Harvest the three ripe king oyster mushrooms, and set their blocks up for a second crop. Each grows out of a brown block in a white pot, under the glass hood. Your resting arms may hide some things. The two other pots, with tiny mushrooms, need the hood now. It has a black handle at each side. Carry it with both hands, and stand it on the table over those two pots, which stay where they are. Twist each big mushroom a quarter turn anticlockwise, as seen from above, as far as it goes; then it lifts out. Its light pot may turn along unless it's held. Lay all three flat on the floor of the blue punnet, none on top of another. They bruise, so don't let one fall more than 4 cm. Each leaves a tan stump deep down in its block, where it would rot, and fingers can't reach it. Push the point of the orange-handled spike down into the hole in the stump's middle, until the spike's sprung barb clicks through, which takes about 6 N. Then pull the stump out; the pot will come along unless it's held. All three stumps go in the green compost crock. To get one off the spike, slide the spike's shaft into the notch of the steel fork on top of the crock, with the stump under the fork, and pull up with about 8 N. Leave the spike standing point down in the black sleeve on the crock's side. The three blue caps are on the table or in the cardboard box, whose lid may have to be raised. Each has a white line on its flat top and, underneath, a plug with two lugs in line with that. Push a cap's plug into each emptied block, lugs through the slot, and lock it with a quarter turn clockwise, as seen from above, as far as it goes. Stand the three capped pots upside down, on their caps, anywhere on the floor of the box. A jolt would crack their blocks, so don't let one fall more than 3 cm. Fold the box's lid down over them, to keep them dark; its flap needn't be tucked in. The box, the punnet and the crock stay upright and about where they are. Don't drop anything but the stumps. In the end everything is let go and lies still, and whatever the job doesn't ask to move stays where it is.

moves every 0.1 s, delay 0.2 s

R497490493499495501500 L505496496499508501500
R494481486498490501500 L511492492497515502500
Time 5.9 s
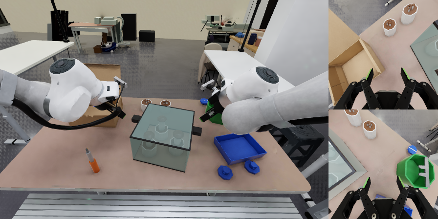C538 R559615387481585549578483561088e607504264 L448616387517586547583513445088e401505266

R492474481496488502493 L514489489496518501495
R494476481496488502493 L512489490496518501495
R493481483497488502491 L512491490496518501493
R493483482497489503500 L512490491496518502500
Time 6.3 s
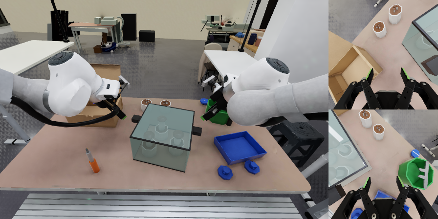C538 R556607381474586543569486571083e614504258 L452613384524588540569514429085e396505264

R492487480497490502495 L513489491497518502494
R493490480498490502500 L512490490497518502500
R492494480498490502500 L512491490496518501494
R492498479498490502500 L512490490496518501500
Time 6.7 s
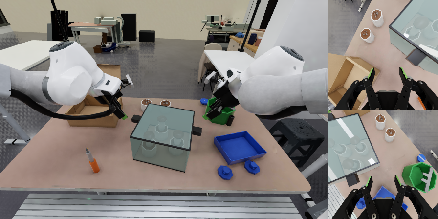C538 R553601374465587535557490581075e622506252 L457609380530591529547512412078e392505264

R492499479498491502495 L512490491496518501495
R491499479498491502495 L512490490496518502500
R492499479497491502493 L512490491496518502495
R492499479497491502500 L513490492497518502500
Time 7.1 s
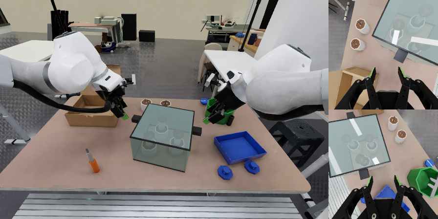C538 R550600365459587527545494589071e628508249 L462605375533593515521508403072e391505266

R492499481498492501495 L512492492497516501495
R493499483499493501500 L509493493497513501500
R495499487499494501500 L507494495497511501500
R498499493499497501500 L504496498498506501500
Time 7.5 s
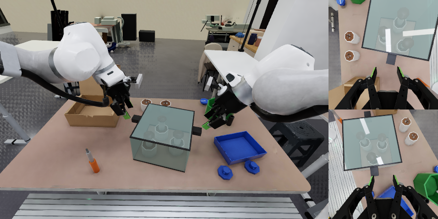C538 R546600357455587519534497594065e632510247 L467602371533594503497504400067e392505269

R498499494499497501500 L504498499499505500500
R497499493499497501500 L503498497499505500500
R496499492499497501500 L504496496499506500500
R497499493500497501500 L504496498499506501500
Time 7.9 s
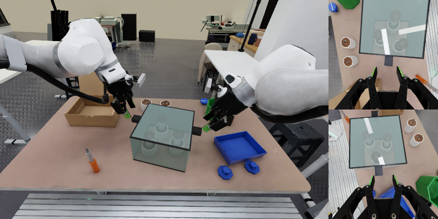C538 R545599354454587515529499596064e634510247 L469600370532595498486502401066e393505270

R497500493500497501500 L504497498499506501500
R497499493499497501500 L504498498498506501500
R499499495 L502498499499503500500
R499499498
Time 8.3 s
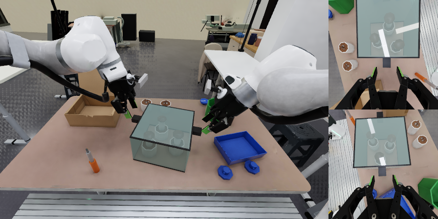C538 R544599351452587513525500597064e636511247 L471599368530595494478501403066e394505271

hold
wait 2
R495508501 L503509499
R491515502 L506517499
R491517504 L507519500
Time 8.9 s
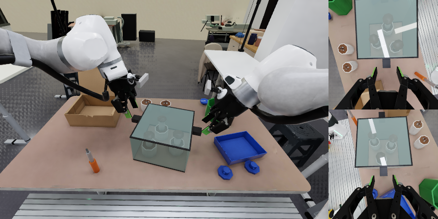C538 R543599350452587512524500597064e636511247 L471599368530595493476500403066e395505272

R492513504 L506514501
R495508502 L504509500
R495508501 L503509499
R496508502 L503509500
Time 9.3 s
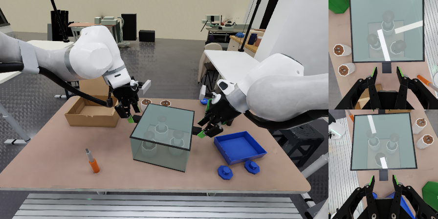C538 R540605351452587512524501597064e633509252 L473605368530595493476500403066e397505274

R496506502 L503507501
R496506502 L503506501
R496506501 L503507500
R497506502 L503507500
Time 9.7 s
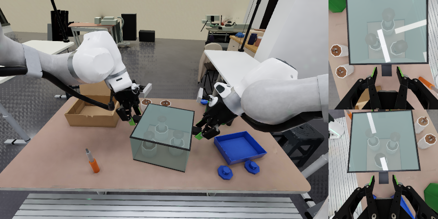C538 R539608352452587512524501597064e632508255 L474609367530595493476500403066e398505275

R498504501501500501460 L502504500500501500460
R499501501501500501460 L501501500500501500460
R500500500500500500460 L501500500500500500460
R500499500500500500460 L500500500500500500460
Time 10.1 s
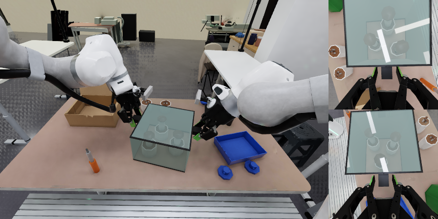C538 R538610352451587512524500597057e631508256 L475611367530595493475500403058e399505276

R500499500500500500460 L500500500500500500460
R500500500500500500466 L500500500500500500468
R500500500500500500469 L500500500500500500470
R500500500500500500469 L500500500500500500470
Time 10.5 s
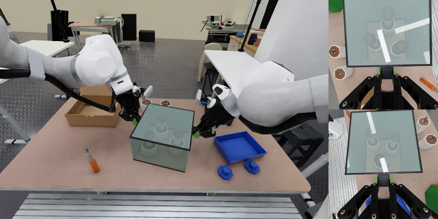C538 R538610352451587512524500597031e631508256 L475611367530595492475500403031e399505276

R500479500500500500469 L500479500500500500470
R500458500 L500458500
R500441501 L500440501
R499443500 L499442500
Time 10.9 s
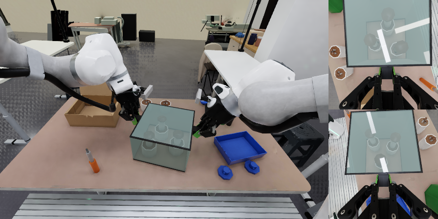C538 R538606352452587512524500597031e632508255 L475607367531595492475500403031e399505275

R499451501 L500450501
R500450501 L500449502
R499456507 L499455506500499501490
R497466513500499500490 L497466510
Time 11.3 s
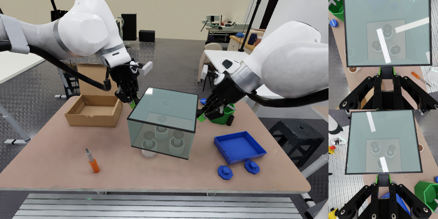C538 R538584352451586512524500597031e635511247 L475585367531595492475500403031e394505271

R495484524500498500490 L495485519500497501490
R494493531500497500490 L493494524500497500490
R494497534500497501490 L493497526500496500490
R494496533500497501490 L493496526500497500490
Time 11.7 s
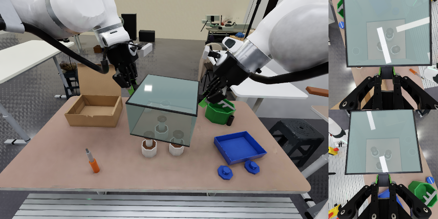C538 R537574358452587511522500597031e632509250 L474574372530595493477500403031e396505272

R494494533500497501490 L494495526500497500490
R494495533500497500490 L494496526499497500490
R494495534500497500490 L493496526500497500490
R494495533500497501490 L493495526500497500490
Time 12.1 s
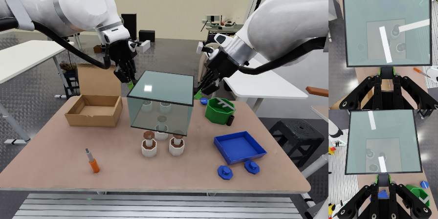C538 R535574371451587509518500598031e625506261 L472575383530595495482500402031e401506278

R493495532500497501490 L493495525500497499490
R493496533500497501490 L494496526500497499490
R494496533500496501490 L494496526500497500490
R494495533500496501490 L494495526500497500490
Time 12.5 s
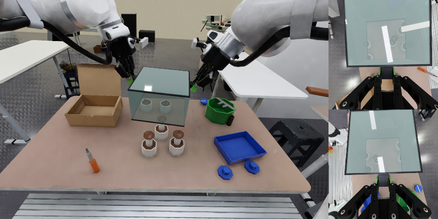C538 R533574384451587507514500599031e615505272 L469575393531595496486500401031e406507284

R494495532500497501490 L494495526500497500490
R493495532500497501490 L493495526500497500490
R493495532499497501490 L494496525500497500490
R493495533500496500490 L494495526500497500490
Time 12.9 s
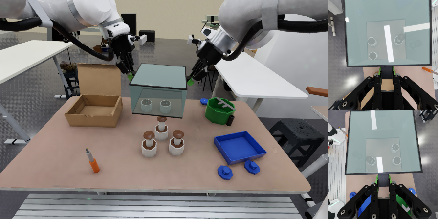C538 R531574398451587505510500600031e604506282 L467575403531595497490500400031e412509291

R493495533500497500490 L494495526500497500490
R493496533500497501490 L494495526500497500490
R494497531500497501490 L495497525500497499490
R494498530500497501490 L495499524500497499490
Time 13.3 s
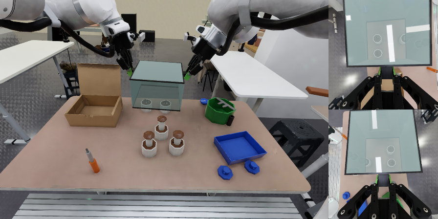C538 R529574411451587503505500600031e593510293 L465575414531595498495500400031e416513298

R493503526500497501490 L495504521
R494508523 L496507518500498500490
R495515518 L497515515
R496518514500498501490 L498518512
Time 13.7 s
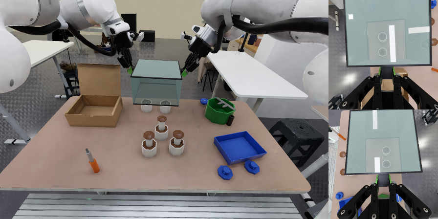C538 R528577422451587501502500600031e586517304 L463577423531595499498499400031e420517306

R496524511 L498524509
R497527509 L499527508
R497529506 L499529507
R497529505 L499529506
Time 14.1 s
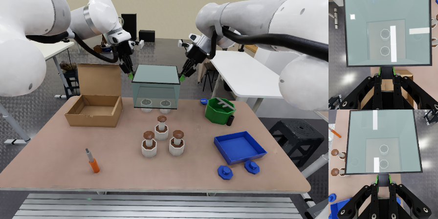C538 R527587427451587499500501600031e583522310 L462588427531595499500499400031e421520310

R498526504 L500526504
R498521502 L500521502
R498515501 L500515502
R498506501 L500506501
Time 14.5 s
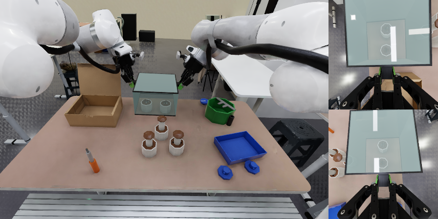C538 R526600429451587499500501600031e581524313 L462601429531595499499499400031e423522312

R498505501 L500505502
R498506501 L500505501
R498508501 L500507501
R498506501 L500506501
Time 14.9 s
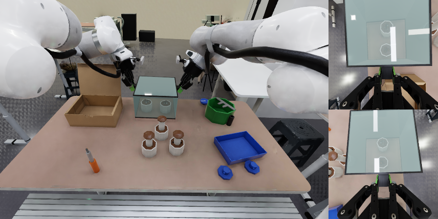C538 R526605429451587499500501600031e580525313 L462606429531595499499499400031e423523313

R498503501 L500503502
R498503501 L500503501
R498504501 L500504501
R498504501 L500503501
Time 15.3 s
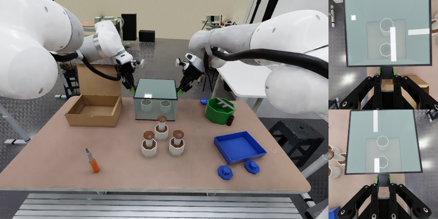C538 R526609429451587499500501600031e580526314 L462609429531595499499499400031e424523313

R499502501
R499502500
R499502500
R499502500
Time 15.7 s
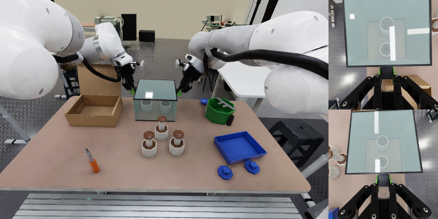C538 R526610429450587499500501600031e580526314 L461611429531595499499500400031e424523313

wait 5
R499501500500500500531 L501499500500499500532
R499501500500500500531 L501499500500499500532
R499501500500500500531 L501499500500499500532
R500500501501500500523 L498502499500500501523
R509482500500501500515 L492487498500500501514
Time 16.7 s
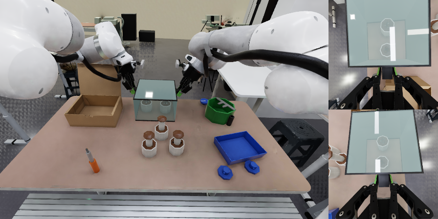C538 R526610429450586499500501600042e580526314 L462610429532595500499500400044e423523313

R518465497500502500506 L488467499500500500505
R512466486500506500500 L492465488499502497500
R498480476500511500500 L498479479498503496500
R485497470501514499500 L507495473498504494500
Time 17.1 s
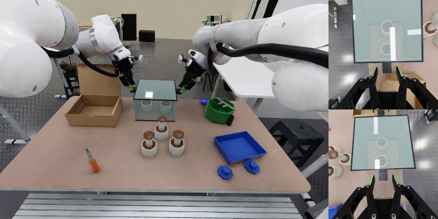C538 R530601429449586501503500600062e583523311 L460601428532595500499500400063e422521311

R485495470501515499500 L509494471499504493500
R490492470501515500500 L508492469499504492505
R489493470501515500500 L508494469499504492505
R487495469501516500500 L509497470498504492506
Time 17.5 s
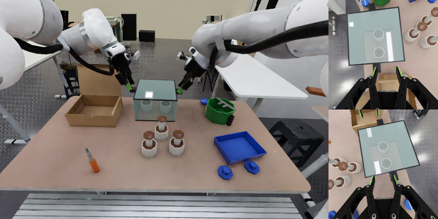C538 R525597418450586512522500597062e587513298 L461596418540591495493498400063e417516304

R486495469501516500500 L508498471498504492500
R487496470501515500500 L508497470498505492500
R488497470501515500500 L508497469499505493500
R487498470501516500500 L508499469499504493500
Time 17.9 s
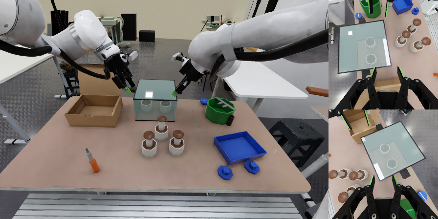C538 R519594405453585524544499590062e595508286 L465594405550586490486496401070e412511297

R487498470501516500500 L509500469498504492500
R487499470501515500500 L508503470498504492506
R488500471501515500500 L508504471498504492506
R488500470501516500500 L508505472499504492506
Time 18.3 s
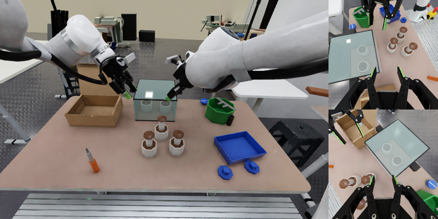C538 R512593393459585534563499578062e601505279 L468593392558580484479495402070e408508290

R487500470502516500500 L508507472499504492500
R487501471502516500500 L507511474498504493500
R488502472501516500500 L507513475498504493500
R488503472501516500500 L506516477498504492500
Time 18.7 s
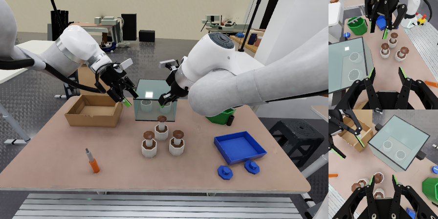C538 R506593380467584543579499562062e604504274 L471596381565573478472496404076e405507285

R488503472502516500500 L506518478498504492500
R487505472502516500500 L505522480498504492506
R488506473501516500500 L505523482499504492506
R487507474501515500500 L505525482498504492507
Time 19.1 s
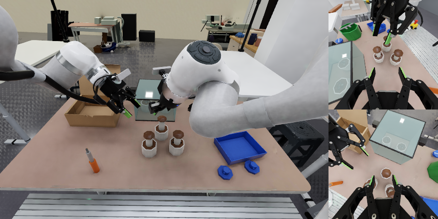C538 R501595368477583550591499542062e603504269 L474603371571565471466496406077e404507285

R486509474501515501500 L505525482498504492500
R487510476502514501500 L505523484498504493500
R490507481502512500500 L504519487499503494500
R492505486501510500500 L503514489499503495500
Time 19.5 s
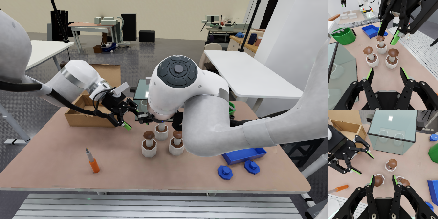C538 R495599356488583555598500521062e599504268 L476613363575556465459498409085e407508288

R495502493500506500500 L502507494499501497500
R496502494501505500500 L501507496499501498500
R496502493501505500500 L502507495500501498500
R494503491501505500500 L502509494500502498500
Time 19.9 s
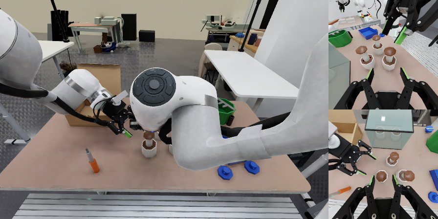C538 R492601350495582556600500510062e596505269 L477618359577551462456499410085e409509292

R496502494500504500500 L502508495500501498500
R497501496501504500500 L501505496499501498500
R497502495500504500500 L501505496
R496502494501503500500 L501506496499501498500
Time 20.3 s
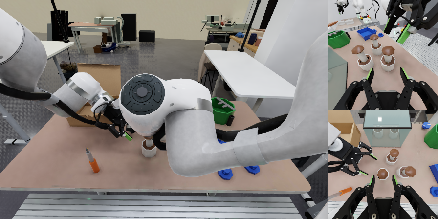C538 R491602347498582557600500504062e595505269 L478621357577549460454500411085e410510294

R497501496500503500500 L502506496
R498501498 L500504498
hold
hold
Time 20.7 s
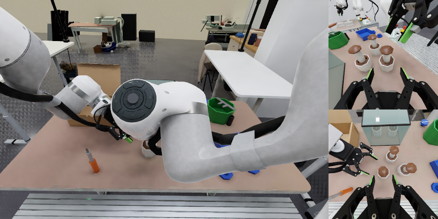C538 R490603344500582557600500500062e593505270 L478623356578547459453500412085e411511295

hold
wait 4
R500509507501501501500 L509505495
R500519515 L518511490
R499525519 L523515488
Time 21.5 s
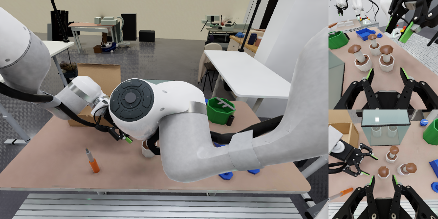C538 R490604345501582557600500499062e592505271 L478623356578547459453500412085e412511295

R499523517 L522515490
R499513511 L518512492
R500509507 L517511492
R500504504 L513509494
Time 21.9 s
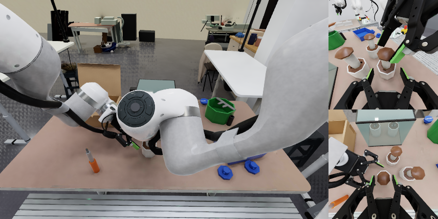C538 R490613351501582558600500498062e589507276 L487628351578547459453500412085e414511296

L509507497
R499500500500500500460 L504504499501500499460
R499500500500500500460 L501502500501500499460
R499500500500500500460 L500501500500500500460
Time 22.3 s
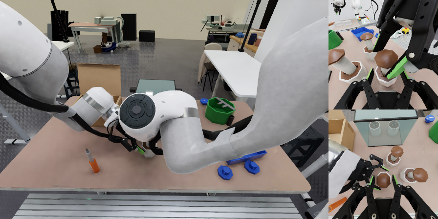C538 R490614353501582558600500498060e587507277 L492631348578547459453500412083e417512296

R500500499500500500460 L500500501500500500460
R500500500500500500460 L500500501500500500460
R500500500500500500460 L500500501500500500460
R500500500500493500460 L500500501500500500460
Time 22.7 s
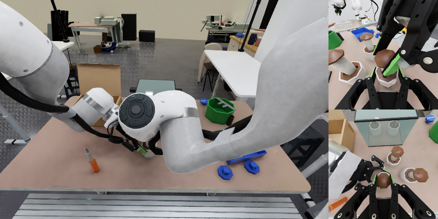C538 R490614353501582558600500498045e588507277 L492631348579546459453501412069e417512297

R499500500500485500490
R500500500500481501490
R500500499500481501490
R500500499499481500490
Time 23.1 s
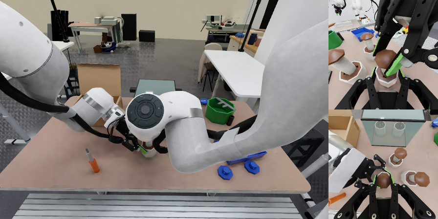C538 R489614353493582557599500512045e589507276 L492631349579546459454501411069e417512297

R500500499499481500490
R500500499499481501490
R500500499500481501490
R500500499500481500490
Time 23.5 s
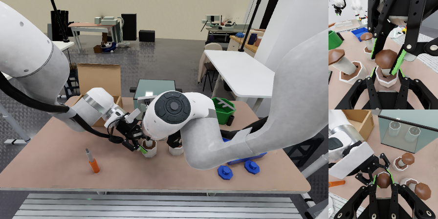C538 R488614353478582553592500539045e593506275 L492631349579546459453501411069e417512297

R500500499499482500490
R501500498499482500490
R501500498499481500490
R500500498499484500490
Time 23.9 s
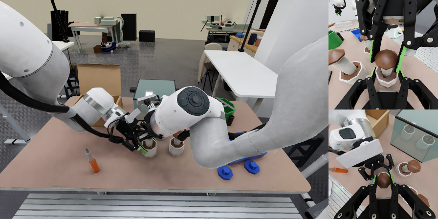C538 R488614352464582545578500563045e594505275 L492631349579546459453501411069e417512297

R501500499499489500490
R500499499500490501490
R501500499500491501490
R501499499500490501490
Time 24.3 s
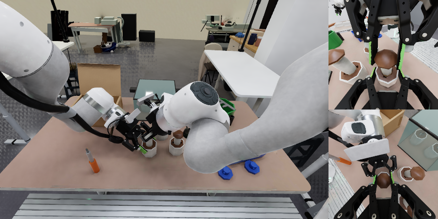C538 R488614352456582536563500577045e595505275 L492631349579546459453501411069e417512297

R501500499500491500490
R501500499499487500490
R501500500500485500490
R501500499499487500490
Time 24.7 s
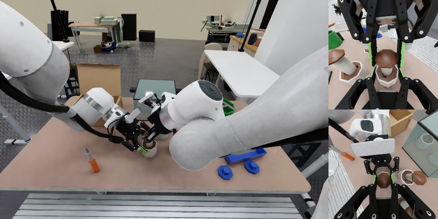C538 R488614352451582530552500585045e595505275 L492631349579546459453501411069e417512297

R501500499499486501490
R500500499500483500490
R501500500499481501490
R501500500500482500490
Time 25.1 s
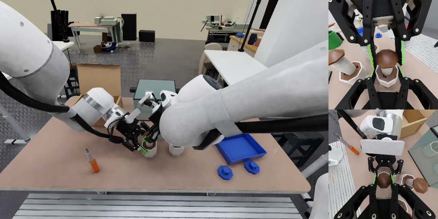C538 R487614351446582519533500594045e596505276 L492631348579546459453501412069e417512297

R500500500500482501490
R500500500500485500490
R500500501499487500490
R500495501500493500490
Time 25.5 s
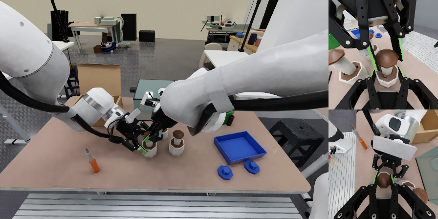C538 R487614350443582504507500600045e596505278 L492631348579546459453501412069e417512297

R500489501
R500485500
R501486499
R502490500
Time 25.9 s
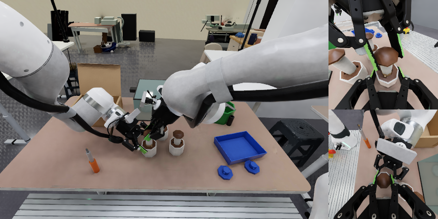C538 R487612350442582499498501600045e596506278 L492631349579546459454501411069e417512297

R501492500
R500492500
R500492501
R501492501
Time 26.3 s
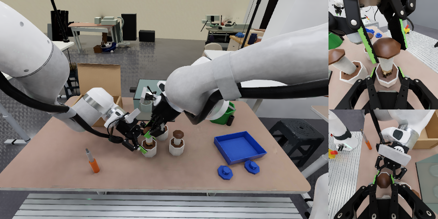C538 R487608350443582499498501600045e599505277 L492631349579546459454501411069e417512297

R501493500
R501495500
hold
hold
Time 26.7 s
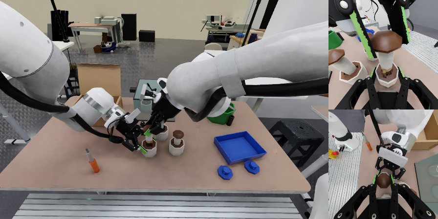C538 R487605350442582498498501600045e601505277 L492631349579546459453501412069e417512297

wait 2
R509487501498504497490
R518475502496507494490
R522469502495508493490
R523474503495509493490 L500500500500500500519
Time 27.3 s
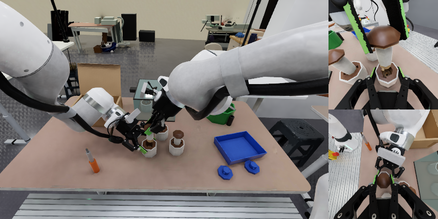C538 R489602351445583499502503600045e603505276 L492631349579546459453501412069e417512297

R523479504495509492490 L500500500500500500519
R518482502496507494490 L500500500500500500519
R523486503496507495490 L500500500500500500512
R528494504495508494490
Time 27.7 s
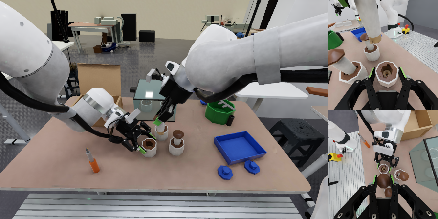C538 R499591352453588499515509598045e611504272 L492631348579546459453501412080e417512297

R534497504495508493490 L495498503
R534497504495508493490 L490495505
R533500504496508493490 L487492507
R533501504496508494490 L488491506
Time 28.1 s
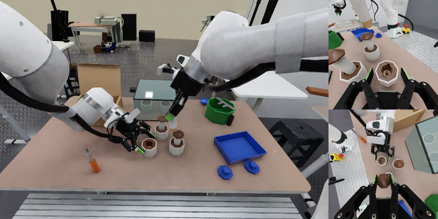C538 R511588354461592498528514595045e616504269 L491631349579547459453501411088e416512297

R533499503495508494490 L490493505
R534500503495508494490 L489493505
R533500504495508493490 L489493506
R533500504496508494490 L490493507
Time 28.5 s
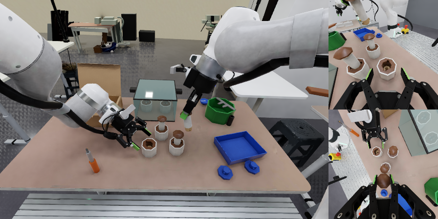C538 R525588356469595496541517590045e619505266 L486628351579547459453501411088e414511296

R533499504495508494490 L492494506499498501500
R533499505495508494490 L494494506499497501500
R533499505495508493490 L496495506500496501500
R532499505496508493490 L497497506500496501500
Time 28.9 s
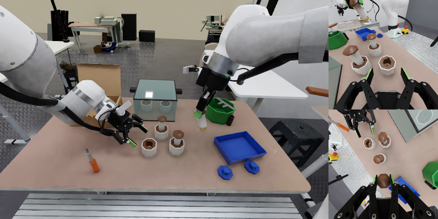C538 R540589357478597492554519582045e620505264 L482625354579547460455500411088e413511295

R532501504495508494490 L500498506500494501500
R532501505495508494490 L502497507500493500500
R532503505495508494490 L504498507501492501500
R530504505495508494490 L506498507500492501500
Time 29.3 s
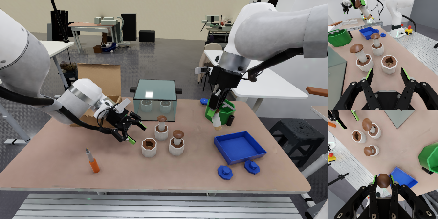C538 R554589359486598488565519573045e620505264 L481624357581548466461500408088e411510293

R529508504495508494490 L507498507500492501500
R529509505495508494490 L505498506500492501500
R528512504495508493490 L505499507500491501500
R528513505495508494490 L506498506500491501500
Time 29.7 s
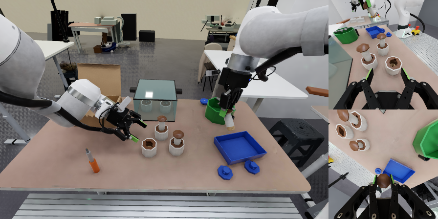C538 R567591361493598482576517563045e619505265 L483623360583549475472499404088e409509290

R526516504495508494490 L506499507500492501500
R525518504495508494490 L505499507501492501500
R524520504495507494490 L505498507501492501500
R524521505495507494490 L505498506500492501500
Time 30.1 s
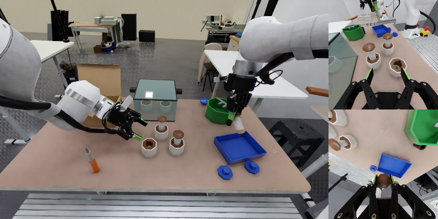C538 R579597362500597475585514552045e616504269 L485622362585551485483499401088e408508287

R525521505495508494490 L505498507500492501500
R524522504496508494490 L505499508500492501500
R523522504496508494490 L506499506500491502500
R524522504495508494490 L506498506500491501500
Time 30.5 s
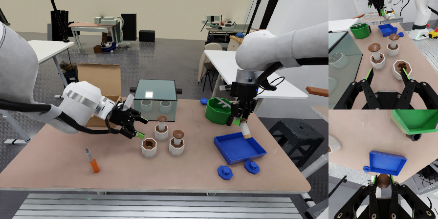C538 R590606364505594468591509540045e612505275 L487622365585552495494500400088e407507284

R524523505495508494490 L505498506500492501500
R522523505496507494490 L504499507500492501500
R510513503498504497490 L503499505500495501500
R505514502499502499490 L504498504500496500500
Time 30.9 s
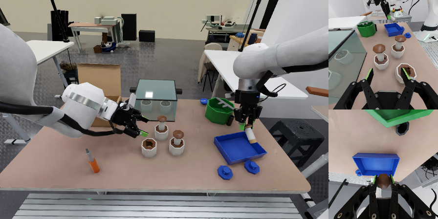C538 R601615365509591460596502528045e608506283 L489621368584554505506500400088e407506282

R503515501499501500490 L502499505500495500500
R505521501499502499490 L503499506501494501500
R501518502 L504499503500496501500
R498512501 L503499502500497500500
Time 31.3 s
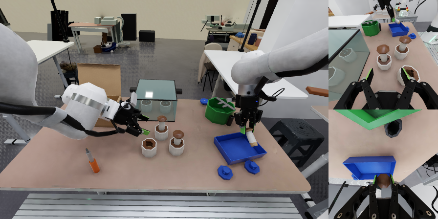C538 R604622365511590458597500525045e605507287 L490620370583555511513500401088e407506281

R498510500 L501499503500497500500
R499510500 L501499503
R499509501 L502500502500498500500
R499508500 L501500502
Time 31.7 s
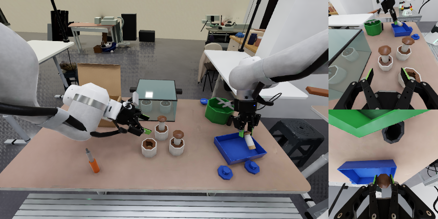C538 R604627365511590458597499524045e603508290 L490620371582555514517500401088e407506280

R499508500 L502500502500498500500
R499508500 L502500502500498501500
R499505501 L502500502
R498503501
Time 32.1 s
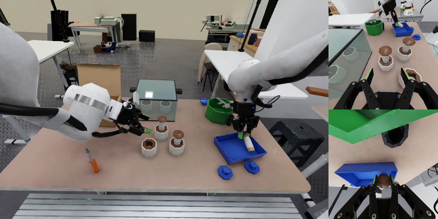C538 R605630365511590458597499524045e603508291 L491620371582556516519500402088e407506280

R498501501
hold
hold
hold
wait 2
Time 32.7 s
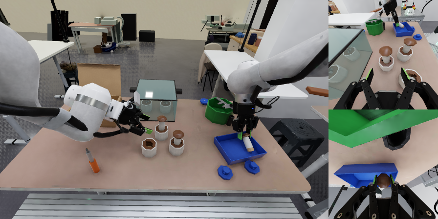C538 R604630365511590458597499524045e602508292 L491620371581556517520500402088e407506280

R500501500500500500514 L504503502
R500500500500500500509 L509506503
R500500500500500500509 L512509503
L512509503
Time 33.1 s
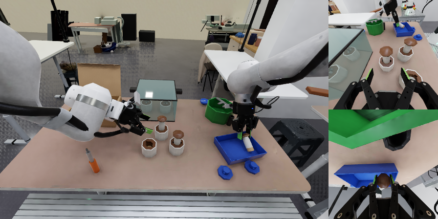C538 R604631366511590458597500524047e602508292 L492621372581556517520500402088e408506281

R500484499 L509506503
R500469499 L509505503
R501462499 L508505502
R493468499503498502500 L508506502
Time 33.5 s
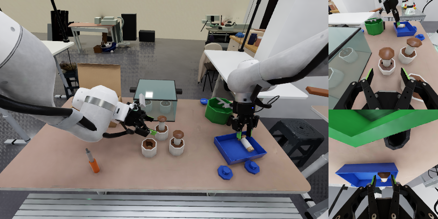C538 R604628366510590458597500524054e603508291 L496624373581556517520500402088e412507285

R483474500507495504500 L509506502500499500500
R483479499506496503500 L507504502
R481488498506496503500 L508505501
R475498501507495505500 L509506502
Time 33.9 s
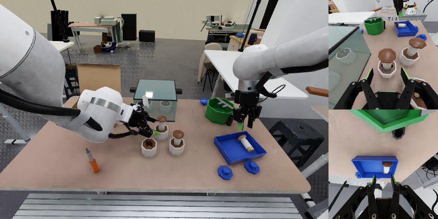C538 R599614366508593464596503528054e608506282 L500626374581556517521500402088e415508287

R465499501510494506500 L510507502
R467496498509495506500 L508506502
R469497500509495506500 L505503502
R467498501509495506500 L504503501
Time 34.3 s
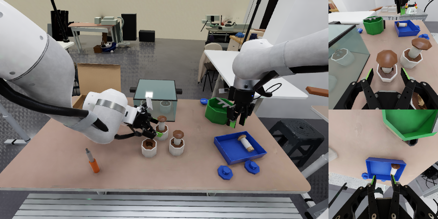C538 R588612367503597475593506536054e611505275 L503628374581556517521499402088e418510289

R467497500509495506500 L504503501
R468496499509495506500 L505503501
R468496500509495505505 L503501501501500500460
R467497500509495505505 L501501500501500500460
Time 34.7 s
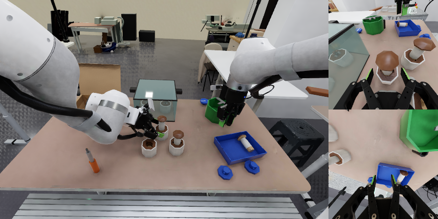C538 R574611368496599488589509544054e614504270 L505630375581556517521499402088e419510290

R467498501509495506505 L500501499500500500460
R468497501509495507500 L500500499500500500460
R468497500509495506500 L500500500500500500460
R467496500509495506500 L500500500500500500460
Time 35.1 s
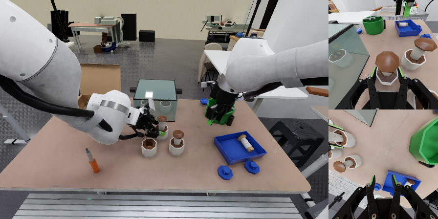C538 R560609369489599501585509552059e615504267 L505630375581556518521500402066e420511291

R466497500509494506500 L500500500500500500460
R468497500508494506500
R468497500508495506500
R467496501509495506500
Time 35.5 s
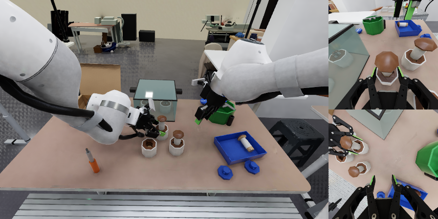C538 R546608369480597513579509561059e616504265 L505630375581556518521500402066e420511291

R466497501509494506500
R467498501509494506500
R467497501509495506500
R467497501509495506500
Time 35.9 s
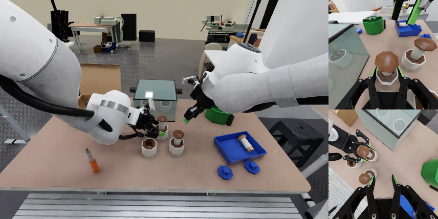C538 R532606370470592523573507568059e615504266 L505630375581556518521500402066e420511291

R480499500505497504500
R483499501504497503505
R483497501505496503505
R477497500505497504500
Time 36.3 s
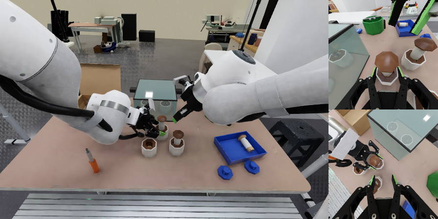C538 R521605370462587531568504573060e611504269 L505630375581556518521500402066e420511291

R488500500503498502500
R492499501502498502500
R490497500502498502500
R488498500503498502500
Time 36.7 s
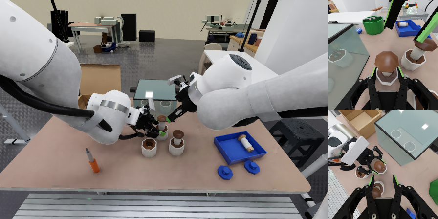C538 R514604371458584534565502576065e609504270 L505630375581556518521500402066e420511291

R491499501502499502500
R493499500502499502500
R493498500
R492499500502499501500
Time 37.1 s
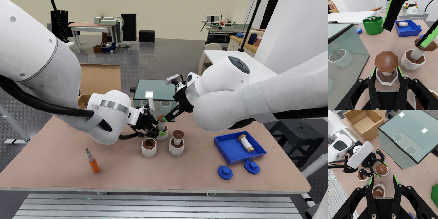C538 R510604371455582536564501577065e608504272 L505630375581556518521500402066e420511291

R492499500502499501500
R495500500
hold
hold
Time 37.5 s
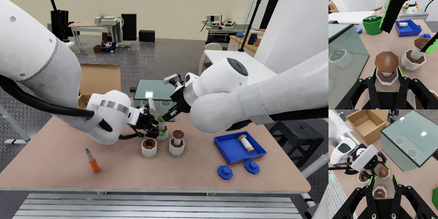C538 R508603371453580537563500578065e607504272 L505630375581556518521500402066e420511291

hold
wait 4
R494509504500499500500
R488519509500498500500
R485525512
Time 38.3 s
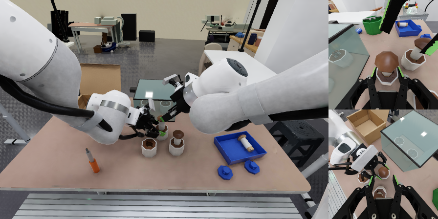C538 R507604371453580537562500578065e605504273 L505630375581556518521500402066e420511291

R485522512
R490513508
R493509506
R498504503500500500460
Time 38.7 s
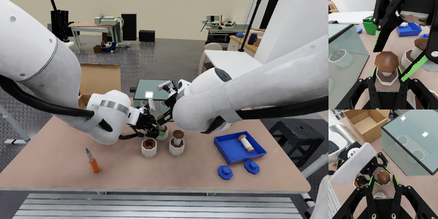C538 R502613375452580537561500579065e596506279 L505630375581556518521500402066e420511291

R500502501500500500460
R500500500500500500460
R500500500500500500460
R500500500500500500460
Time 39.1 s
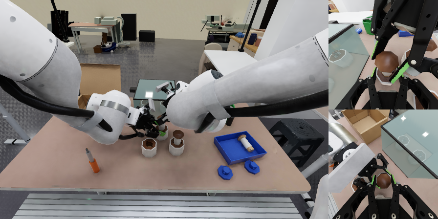C538 R501614376452580537561500579048e593506280 L505630375581556518521500402066e420511291

R500500500500500500460
R500500499500492500460
R500500499500484500490
R500500499499481501490
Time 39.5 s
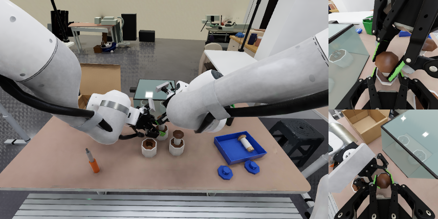C538 R501614376452580536559500580043e593506280 L505630375581556518521500402066e420511291

R499500499499481501490
R499500499500481500490
R499500500499481500490
R499500500499482500490
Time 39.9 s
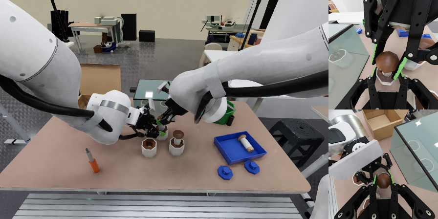C538 R501614375444580522536500593043e593507281 L505630375581556518521500402066e420511291

R499500500500482500490
R500500500500482500490
R500500499499482500490
R500500500499481500490
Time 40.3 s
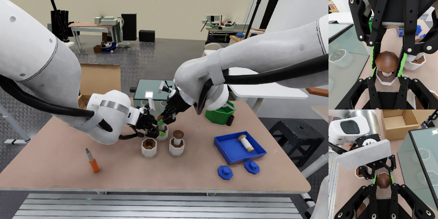C538 R500614375440580506509500600043e592507283 L505630375581556518521500402066e420511291

R500500500500481500490
R500501500500482500490
R500500500499482500490
R500500500499481499490
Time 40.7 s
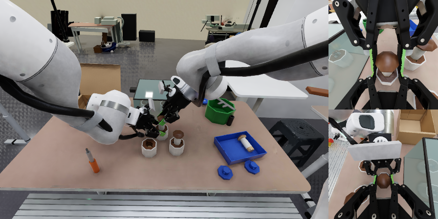C538 R501614374441580489481500598043e589509287 L505630375581556518521500402066e420511291

R500500500499481499490
R501500500500482500490
R501500500500482500490
R501500500500481500490
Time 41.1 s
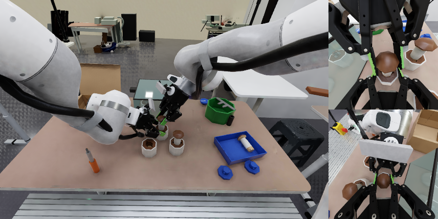C538 R501614373446580473455500589043e583512292 L505630375581556518521500402066e420511291

R500500500499481499490
R500500500499482499490
R500500500500482499490
R501500500500484500490
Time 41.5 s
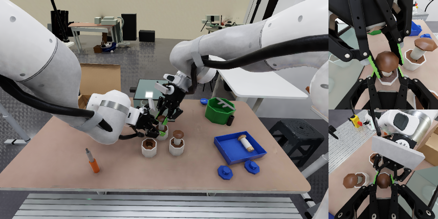C538 R501614373456580459432500574043e578517298 L505630375581556518521500402066e420511291

R501500501499487500490
R500495501499494500490
R500489501
R500477500
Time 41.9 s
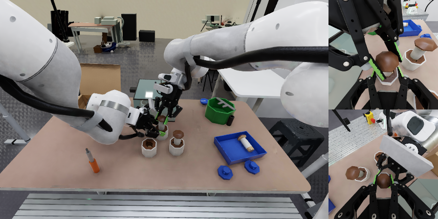C538 R502614373465579450418500558043e574521303 L505630375581556518521500402066e420511291

R500469500
R501479500
R502495500
R501505500
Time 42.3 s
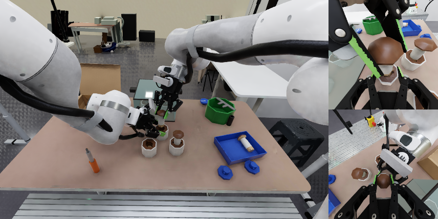C538 R501605373465579450418500558043e576520302 L505630375581556517521500402066e420511291

R500503501
hold
hold
hold
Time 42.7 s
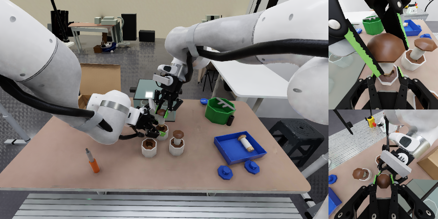C538 R501605373465579450418500558043e576520302 L505630375581556518521500402066e420511291

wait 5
R509501499499506495490
R519503497499513491490
R524504495499515490490 L500500499500500500522
R522504494499515490490 L500500499500500500522
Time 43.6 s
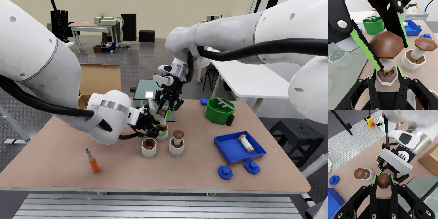C538 R504605373466581451422505563043e577519301 L505630375581556518521500402066e420511291

R521504496499515490490 L500500499500500500522
R521503496499516490490 L500500500500500500515
R523501495498516490490 L494495499500500500506
R522502496498515490490 L489491498
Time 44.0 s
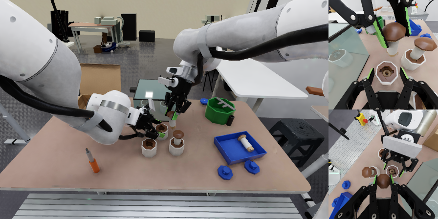C538 R513606371468585457441517578043e583514296 L505630375581556517521500402085e419510290

R521503496499515489490 L484489496
R521503495499515489490 L485490495
R522501495499515490490 L486491496
R523502496498515490490 L487491496
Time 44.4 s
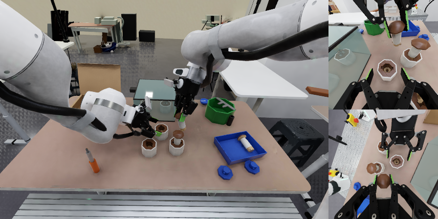C538 R523607370473588462464528589043e588511292 L501627374581555518521500402088e416509288

R523503496498515490490 L489492496500502500500
R521502495499515490490 L491493495500504500500
R521501496499515490490 L495495496499505500500
R522501495499515490490 L497495495499505500500
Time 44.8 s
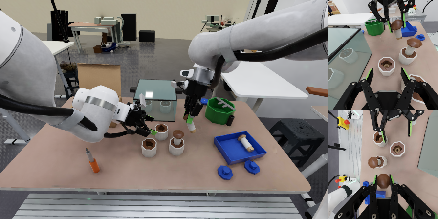C538 R532608368478591465490534594043e594508288 L496623373582555517520501402088e412507284

R522502496498515490490 L501497495500507500500
R522503496498515490490 L503498495500508500500
R523502496498515489490 L504499496499509501500
R523502495498515489490 L506501497499509501500
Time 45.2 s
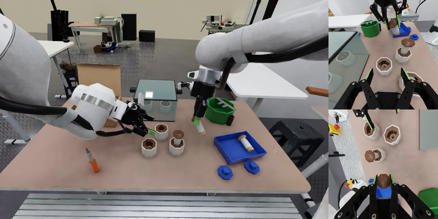C538 R541608367484593467517536592043e598507285 L496621370583555509511501401088e410507284

R522502495499515490490 L507500497500510500500
R522504496499516490490 L506501497500510500500
R522505496498515490490 L505501496499510501500
R521505496498515490490 L507500496499510501500
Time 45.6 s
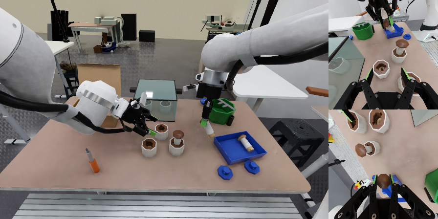C538 R551609365491594467543533584043e601506283 L499621368583555498497501400088e412508286

R521505496498515490490 L507499496500510500500
R521506495498515490490 L506500497500509500500
R521507495498515490490 L506501497500509501500
R521508496498515490490 L507501497500510501500
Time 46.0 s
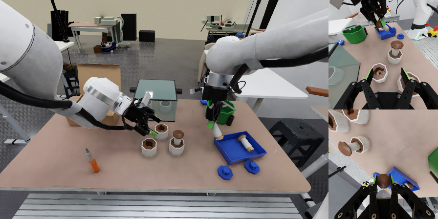C538 R560611364498594466566527570043e603506283 L501621366582555486483500401088e414509290

R520508496498515490490 L507500497499510501500
R520508496498515490490 L506500497499510500500
R520509496498515489490 L505500497500510500500
R521509496498515489490 L506501496500510500500
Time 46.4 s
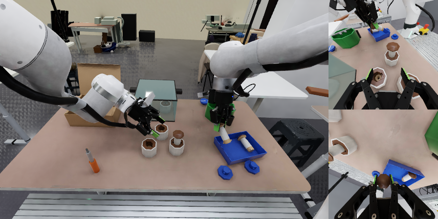C538 R568614362504593463583518552043e604506283 L504621364579555474469500405088e417511293

R519511497498514490490 L507501496500509501500
R518512497498513491490 L507500497500509501500
R513518497499509494490 L506500497500510501500
R508520498499505497490 L505501497500509501500
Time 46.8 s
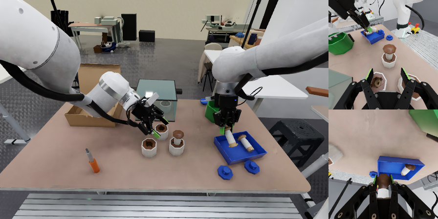C538 R577618360509591459595505532043e603506285 L507620362575555464456500410088e420513297

R503517499500503498490 L503501499500506501500
R500513500 L502500499500504500500
R499511500 L501500499500504500500
R499512499 L502502499500503501500
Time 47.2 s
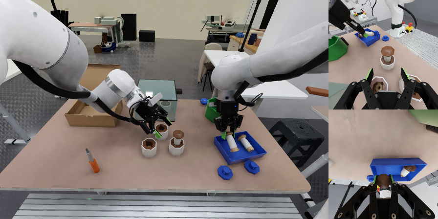C538 R580624360511590458597500525043e601507287 L509620361571555456447500415088e422515300

R499511500 L502502500500503501500
R499508501 L501500499
R500508500 L501500500500502500500
R500508500 L501501500500502501500
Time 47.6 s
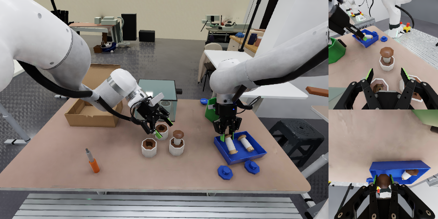C538 R580628360512590458597499525043e599508288 L510620360569555453444500417088e423516301

R499508500 L501501500500503501500
R499505500
R499502500
hold
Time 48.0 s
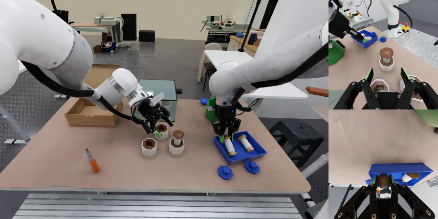C538 R580631360511590458597499525043e598508289 L511620360568555451441500419088e424516302

hold
hold
hold
hold
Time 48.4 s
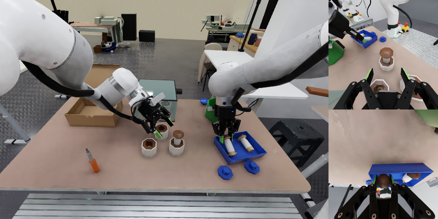C538 R580631360511590458597499525043e598508290 L510620360567555451441500419088e424516302

hold
R500501500500500500514 L504504497
R500501500500500500509 L507507494
R500500500500500500509 L510509493
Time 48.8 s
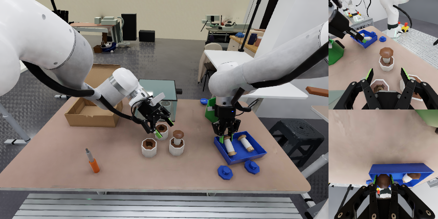C538 R580631360511590458597500525043e598508290 L510620360567556451441500419088e424516302

L510508493
R500485499 L508507494
R499470499 L508506495
R499463499501501500500 L507505496
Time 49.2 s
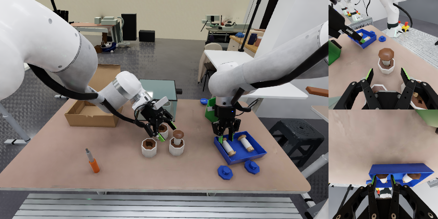C538 R580631360511590458597500525051e598508289 L514624357567556451441499419088e426517302

R490470497506502500500 L508506495
R482478495511502500500 L509507494
R473481491515503501500 L510508494
R473483491516504502500 L510507494
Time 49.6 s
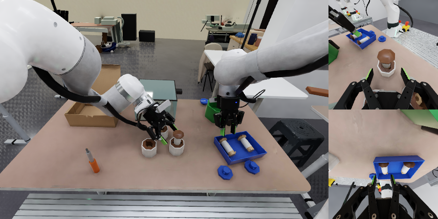C538 R577618360509592463597500523051e605506282 L517626355567556451441499419088e427518302

R472488492516504502505 L508506495
R470489492516504501505 L507505495
R470491492517504501505 L505504497
R470493492517504501500 L504503497
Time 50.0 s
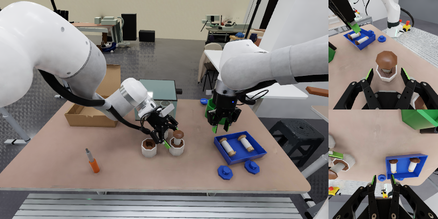C538 R564611357505599484598498518054e616504270 L520629353567556451441499419088e429519303

R470496491516504502500 L504503498
R468497492516504502500 L504503498
R468497493517504501500 L503502499500499500460
R469497492517504501500 L501501499500499500460
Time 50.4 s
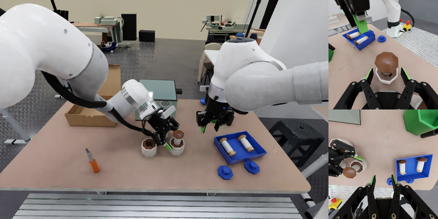C538 R551607354502600508599498512057e621505261 L522630352567556451441499419088e430519303

R469497492517504501505 L500500499500500500460
R470496493517504502505 L500499499500500499460
R482498497510502501500 L501499500500500499460
R485498497508502501500 L501499500500500499460
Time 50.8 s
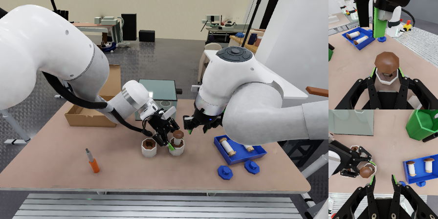C538 R537606351500595531600498506060e620505256 L522631352567556451441499419068e430519303

R484497499509503501500 L500499500500500500460
R478498495511503501500
R488500497506502500500
R493498501505501500500
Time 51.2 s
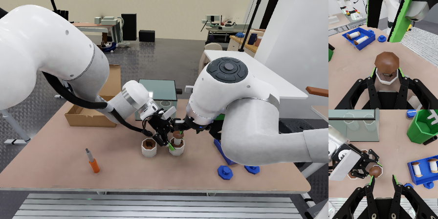C538 R529605349500590544600499502062e617505254 L522631352567556451441500419068e430519303

R491497500506501501500
R489497498506501501500
R492499499505501500500
R493498500504502500500
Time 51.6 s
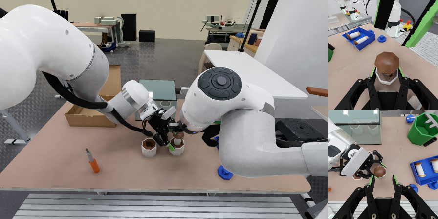C538 R524604348500586551600500501062e615505253 L522631352567556451441500419068e430519303

R492498499504502500500
R493498499504501500500
R494498500504501500500
R496499500
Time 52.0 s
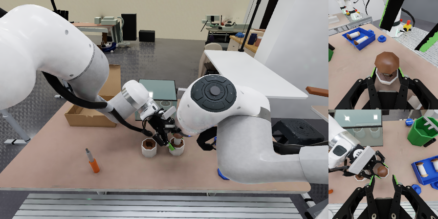C538 R521603347501583555600500499062e613505252 L522631352567556451441499419068e430519303

hold
hold
hold
hold
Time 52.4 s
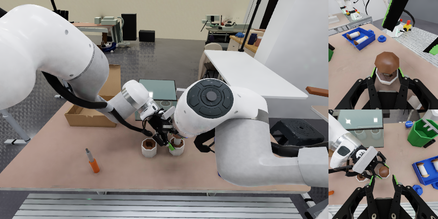C538 R520603347501582557600500498062e611505253 L522631352567556451441499419068e430519303

R501510507
R502521514
R500527518
R499523516
R499513511
R499509508
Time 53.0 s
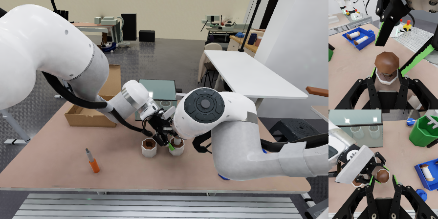C538 R521611353501582557600500498062e607504257 L522631352567556451441499419068e430519303

R499504504500500501460
R499501501500500501460
R500499500500500500460
R500499499500500500460
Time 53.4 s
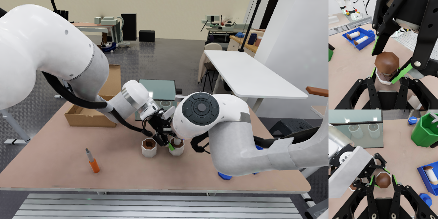C538 R521615355501582557600500498055e603504261 L522631352567556451441499419068e430519303

R500500499500500500460
R500500499500500500460
R500500500500492500460
R499500500500484500490
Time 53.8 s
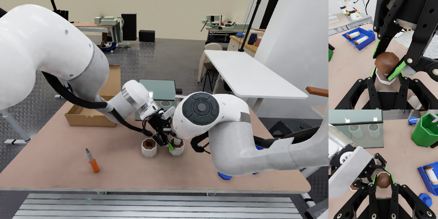C538 R520614355501582557600500498046e604504261 L522631352567556451441499419068e430519303

R500500500500481501490
R501500500500481501490
R500500499500481500490
R500500500500481500490
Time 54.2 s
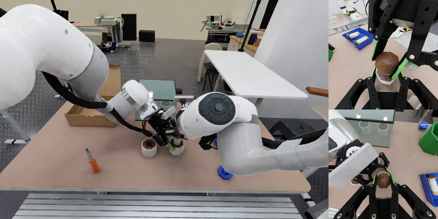C538 R520614355488582556598500520046e606504260 L522630351567556451441499419068e430519303

R499500499500482500490
R500500499499482501490
R500500499499481501490
R500500500499481500490
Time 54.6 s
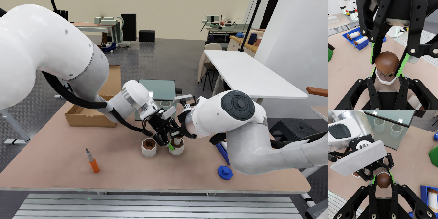C538 R519614355474582551589500546046e610504261 L522630352567556451441499419068e430519303

R499500499500481500490
R499501499500481500490
R500500499499481501490
R500500499499482501490
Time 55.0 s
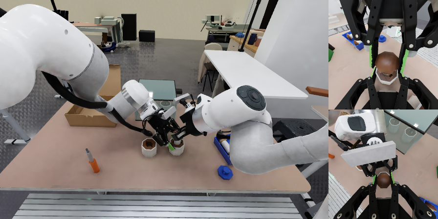C538 R519614355461582542573499569046e616504268 L522630352567556451441499419068e430519303

R500500499499481500490
R500500499499481500490
R500500500499481500490
R500499500499481500490
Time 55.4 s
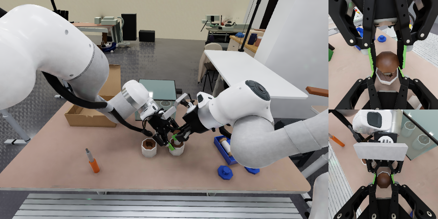C538 R519614354451582530551500586046e628508277 L522631351567556451441499419068e430519303

R499500500500482500490
R499500500499481501490
R499500500499481501490e526523526
R500500500499481500490
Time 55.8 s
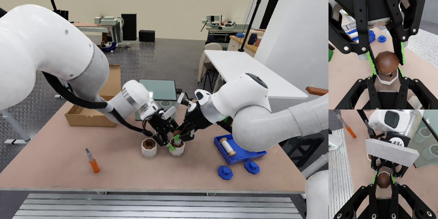C538 R519614354445582515526500597046e640514287 L522631352567556451441499419068e430519303

R500500501500484500490
R500500500500487500490
R500495501500493500490
R500489501
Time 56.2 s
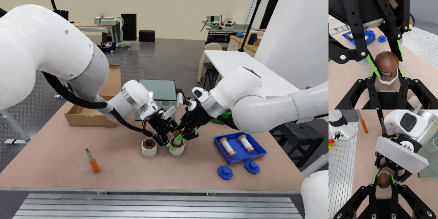C538 R519614353442582500501500600046e648522296 L522631352567556451441499419068e430519303

R500478500
R500470500
R502479501
R502495500
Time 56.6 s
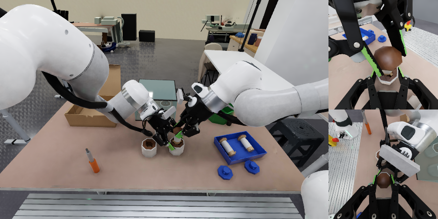C538 R518608353442582498497500600046e651524296 L522630352567556451441499419068e430519303

R500503499
hold
hold
hold
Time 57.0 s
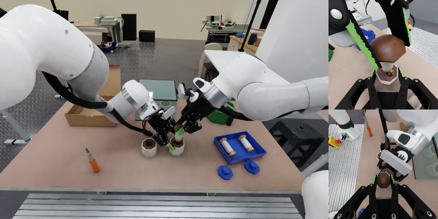C538 R519605353442582498497501600046e653524294 L522630352567556451441499419068e430519303

hold
R512503502497506496490
R524505503494512491490
R533505503493514489490 L500500500500500500520
R531503501493513490490 L500500500500500500520
R529504501492513490490 L500500500500500500520
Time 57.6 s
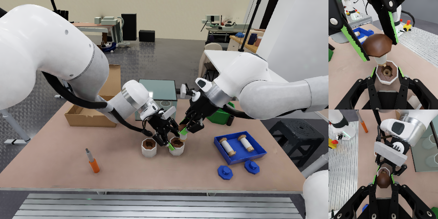C538 R525607354449586499508506599046e652522291 L522631352567556451441499419068e430519303

R530504502492513489490 L500500500500500500514
R529503502493513489490 L491492507
R530504502493513490490 L481484513
R530504502492514490490 L473479516
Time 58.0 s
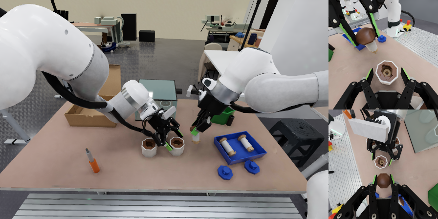C538 R538609355462593497529515595046e650519283 L522630352567556451441500419088e429519303

R530503502492514490490e487490487 L474481514500500500500
R529501502493513490490e485489488 L475487508500498499500
R529502501493513490490 L472488504
R530502502492513490490 L467490500499497498496
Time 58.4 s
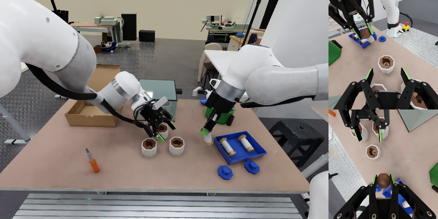C538 R550610356475597493550519585046e647515279 L512622358567556452442500419088e424516301

R530501502492513490490 L467490499499497498500
R530502502492513489490 L467491498499497498493
R529502502492513490490 L468490498499497498500
R529502502492513490490 L468490499499497498495
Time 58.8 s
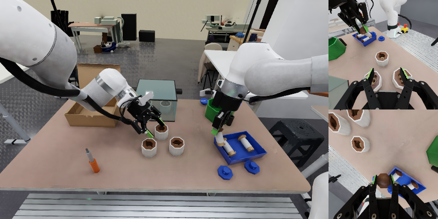C538 R563612357488598486568519571046e641512276 L499618359571553454445500416083e418513298

R529502502492513490490 L467492499499497498500
R529502501492513490490 L467492498499497498500
R528502502492513490490 L467492497499497498500
R529503502492514490490e472493505 L467493496499498498495
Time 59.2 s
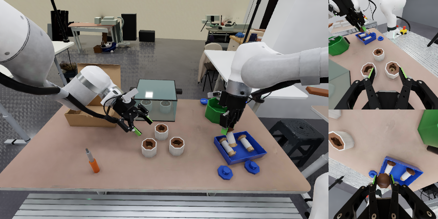C538 R575613357499597476583514554046e634509277 L485614359575550457449501414078e411510293

R528505502492514490490e468493507 L467494495499498498495
R525511502493512490490 L468495495499497498493
R522515502493512491490 L467496494499497498500
R514522501495508494490 L467498493499497498495
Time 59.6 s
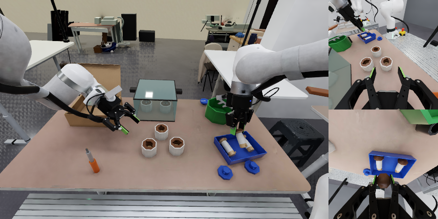C538 R588615358507593465594506535046e623507280 L472611358578548459453501412073e406508289

R508526501497505497490 L467498494499497498500
R501530500 L468499492500497497500
R501533499 L467499491500497498500
R500520500 L467500491499497498495
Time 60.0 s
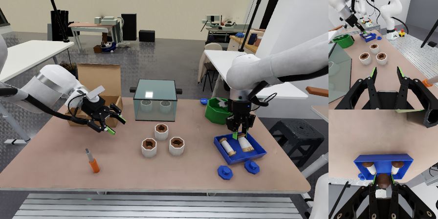C538 R593624359511590458597500525046e610506285 L458610355581545462457501410068e401507286

R499507500 L467500492499497498495
L468500492499497498494
L467500492499497498500
L471499489499497498500
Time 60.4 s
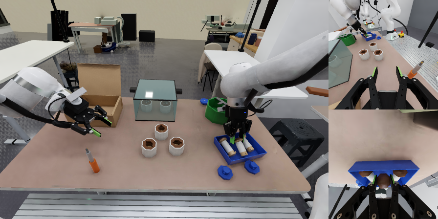C538 R593631359511590458597500525046e602507287 L444610352584542466462501408062e397506282

L474501486499497498500
L481502480500497498495
L484502477500497498495
L491502474499497498494
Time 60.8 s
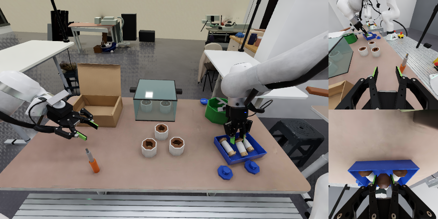C538 R593631359511590458597500524046e602507287 L433610347587539469466500406060e394506279

L495503476
L498504480500498499500
L498502491
L499502492
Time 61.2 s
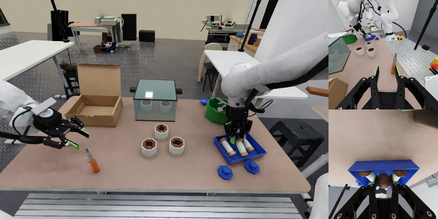C538 R593631359510590458597500524046e603507287 L429611337589536471469500405054e392506272

L499502491500500500500
L500502489
L499501492500498499500
L499501493
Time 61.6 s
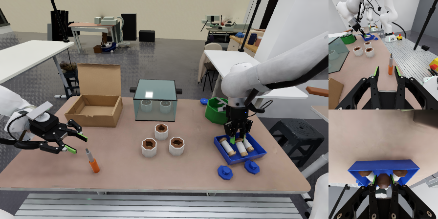C538 R593631359510590458597500524046e603507287 L429612333589535472470500405054e391505268

L499502493
L499502493
L499502494500499500500
L499501496e493501494
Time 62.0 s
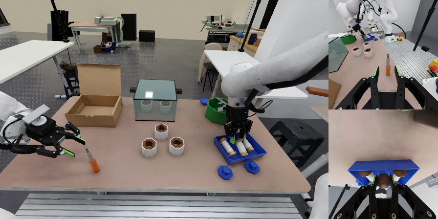C538 R593631359510590458597500524046e603507287 L428612330590534473471500404054e390506265

Le493501496
hold
hold
hold
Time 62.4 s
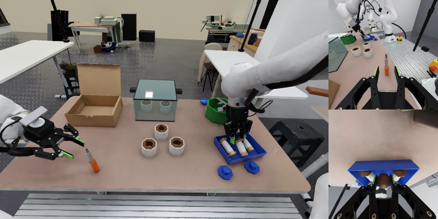C538 R593631359510590458597500524046e603507287 L428612329590534474472500404054e388506263

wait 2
R500499500500500500514 L507504498500508501494
R500499500500500500509 L514507495501516503494
R501500500500500500509 L518508496501520504492
R501500500 L516506497502518503500
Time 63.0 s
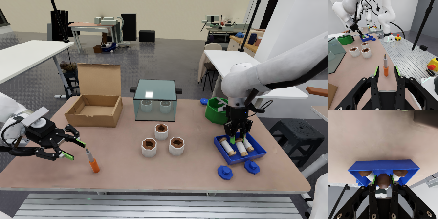C538 R593631358510590458597500524049e603507287 L430613328588536468465500406050e389506265

R500485500 L511504496501513501495
R500470500 L511504496501510501500
R499470500 L507503498501506501500
R496474499502498502500 L507502498
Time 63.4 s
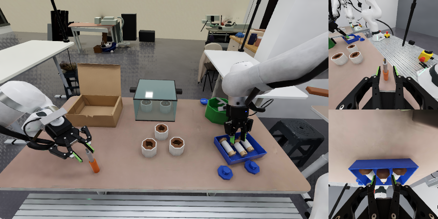C538 R593628359511590458597500525055e606507286 L436616326576540449444500417043e393506274

R488475498503495503500 L507503499
R489477497503497503500 L507502498
R490479497504496504500 L505501500500500500460
R483482497506493506500 L501499501500500499460
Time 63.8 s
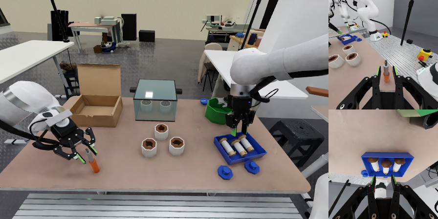C538 R589616358509592461596503528055e619506281 L439617325574541446441500419042e394506276

R480482496506494505500 L500499501500500499461
R485481496505495506500 L500499501500500499471
R482480497506493507500 L500499501500500500481
R481481497506494506500 L500499500500500500486e495500499
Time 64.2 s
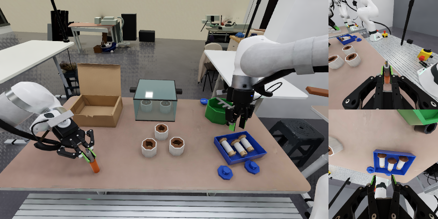C538 R583607357504595468593508536055e630508276 L440618325574541446441500419017e394506276

R484482496505495505500 L501499500500500500486
R481482496506493507500e511503489 L500500500500500500486
R482481497506494506500e510503490
R482482495505495506500 L504485501499498498490
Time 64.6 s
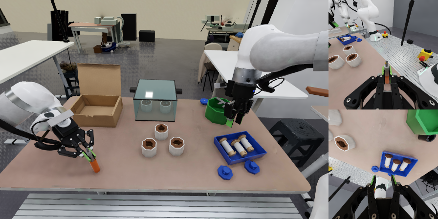C538 R575599357498597477588513546055e638510273 L440617325574541446441500419014e393506276

R477481496506493508500 L509471503498497496490
R470475495508491509500 L518469510496494492490
R473479494507492508500 L523480514495491489490
R474486496507492508500 L528490516494490487490
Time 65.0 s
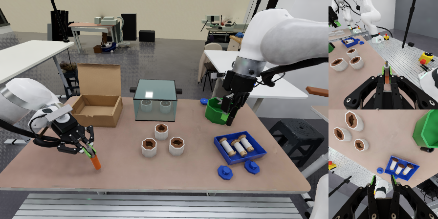C538 R566590355489598486581517556055e643512269 L443610326577536448444501417014e392506273

R472487495506492508500 L528488516495491487490
R472490494506493507500 L526485515495491487490
R472492496506493507500 L526485516495490487490
R471495495506494507500 L527486515495490487490
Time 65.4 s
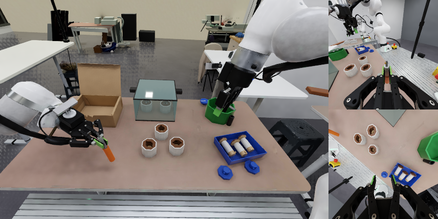C538 R555582353480598494571519567055e648514268 L453604332588518457456503410014e394506278

R472496495505494507500e500500499 L527486515495491487490
R473496495505494507500e498499500 L526486516495491487490
R472496496505494507500 L526487517495490487490
R472496496505493506496 L527487515495490488490
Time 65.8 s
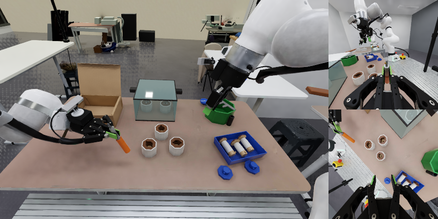C538 R543580352470596500563519575055e649515269 L464597338595498469469503405014e397507283

R471496495505493507500 L527486515495490488490
R472495495505494507500 L516492509476498497490
R473496495505494507500 L505499503456507506490
R472495494505493507500 L497498503450511509490
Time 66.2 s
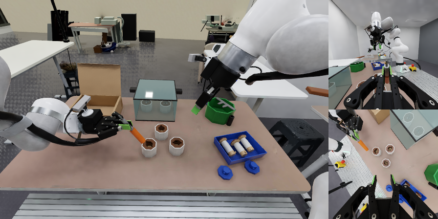C538 R531577350462592505553518583051e648515271 L474592343596480482480493402014e401508288

R472496495506493507500 L498497502450511508490
R472497496505494507500e493497505 L499499501450511508490
R472497496505494506500e491496505 L500500502450511509490
R471495496505494506500 L500498503451511509490
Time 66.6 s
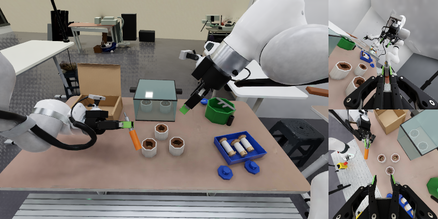C538 R520575348452587508543515589051e648515273 L475592344596479483473428436014e403508289

R471495495505494507500 L500498502450510509490
R472496496505493507500 L500499502450510508490
R473497497505493507500 L500500502450510508490
R471495496505494507500 L500499502450511509490
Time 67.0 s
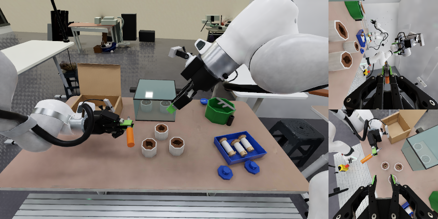C538 R508572346444582510534511594051e644514276 L475592344596479483481402508014e403508290

R472494496505494506500 L500499502451510509490
R475493496505494506500 L500498502455509508490
R479493498504495505500 L501499502463508507490
R484494499503496504500 L501499502470506505490
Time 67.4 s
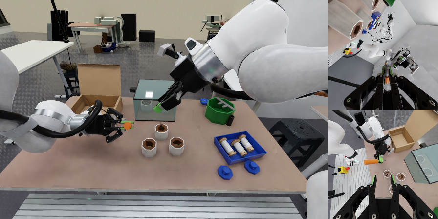C538 R497570344435575511524506597051e641513281 L475592344596479482499433574014e403508291

R491497500502498502500 L501499502484503503490
R492497500501498502500 L500500501487502502490
R493497500501498502500 L500500501484503503490
R491497499501498502500 L500500501485503503490
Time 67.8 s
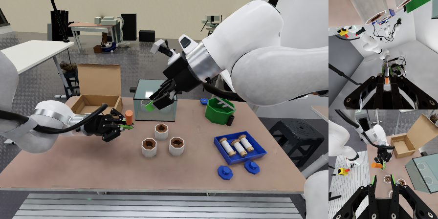C538 R491567343431572511519503598051e639512283 L475592344596479482509465593014e403508290

R492498499502498502500 L500500501487503503490
R492498500502498502500 L500499501487503503490
R492498500 L500499501487503503490
R492498500501499502500 L500500501488502502490
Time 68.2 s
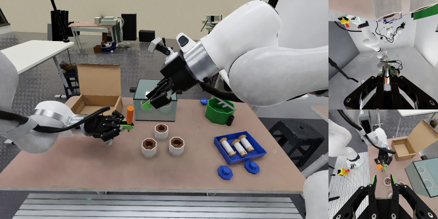C538 R489566343429570511516500599051e638512285 L475592344596479482515486598014e403508290

R495498500 L500500500493501501490
hold
hold
hold
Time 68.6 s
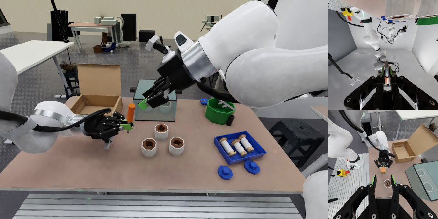C538 R486565343428568511515499599051e637512285 L475592344596479482518500598014e403508290

hold
hold
hold
hold
R492509500500501500494
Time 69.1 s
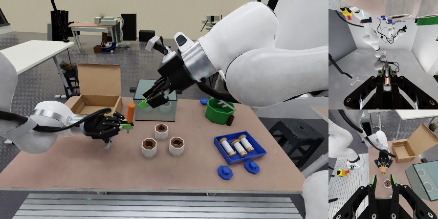C538 R486565343428568511515499599051e637512286 L475592344596479483518500598014e403508290

R485517501500502500494
R480521503500502500494
R482516503
R488510503
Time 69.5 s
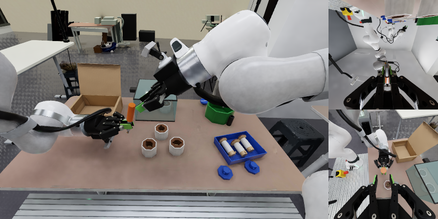C538 R483570343428568512516500599045e633511286 L475592344596479483518500598014e403508290

R490508503
R491507503
R492506503
R493505502
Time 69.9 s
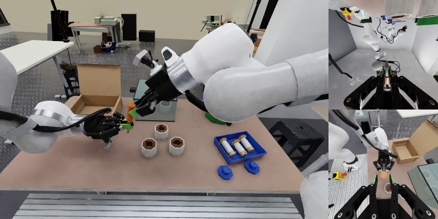C538 R478574344428568512516500599044e626510289 L475592344596479483518500598014e403508290

R494504502
R494504502
R494504502
R495504501
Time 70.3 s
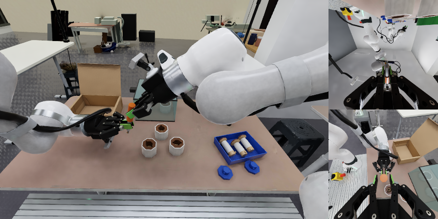C538 R476576344428568512516500599044e623509290 L475592344596479483518500598014e403508290

R496502501500501500460
R498501501500501500460
R499500501500500500460
R500500501500500500468
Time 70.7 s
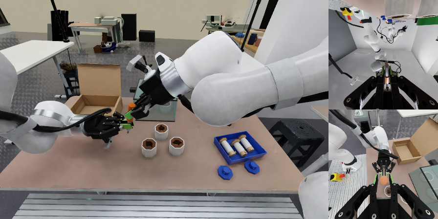C538 R474578344428568512517500599036e621509290 L475592344596479483518500598014e403508290

R499500500500500500477
R499499500500500500477
R499500500500500500477
L500500500500500500537
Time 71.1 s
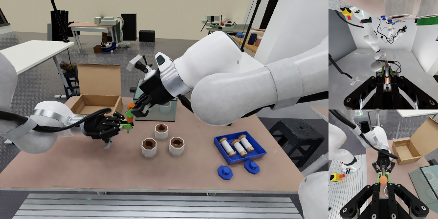C538 R474578345428568512517500599023e621509290 L475592344596479483518500598014e403508290

L500500500500500500537
L500500500500500500536
L500500500500500500526
L492502502500500500526
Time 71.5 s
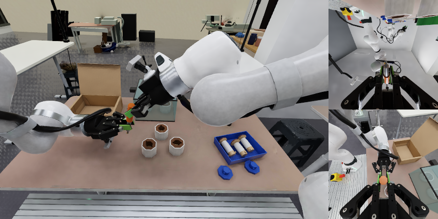C538 R474578344428568512517500599023e621509290 L475592344596479483518500598029e403508290

L483504503500500500517
L477505503500501500518
L478505503501501500510
R504503501500501499490 L488504501522496497508
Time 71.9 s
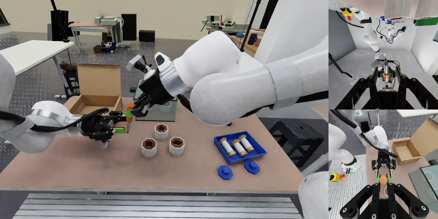C538 R474578345428568512517500599023e621509290 L471592345596479484517501599061e403509291

R507507503500501498490 L496502499544491493500
R509510504500501496490 L500502497550490491500
R508509503499501496490 L500501498550490491500
R507508503499502496490 L499502499550490491500
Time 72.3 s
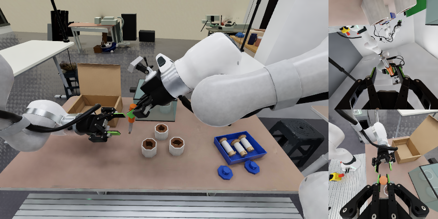C538 R476580345429569513518500598023e621509289 L466593346596480483507459591071e402509293

R507508503499502497490 L500502499550490492500
R508509503500501497490 L499502498550490492500
R508510503499501497490 L499502498550490491500
R509509504499501496490 L499502498550490491500
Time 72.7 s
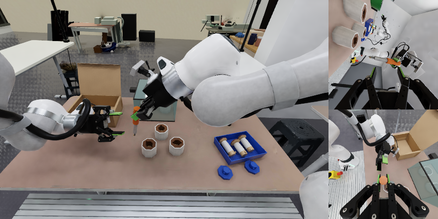C538 R479583347433573513520500598023e621508288 L466593346596479483487408537071e403509293

R508509504499501496490 L500502498550490491500
R507508504500502496490 L499502498550489492500
R507509504500502497490 L499502498550489492500
R508509503499501496490 L499501498550490492500
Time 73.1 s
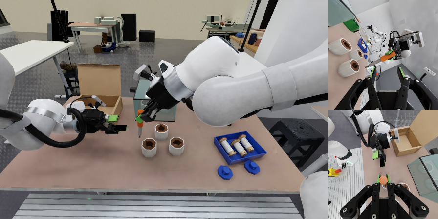C538 R482587348436576513521501598023e620508288 L466593346596479483474411462071e403509293

R509509503499501496490 L500502497550490492500
R508508504499501497490 L500503498550490492500
R507509504500502497490 L500502498549489492500
R508510503499502496490 L503513500529493503500
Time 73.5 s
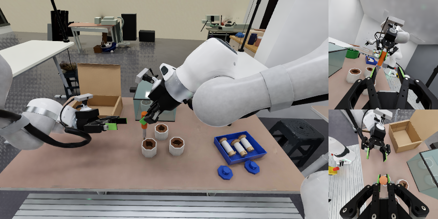C538 R485591349440579513522501597023e620508287 L466593346596479483477466409071e402509292

R508509504499501496490 L508525501508496515500
R505505502 L511528503502496520507
R501501501 L511526502502496519507
R500500500 L510529502502496519509
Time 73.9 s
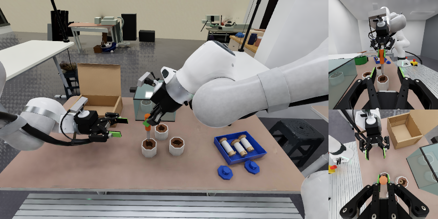C538 R488594350444582513524501597023e619507286 L468600347599494486486499401071e400507287

L511529503501496519500
L507515503501498511500
L505513502501498509500
L503517503501498511500
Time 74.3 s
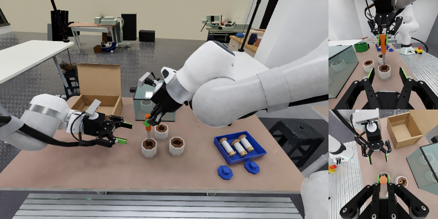C538 R488594351444582513524501597023e619507286 L473611348598520491492499400081e397506277

L506519502501498513500
L505508500501498506500
L502508501501498505507
L502510500501499506507
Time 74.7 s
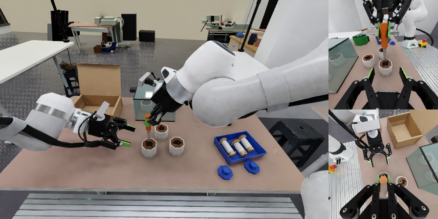C538 R488594351444582513524501597023e619507286 L475616350594533494495499400081e397505275

L504509501501499507506
L503507501500499505500
L502507501500499505500
L502508501501499505500
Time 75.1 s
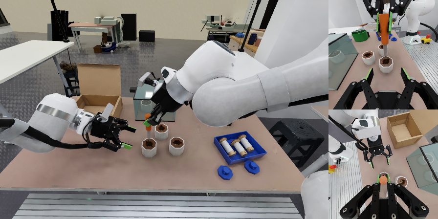C538 R488594351444582513524501597023e619507286 L476620350591541497497499400088e397505273

L503508501501499505500
L502505501
L501502500
hold
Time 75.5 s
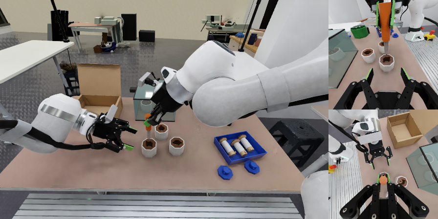C538 R488594351444582513524501597023e619507286 L476623350589546498498500400088e398505273

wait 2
L509506500
L519511500
L526515500
L525515502
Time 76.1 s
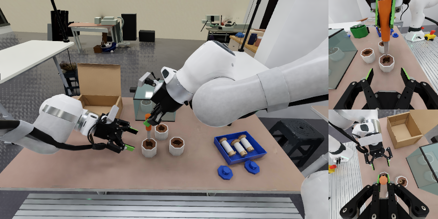C538 R488594351444582513524501597023e619507286 L479624350589546498498500400088e399505274

L521512502
L519511501
L514508500
L510506500
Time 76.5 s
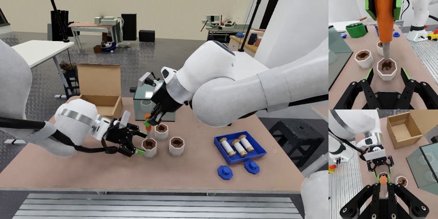C538 R488594351444582513524501597023e619507286 L488629350588547498498499400088e406506281

L504502501501500500460
L502501501501500501460
R500511499 L500501500500500501460
R500521499501501500490 L501500499500500500460
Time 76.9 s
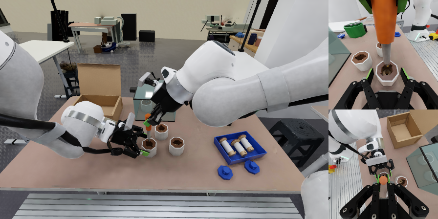C538 R488594351444582513524501597023e618507286 L492631350588547498498500400081e409507283

R499528499 L500500500500500500460
R498526499 L500500500500500500460
R499521500 L500500500500500500460
R499517501
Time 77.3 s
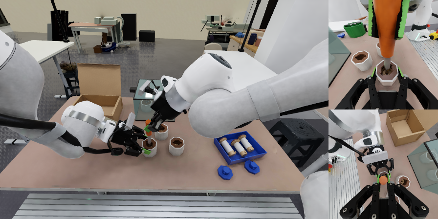C538 R488603350445582515525500597023e615507287 L492631350588547498498500400065e409507283

R499514500
R499512500
R500512499
R500513499
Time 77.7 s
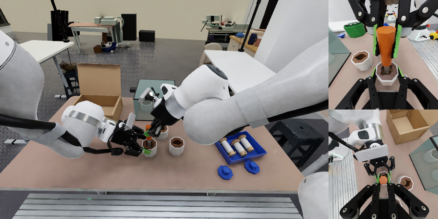C538 R488609351445582515525500597023e611507288 L492631350588547498498500400065e409507283

R500508499
R501505499
R503497498
R503490498
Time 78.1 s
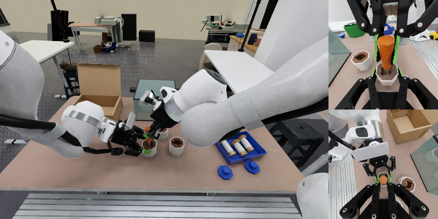C538 R488612351444581515525500597023e609507289 L492631350588547498498500400065e409507283

R502482499
R500478499
R500477499
R500481499
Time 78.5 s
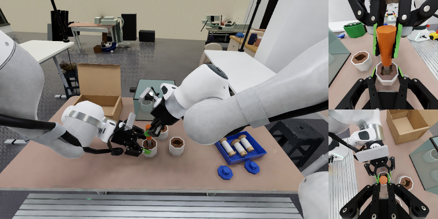C538 R488607351445582515525500597023e612507288 L492631350588547498498500400065e409507283

R501485499
R501488499
R501490499
R501491499
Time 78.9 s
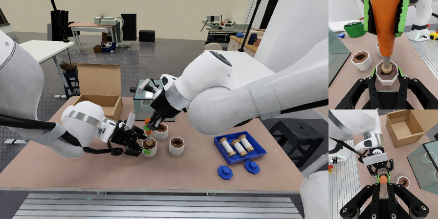C538 R488600351445582514525500597023e616507286 L492631350588547498498500400065e409507283

R500492499
R500492499
R501493500
R501493499
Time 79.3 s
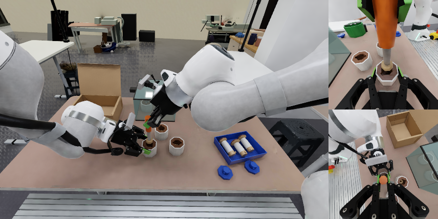C538 R488596351445582514525500597023e618507286 L492631350588547498498500400065e409507283

R501496499
R500498499
hold
hold
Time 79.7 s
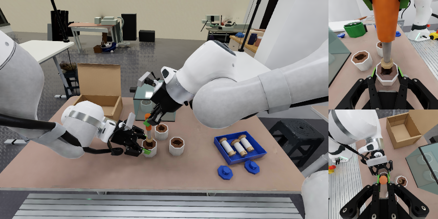C538 R488594351445582514525500597023e619507285 L492631350588547498498500400065e409507283

R512498508500506500490 L500500500500500500523
R524497517500512500490 L500499500500500500523
R532497521501514500490 L500499500500500500523
R529497517500513501490 L500500499500500500516
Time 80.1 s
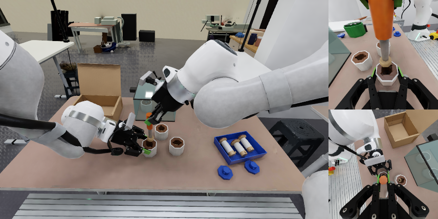C538 R491594353446582517531500595023e620507284 L492631350588547498498500400068e409507283

R527497517500513500490 L495497499500500500507
R528497518500514500490 L489494499
R529496518501514500490 L485492500
R529497518501513500490 L486492499
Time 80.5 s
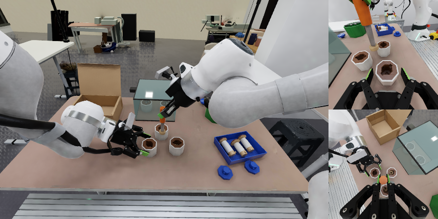C538 R503592362450582528550501587023e624507278 L491631350588547499498500400088e408507283

R529497518500514500490 L487493499
R528497518500514500490 L487493499
R528496518501513500490 L487492499
R528497518501513500490 L488493499
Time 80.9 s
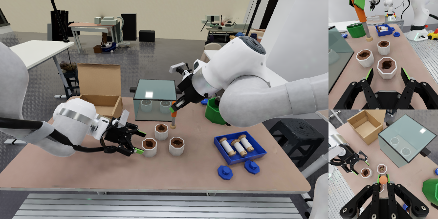C538 R516591370457582538567500574023e626506273 L485628350588547499498500400088e404506279

R529497518500514500490 L492494500
R528497518500514500490 L495494500
R528496519500514500490 L500495500
R528496519500513500490 L503495500500501501500
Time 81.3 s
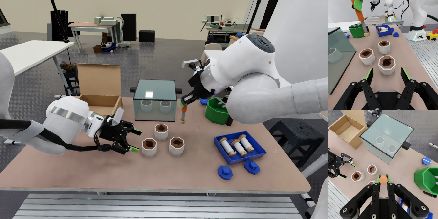C538 R528590378466582546581500559023e626506268 L481625351588547499498500400088e401505276

R527496519500513499490 L507497501
R527497519501514500490e489498492 L511497502500500502500
R527497519501514500490e487497493 L514499502500500502500
R528498520501513500490 L515499502
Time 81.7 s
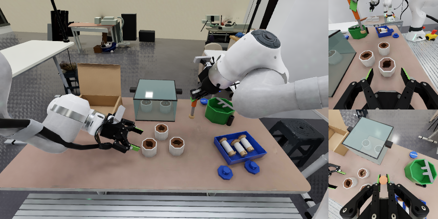C538 R540589386476582552591501541023e624506265 L483623351588547498497500400088e401505276

R527497520500514500490 L515499503500500502500
R527496520500514499490 L514499503
R527496519500513499490 L515498503500500502500
R528496520500514500490 L514499503
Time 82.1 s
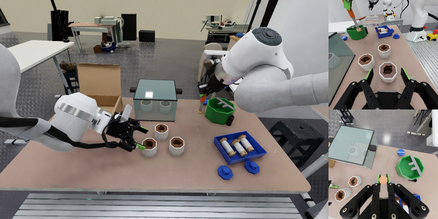C538 R552588394487582556598501521023e620505264 L489623351587549497496500400088e403505277

R528497520500514500490 L514499503500500502500
R526497520500513499490 L514499502
R527497520501513500490 L515499503
R528497520501514500490 L515499503500500502500
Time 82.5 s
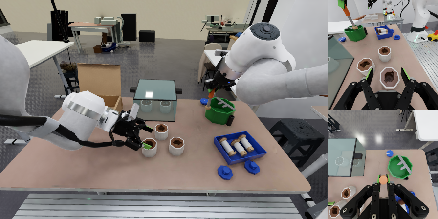C538 R565586402499582557600500501023e617504266 L495622352586551496496500400088e405506278

R527498518500513500490 L515499503
R524499518500513499490 L515498503
R518507514500509500490 L513499503500500501500
R513516510500506500490 L514499503500500502500
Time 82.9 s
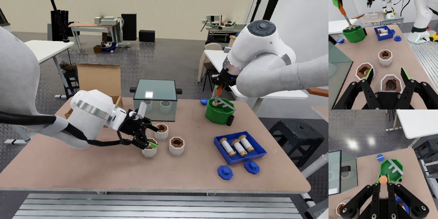C538 R577586410511582556598500481023e613504269 L501621353585552496495500400088e408506279

R505527504 L515498502
R501531502 L515498502500500502500
R499529501 L508500502
R502523502 L503500502
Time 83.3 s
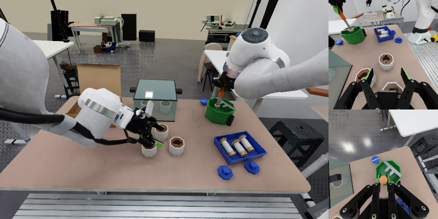C538 R581594413516582555596500473023e610504274 L507620353584554496495500400088e410506280

R511510507
R517504510
R522499514
R520500513
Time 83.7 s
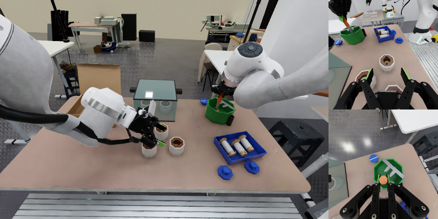C538 R584602415516582555596500473023e608505279 L508620354584554496495500400088e411507281

R515501511
R512500508
R506491504
R502482502
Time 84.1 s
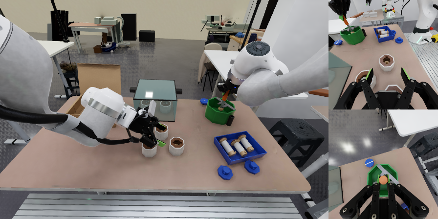C538 R592602420516582555596500473023e608505281 L508620354584555496495500400088e411506281

R499476500
R498479498
R499485500
R500489499
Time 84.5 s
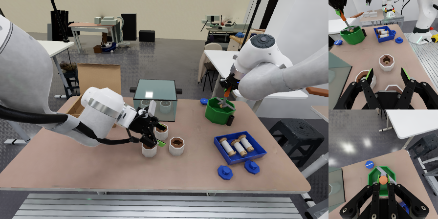C538 R593595421515582555596500473023e609505279 L508620354584555496495500400088e411506281

R499491499
R499489499
R499491499
R499493499
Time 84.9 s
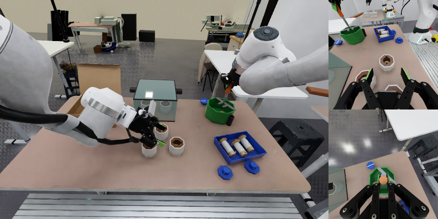C538 R593590421516582555596500473023e610505277 L508620354584555496495500400088e411506281

R499493499
R499492499
R499493499
R499497499
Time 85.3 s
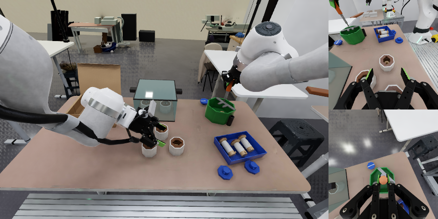C538 R593587421516582555596500473023e611505276 L508620354584555496495500400088e411506281

hold
hold
hold
R488500490500494500490 L505503499
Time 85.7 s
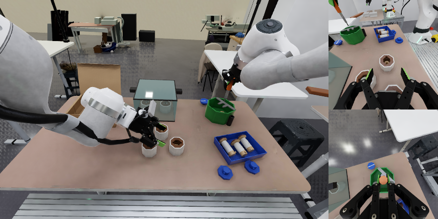C538 R593586421516582555596500473023e611504275 L508620354584555496495500400088e411507281

R478499481500489500490 L509506499
R473499474500487501490 L513509500
R476498475500487500490 L514509502
R475499477500487500490 L513508501
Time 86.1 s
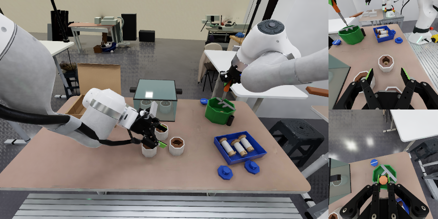C538 R587585416510582556599500483023e613504272 L510622353583555495494500400088e412507281

R474499476500487501490 L512507501
R475499476500487501490 L512508501
R476500476500487501490 L513508501
R475500477500487500490 L513508501
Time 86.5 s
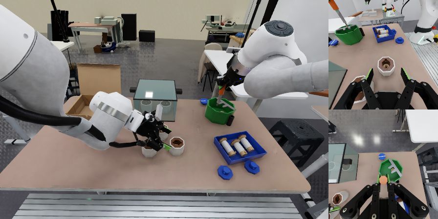C538 R576585406499582557600500502023e618505264 L515625353583555495494500400088e416508284

R475500477500487501490 L513508501
R475500477500487501490 L510507502
R475500476500487501490 L509506501
R475500476500487500490 L507504501
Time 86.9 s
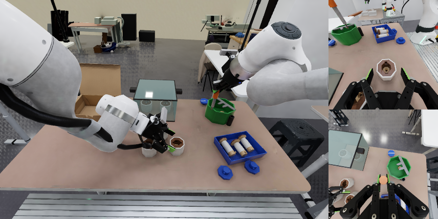C538 R566585396488582556598500521023e624506260 L519628352583555495494500400088e420509287

R475500476500487500490 L506503501
R476500477499487501490 L505503501
R476500477499487501490 L505503501
R476501477500487501490e510504498 L504503501500500499460
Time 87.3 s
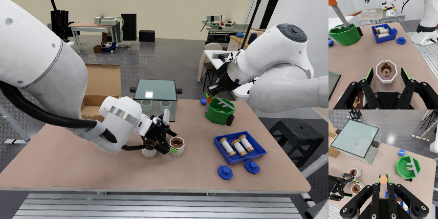C538 R555585386478582553592499540023e630507257 L522629352584555495495500400088e422510288

R475503476500487500490e508503499 L502502502500500500460
R475504477500487500490 L501501502500500500460
R475504477499487501490 L501500501500500500460
R476506477499487501490 L501501501500500500460
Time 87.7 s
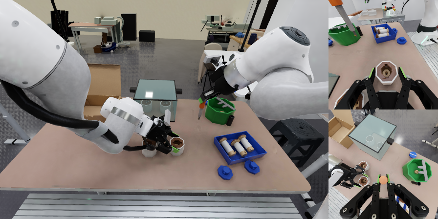C538 R544586377468582548582499557023e635509257 L522630352584555495495500400070e423511288

R477507477500487501490 L501501500500500500460
R476508478500487501490 L501501500500500500460
R476510478500487501490
R478510480500488500490
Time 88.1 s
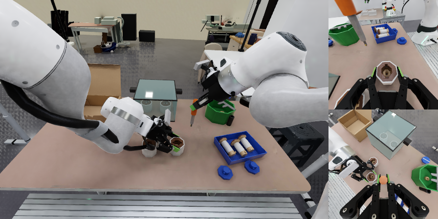C538 R534588367459582540570500571023e638510260 L523630353584555495495500400065e423511289

R481508483500490500490
R486506488500493501490
R492503494500496501490
R493504494500496500490
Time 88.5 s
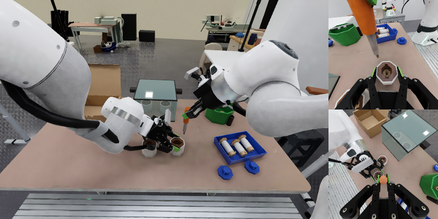C538 R525592359454582533558500582023e640511264 L523630353584555495495500400065e423511289

R493503494500496500490
R491503494499496500490
R494503496500497501490
R494502496500497501490
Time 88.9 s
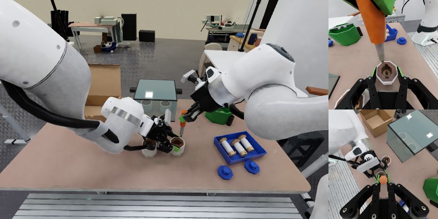C538 R522593356452582530553500585023e640511266 L523630353584555495495500400065e423511289

R494503496500497500490
R494502495500497500490
R495502496500497500490
R497501498
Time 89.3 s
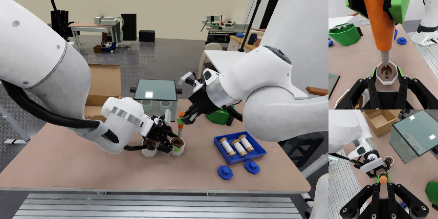C538 R520594354450582528549500587023e640511268 L523630353584555495495500400065e423511289

hold
hold
hold
hold
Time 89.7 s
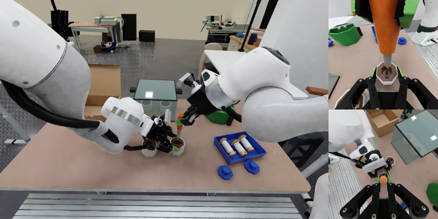C538 R519595353450582527547500588023e639511269 L523630353584555495495500400065e423511289

hold
R500511501
R500521501
R500527501
R499525501
R500520501
R500517500
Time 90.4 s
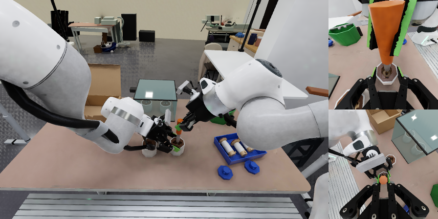C538 R519603354450582527547500588023e636509271 L523630353584555495495500400065e423511289

R499512500
R500511500
R500512499
R500513499
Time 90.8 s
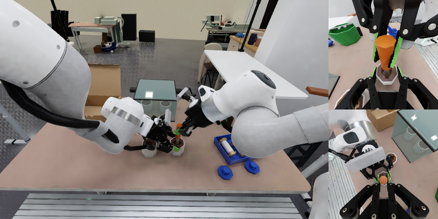C538 R519609354449582527547500588023e632508274 L523630353584555495495500400065e423511289

R500507500
R501505499
R502498498
R502490498
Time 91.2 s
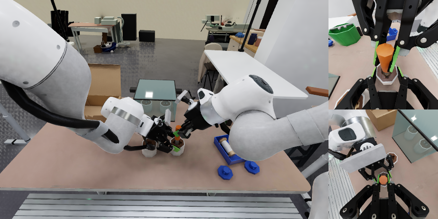C538 R519612354449581528547500588023e630508275 L523630353584555495495500400065e423511289

R502482499
R501477499
R501476499
R501475499
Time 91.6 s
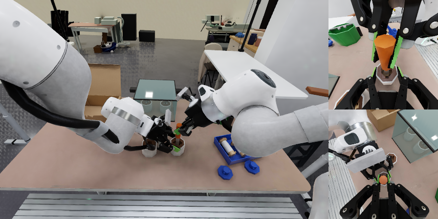C538 R519607354449582527547500588023e633508273 L523630352584555495494500400065e423511289

R501473500
R501472500
R501484500
R502495500
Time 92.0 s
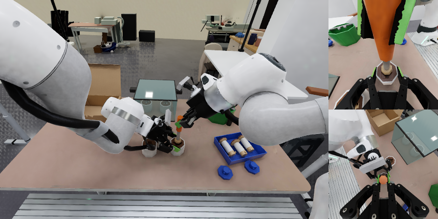C538 R519597354449582527547500588023e639510270 L523630352584555495494500400065e423511289

R501502500
hold
hold
hold
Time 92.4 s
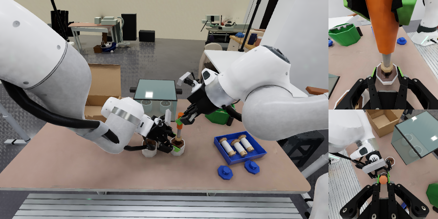C538 R519594354449582527547500588023e640511269 L523630352584555495494500400065e423511289

hold
hold
hold
R510499510500507500490 L499501501500500500523
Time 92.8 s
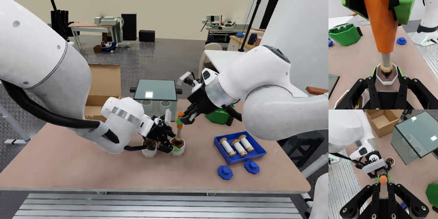C538 R519594354449582527547500588023e640511269 L523630352584555495494500400065e423511289

R520497520500513500490 L499501501500500500523
R526496525501515500490 L499501501500500500523
R523496522501515500490 L500498500501500499516
R523497523501515500490 L496493500501500499507
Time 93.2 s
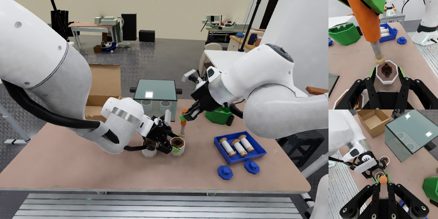C538 R525593360453582533558501582023e639510265 L523631353583555495495499400077e423511289

R523497524501515500490 L489492500
R523496524501514500490 L485491500
R522496523501514500490 L486490499
R523496523500515500490 L488491498
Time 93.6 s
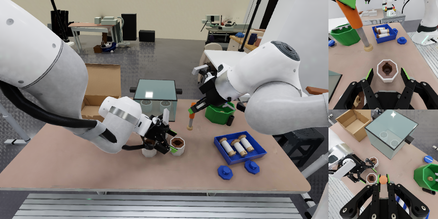C538 R535592369461582543574500567023e635509260 L520629353584554496495501400088e421510288

R523496524500515500490 L488491499
R523496524501515499490 L487492500
R523496524501515499490 L486492500
R523496523501515500490 L487493501
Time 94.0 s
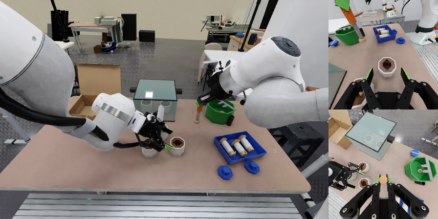C538 R545590379471581551587500549023e629507258 L515625353584554496495501400088e417508285

R523495523500514500490 L487493502
R524496523500514500490 L488495504499499500500
R523496524500515500490 L488496505
R523496524501515500490 L489497507500498500500
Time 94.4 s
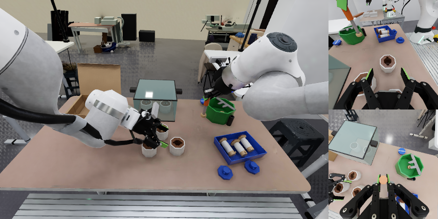C538 R555589389483581556596500528023e623506258 L510623355584554496495500400088e413507283

R523496523501515499490 L488498508500497500500
R523495523501515499490 L488498508
R523495524500515500490 L489498509500497500500
R523496524500514500490 L489498509
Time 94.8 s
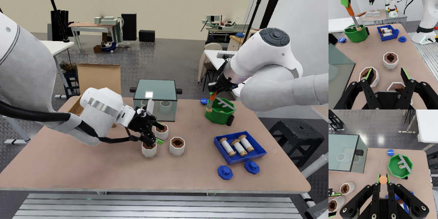C538 R566587399496581559600500506023e617504261 L506622358584554499499500400088e412507282

R524496524500514500490 L489499509500497500500
R522498522501514499490 L489499509500497500500
R520500521501513499490 L489498509500497500500
R513510515500509500490 L490498509500497500500
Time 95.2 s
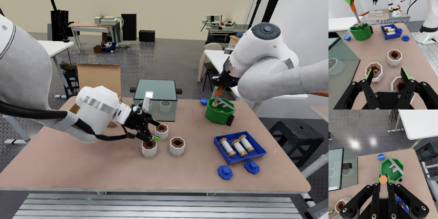C538 R576586408509581558599501485023e612504266 L501621362584554503503500400088e411507282

R508518510500505500490 L489499509500497500500
R503527504 L489499509500497500500
R501531501 L489499509500497500500
R502526500 L490498509
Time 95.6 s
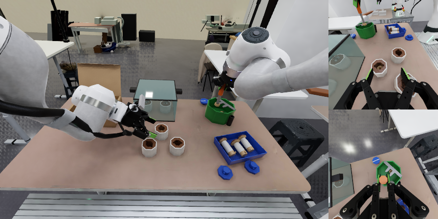C538 R581591414516581557596500473023e608504273 L497621367584554506508500400088e410507282

R503519502 L489498509500498500500
R511507507 L489498509499497500500
R518503511 L489499509499497500500
R523498513 L494499505
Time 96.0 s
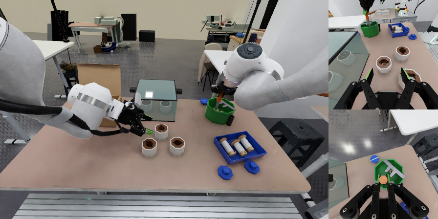C538 R582601414516581557596500473023e607505278 L493621371583554510512500401088e409507283

R521499513 L498499501
R514500510
R512500508
R505491504
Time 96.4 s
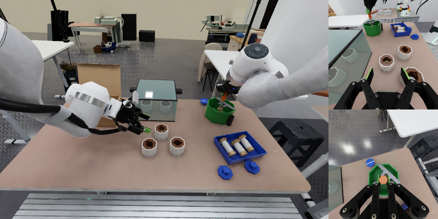C538 R591602419516580557596500473023e607505280 L490621373583554511514500401088e408507283

R502481501
R499475499
R499478498
R500486500
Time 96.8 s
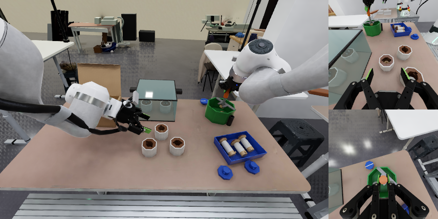C538 R593597421516580557596500473023e607505280 L491621373583554511514500401088e408507283

R500490499
R500490499
R500489499
R500491499
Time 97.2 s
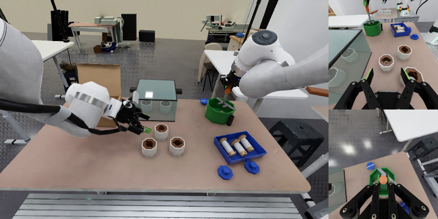C538 R593591421516580557596500473023e608505277 L491620372583554511513500401088e408507283

R499493499
R500492499
R500491499
R500494499
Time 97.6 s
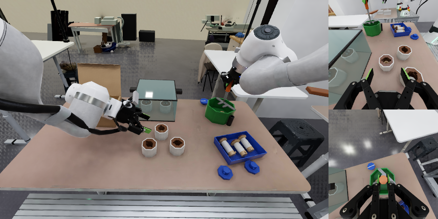C538 R593588421516580557596500473023e609504276 L491620372583554511513500401088e408507283

R499497499
hold
hold
hold
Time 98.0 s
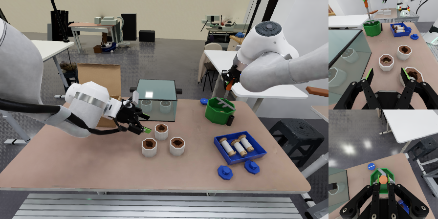C538 R593586421516580557596500473023e609504275 L491620372583554511513500401088e408507283

hold
R487499493500495500490 L505503501
R474499486500489500490 L509506502
R466499482500487501490 L513508504
R470499483500487501490 L513509505
R470499485500487500490 L512508504
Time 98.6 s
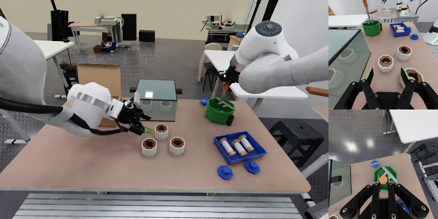C538 R586585417510580559599500483023e610504272 L493622372583554510513499401088e410507284

R469500484500487501490 L512508504
R470499484500487501490 L512508504
R470499484500487501490 L512509504
R469500484500487500490 L512509503
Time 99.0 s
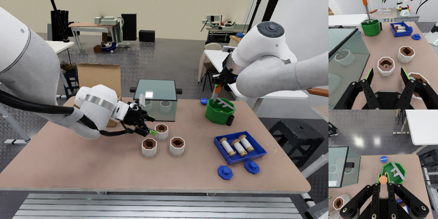C538 R572585411499580559600500502023e612504268 L497625373583554510513499401088e413508287

R469500484500487500490 L512508504
R470500484500487501490 L510507504
R470499484500487501490 L508506503
R469500484500487500490 L506504502
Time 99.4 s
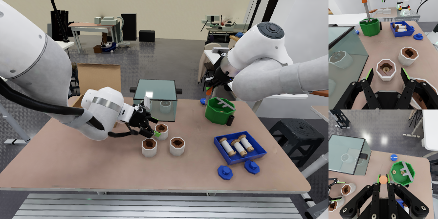C538 R559585404487580558598500522023e615504266 L502628374583554510513499401088e417510290

R469500485500487500490 L505503502
R469500485500488501490 L505504503
R470500485500488501490 L505505503
R470502484500487500490 L504503502501499500460
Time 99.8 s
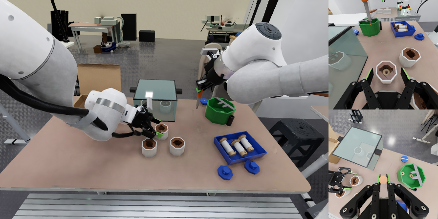C538 R546585398477581554592500540023e617504266 L504629374583554510513499401088e419511291

R470502485500487500490 L502501502501499500460
R470504485500487501490 L500501501501500500460
R469505485500487501490 L500501501501500500460
R469507486500487501490 L500501501500500500460
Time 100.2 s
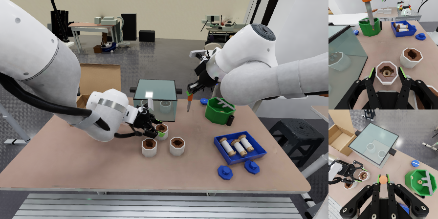C538 R533585391467581549582500557023e618505268 L505630374583554511513500401070e420511292

R470507487500487500490 L500501501500500500460
R471508487500487500490e489499509 L500501501500500500460
R470509487500488501490e487499509
R472509488500489501490
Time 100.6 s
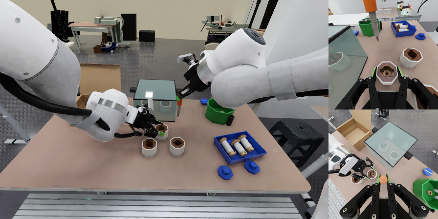C538 R520588384458581541570500572023e617505272 L505630374583554511513500401065e420511292

R476508490500490500490
R483506494500492500490
R491503497500496500490
R492503498500497500490
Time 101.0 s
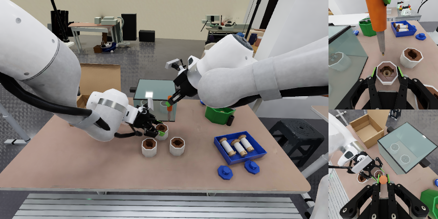C538 R509592379452581534558500582023e613505275 L505630375583554511513500401065e420511292

R491503497500496500490
R489504496500496501490
R492503498500497500490
R494502499500497500490
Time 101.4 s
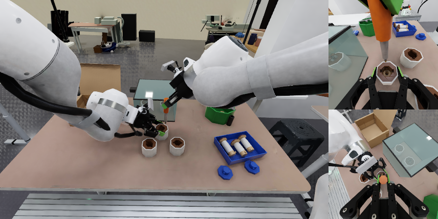C538 R505593377450581531553500585023e611505277 L505630375583554511513500401065e420511292

R494501499
R493502498500498500490
R494502498501497500490
R496501499
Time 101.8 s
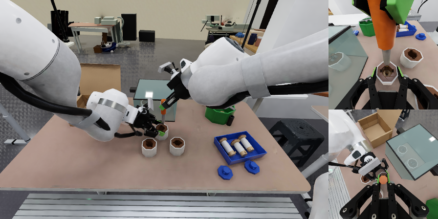C538 R503594375448581529549501587023e610505278 L505630375583554511513500401065e420511292

R499500502
hold
hold
R500511502
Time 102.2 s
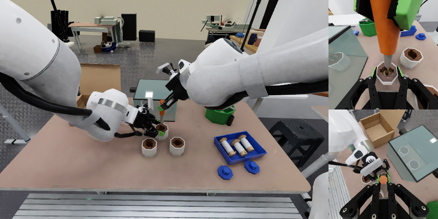C538 R502595375448581528547500588023e609505278 L505630375583554511513500401065e420511292

R500521503
R500528502
R499525501
R499520501
R500517501
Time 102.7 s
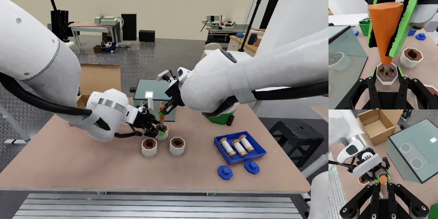C538 R502603375448581528547500588023e604505280 L505630375583554511513500401065e420511292

R500512501
R500510501
R500511500
R500513500
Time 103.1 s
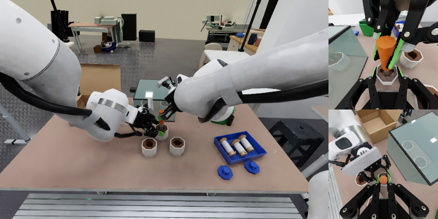C538 R502609375447580528547500588023e599506281 L505630375583554511513500401065e420511292

R500508500
R501505500
R502497499
R502490499
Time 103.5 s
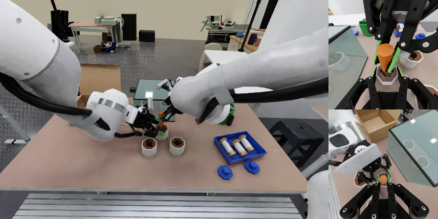C538 R501611376447580528547500588023e597506281 L505630375583554511513500401065e420511292

R502481500
R502478500
R501476500
R500476499
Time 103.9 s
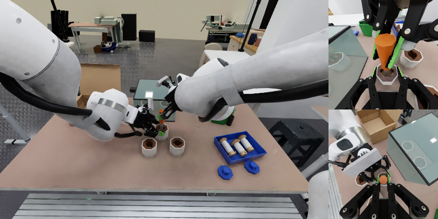C538 R501607376447580528547500588023e601506281 L505630375583554511513500401065e420511292

R500474499
R501473500
R502484500
R501496500
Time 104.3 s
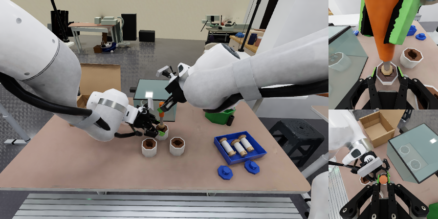C538 R501596375447580528547500588023e607505279 L505630375583554511513500401065e420511292

R500503500
hold
hold
hold
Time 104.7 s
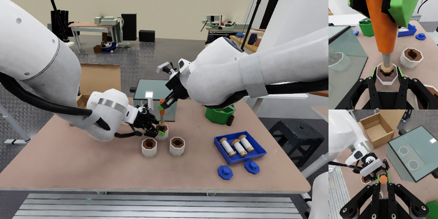C538 R502594375448581528547500588023e609505278 L505630375583554511513500401065e420511292

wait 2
R513498507500507501490 L500501499500500501524
R526497513500513501490 L500501499500500501524
R535497515501515499490 L500501499500500501524
R532497512501514499490 L500499500500500500516
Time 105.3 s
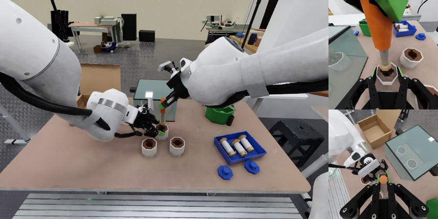C538 R505593378449580531553501585023e610505277 L505630375583554511513500401068e420511292

R529496514501515499490 L494493500500500499507
R530497514500515500490 L489491498
R531496514501515500490 L485489496
R531497514501514500490 L486490496
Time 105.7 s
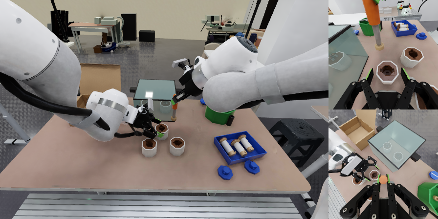C538 R518592384457580542571501571023e614504273 L504629375583554511514500401088e419511292

R531497514501514499490 L488491497
R530497515500515499490 L487491496
R531496514500515499490 L487490496
R530496514500515500490 L488490495499500499500
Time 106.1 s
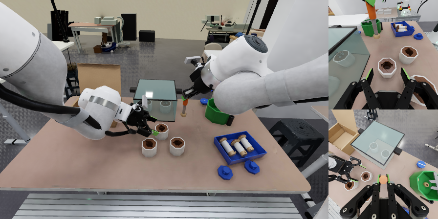C538 R531590390467580551584500554023e614504269 L498626374583554511513500401088e415509288

R531496514500515500490 L490491495499500497500
R531496515500514499490 L491492494499500496500
R530496515501514499490 L491491494498500495500
R530496515501515499490 L493490493498499494500
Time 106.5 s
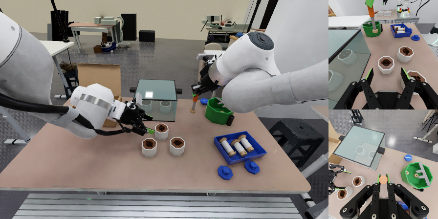C538 R544589397479580556594501534023e613504266 L494622373585552511514499401088e411507285

R531497515500515499490 L494491492497499492500
R530496516500515499490 L495491492497499492500
R530496516500515499490 L495492492498500492500
R530497515501515499490 L495491492498499492500
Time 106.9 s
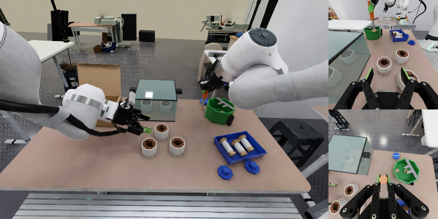C538 R557587403492580560599501513023e611504265 L491619370589545510515493401088e407507283

R530497515500514500490 L496491491497499491500
R530496516500514500490 L495491492497499491500
R528498515500514499490 L495490493498499491500
R527500515501513499490 L495491492498499491500
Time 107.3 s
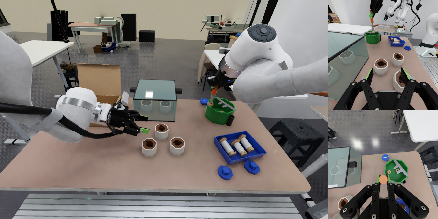C538 R570586409505580560600501491023e609504267 L489615367593534509514487402088e405506282

R519510510500510499490 L496491491497499491500
R514518507500506499490 L495491492497499492500
R504528503 L495491493498499492500
R502532502 L496491492498499491500
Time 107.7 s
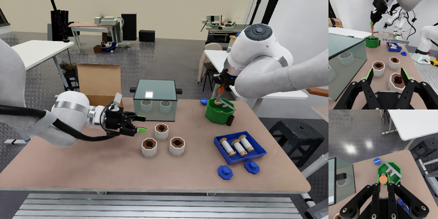C538 R580588414515580559597500474023e607504271 L487612364597523509514481403088e404506282

R502528501 L495491492497499491500
R503520503 L495492492497499492500
R511509507 L495492493497499492500
R517504510 L496492493497499492500
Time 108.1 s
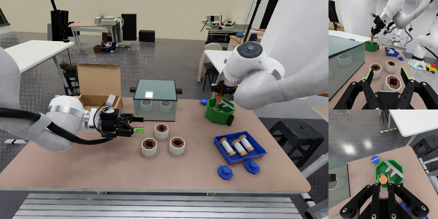C538 R581599414516580558596500473023e606505276 L485608361599511510513476404088e403506282

R514500509 L497495496499499495500
R509500507 L498496497499500496500
R507501505 L499496496498500496500
R511500507 L497496496498499495500
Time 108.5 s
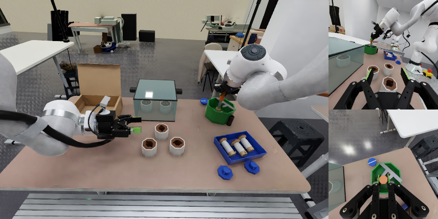C538 R586601417517579559596500473023e606505279 L484605359599503511511472405088e402506282

R509500506 L498497497499499496500
R505501504 L499497498
R505500504 L499497498499500497500
R506500504 L498496497499500496500
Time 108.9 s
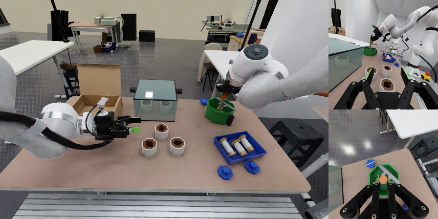C538 R590601419517579559596500473023e606505280 L483604357599498511510469405088e402506283

R507501504 L497496495498499495500
R506501504 L497497496499499496500
R504501503 L499497498
R501500502
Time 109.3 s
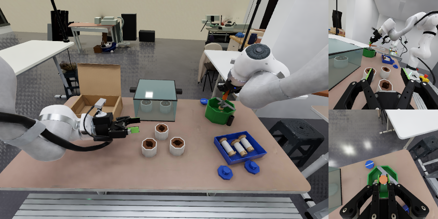C538 R592601420517579559596500473023e606505281 L482603356599493512509467406088e402507284

hold
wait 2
R500492500 L498497497498500496500
R500484500 L496493494497499493500
R500477500 L494492492497499491500
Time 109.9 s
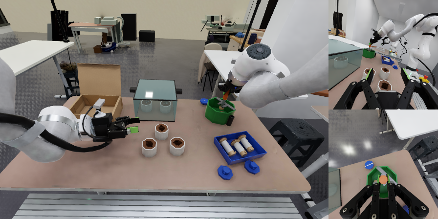C538 R593601421516579559596500473023e606505281 L482602355599491512508466406088e402507284

R500479499 L494492492498499492500
R501477500 L495492493498499492500
R502475498 L495493493497499492500
R507482492498500504490 L495492492497499491500
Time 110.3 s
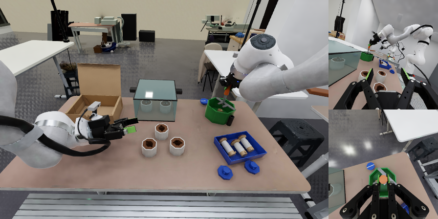C538 R593592421516579559596500473023e607505277 L480598353597480514505461408088e403507286

R514491487496500507490 L494492493497499491500
R522501480494500510490 L496495496499499495500
R524504476493500511490
R521505477494499510490
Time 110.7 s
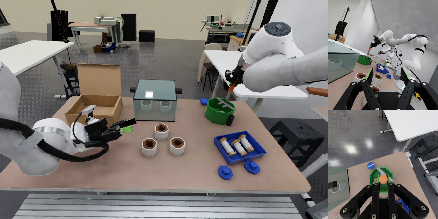C538 R597586418511582556596506472023e610504271 L478595350594469516501457410088e404508289

R518506481495499509490
R515507484495499509490
R513507485496499508490
R511504487497499506490
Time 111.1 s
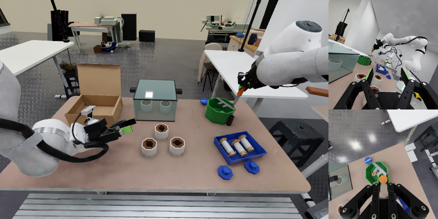C538 R606588410499587549594517471023e615504265 L478595350594469516501457410088e404508289

R503508491498500503490
R499510496
R497510499
R498509499
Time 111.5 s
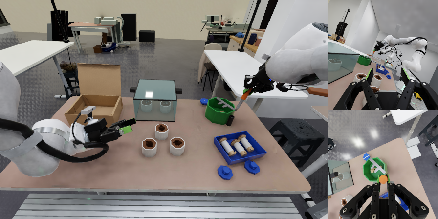C538 R609591405493589546593522471023e619505263 L478595350594469516501457410088e404508289

R499507499
R499508498
R499508499
R499505499
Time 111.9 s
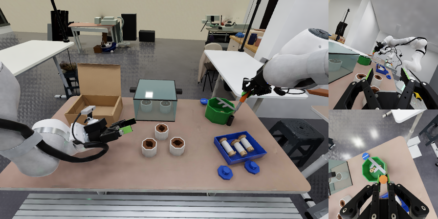C538 R609594405493589546593522471023e618505263 L478595350594469516501457410088e404508289

R499502500
hold
hold
hold
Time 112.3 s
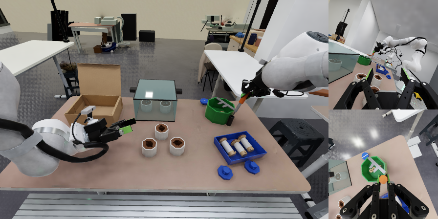C538 R608596405493589546593522471023e618504264 L478595350594469516501457410088e404508289

R499504499
R498507498
R498510498
R497509499
R497509499
R497508499500499501490
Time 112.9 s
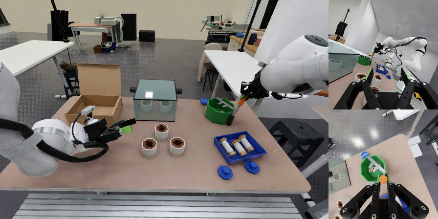C538 R608599404493589546593522471023e618504265 L478595350594469516501457410088e404508289

R498507499
R499505499
R498505499
R498505499
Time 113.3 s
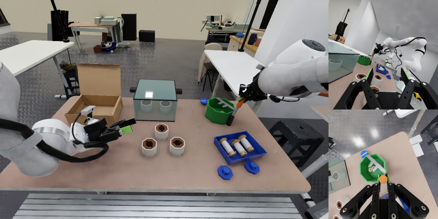C538 R607601404492589546593523471023e618504266 L478595350594469516501457410088e404508289

R498506498
R497505498
R495504497502500497490
R494503497503500494490
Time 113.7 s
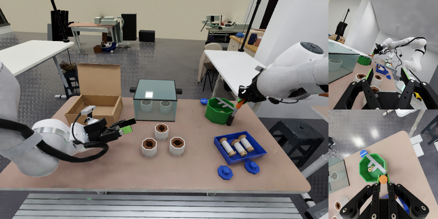C538 R606603403492589546593523472023e617504266 L478595350594469516501457410088e404508289

R493502496504501492490
R494502495504501492490
R494502495505501492490
R495501495505500493490
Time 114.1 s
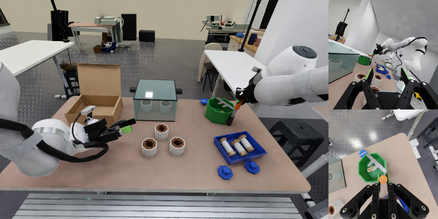C538 R604604402499587549595516473023e615504265 L478595350594469516501457410088e404508289

R495501496505500493490
R495501496504501492490
R495502496504501492490
R495502496505500492490
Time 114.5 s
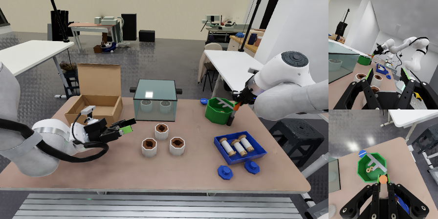C538 R602605401508583555596508474023e611504264 L478595350594469516501457410088e404508289

R498501498503500496490
hold
hold
hold
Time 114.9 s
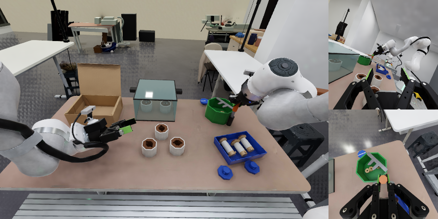C538 R600605400515580559596502473023e607504263 L478595350594469516501457410088e404508289

hold
R500506499
R501512499
R501516499500500499490
R501515499
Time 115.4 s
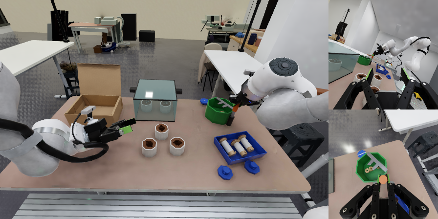C538 R600606400515580559596502473023e607504264 L478595350594469516501457410088e404508289

R500508499501500499527
R501502500501500500527
R501502500500500500527
R500501500500500501520
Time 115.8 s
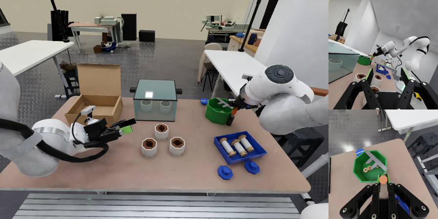C538 R600610400516579559596501474026e606504266 L478595350594469516501457410088e404508289

R500481500499500500511
R500461500
R495463507497495499500
R490483514494490498500
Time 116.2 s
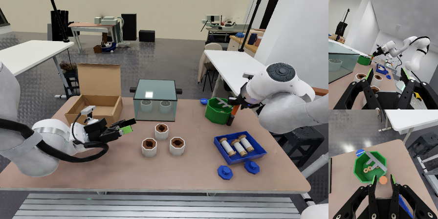C538 R601606400515579559597501474050e607504266 L478595350594469516501457410088e404508289

R489503526491487498500
R487502529490486497500
R485503527490485498500
R486504527491484498500
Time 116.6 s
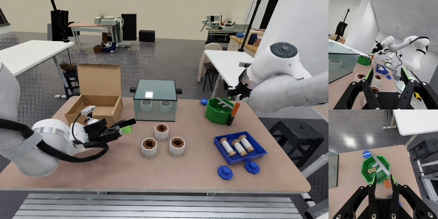C538 R597599407510584554599495489050e609504267 L478595350594469516501457410088e404508289

R488506528491484497505
R487506528490485497505
R485507527490485497505
R486507527491484498500
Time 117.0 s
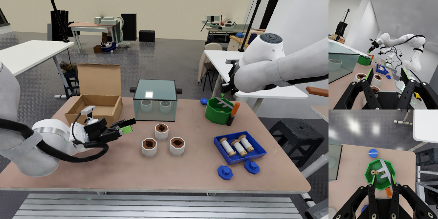C538 R591601418503590544599491513053e607505281 L478595350594469516501457410088e404508289

R487509527491484498500
R487510527490485497500
R486511527490485497500
R486511526491485497500
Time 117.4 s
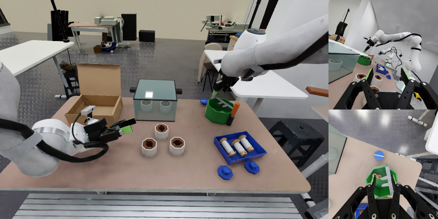C538 R585605428498595531592490537056e600510296 L478595350594469516501457410088e404508289

R489512524491485498505
R490514523490485497505
R490517520491486498505
R493516517493488498500
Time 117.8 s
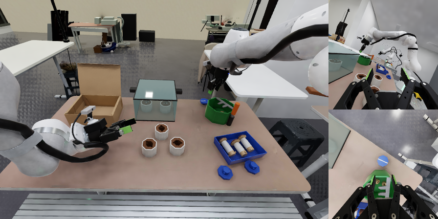C538 R580610438497598517581492559059e595519311 L478595350594469516501457410088e404508289

R495513511494490498500
R498505506496495499500
R498505505497497499500
R499506505498496499500
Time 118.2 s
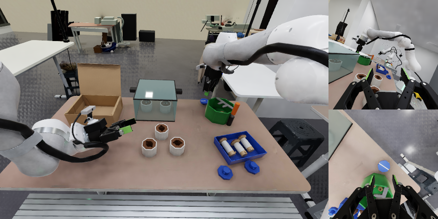C538 R577617444498600507570496572062e592529322 L478595350594469516501457410088e404508289

R498509506497495499500
R498507506497496499500
R500505504498496500500
R499504504498496500500
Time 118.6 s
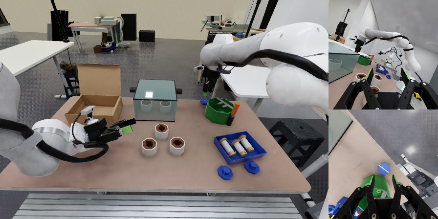C538 R576620446499600503565498576062e592534326 L478595350594469516501457410088e404508289

R499506504498497499500
R499505504498498499500
R500502502
hold
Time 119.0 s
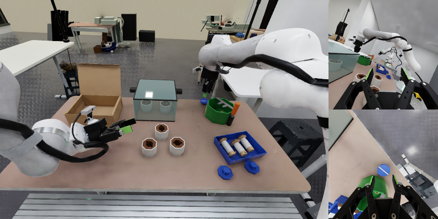C538 R575622447500600500561500579062e591537329 L478595350594469516501457410088e404508289

hold
hold
hold
R501513500
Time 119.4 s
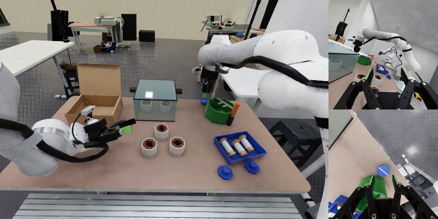C538 R575622447500600500561500579062e591539330 L478595350594469516501457410088e404508289

R501525500
R500531501
R500527501
R499516500
R500512500
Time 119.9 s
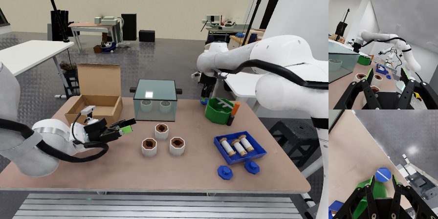C538 R576632447501600499561500579062e591541331 L478595350594469516501457410088e404508289

R499506501500500500460
R499502501500500500460
R499500501500500500460
R500500500500500500460
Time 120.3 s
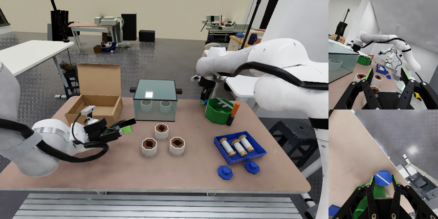C538 R576636447500600499561500579058e591542332 L478595350594469516501457410088e404508289

R500500500500500500460
R500500500500500501460
R500478500
R500457500
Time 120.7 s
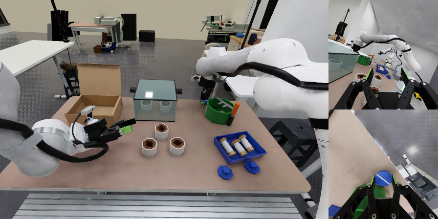C538 R575636447500600499561500579056e591541332 L478595350594469516501457410088e404508289

R498447495
R496457491
R491478483500501499490
R487484476500502499490
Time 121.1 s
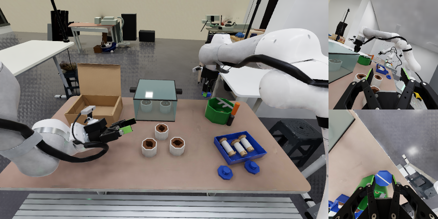C538 R575619446499600500560501580056e591537329 L478595350594469516501457410088e404508289

R485491470
R485494470501502499490
R485499470
R484500469500502500490
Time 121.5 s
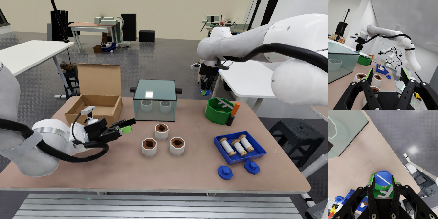C538 R569613437500600499562501578056e590528321 L478595350594469516501457410088e404508289

R485500469
R486501470
R483501469501501499490
R483501469
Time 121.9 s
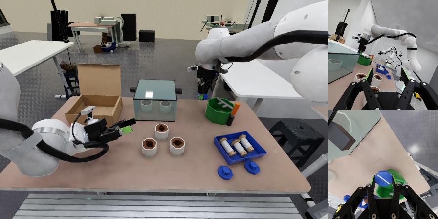C538 R562612425499600499564501577056e590521312 L478595350594469516501457410088e404508289

R484501470501502500490
R485500470
R485500469500502500490
R483500469
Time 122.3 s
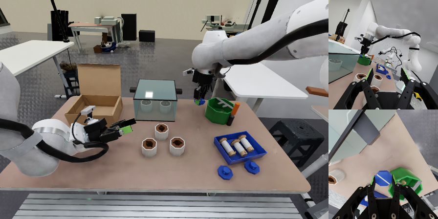C538 R555612412499600499565501576056e591515303 L478595350594469516501457410088e404508289

R484501470501501499490
R484501470501502499490
R484501469
R484500470
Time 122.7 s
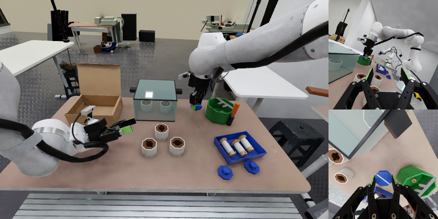C538 R547612399500600499566501575056e592511295 L478595350594469516501457410088e404508289

R485501470501502500490
R484502470
R484503470
R484503471500501500490
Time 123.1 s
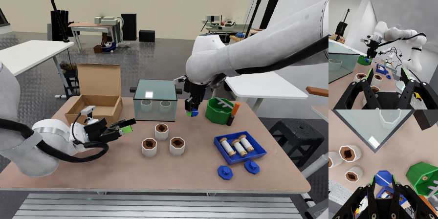C538 R540612387500600499568501573056e594508288 L478595350594469516501457410088e404508289

R485503470500502500490
R484503470
R484505470501502500490
R484506471
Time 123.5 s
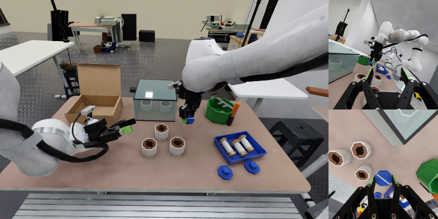C538 R533614375500600499569501572056e596506283 L478595350594469516501457410088e404508289

R486505473
R488504477
R491503483500501500490
R496502491
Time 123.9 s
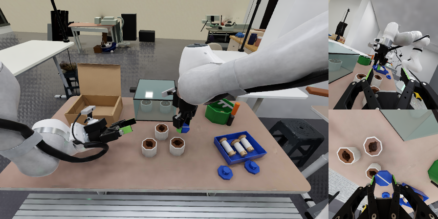C538 R526616363500600499570501571056e597505279 L478595350594469516501457410088e404508289

R496501492
R495501490501501500490
R494502488
R496502492
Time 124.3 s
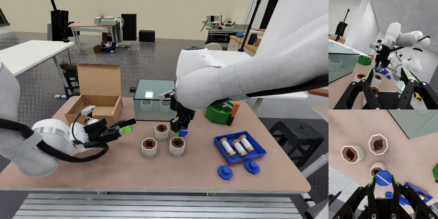C538 R524616359500600499571501571056e598505277 L478595350594469516501457410088e404508289

R498501495
R497501494
R496501492
R497501493
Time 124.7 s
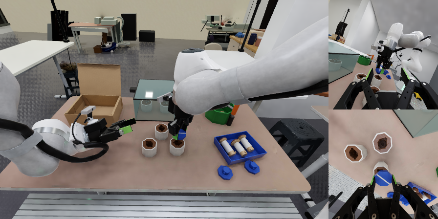C538 R522617355500600500571500570056e598505276 L478595350594469516501457410088e404508289

R499500497
hold
hold
hold
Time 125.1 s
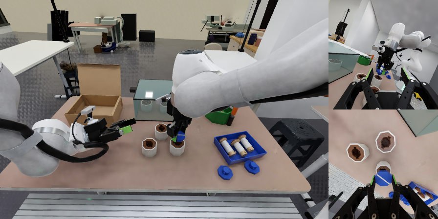C538 R521617353500600500571500570056e598505276 L478595350594469516501457410088e404508289

R501503499500501500490
R501506499
R500508500500501500490
R500508500
R500507500
R500507500
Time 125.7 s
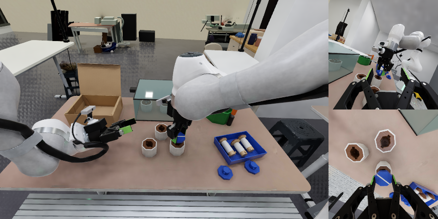C538 R521619353500600500572500569056e598505276 L478595350594469516501457410088e404508289

R499507501
R499508500
R500507500
R500507500
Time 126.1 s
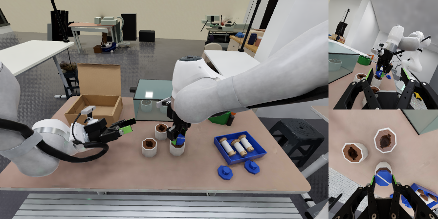C538 R521622353500600500572500569056e597505277 L478595350594469516501457410088e404508289

R499507500
R499508500
R499507500
R500506500
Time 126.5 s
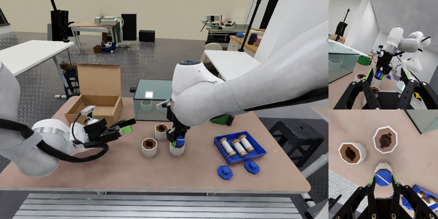C538 R521625353500600500572500569056e596506278 L478595350594469516501457410088e404508289

R500504500
hold
hold
hold
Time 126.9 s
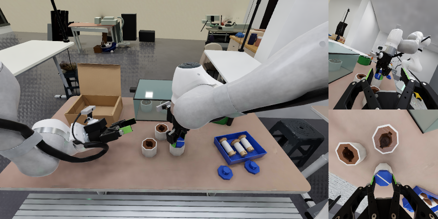C538 R521627353500600500572500569056e595506279 L478595350594469516501457410088e404508289

R499500500500511500490
R499500500500521500490
R499500500500532500490
R499500500500541500490
R500500500500544500490
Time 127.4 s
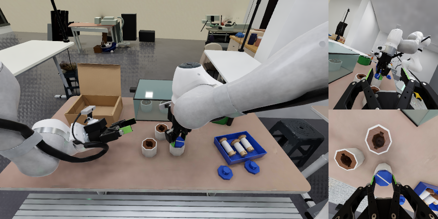C538 R521627353500600500586500551056e595506279 L478595350594469516501457410088e404508289

R500500500500544500490
R500501500500543500490
R500500500500543499490
R501500499500544499490
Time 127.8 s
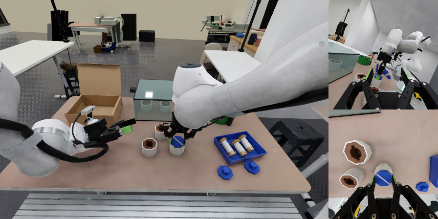C538 R521627353499600500599500487056e595506279 L478595350594469516501457410088e404508289

R501500499500544500490
R501500499500543500490
R501500499500543500490
R499485499499524502490
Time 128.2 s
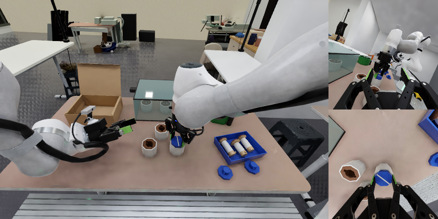C538 R521627353499600499570500428056e596506278 L478595350594469516501457410088e404508289

R498470500499505505490
R499474499499500504490
R498484500498500509490
R492491501497500515490
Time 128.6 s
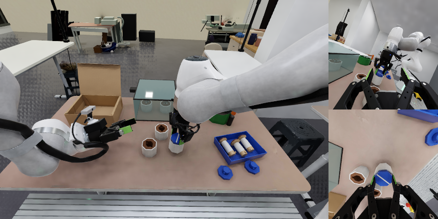C538 R521620353495600499546502411056e599505275 L478595350594469516501457410088e404508289

R492483502496500519490
R493479499496500518490
R490482499496500518490
R491484501496500519490
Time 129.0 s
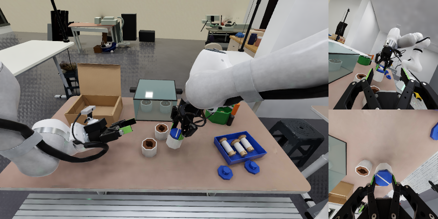C538 R518614354475597495544507411056e604504272 L478595350594469516501457410088e404508289

R491482501496500519490
R491480501497500519490e506500494
R490481500497500518490e505500495
R491482500497500518490
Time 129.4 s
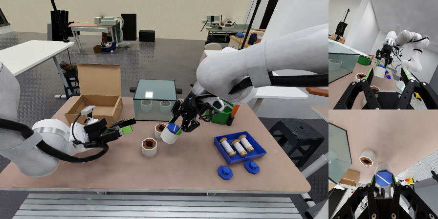C538 R514606355450586491541514410056e608504271 L478595350594469516501457410088e404508289

R490482500496500518490
R490481499496500519490
R489481499497500519490
R489482499497500519490
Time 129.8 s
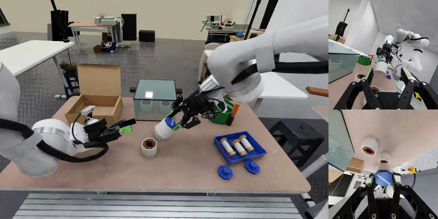C538 R511599355430570487536519409056e610504270 L478595350594469516501457410088e404508289

R488482498497500519490
R488482499497501519490
R488483498497501518490 L512497502
R488483497497500518490 L523493504
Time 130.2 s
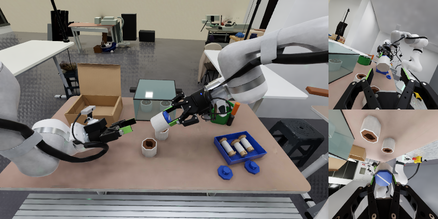C538 R506592355414549485530523407056e611504272 L478595350594469516501457410088e404508289

R493489500498500511490 L529492506
R498496501499500504490 L523493506
R499498500 L515496504
R499497500 L513496503
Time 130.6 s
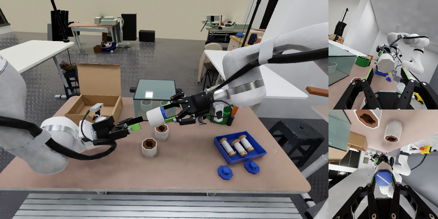C538 R503587354406531484524525406056e609504274 L486592351594469516501458409088e405508287

R499497500 L512497503
R499497500 L511497503
L509498502
L507498502
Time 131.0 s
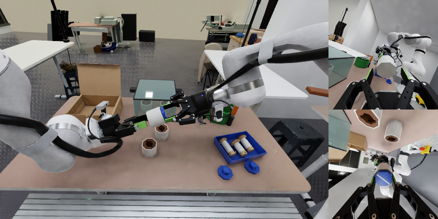C538 R503587354406531484524525406056e609504274 L491591352594469516501458409088e406507286

L507498503
L508498502
L508499502
L504500501499500500460
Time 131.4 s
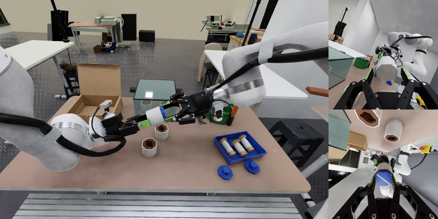C538 R503587354406531484525525406056e609504274 L494590352594469516501458409088e407507286

L501500501499500500460
L500501501499500500460
L500501501500499500460
L500500501500499500460
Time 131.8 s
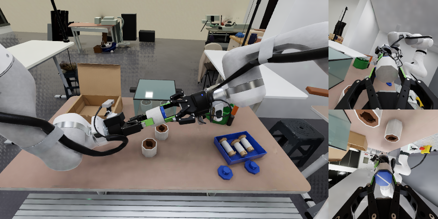C538 R503587354406531484525525406056e609504274 L496589352594469516501457410070e407507286

L500500501500500500460
L500500501500500500460
hold
R500500500500500500518
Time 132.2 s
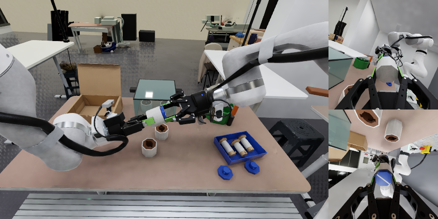C538 R503587354406531484525525406056e609504274 L496589353594469516501457410065e407507286

R500500500500500500518
R500500500500500500518
R501501500500500500512
R514498502 L488502501500501503490
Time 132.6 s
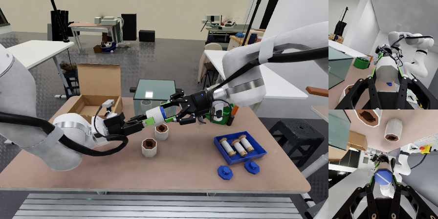C538 R503586354406530483525525406065e610504274 L495590353594469516502457410065e407507286

R527494504 L475506503499501506490
R533498499501499496500 L467505510499501512490
R529507492502498492500 L470502513499502515490
R524517487503497488500 L473501516499502517490
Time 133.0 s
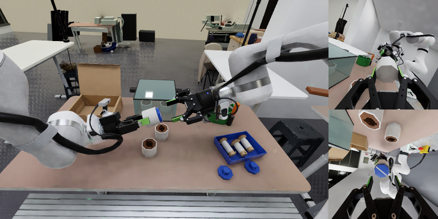C538 R510585355406531484525525406074e612504272 L489592355596476516504456410065e404507284

R525519487503496488500 L472502517500502516490
R526519486503496488500 L471504516500502516490
R525519486503497488500 L472503516499502516490
R526520485503497487500 L471503517499502516490
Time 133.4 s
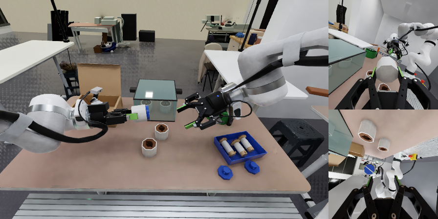C538 R520591350413546481533525409074e618504266 L477593362599499514512458410065e396505274

R526519485503497487500 L472503516499502516490
R526519486503497487500 L472504516499502516490
R525519486503496487500 L472503516499502516490
R526520486503496487500 L471503516499502516490
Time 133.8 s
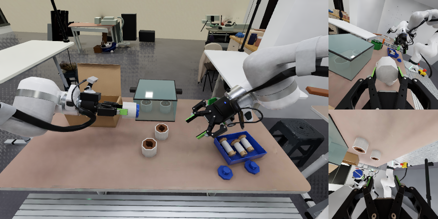C538 R531599345424562479542522412074e621505260 L466595369597522512520461410065e393505269

R526519487503497488500 L471503517499502516490
R526519486504497488500 L472504517499502516490
R526519485504497488500 L472505517499502516490
R525519486503497487500 L471504517499502516490
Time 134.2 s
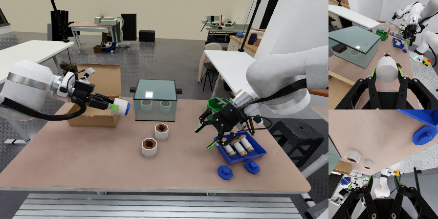C538 R542608339438575478550517415074e623506254 L453597376589544509526466410065e393505268

R526519487503497487500 L471503517499501516490
R526519487503496487500 L471503518499501517490
R526519486503496488500 L471504518499502517490
R526519486503497488500 L471504518498502516490
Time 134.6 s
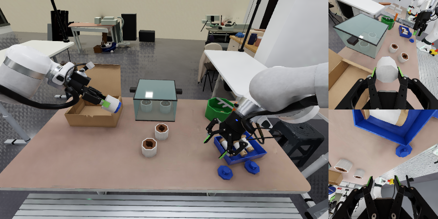C538 R552615333454586479557511419074e623508247 L441598384577564507532471410065e395505271

R526519487504497488500 L470504517498502516490
R526519487504497487500 L471503517499502516490
R526519487504497487500 L471502517499502516490
R515511493502498493500 L470503518499501516490
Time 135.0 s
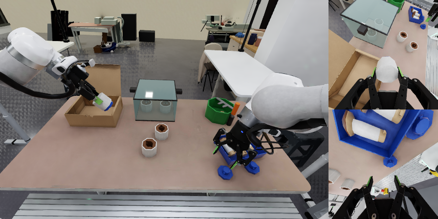C538 R563623327471594481562504422074e623509240 L429601391560580504536478409065e397506277

R504503498e494501495 L470503517499501517490
R498499501e494499500 L471502518499502517490
L471502518499502516490
L470503518499502516490
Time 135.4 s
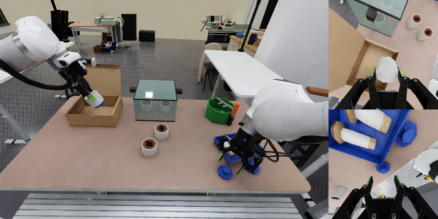C538 R568627325480597483564500423074e622510236 L417602398539592502538486409065e399506283

L469502518499502516490
L471502517499501516490
L472504516499501515490
L478512513499501512490
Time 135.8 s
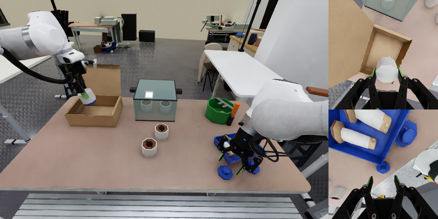C538 R568627325480597483564500423074e620510236 L405603406517599501538494408065e401508290

L484516510500501509490
L491524506500501505490
L496529503
L499530501
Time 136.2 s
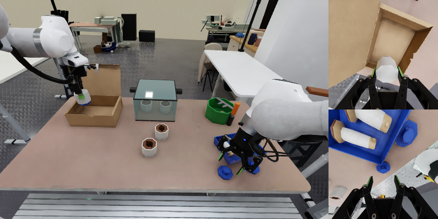C538 R568627325480596483564500423074e620510236 L397609411502600499537499407065e403510296

L500525502
L500518501
L499509501
L499508500
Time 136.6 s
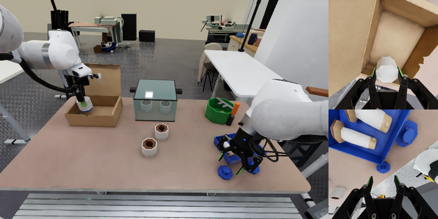C538 R568627325480596483564500423074e620510236 L396621411500600499537499407065e405512300

L500509500
L500511501
Re495500498 L500509502
Re494500498 L500506501
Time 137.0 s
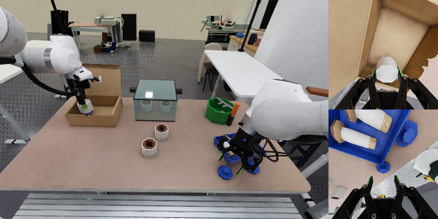C538 R568627325480596483564500423074e620510236 L396625411500600499537499407065e405513302

L500505500
L500507501
L500507501
L500503501
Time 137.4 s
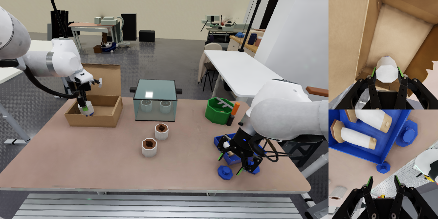C538 R568627325480596483564500423074e619510236 L396628411500600499537499407065e405514303

hold
hold
hold
hold
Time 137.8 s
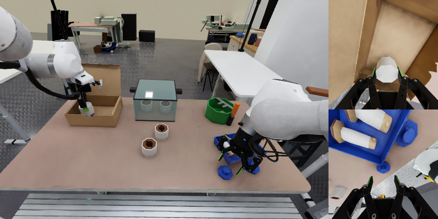C538 R568627325480596483564500424074e619510236 L396629411500600499537499407065e406514304

hold
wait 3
R501511500500500500493 L500500500501500501514
R501522501500500499493 L500500500501500501512
R501529501500500499495 L500500499500500501512
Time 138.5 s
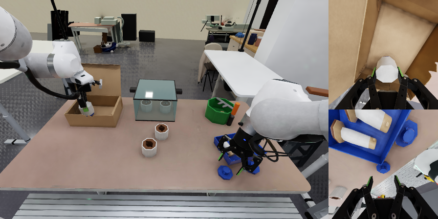C538 R568628325480596483564500424073e619510237 L396629411501600500537499407065e406514303

R499526501 L499500500499500500505
R498516501 L503486498498498499500
R499511500 L507472498498497498500
R499506500 L507473496498497498500
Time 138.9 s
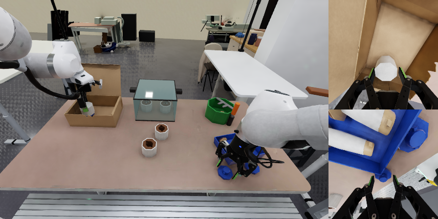C538 R569637325481597483564499424066e616507244 L396628411500600499537499407077e406513303

R499503500501500501460 L516485490494493495500
R499501500501500501460 L525496486490489493500
R500501500500500500460 L534491487489487490500
R500501499500500500460 L531487487489487491500
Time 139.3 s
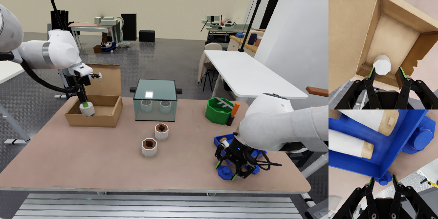C538 R568639325480597483564500424060e615506246 L401620408506600493545491411076e405512300

R500501500500500500460 L530489485489487490500
R500501500500500500460 L530490486489487491500
R497487497 L528491488491488491500
R493472494e504509470 L523492489492490493500
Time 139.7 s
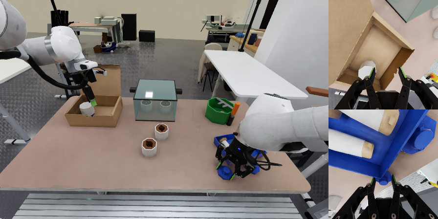C538 R568639325480597483564500424056e616507245 L414615401522595480559471425076e406513302

R492463493e506513462 L520494491493491494500
R489469500496503504490 L525491489492490493500
R485478506491506508490 L530489487490488491500
R481481513488508511490 L531489485490487490500
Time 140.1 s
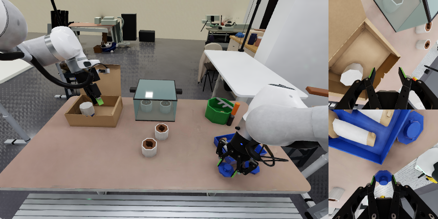C538 R565629323479596483564500423056e618509237 L424612397535590473566456439076e406513302

R480482515488508512490 L530490485490486490500
R480484514488508513490 L531489484490486490500
R480484514487508513490 L531489484489487490500
R480484515488508513490 L531489485489487491500
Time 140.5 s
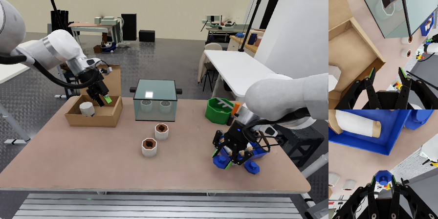C538 R558622327462588471554496416056e616507246 L436607391553579469569439460076e405512300

R480483516488508513490 L531490485490487491500
R480483515488509513490 L532489485490486490500
R480483515488509513490 L531489485490486490500
R480483515488508512490 L530490485490486491500
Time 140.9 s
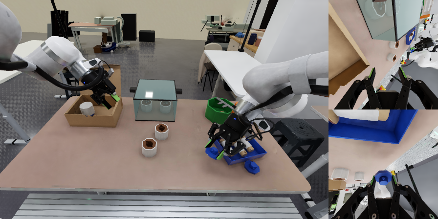C538 R550616333443573463544489411056e614504259 L449602385569566469565425484076e405511296

R480483515488508512490 L531490486490486491500
R480483516488509513490 L532489485490486491500
R480483516488509513490 L531491485490486491500
R481483515488509513490 L531490486490486491500
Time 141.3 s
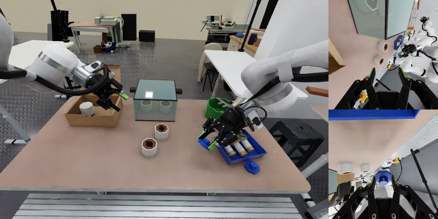C538 R542610339427555460535480409056e611504270 L462597378582551475554417509076e403508290

R480483516489508513490 L531489486490486491500
R481483516489509513490 L530490486490486491500
R481482516488509513490 L531490485490486491500
R480482516488509513490 L531490485490486491500
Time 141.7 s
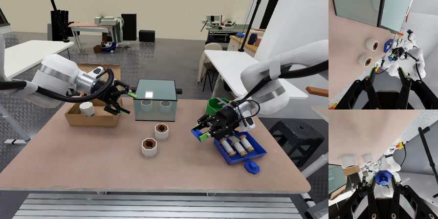C538 R535603345413533463527469409056e608505279 L474593373592536485539414532076e401506282

R480482516488509513490 L530490486490486491500
R481483517488509512490 L530490486490486491500
R482483516488509512490 L530490485489486491500
R481483516489509513490 L530490485489486491500
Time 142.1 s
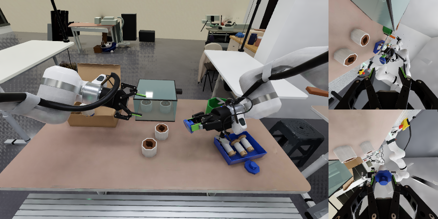C538 R527597351405510471522457412056e605507286 L487588367598522500519416551076e399505273

R482484515490508512490 L527491487491487492500
R488489510493505508490 L517496492495491495500
R490489509494505507490 L506499498498496499500e504500494
R489487510493506508490 Le505500498
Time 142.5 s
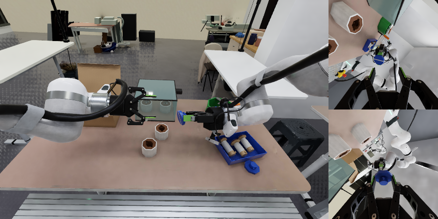C538 R520591357402491482520447418056e601508291 L498584361598511515498423564076e397505265

R488489510493506508490
R493493506496503505490 L501501498
R496492506497503504490
R495492506496503504490
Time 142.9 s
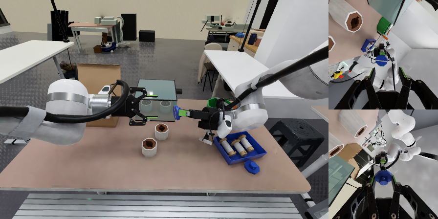C538 R516588360402481491519441421056e600509293 L499583361598510517497424565076e398505264

R494493505496503505490
R494493504497503504490
R496493506497503504490
R495492505497503504490
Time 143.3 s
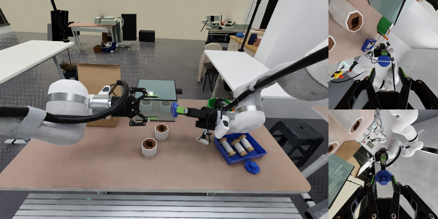C538 R514586362403475496519438424056e599509294 L499584361598510517497424565076e398505264

R495493504498502504490
R497496503
R499497502
R500497502
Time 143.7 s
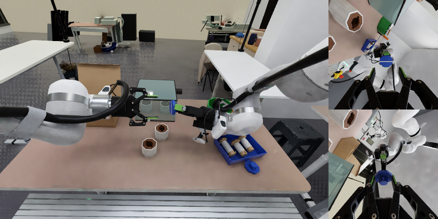C538 R512585364404471500520436426056e598510294 L499584361598511517497424565076e398505264

R500497501
R500497501
R500498501
hold
hold
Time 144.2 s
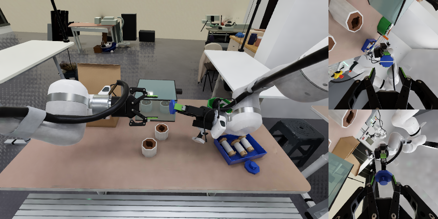C538 R512584364404470500520436426056e598510294 L499584361598511517497424565076e398505264

hold
L511501503500500499491
L521502505500500499491
L523503507500500499493
L517503507
L512501505
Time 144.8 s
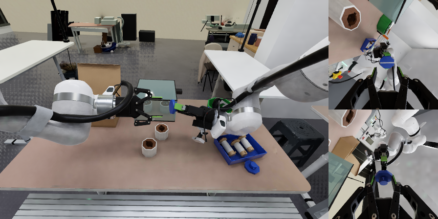C538 R512584364405470500520436426056e598510294 L504584361598510517497424565067e400505266

L513501503
L512502503
L509501503
L505501503
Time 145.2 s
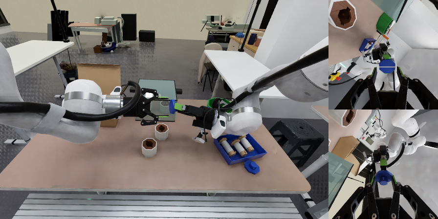C538 R512584364405470500520436426056e598510294 L509585363598510517497424565067e403505270

L506501503
L507502503
L509502503
L507501502
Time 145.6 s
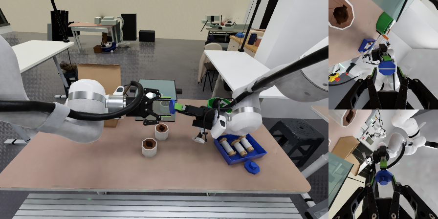C538 R512584364405470500520436426056e598510294 L511585363598510517497424565067e404505271

L503500502501499500460
L501501501501499500460
L501500501500499500460
L501501500500500500460
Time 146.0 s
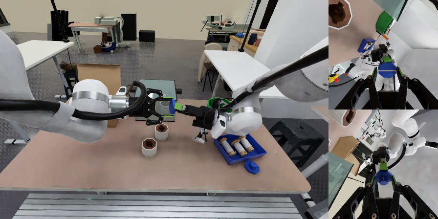C538 R512584364405470500520436426056e598510294 L513585364598510517496424565060e405505272

L501501500500500500460
L501501500500500500460
R500499500500500500524
R500499500500500500524
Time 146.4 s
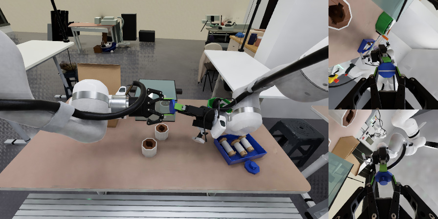C538 R512584364405470500520436426056e598510294 L513585364598510517496424565055e405505272

R500499500500500500524
R500501500499500500518
R514506500499500500510 L499498502
R528509500
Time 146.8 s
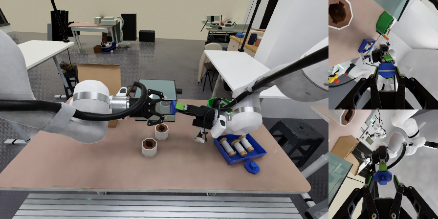C538 R512583364405470500520436426074e598510294 L514586364598510517496424565055e405505272

R535509501503499499500 L495500506496497506490
R530506501506498498500 L491500512492494512490
R520500503511496495500 L490497513491492515490
R518497505514496494500 L491498512490493514490
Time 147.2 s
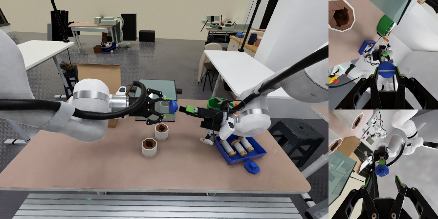C538 R522586365404471500519438424080e600510296 L512586366597516520498426568055e404505272

R517494506516495492500 L490504512490493515490
R516495505516495492500 L490502514490493515490
R515495506517495492500 L493504510490493514490
R516495507517495492500 L494508506490493514490
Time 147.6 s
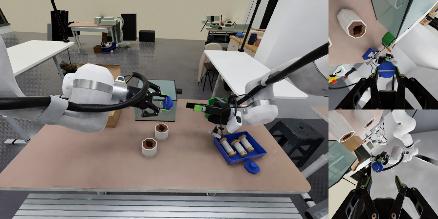C538 R529585367402481489519453414080e603510295 L508586372588539527504437577055e403505267

R516495506516495492505 L496513505490493515490
R516494506516495492505 L498514503490493515490
R516495506517495492505 L499517502490493515490
R516495507517495492500 L497519502491492515490
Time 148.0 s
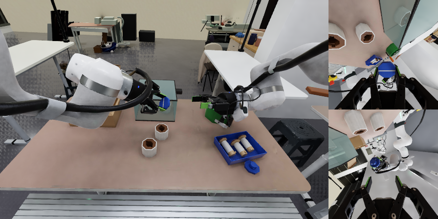C538 R536582370402496480521474406083e605509293 L505590374575560529507450586055e404505267

R516495507517495492500 L498518501491492515490
R517496506517495492500 L499517501490492515490
R510498503509497495500 L498517501490492515490
R504499500 L497518502490493515490
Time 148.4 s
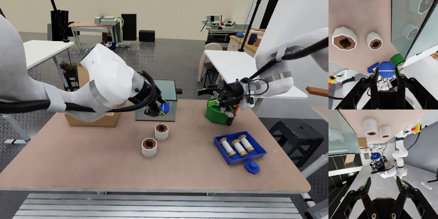C538 R542580373404513474525496403085e607508290 L505598374558577527506463593055e408505269

R500503498 L499518501490493515490
L499517502490492515490
L498516503491492515490
L498517502491492515490
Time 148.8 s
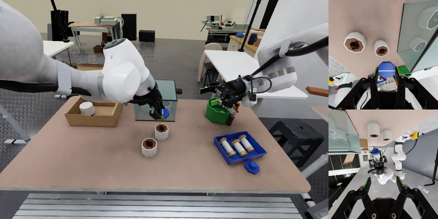C538 R544579374405517473527499404085e607507289 L504605374538591519502478598055e412506275

L498516501491493513490
L499512502493494511490
L499509502495495509490
L499505500497498506490
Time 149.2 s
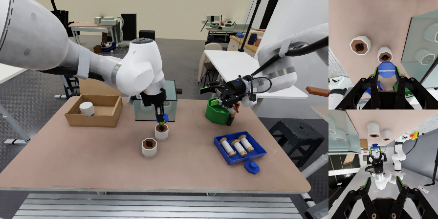C538 R544579374405517473527499404085e607507289 L503612374518598510495491599055e416508284

L500504500497498505490
L498506501497497505490
L499507501496497507490
L500508501496497507490
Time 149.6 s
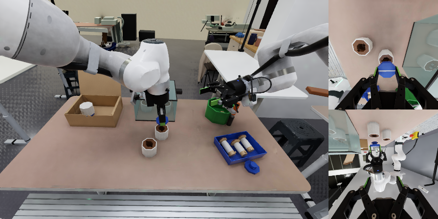C538 R544579373405517473527499404085e607507290 L503615374509599505491496599055e418510289

L499506502496497506490
L499502502498498503490
hold
hold
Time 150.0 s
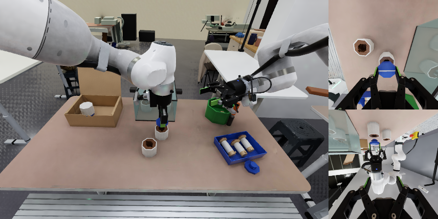C538 R544579374405517473527499404085e607508290 L503618375501600500487500599055e420512294

hold
L498501500
hold
hold
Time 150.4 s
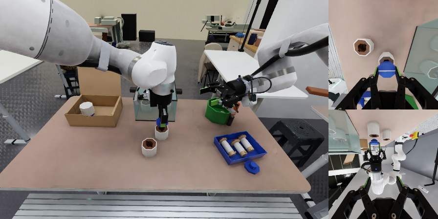C538 R544579374405517473527499404085e607508290 L503617375501600499487501599055e421512295

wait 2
L500503499
L500506499
L501508500
L501508501
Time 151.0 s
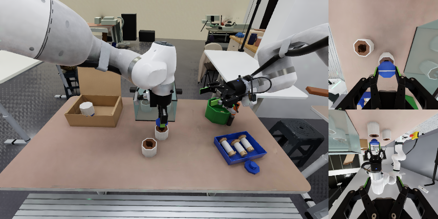C538 R544579374405517473527499404085e607508290 L502618374500600499487501599055e421512295

L501506501
L501506501
L501507501
L501508501
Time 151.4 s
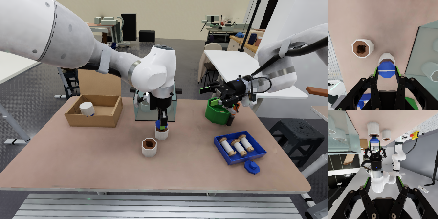C538 R544579374405517473527499404085e607508290 L502621374500600499487501599055e421513296

L501508501
L501507501
L501507501
L501508501
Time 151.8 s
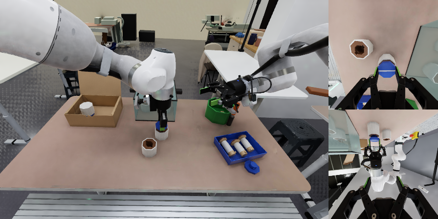C538 R544579374405517473527499404085e607508290 L502623374500600499487501599055e421513296

L501507501
L501507501
L501504501
L501502501
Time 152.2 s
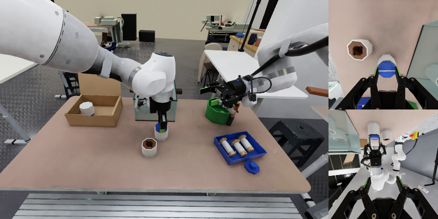C538 R544579374405517473527499404085e607508290 L502626374500600499487501599055e422514297

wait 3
L501501500500510500490
L501501500500520500490
L501501500500532500490
L500501501500541500490
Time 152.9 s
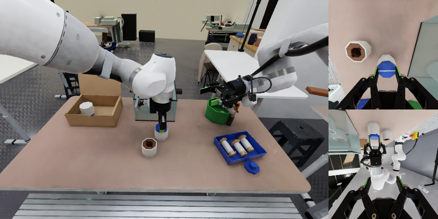C538 R544579374405517473527499404085e607508290 L503626374500600500497500600055e422514298

L500501500499544499490
L499501500499544499490
L499501500499544499490
L499501500499544500490
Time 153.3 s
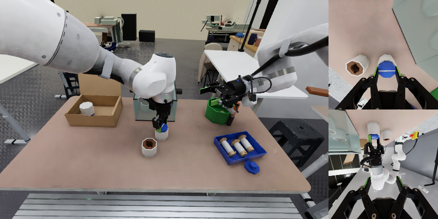C538 R544579374405517473527499404085e607508290 L503626375500600501555500584055e422514298

L499501500499544500490
L499501500500544500490
L499501500500543500490
L499501500500543500490
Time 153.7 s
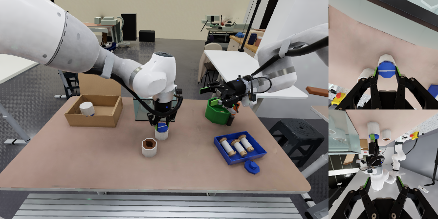C538 R544579374405517473527499404085e607508290 L503626374500600500595500531055e421514299

R489502497 L499486500499521500490
R479504493 L498471500499499500490
R476505493 L499465500499494500490
R477504493 L499464495499493500490
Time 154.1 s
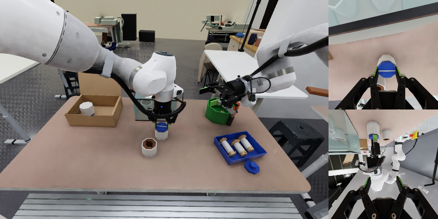C538 R542580373405517473528499404085e607507289 L503624375501600500599499489055e421514299

R478503493 L499467493499492500490
R478504492 L498470494500494500490
R478505492 L496469489500494500490
R478504493 L494471485499492500490
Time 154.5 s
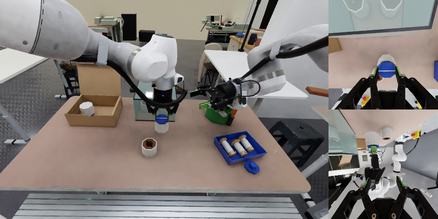C538 R532582370405517472528499404085e605507288 L502610374500600500600500500055e419511293

R479504493 L494474485499494500490
R478504493 L494472482499494500490
R478503493 L493473481499493500490
R478504492 L493474482500494500490
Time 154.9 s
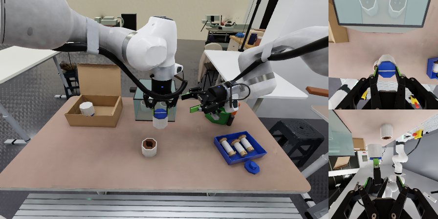C538 R523584367405517473528499404085e604507287 L500599369500600500600500510055e417508285

R477505493 L493473481500493500490
R478504493 L493473479499492500490
R479504493 L493474481499494500490
R476505493 L496484489
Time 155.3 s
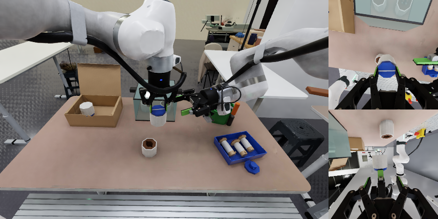C538 R514585363405517473528499404085e602507286 L498589362500600500598500520055e415506277

R476505494 L499497496
R479505494 L501503500
R483504496
R487502498 L501496498
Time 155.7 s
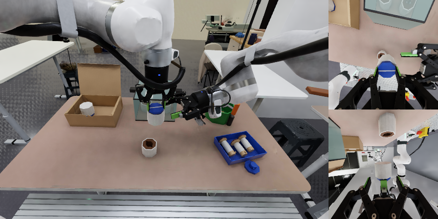C538 R504587360405517473528499404085e600507286 L496585358500600500597501524055e413506272

R486503497 L500497499
R487503497 L499498499
R491502499
R495500500
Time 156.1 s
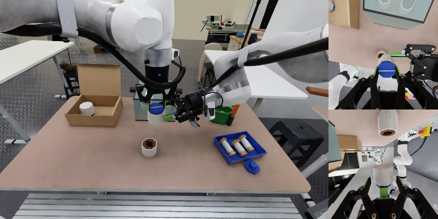C538 R498588359405517473528499404085e598507287 L496584358500600500597500524055e413506272

R495501499
R493501499
R492502498
R492502499
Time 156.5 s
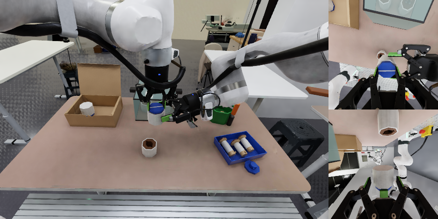C538 R496589358405517473527499404085e597507287 L496584358500600499597500524056e413506272

R496501500500500500460
R499501501500500500460
R500500501500500500460
R501500500500500500460
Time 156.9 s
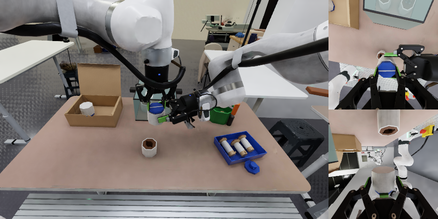C538 R493589357405517473528499404079e596508288 L496584358500600499597500524056e413506272

R500500500500500500460
R501500500500501500460
R501500500500501500460 L500500499500500500533
L500500499500500500533
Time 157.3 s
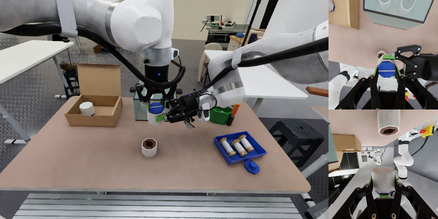C538 R493589358405517473528499404065e596508288 L496584358500600499597500524056e413506272

L500500500500500500533
L500501500500500500525
R499498500 L500492500502499494515
L501482500504499487505
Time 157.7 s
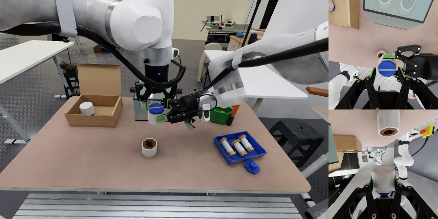C538 R494590357405518473527499404065e597508287 L496583358500600500597500524078e413506271

L493478498505499483500
L487484495504498484500
R500500500521496506490 L486489496504498485500
R500500500543492512490 L486488495505499485500
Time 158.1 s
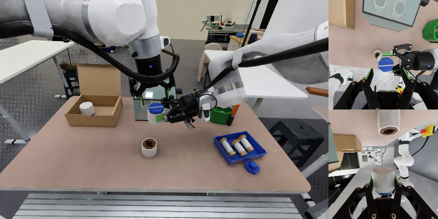C538 R494589358405517473527500404065e597508287 L495576358518598504595482525088e408505261

R500501500549490514490 L492492495503499491500
R500502500548490514490 L497499497501500497500
R500501500548491514490 L503502501
R501502500548491514490 L502501503
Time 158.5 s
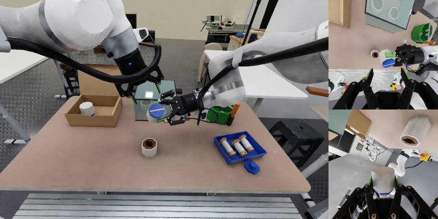C538 R493589358405518473532558425065e597508287 L490572356533594510590465526088e403507249

R501501499549491514490 L499499502
R501501500549491514490
R500501500548491514490
R500502500549491514490
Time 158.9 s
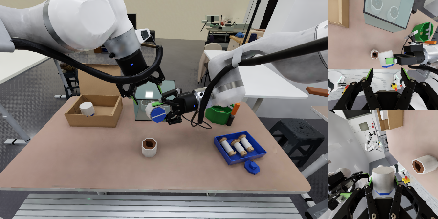C538 R493589358405517473521597490065e597508288 L491572356533594509590466525088e403506250

R500502499549491514490
R501501499549491514490
R501501499549491514490
R501501500549491514490
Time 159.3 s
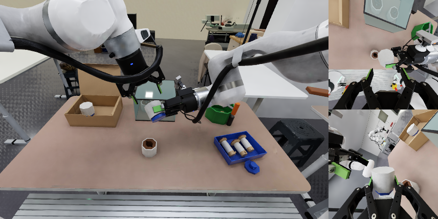C538 R493589358405517473497580560065e597508287 L490572356533594509590466525088e403506250

R501502500549491514490 L504512501
R501502499545492513490 L507521502
R501502499528495508490 L507519502
R500501499509498502490 L506512502
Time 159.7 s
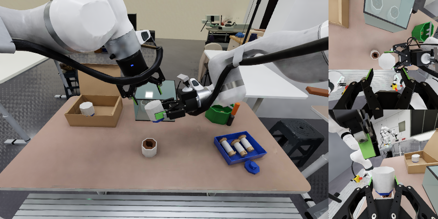C538 R493589358405517473476517596065e597507287 L491575357533594509591466525088e403506250

L505509501
L506513501
L506512502
L504507501
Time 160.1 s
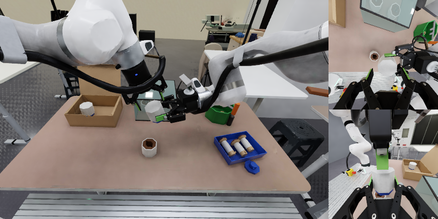C538 R493589357405517473473500596065e597507286 L493581357533594509591466525088e404506253

L503504500
L503505500
L504506501
L504507501
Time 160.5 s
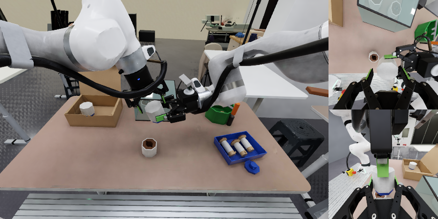C538 R493589357405518473472500596065e597507286 L494584358533594509591466525088e405506254

L503506501
L502503500500500499460
L502501500500500499460
L501500499500500499460
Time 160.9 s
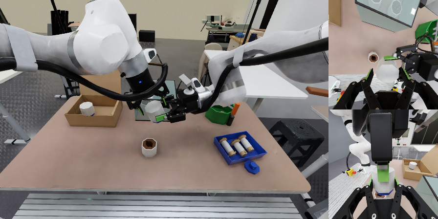C538 R493589357405518473472500596065e597507286 L495586358533594509591466526087e405506255

L501500500500500500460
L500501500500500500460
L500501500500500500460
R500500500500500500522 L500501500500500500460
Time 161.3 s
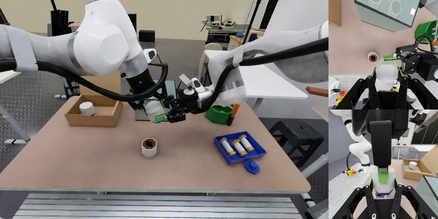C538 R493589357405518473472500596065e597507286 L495586358533594510590465526065e405506255

R500499500500500500522
R500499500500500500522
R500500500499501500516
R514500503500500500507 L490491498
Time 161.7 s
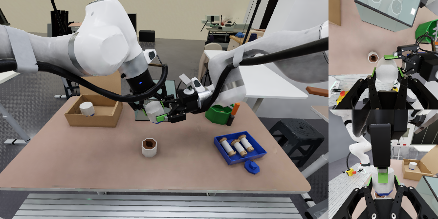C538 R493589358405518473472500596075e597507286 L495587358533594509590466526065e405506255

R527497507 L478486495
R535495507499501499500 L470490501498496501490
R533497504498502497500 L472500510497492502490
R528504497497505493500 L476509520497490503490
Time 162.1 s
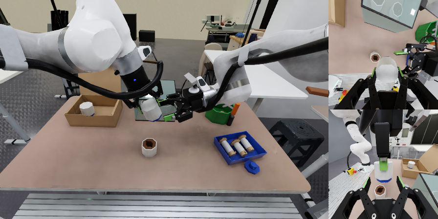C538 R500588360405518473473500596087e599507285 L490583357533594510590466527065e404506252

R530507495495507490500 L477508522498490503490
R530511490494509488500 L477506522498490503490
R530512489494510487500 L476507521497490504490
R529514489494511486500 L475508522497489504490
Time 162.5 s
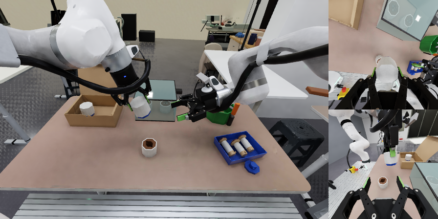C538 R513590360406526480482509598087e605505277 L479586365528595511586470541065e405506253

R529514488493510486500 L476507521497489504490
R529513489493510486500 L476507521497490503490
R530513490493510486500 L476508521497490503490
R530513489494510486495 L475507522497489503490
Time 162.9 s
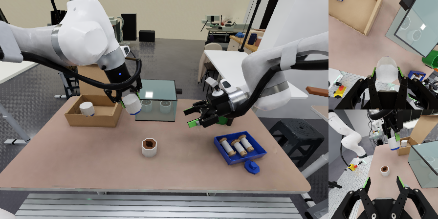C538 R526595355410543491500521598087e612504263 L469589374522597511580476555065e407505259

R530513489494510486495 L476507521497489504490
R530514489493511486494 L476507521497490504490
R530514489493510486500 L476507522497490504490
R530513489494510486500 L476507522497490503490
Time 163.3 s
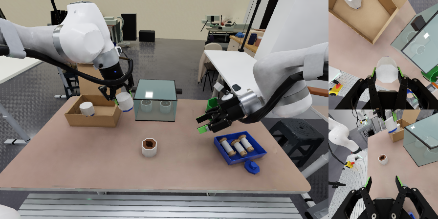C538 R538601352420559499520529594081e615506250 L459593383517598510571481568065e408505266

R531513490494510486500 L476507521497490503490
R531513490493511486500 L475507521496489504490
R531514490493511486500 L475507521497489504490
R530513490494510486500 L476506522497490504490
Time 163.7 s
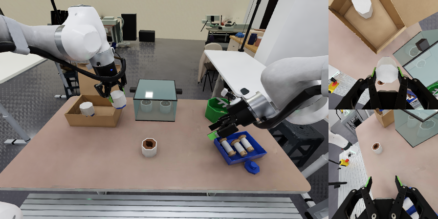C538 R551606347433574503539532586080e614509239 L449597392512599508560487579065e408505274

R530513489493510486500 L476507521497490504490
R531512489493510486500 L476508521496489504490
R531512489493510486500 L476507522497489503490
R531513489493510486494 L476508520497490503490
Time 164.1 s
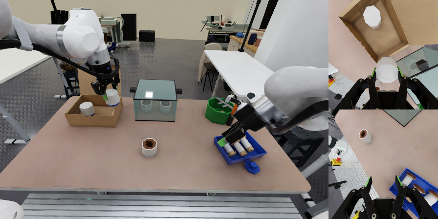C538 R563612343449586504558531575080e610512230 L439600401506600505548493588065e407507284

R531513489493510485494 L477509519497491504490
R531512490493510485495e477505493 L483515515498493503490
R531512490494510486500e477505495 L488519512498494502490
R531512490494511486500 L493526505499497501490
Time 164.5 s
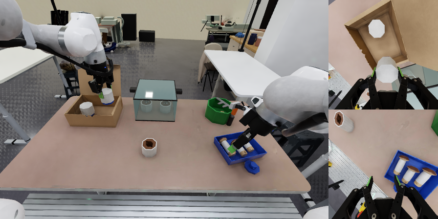C538 R576617339468595501574524562073e604514227 L429604409502600501535498594065e405509293

R531513489493511486500 L496529503
R527511490494509487500 L499530501
R524509493495507489500 L499526500
R519507495496506492500 L499519501
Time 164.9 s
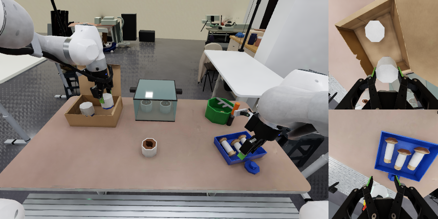C538 R589622334487599495587514548074e596515226 L427615411501600500532500595065e405512299

R510504497497504495500 L499509501
R508503498498503496500 L499508500
R509503497498503495500 L499509500
R511504497498503495500 L499512500
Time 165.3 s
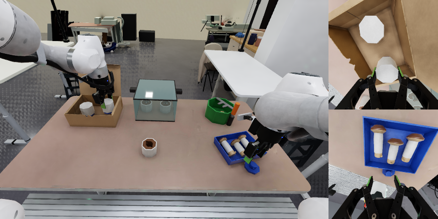C538 R595625332497599490591507540074e592514228 L427622411501600500532500595065e405513302

R508503498498502497500 L499510501
R506503498498502497500 L499506500
R507503498498503497500 L499506500
R507503499498502496500 L499508500
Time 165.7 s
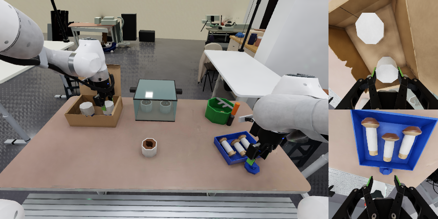C538 R599626331501599488593503537074e590514229 L427626411501600500532500595065e405514303

R507502499499502497500 L499508500
R503501500 L499504500
hold
hold
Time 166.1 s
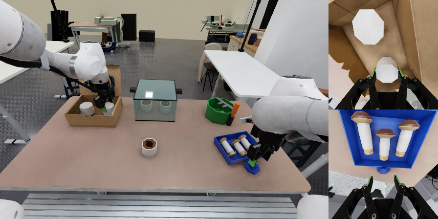C538 R601627330505599486594500533074e589514231 L427629411501600500532500595065e405514304

hold
hold
hold
hold
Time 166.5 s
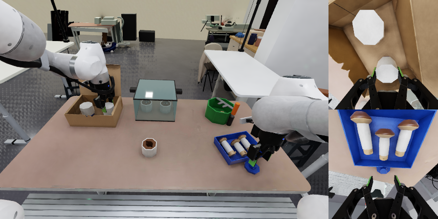C538 R601627330505599486594500533074e589514231 L427629411501600500532500595065e405514304

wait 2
R500511501499500500493 L500500500500499501514
R499523503499500500493 L500500500500499501512
R499529503500500500495 L501500500500500500512
R499526503 L500500500500500500505
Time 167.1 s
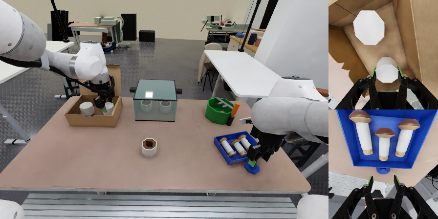C538 R601630330506599485594500533069e589513232 L427629411500600500531500595068e405514304

R499516500 L501487499500500499500
R499512500 L502473498
R499505501499500500460 L508466493501500495500
R499503501499500500460 L513471489501500491500
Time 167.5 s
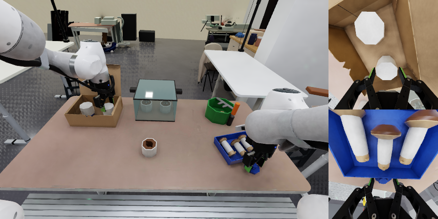C538 R601639331506599486594499534066e590510240 L427626411500600500531499595076e405513302

R499500501500500500460 L518478487502501488500
R500500501500500500460 L517477487502501488500
R500500500500500500460 L519475486503500488500
R500500500500500500460 L518476484502500488500
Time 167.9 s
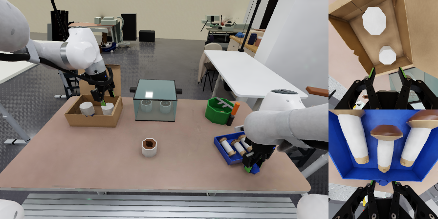C538 R601640331506599485594499534056e590509242 L432613407513599502531494595076e405510293

R501486496 L516480487502500489500
R502471492 L514482489502501491500
R502464491500500501490 L512486491502501493500
R491471496500499507490 L514484489502500491500
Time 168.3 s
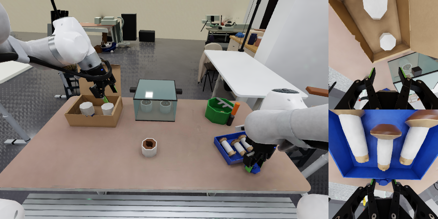C538 R601637330506599485594499533056e590510239 L439603402529596506530486594076e405507284

R483479502499498512490 L517482487502500489500
R473481507499498516490 L518483485502500489500
R469483509500498517490 L518485485502500490500
R467486510500498518490 L518488486502500490500
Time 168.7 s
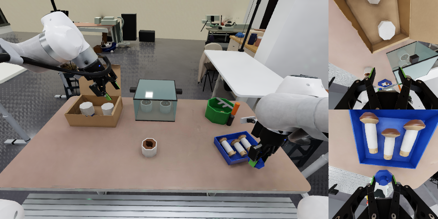C538 R597625329495599485593510535056e591514229 L446596397542591508528479594076e405506277

R469486510500497518490 L517490486502500490500
R468485510499497517490 L517492485502500491500
R468485511500498517490 L518494485502500492500
R468486511500498518490 L518496486502500492500
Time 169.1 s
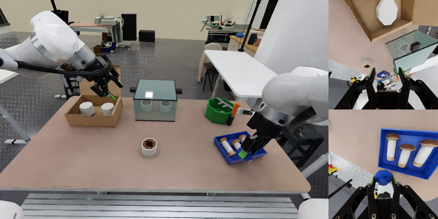C538 R584619333472595485587532538056e597511233 L453590391554584510524473593076e405505270

R469485510500498518490 L517498487502500492500
R469485510500497518490 L517498487502500492500
R469484511500497518490 L517497487502500492500
R469485511500498518490 L518497487502500492500
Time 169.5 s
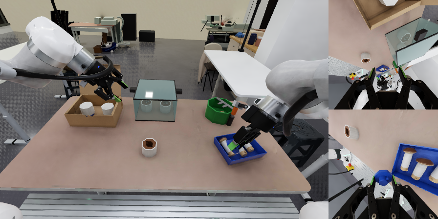C538 R571613337450585484575552540056e602508239 L461588385564576511522468592076e405505264

R469485511500498517490 L517498487502499492500
R468484511500497517490 L517498487502499492500
R469484511500497518490 L517498486502500492500
R470485512500498518490 L517498487501500492500
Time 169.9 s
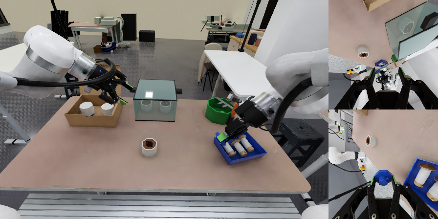C538 R558607342431570482558569543056e605506248 L468586380572568513518464592076e404505259

R470485511500498518490 L517498487501500492500
R469484511500498517490 L517497486502499493500
R470484512500498517490 L516498486502499493500
R470485512500498518490 L517498486502499492500
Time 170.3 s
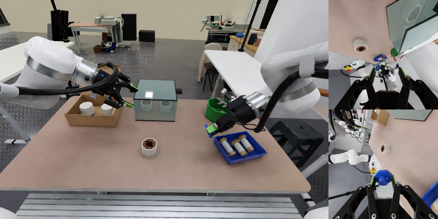C538 R546601346416550479538581544056e607504258 L476585374580559513514460591076e403505256

R470484511500497518490 L517499487502500492500
R470485512500498517490 L517498487502500492500
R470484512501498517490 L517497487502499493500
R470484511501498518490 L517497487502499492500
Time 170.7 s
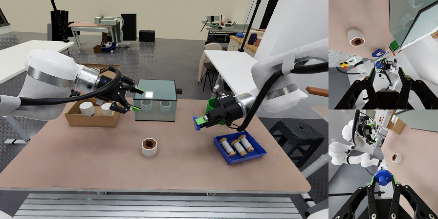C538 R533595350407528476515588545056e606504271 L483583368586549515509457590076e402506252

R471485511500498518490 L517497487501500493500
R473486512500498516490 L515496488501500493500
R477488510500498513490 L512495490501500494500
R482489508500499510490 L509496492501499495500
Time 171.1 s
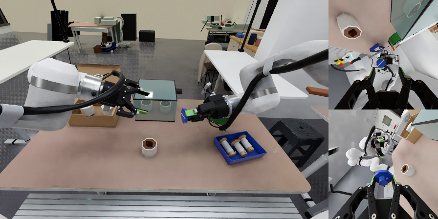C538 R521588354404504473491589545056e604506284 L490581363591538516504454589076e400506250

R490494505500500506490 L505499495
R492495504501500505490 L504499497501500498500
R491494504501499506490 L504499496
R490495505500499506490 L505498495500500498500
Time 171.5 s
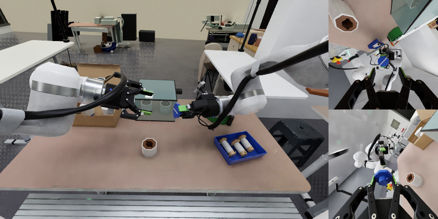C538 R515585356405492471479587545056e602509292 L494579360593533516501453588076e400507248

R492498504500500505490 L504499496500499498500
R494496503500500504490 L503499497
R494495503500500504490 L503500497500500499500
R493496504500500504490 L503499497500500499500
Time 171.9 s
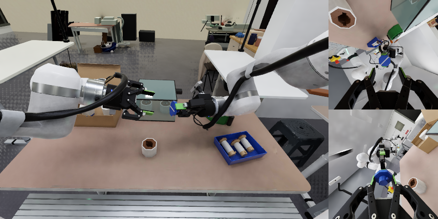C538 R512583358406486470473585545056e601510296 L495578358594530516500452588076e399507248

R493497504500500504490 L503500498500500498500
R496498502 L502501498
R499498501
R500499501
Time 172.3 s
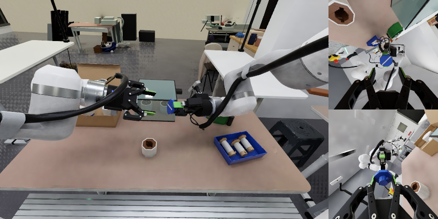C538 R509582358407481470469584544056e600511298 L497577357595527516499452588076e399507247

hold
L511505503499500501491
L520509505499500501491
L521508507499500501493
L516506506
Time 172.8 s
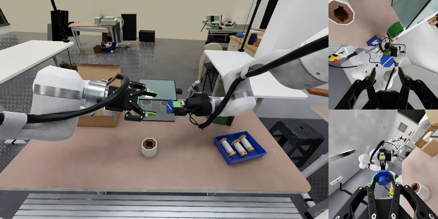C538 R509582359407481470468584545056e600511299 L499578357595528516499453588071e400507249

L512504503
L513504502
L511504503
L508503503
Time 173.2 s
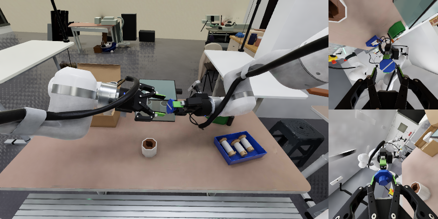C538 R509582359407481470468584545056e600511299 L506581359595528515500453588067e402505255

L505503502
L505502502
L506502502
L508503502
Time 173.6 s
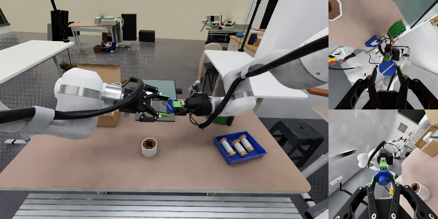C538 R509582359407481470468584545056e600511299 L509582359595528515500453588067e404505258

L506503502
L503501502500500500460
L501501501500500501460
L501500500500500501460
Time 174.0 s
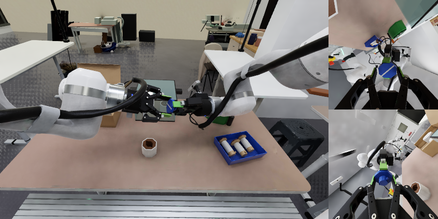C538 R509582359407481470468584545056e600511299 L511582360595528515500453588066e404505259

L501501499500500501460
L500502499500500500460
L500502499500500500460
hold
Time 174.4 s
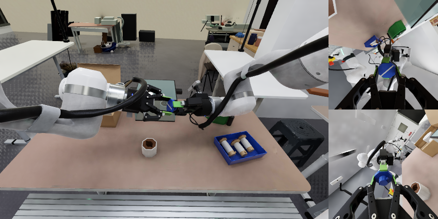C538 R509582359407481470468584545056e600511299 L511582360595528516500453588056e404505259

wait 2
R500499500500500500524
R500499500500500500524
R500499500500500500524
R501500499500500500518 L500499502
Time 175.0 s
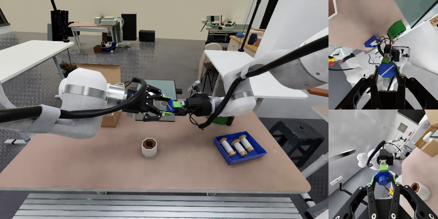C538 R509582359407481470468584545059e600511299 L511583360595528515500453588056e404505259

R501502499500500500509 L487493501
L475491497499500501490
R505501502508500500500 L473497493497499506490
R509501504516500500500 L481505493496498510490
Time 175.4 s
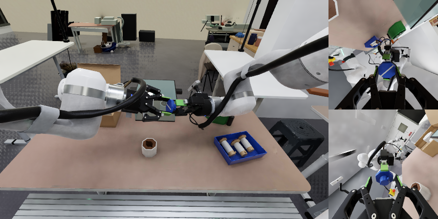C538 R509582359407480470468584545080e600511298 L509582360594529516499453588056e404505258

R512500505518500499500 L491514495495497514490
R511501504518501499500 L493517496494496516490
R510502504518501499500 L493517496494496518490
R510502504518501499500 L494517495494496518490
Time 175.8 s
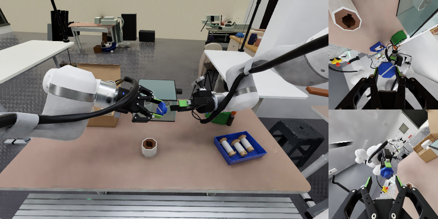C538 R512582360406488467469572562080e601511297 L501586358588544517503458591056e402506251

R511501505518500499500 L493518496494496517490
R511501504517500499500 L492518497494495517490
R511501504517500499505 L493517497494495517490
R510502504518501500505 L493517497494496518490
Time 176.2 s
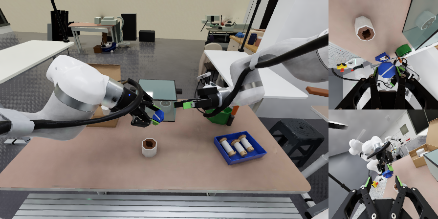C538 R517582362406498466470553579080e602509294 L499594356574566517507467594056e403507248

R510502504518501500505 L493517497494496518490
R511502504517501499500 L492518497493495518490
R511501504517501499500 L493517497493495517490
R511500504518501499500 L493517497494496518490
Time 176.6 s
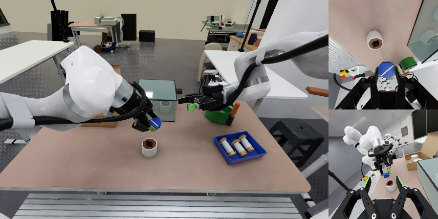C538 R521583365405507468472530591085e603508291 L496601354554583515508477597056e408507248

R510502504518500499500 L493517498494496518490
R511502504518500499500 L493517498494495518490
R506501502510500500500 L493516498494495516490
R502501499 L494513499496496514490
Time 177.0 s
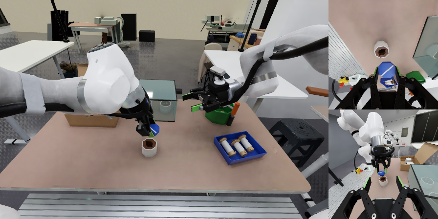C538 R525583367405516472472505596085e604507286 L493609352531595509507488599056e414507251

L495510499497497511490
L497505500498498506490
L497504500498499505490
L496505500498498506490
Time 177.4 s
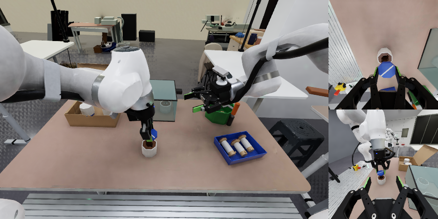C538 R526583367405518473473500596085e605506285 L491614351513599505504495600056e418507256

L496506499498498508490
L497506500498498507490
L496506500498498507490
L498504501498498505490
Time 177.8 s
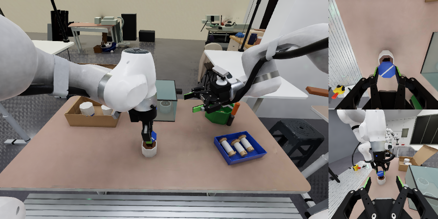C538 R526583367405518473473500596085e605506285 L490616350505600502502498600056e419507259

hold
L498499501
L498500500
hold
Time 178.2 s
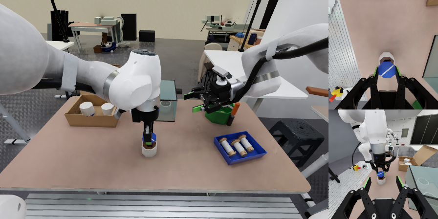C538 R526583367405518473473500596085e605506285 L490618350500600500501500600056e419507263

hold
hold
hold
L500503501
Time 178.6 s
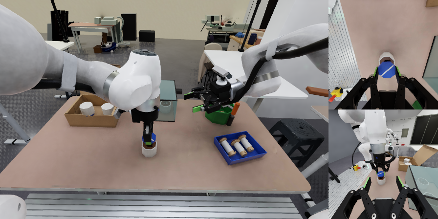C538 R526583367405518473473500596085e605506285 L489618350500600500500500600056e419507263

L500505501500501500490
L501508500
L501509501500502500490
L501507501
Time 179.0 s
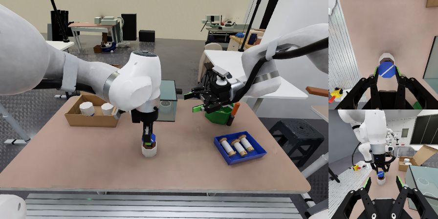C538 R526583367405518473473500596085e605506285 L489619350499600500501500600056e419507264

L501506501
L501507501
L501507501
L501508501
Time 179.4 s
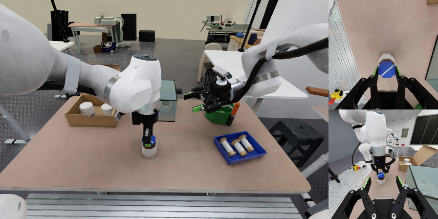C538 R526583367405518473473500596085e605506285 L489621350499600500502500600056e419507266

L501507501
L501507500
L501508500
L501508501
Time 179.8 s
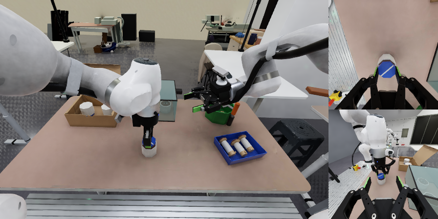C538 R526583367405518473473500596085e605506285 L489624350499600500502500600056e419507268

L501508501
L501504501
hold
hold
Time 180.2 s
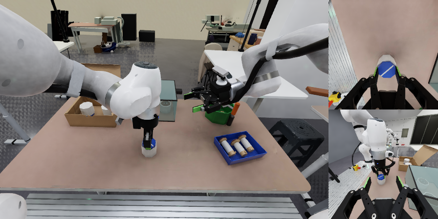C538 R526583367405518473473500596085e605506285 L489626350499600500502500600056e419507270

hold
L500501500501510499490
L500501500501520499490
L499501500500532499490
L499501499499541500490
L499501500499544500490
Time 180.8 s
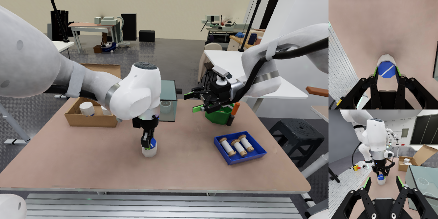C538 R526583367405518473473500596085e605506285 L489626350500600501524499597056e418507270

L500501500499544500490
L499501500499544500490
L499501500499544500490
L499501500499544500490
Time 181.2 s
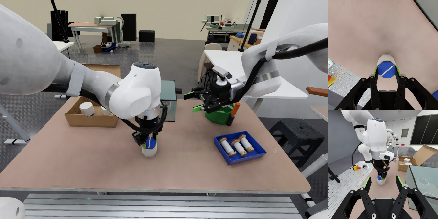C538 R526583367405518473473500596085e605506285 L490626350500600501579499562056e417506272

L499501500499544500490
L499501500499544500490
L499501500499543500490
L499486500499519500490
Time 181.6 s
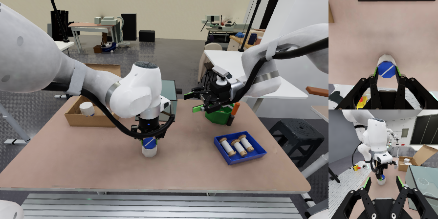C538 R526583367405518473473500596085e605506285 L490627350500600501600500499056e417506273

L499471500499495499490
L499468499500491500490
L501469497500491500490
L503471500499489500490
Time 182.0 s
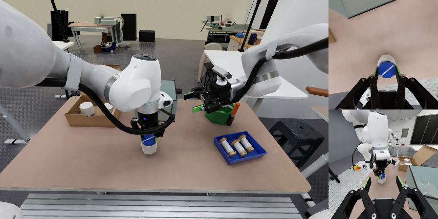C538 R526583367405518473473500596085e605506285 L489620351500600501598500479056e416506270

L502472503499492499490
R490502497 L503471503499491500490
R479504494 L506471504500488500490
R479505494 L506473505500491500490
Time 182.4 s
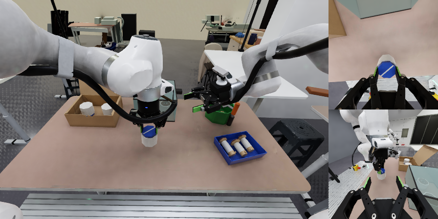C538 R526583367405518473472500596085e604506285 L490608351500600501600500493056e416506264

R481505495 L506472506500492500490
R481503496 L507472508499490500490
R481504495 L508473508499492500490
R479505494 L508472508499491501490
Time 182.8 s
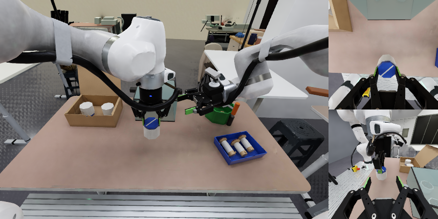C538 R518585364405517473472500596085e603506285 L492597354501600501600499508056e416506264

R480504495 L508472509500489500490
R481505494 L507473508500492500490
R479505494 L503487503499497500490
R481504495
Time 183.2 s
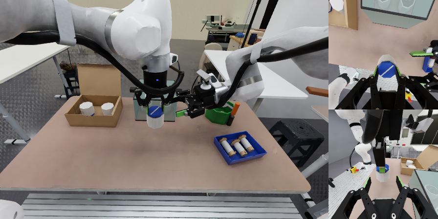C538 R509586362405518473472500596085e601506285 L496586358500600501598499522056e416506267

R482504495
R484504496 L501498501
R488502498 L501498500
R488503498
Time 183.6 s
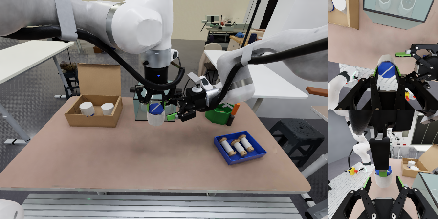C538 R501588359405518473472500596085e599507286 L496585358500600500597500524056e416506269

R490503498
R493502499
R496501499
R495501499
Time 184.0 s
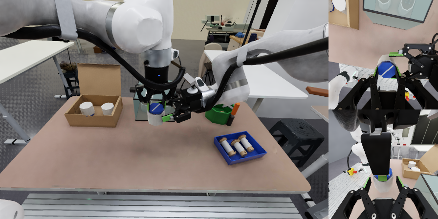C538 R497589358405518473472500596085e598507286 L496584358500600500597500523056e416506269

R494501499
R492502499
R494502499
R498501500500501500460
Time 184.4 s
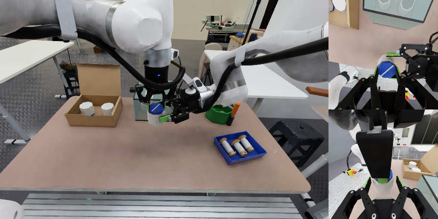C538 R495589358405518473472500596085e598507286 L496584358500600500597500523056e416506269

R500500500500501500460
R500500500500500500460
R500500500500500500460
R500500500501500500460
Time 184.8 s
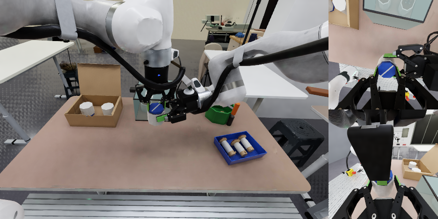C538 R493589358405517473473501596069e597507287 L496584358500600500597500524056e416506269

R500500500500500500460
R500500500500500500460
L501500500500500500533
L501500500500500500533
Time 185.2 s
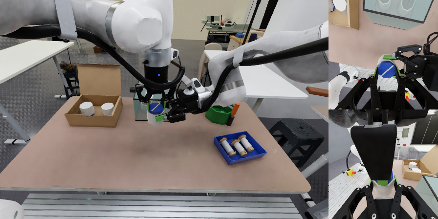C538 R493589358405517473473500596065e597507287 L496584358500600500597500524056e416506269

L501500500500500500533
L499501501500499500525
L498492501502499494515
L499482501504499487505
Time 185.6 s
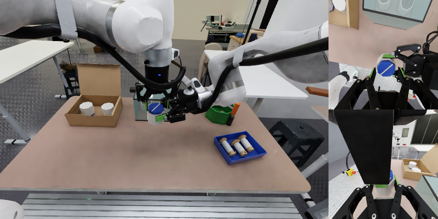C538 R493589358405518473473500596065e597507287 L496584358500600500597499524078e416506267

L492478498505499484500
L488483494505498485500
R500500500479504493490 L486487496504498485500
R500500500457508487490 L485487496505499484500
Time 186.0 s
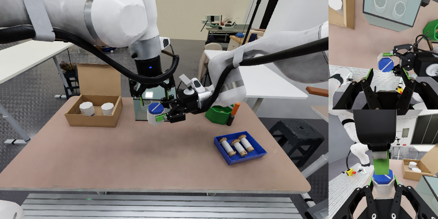C538 R493589358405517473473500596065e597507287 L495577358517598505595482525088e414506256

R500499501451509485490 L490492496503500491500
R500499501451509486490 L496499498501500497500
R500500500450509485490 L503502501
R500500500451509486490 L500500503
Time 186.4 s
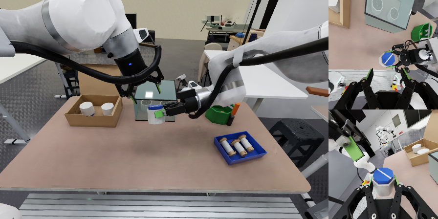C538 R494589358405518473488558581065e597507287 L490572356533594510590465525088e411508244

R499499500451509486490
R499499501451509486490
R499499501451508486490
R499499501451508486490
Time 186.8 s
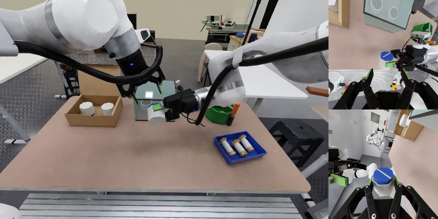C538 R494590358405517473512597519065e597508288 L491572356533594510590465525088e411508245

R500499501452509486490
R500499500452509485490
R499499500451509485490
R499499500451509485490
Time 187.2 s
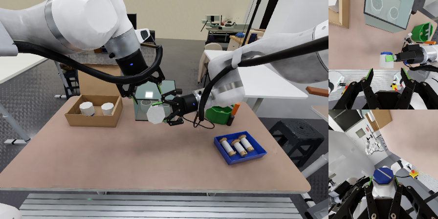C538 R494590358405517473530580447065e597508289 L490572357533594510590465526088e411508245

R500499500451509486490 L504511501
R500499500455508487490 L507520502
R500499500473505492490 L507519502
R500499500491502497490 L507513502
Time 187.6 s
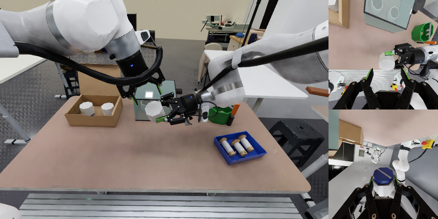C538 R494590358405517473530516406065e597508289 L491575357533594510590466526088e411508245

L505510501
L506513502
L505511502
L505507501
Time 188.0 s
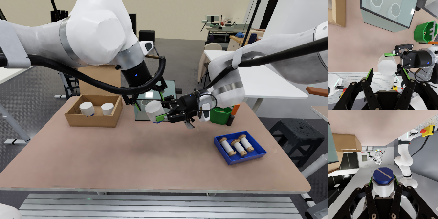C538 R494589358405517473528499404065e597508288 L493581357533594510590466526088e412508247

L504504500
L504505501
L503506501
L504508501
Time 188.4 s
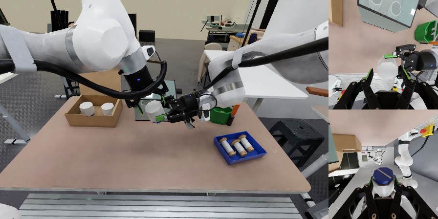C538 R494589358405517473527499404065e597508288 L494584358533594510590466526088e412507249

L504506501
L503503501500500499460
L502501501500500500460
L501500500500500500460
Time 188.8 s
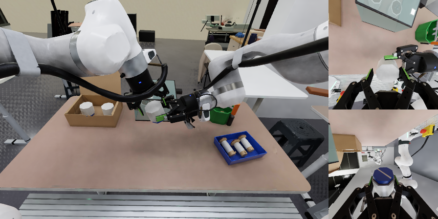C538 R494589358405517473527499404065e597508288 L495586358533594510590466526087e412507250

L501500500500500500460
L500500500500500500460
L500500500500500500460
R500500500500500500522 L500500500500500500460
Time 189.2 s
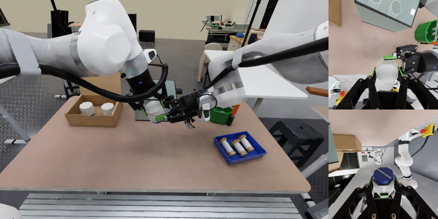C538 R494589358405517473527499404065e597508288 L495586358533594510590466525065e412507250

R500499500500500500522
R500499500500500500522
R500501500501500500516
R505502501500499500507 L490493498
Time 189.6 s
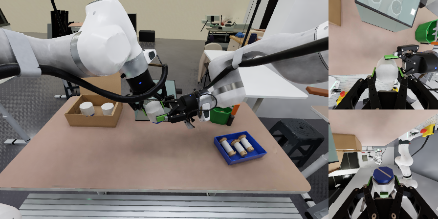C538 R494589358405517473527499404075e597508288 L495587358533594510590466526065e412507250

R509501503 L478487495
R513498504 L469491500500501501490
R512497504 L470499506499502502490
R511498502 L472507514499503503490
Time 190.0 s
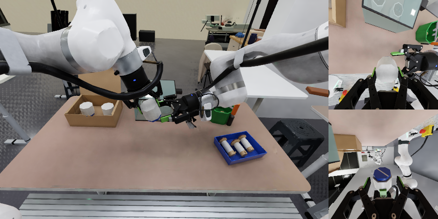C538 R496589359405517473528499404087e598508288 L489584357532594510591466526065e412508247

R512498502 L471507516499503504490
R512498502 L472505515499503504490
R512498502 L472506515499503504490
R512498502 L471505517499503503490
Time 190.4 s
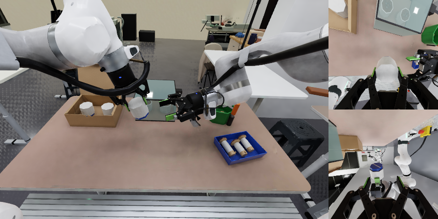C538 R501588360405516473528499404087e599507288 L477586362528596508593470523065e411507248

R512498502 L471504515499503503490
R512498502 L471502515500504504490
R512498502 L471502515500504504490
R512498502 L471501516499503504490
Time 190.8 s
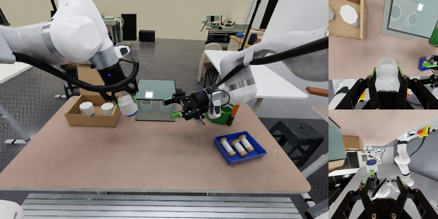C538 R505587361405516473528499404087e600507287 L465588369524597506595475519065e411506253

R512497503 L470501516499503503490
R512498502 L470499517499503504490
R512498502 L471500515499503504490
R512498502 L472500515499503504490
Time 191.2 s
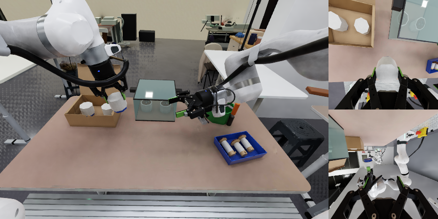C538 R510586363405517473528499404087e601507287 L453589376519598505597480515065e410506258

R512498503 L471501516499503503490
R507499501 L471504515499503504490
R502499500 L472505515499503504490
L473508515499503504490
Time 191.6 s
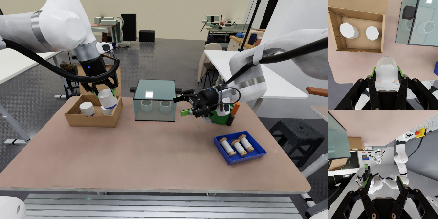C538 R515586364405516473528499404087e602507287 L441589382514599503598485511065e409505264

L472509515499503504490
L473511515499503504490
L475512515500503504490
L474514515500503503490
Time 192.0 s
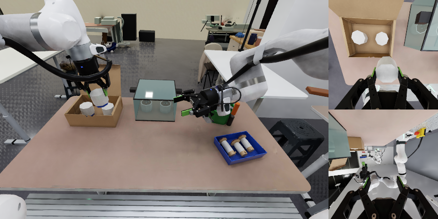C538 R515585364405516472528499404087e602507287 L429593388509600502599491508065e408505271

L474516514500503503490
L475517514499503504490
L477518514500503504490
L483521511500502503490
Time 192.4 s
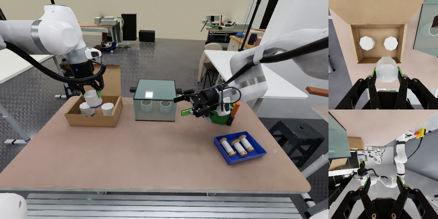C538 R515585364405517472528499404087e602507287 L418599394504600501600496504065e406506278

L486524508
L493529503500501501490
L496532502
L499531501
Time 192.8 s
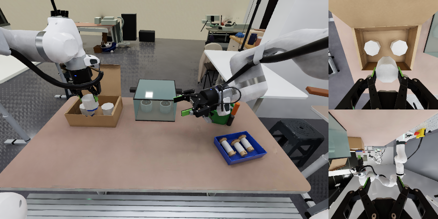C538 R515585364405517472528499404087e602507287 L412608398501600500600499502065e404507284

L500525501
L500519501
L499510500
L499509500
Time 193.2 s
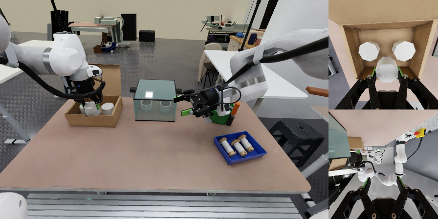C538 R515585364405517472528499404087e602507287 L412620398501600500600499501065e403508289

L499509500
L500512500
L500511501
L500507501
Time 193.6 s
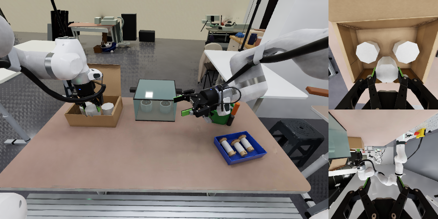C538 R515585364405517472528499404087e602507287 L411624398501600500600499501065e403508290

L499507500
L499508500
L499508500
L500504500
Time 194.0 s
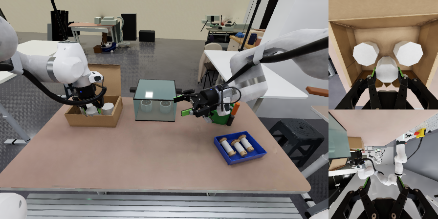C538 R515585364405517472528499404087e602507287 L411627398501600500600499501065e402509292

hold
hold
hold
hold
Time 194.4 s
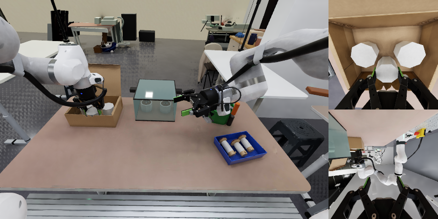C538 R515585364405517472528499404087e602507287 L411629398501600500600499501065e402509293

hold
hold
hold
L500500500500500501514
L500500500500500501512
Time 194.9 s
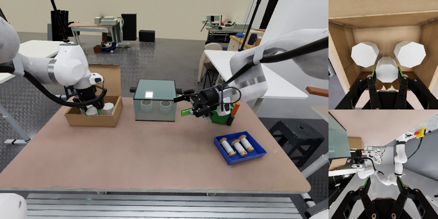C538 R515585364405517472528499404087e602507287 L411629398501600501600499501065e402509292

L500500500500500500512
L500500500500500500506
L500480502
L501458504501501500500
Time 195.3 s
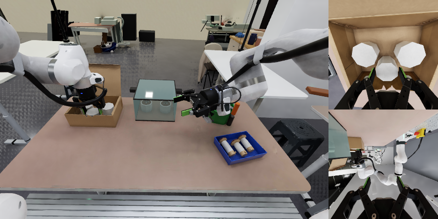C538 R515585364405517472528499404087e602507287 L411628398500600501600500501077e403509292

L500444509502500500500
L500448512503500499500
L500456517504500499500
L501454517504500500500
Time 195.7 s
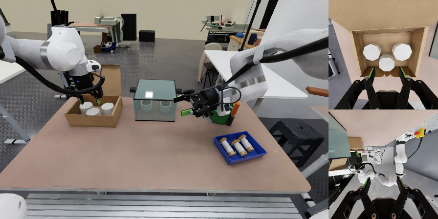C538 R515585364405517472528499404087e602507287 L411611401500600504600500501077e403507286

L501451515504500500500
L500451515504500500500
L499456518504500500500
L500459518504501500500
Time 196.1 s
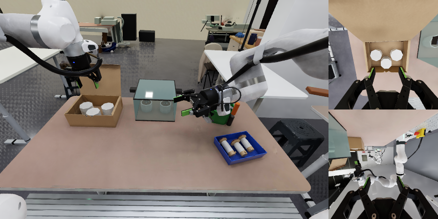C538 R515585364405517472528499404087e602507287 L411591409500599512600499501077e404507283

L500467522504500500500
L499473525503500501500
L499484529503500501500
L500489531503500500500
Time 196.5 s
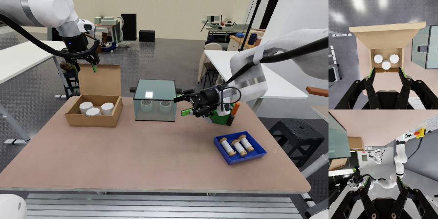C538 R515585364405517472528499404087e602507287 L411575417501598519600499500077e403507285

L499496533503500500500
L499499536503500501500
L500502536503500501500
L499503536503499500500
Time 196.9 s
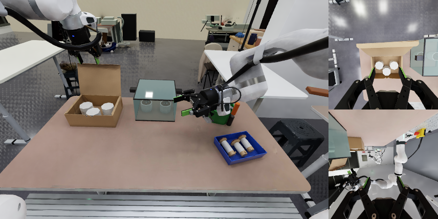C538 R515585364405517472528499404087e602507287 L411571430501597523600499500077e402510295

L498503532503499500500
L499503528
L501503522502500501500
L500501512
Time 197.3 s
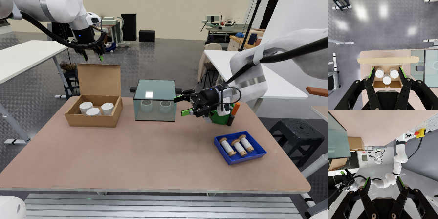C538 R515585364405517472528499404087e602507287 L411572443501596528600499500077e401515305

L499501509
L499501510501500500500
L499502512
L499503510
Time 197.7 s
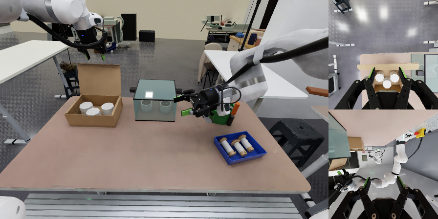C538 R515585364405517472528499404087e602507287 L411573449500596529600500500077e401518310

L499501508
L499501507501500500500
L500501508
L499502508
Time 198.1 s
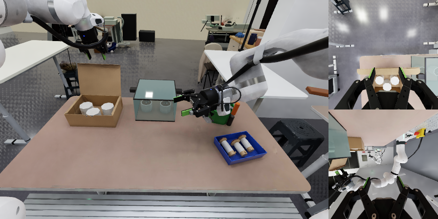C538 R515585364405517472528499404087e602507287 L411574452501595530600499500077e401520314

L500502505
L499501502
hold
hold
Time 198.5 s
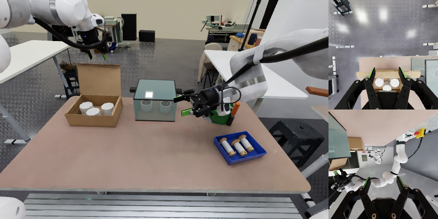C538 R515585364405517472528499404087e602507287 L411574455501595531600499500077e401521315

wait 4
L500513506
L500527512500499501500
L500529508
L501520498
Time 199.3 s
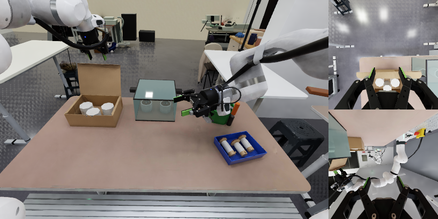C538 R515585364405517472528499404087e602507287 L411577456501595530600499500077e401521316

L500501478
L500494467
L501492463
L500494464
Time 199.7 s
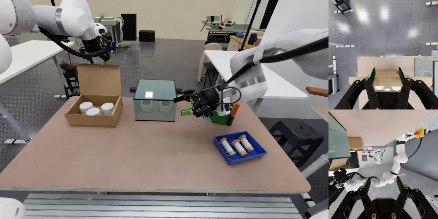C538 R515585364405517472528499404087e602507287 L411583453499595531600501501077e401520314

L501498465
L501500465
L501503464
L501505465
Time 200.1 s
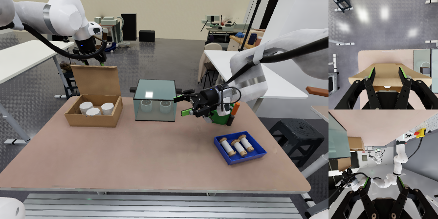C538 R515585364405517472528499404087e602507287 L411581438499595531600501501077e402512299

L501508465499500500500
L501510466
L501513467497500499500
L501517468496500499500
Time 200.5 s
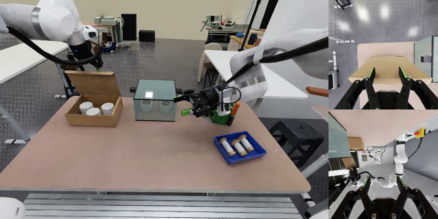C538 R515585364405517472528499404087e602507287 L411583424499596529600501501077e403507286

L501520471495500499500
L501521472495500500500
L501523473495500499500
L501525475494500499500
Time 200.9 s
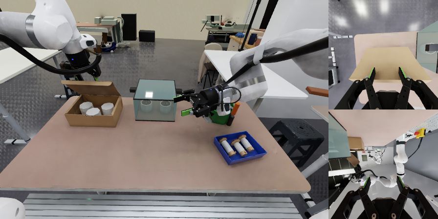C538 R515585364405517472528499404087e602507287 L411590411499597523600501501077e404506279

L501528478494500499500
L501529481495500500500
L501531485495500500500
L501532488495500500500
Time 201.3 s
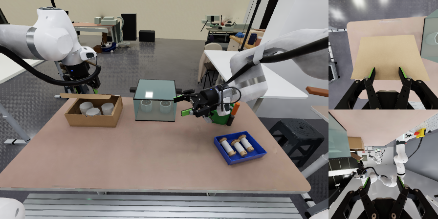C538 R515585364405517472528499404087e602507287 L411600401499599514600500501077e404505277

L501529492496500500500
L500524495498500500500
L500517496
L500515497
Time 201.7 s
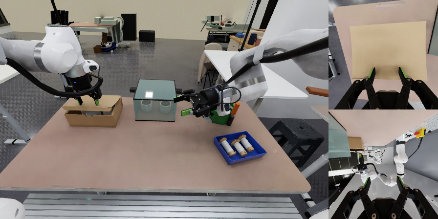C538 R515585364405517472528499404087e602507287 L411613396500600507600500500077e404506280

L500508499
L500504500
L500482501
L500465500
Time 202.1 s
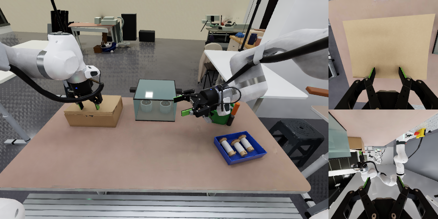C538 R515585364405517472528499404087e602507287 L411617395500600507600500500077e404506280

L500453498
L500457497
L501480499
L501496500
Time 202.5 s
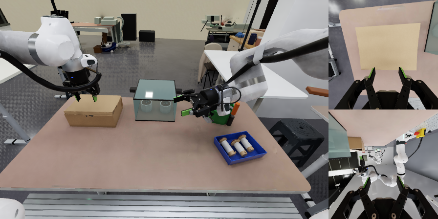C538 R515585364405517472528499404087e602507287 L411603395499600508600501500077e404505276

L501504500
L501502501
hold
hold
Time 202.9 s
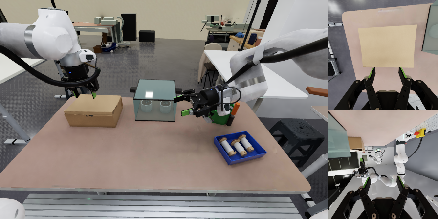C538 R515585364405517472528499404087e602507287 L411600395499600507600501501077e404505275

hold
hold
hold
hold
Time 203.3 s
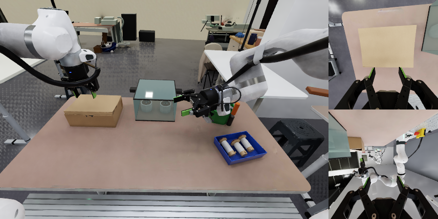C538 R515585364405517472528499404087e602507287 L411600395499600507600501501077e404505275

hold
hold
hold
hold
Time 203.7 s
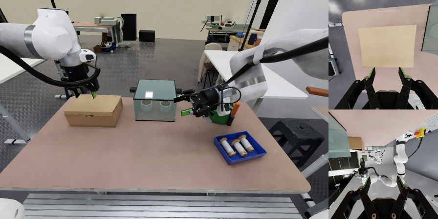C538 R515585364405517472528499404087e602507287 L411600395499600507600501501077e404505275

hold
hold
hold
hold
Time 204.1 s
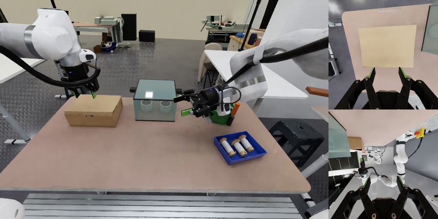C538 R515585364405517472528499404087e602507287 L411600395499600507600501501077e404505275

done
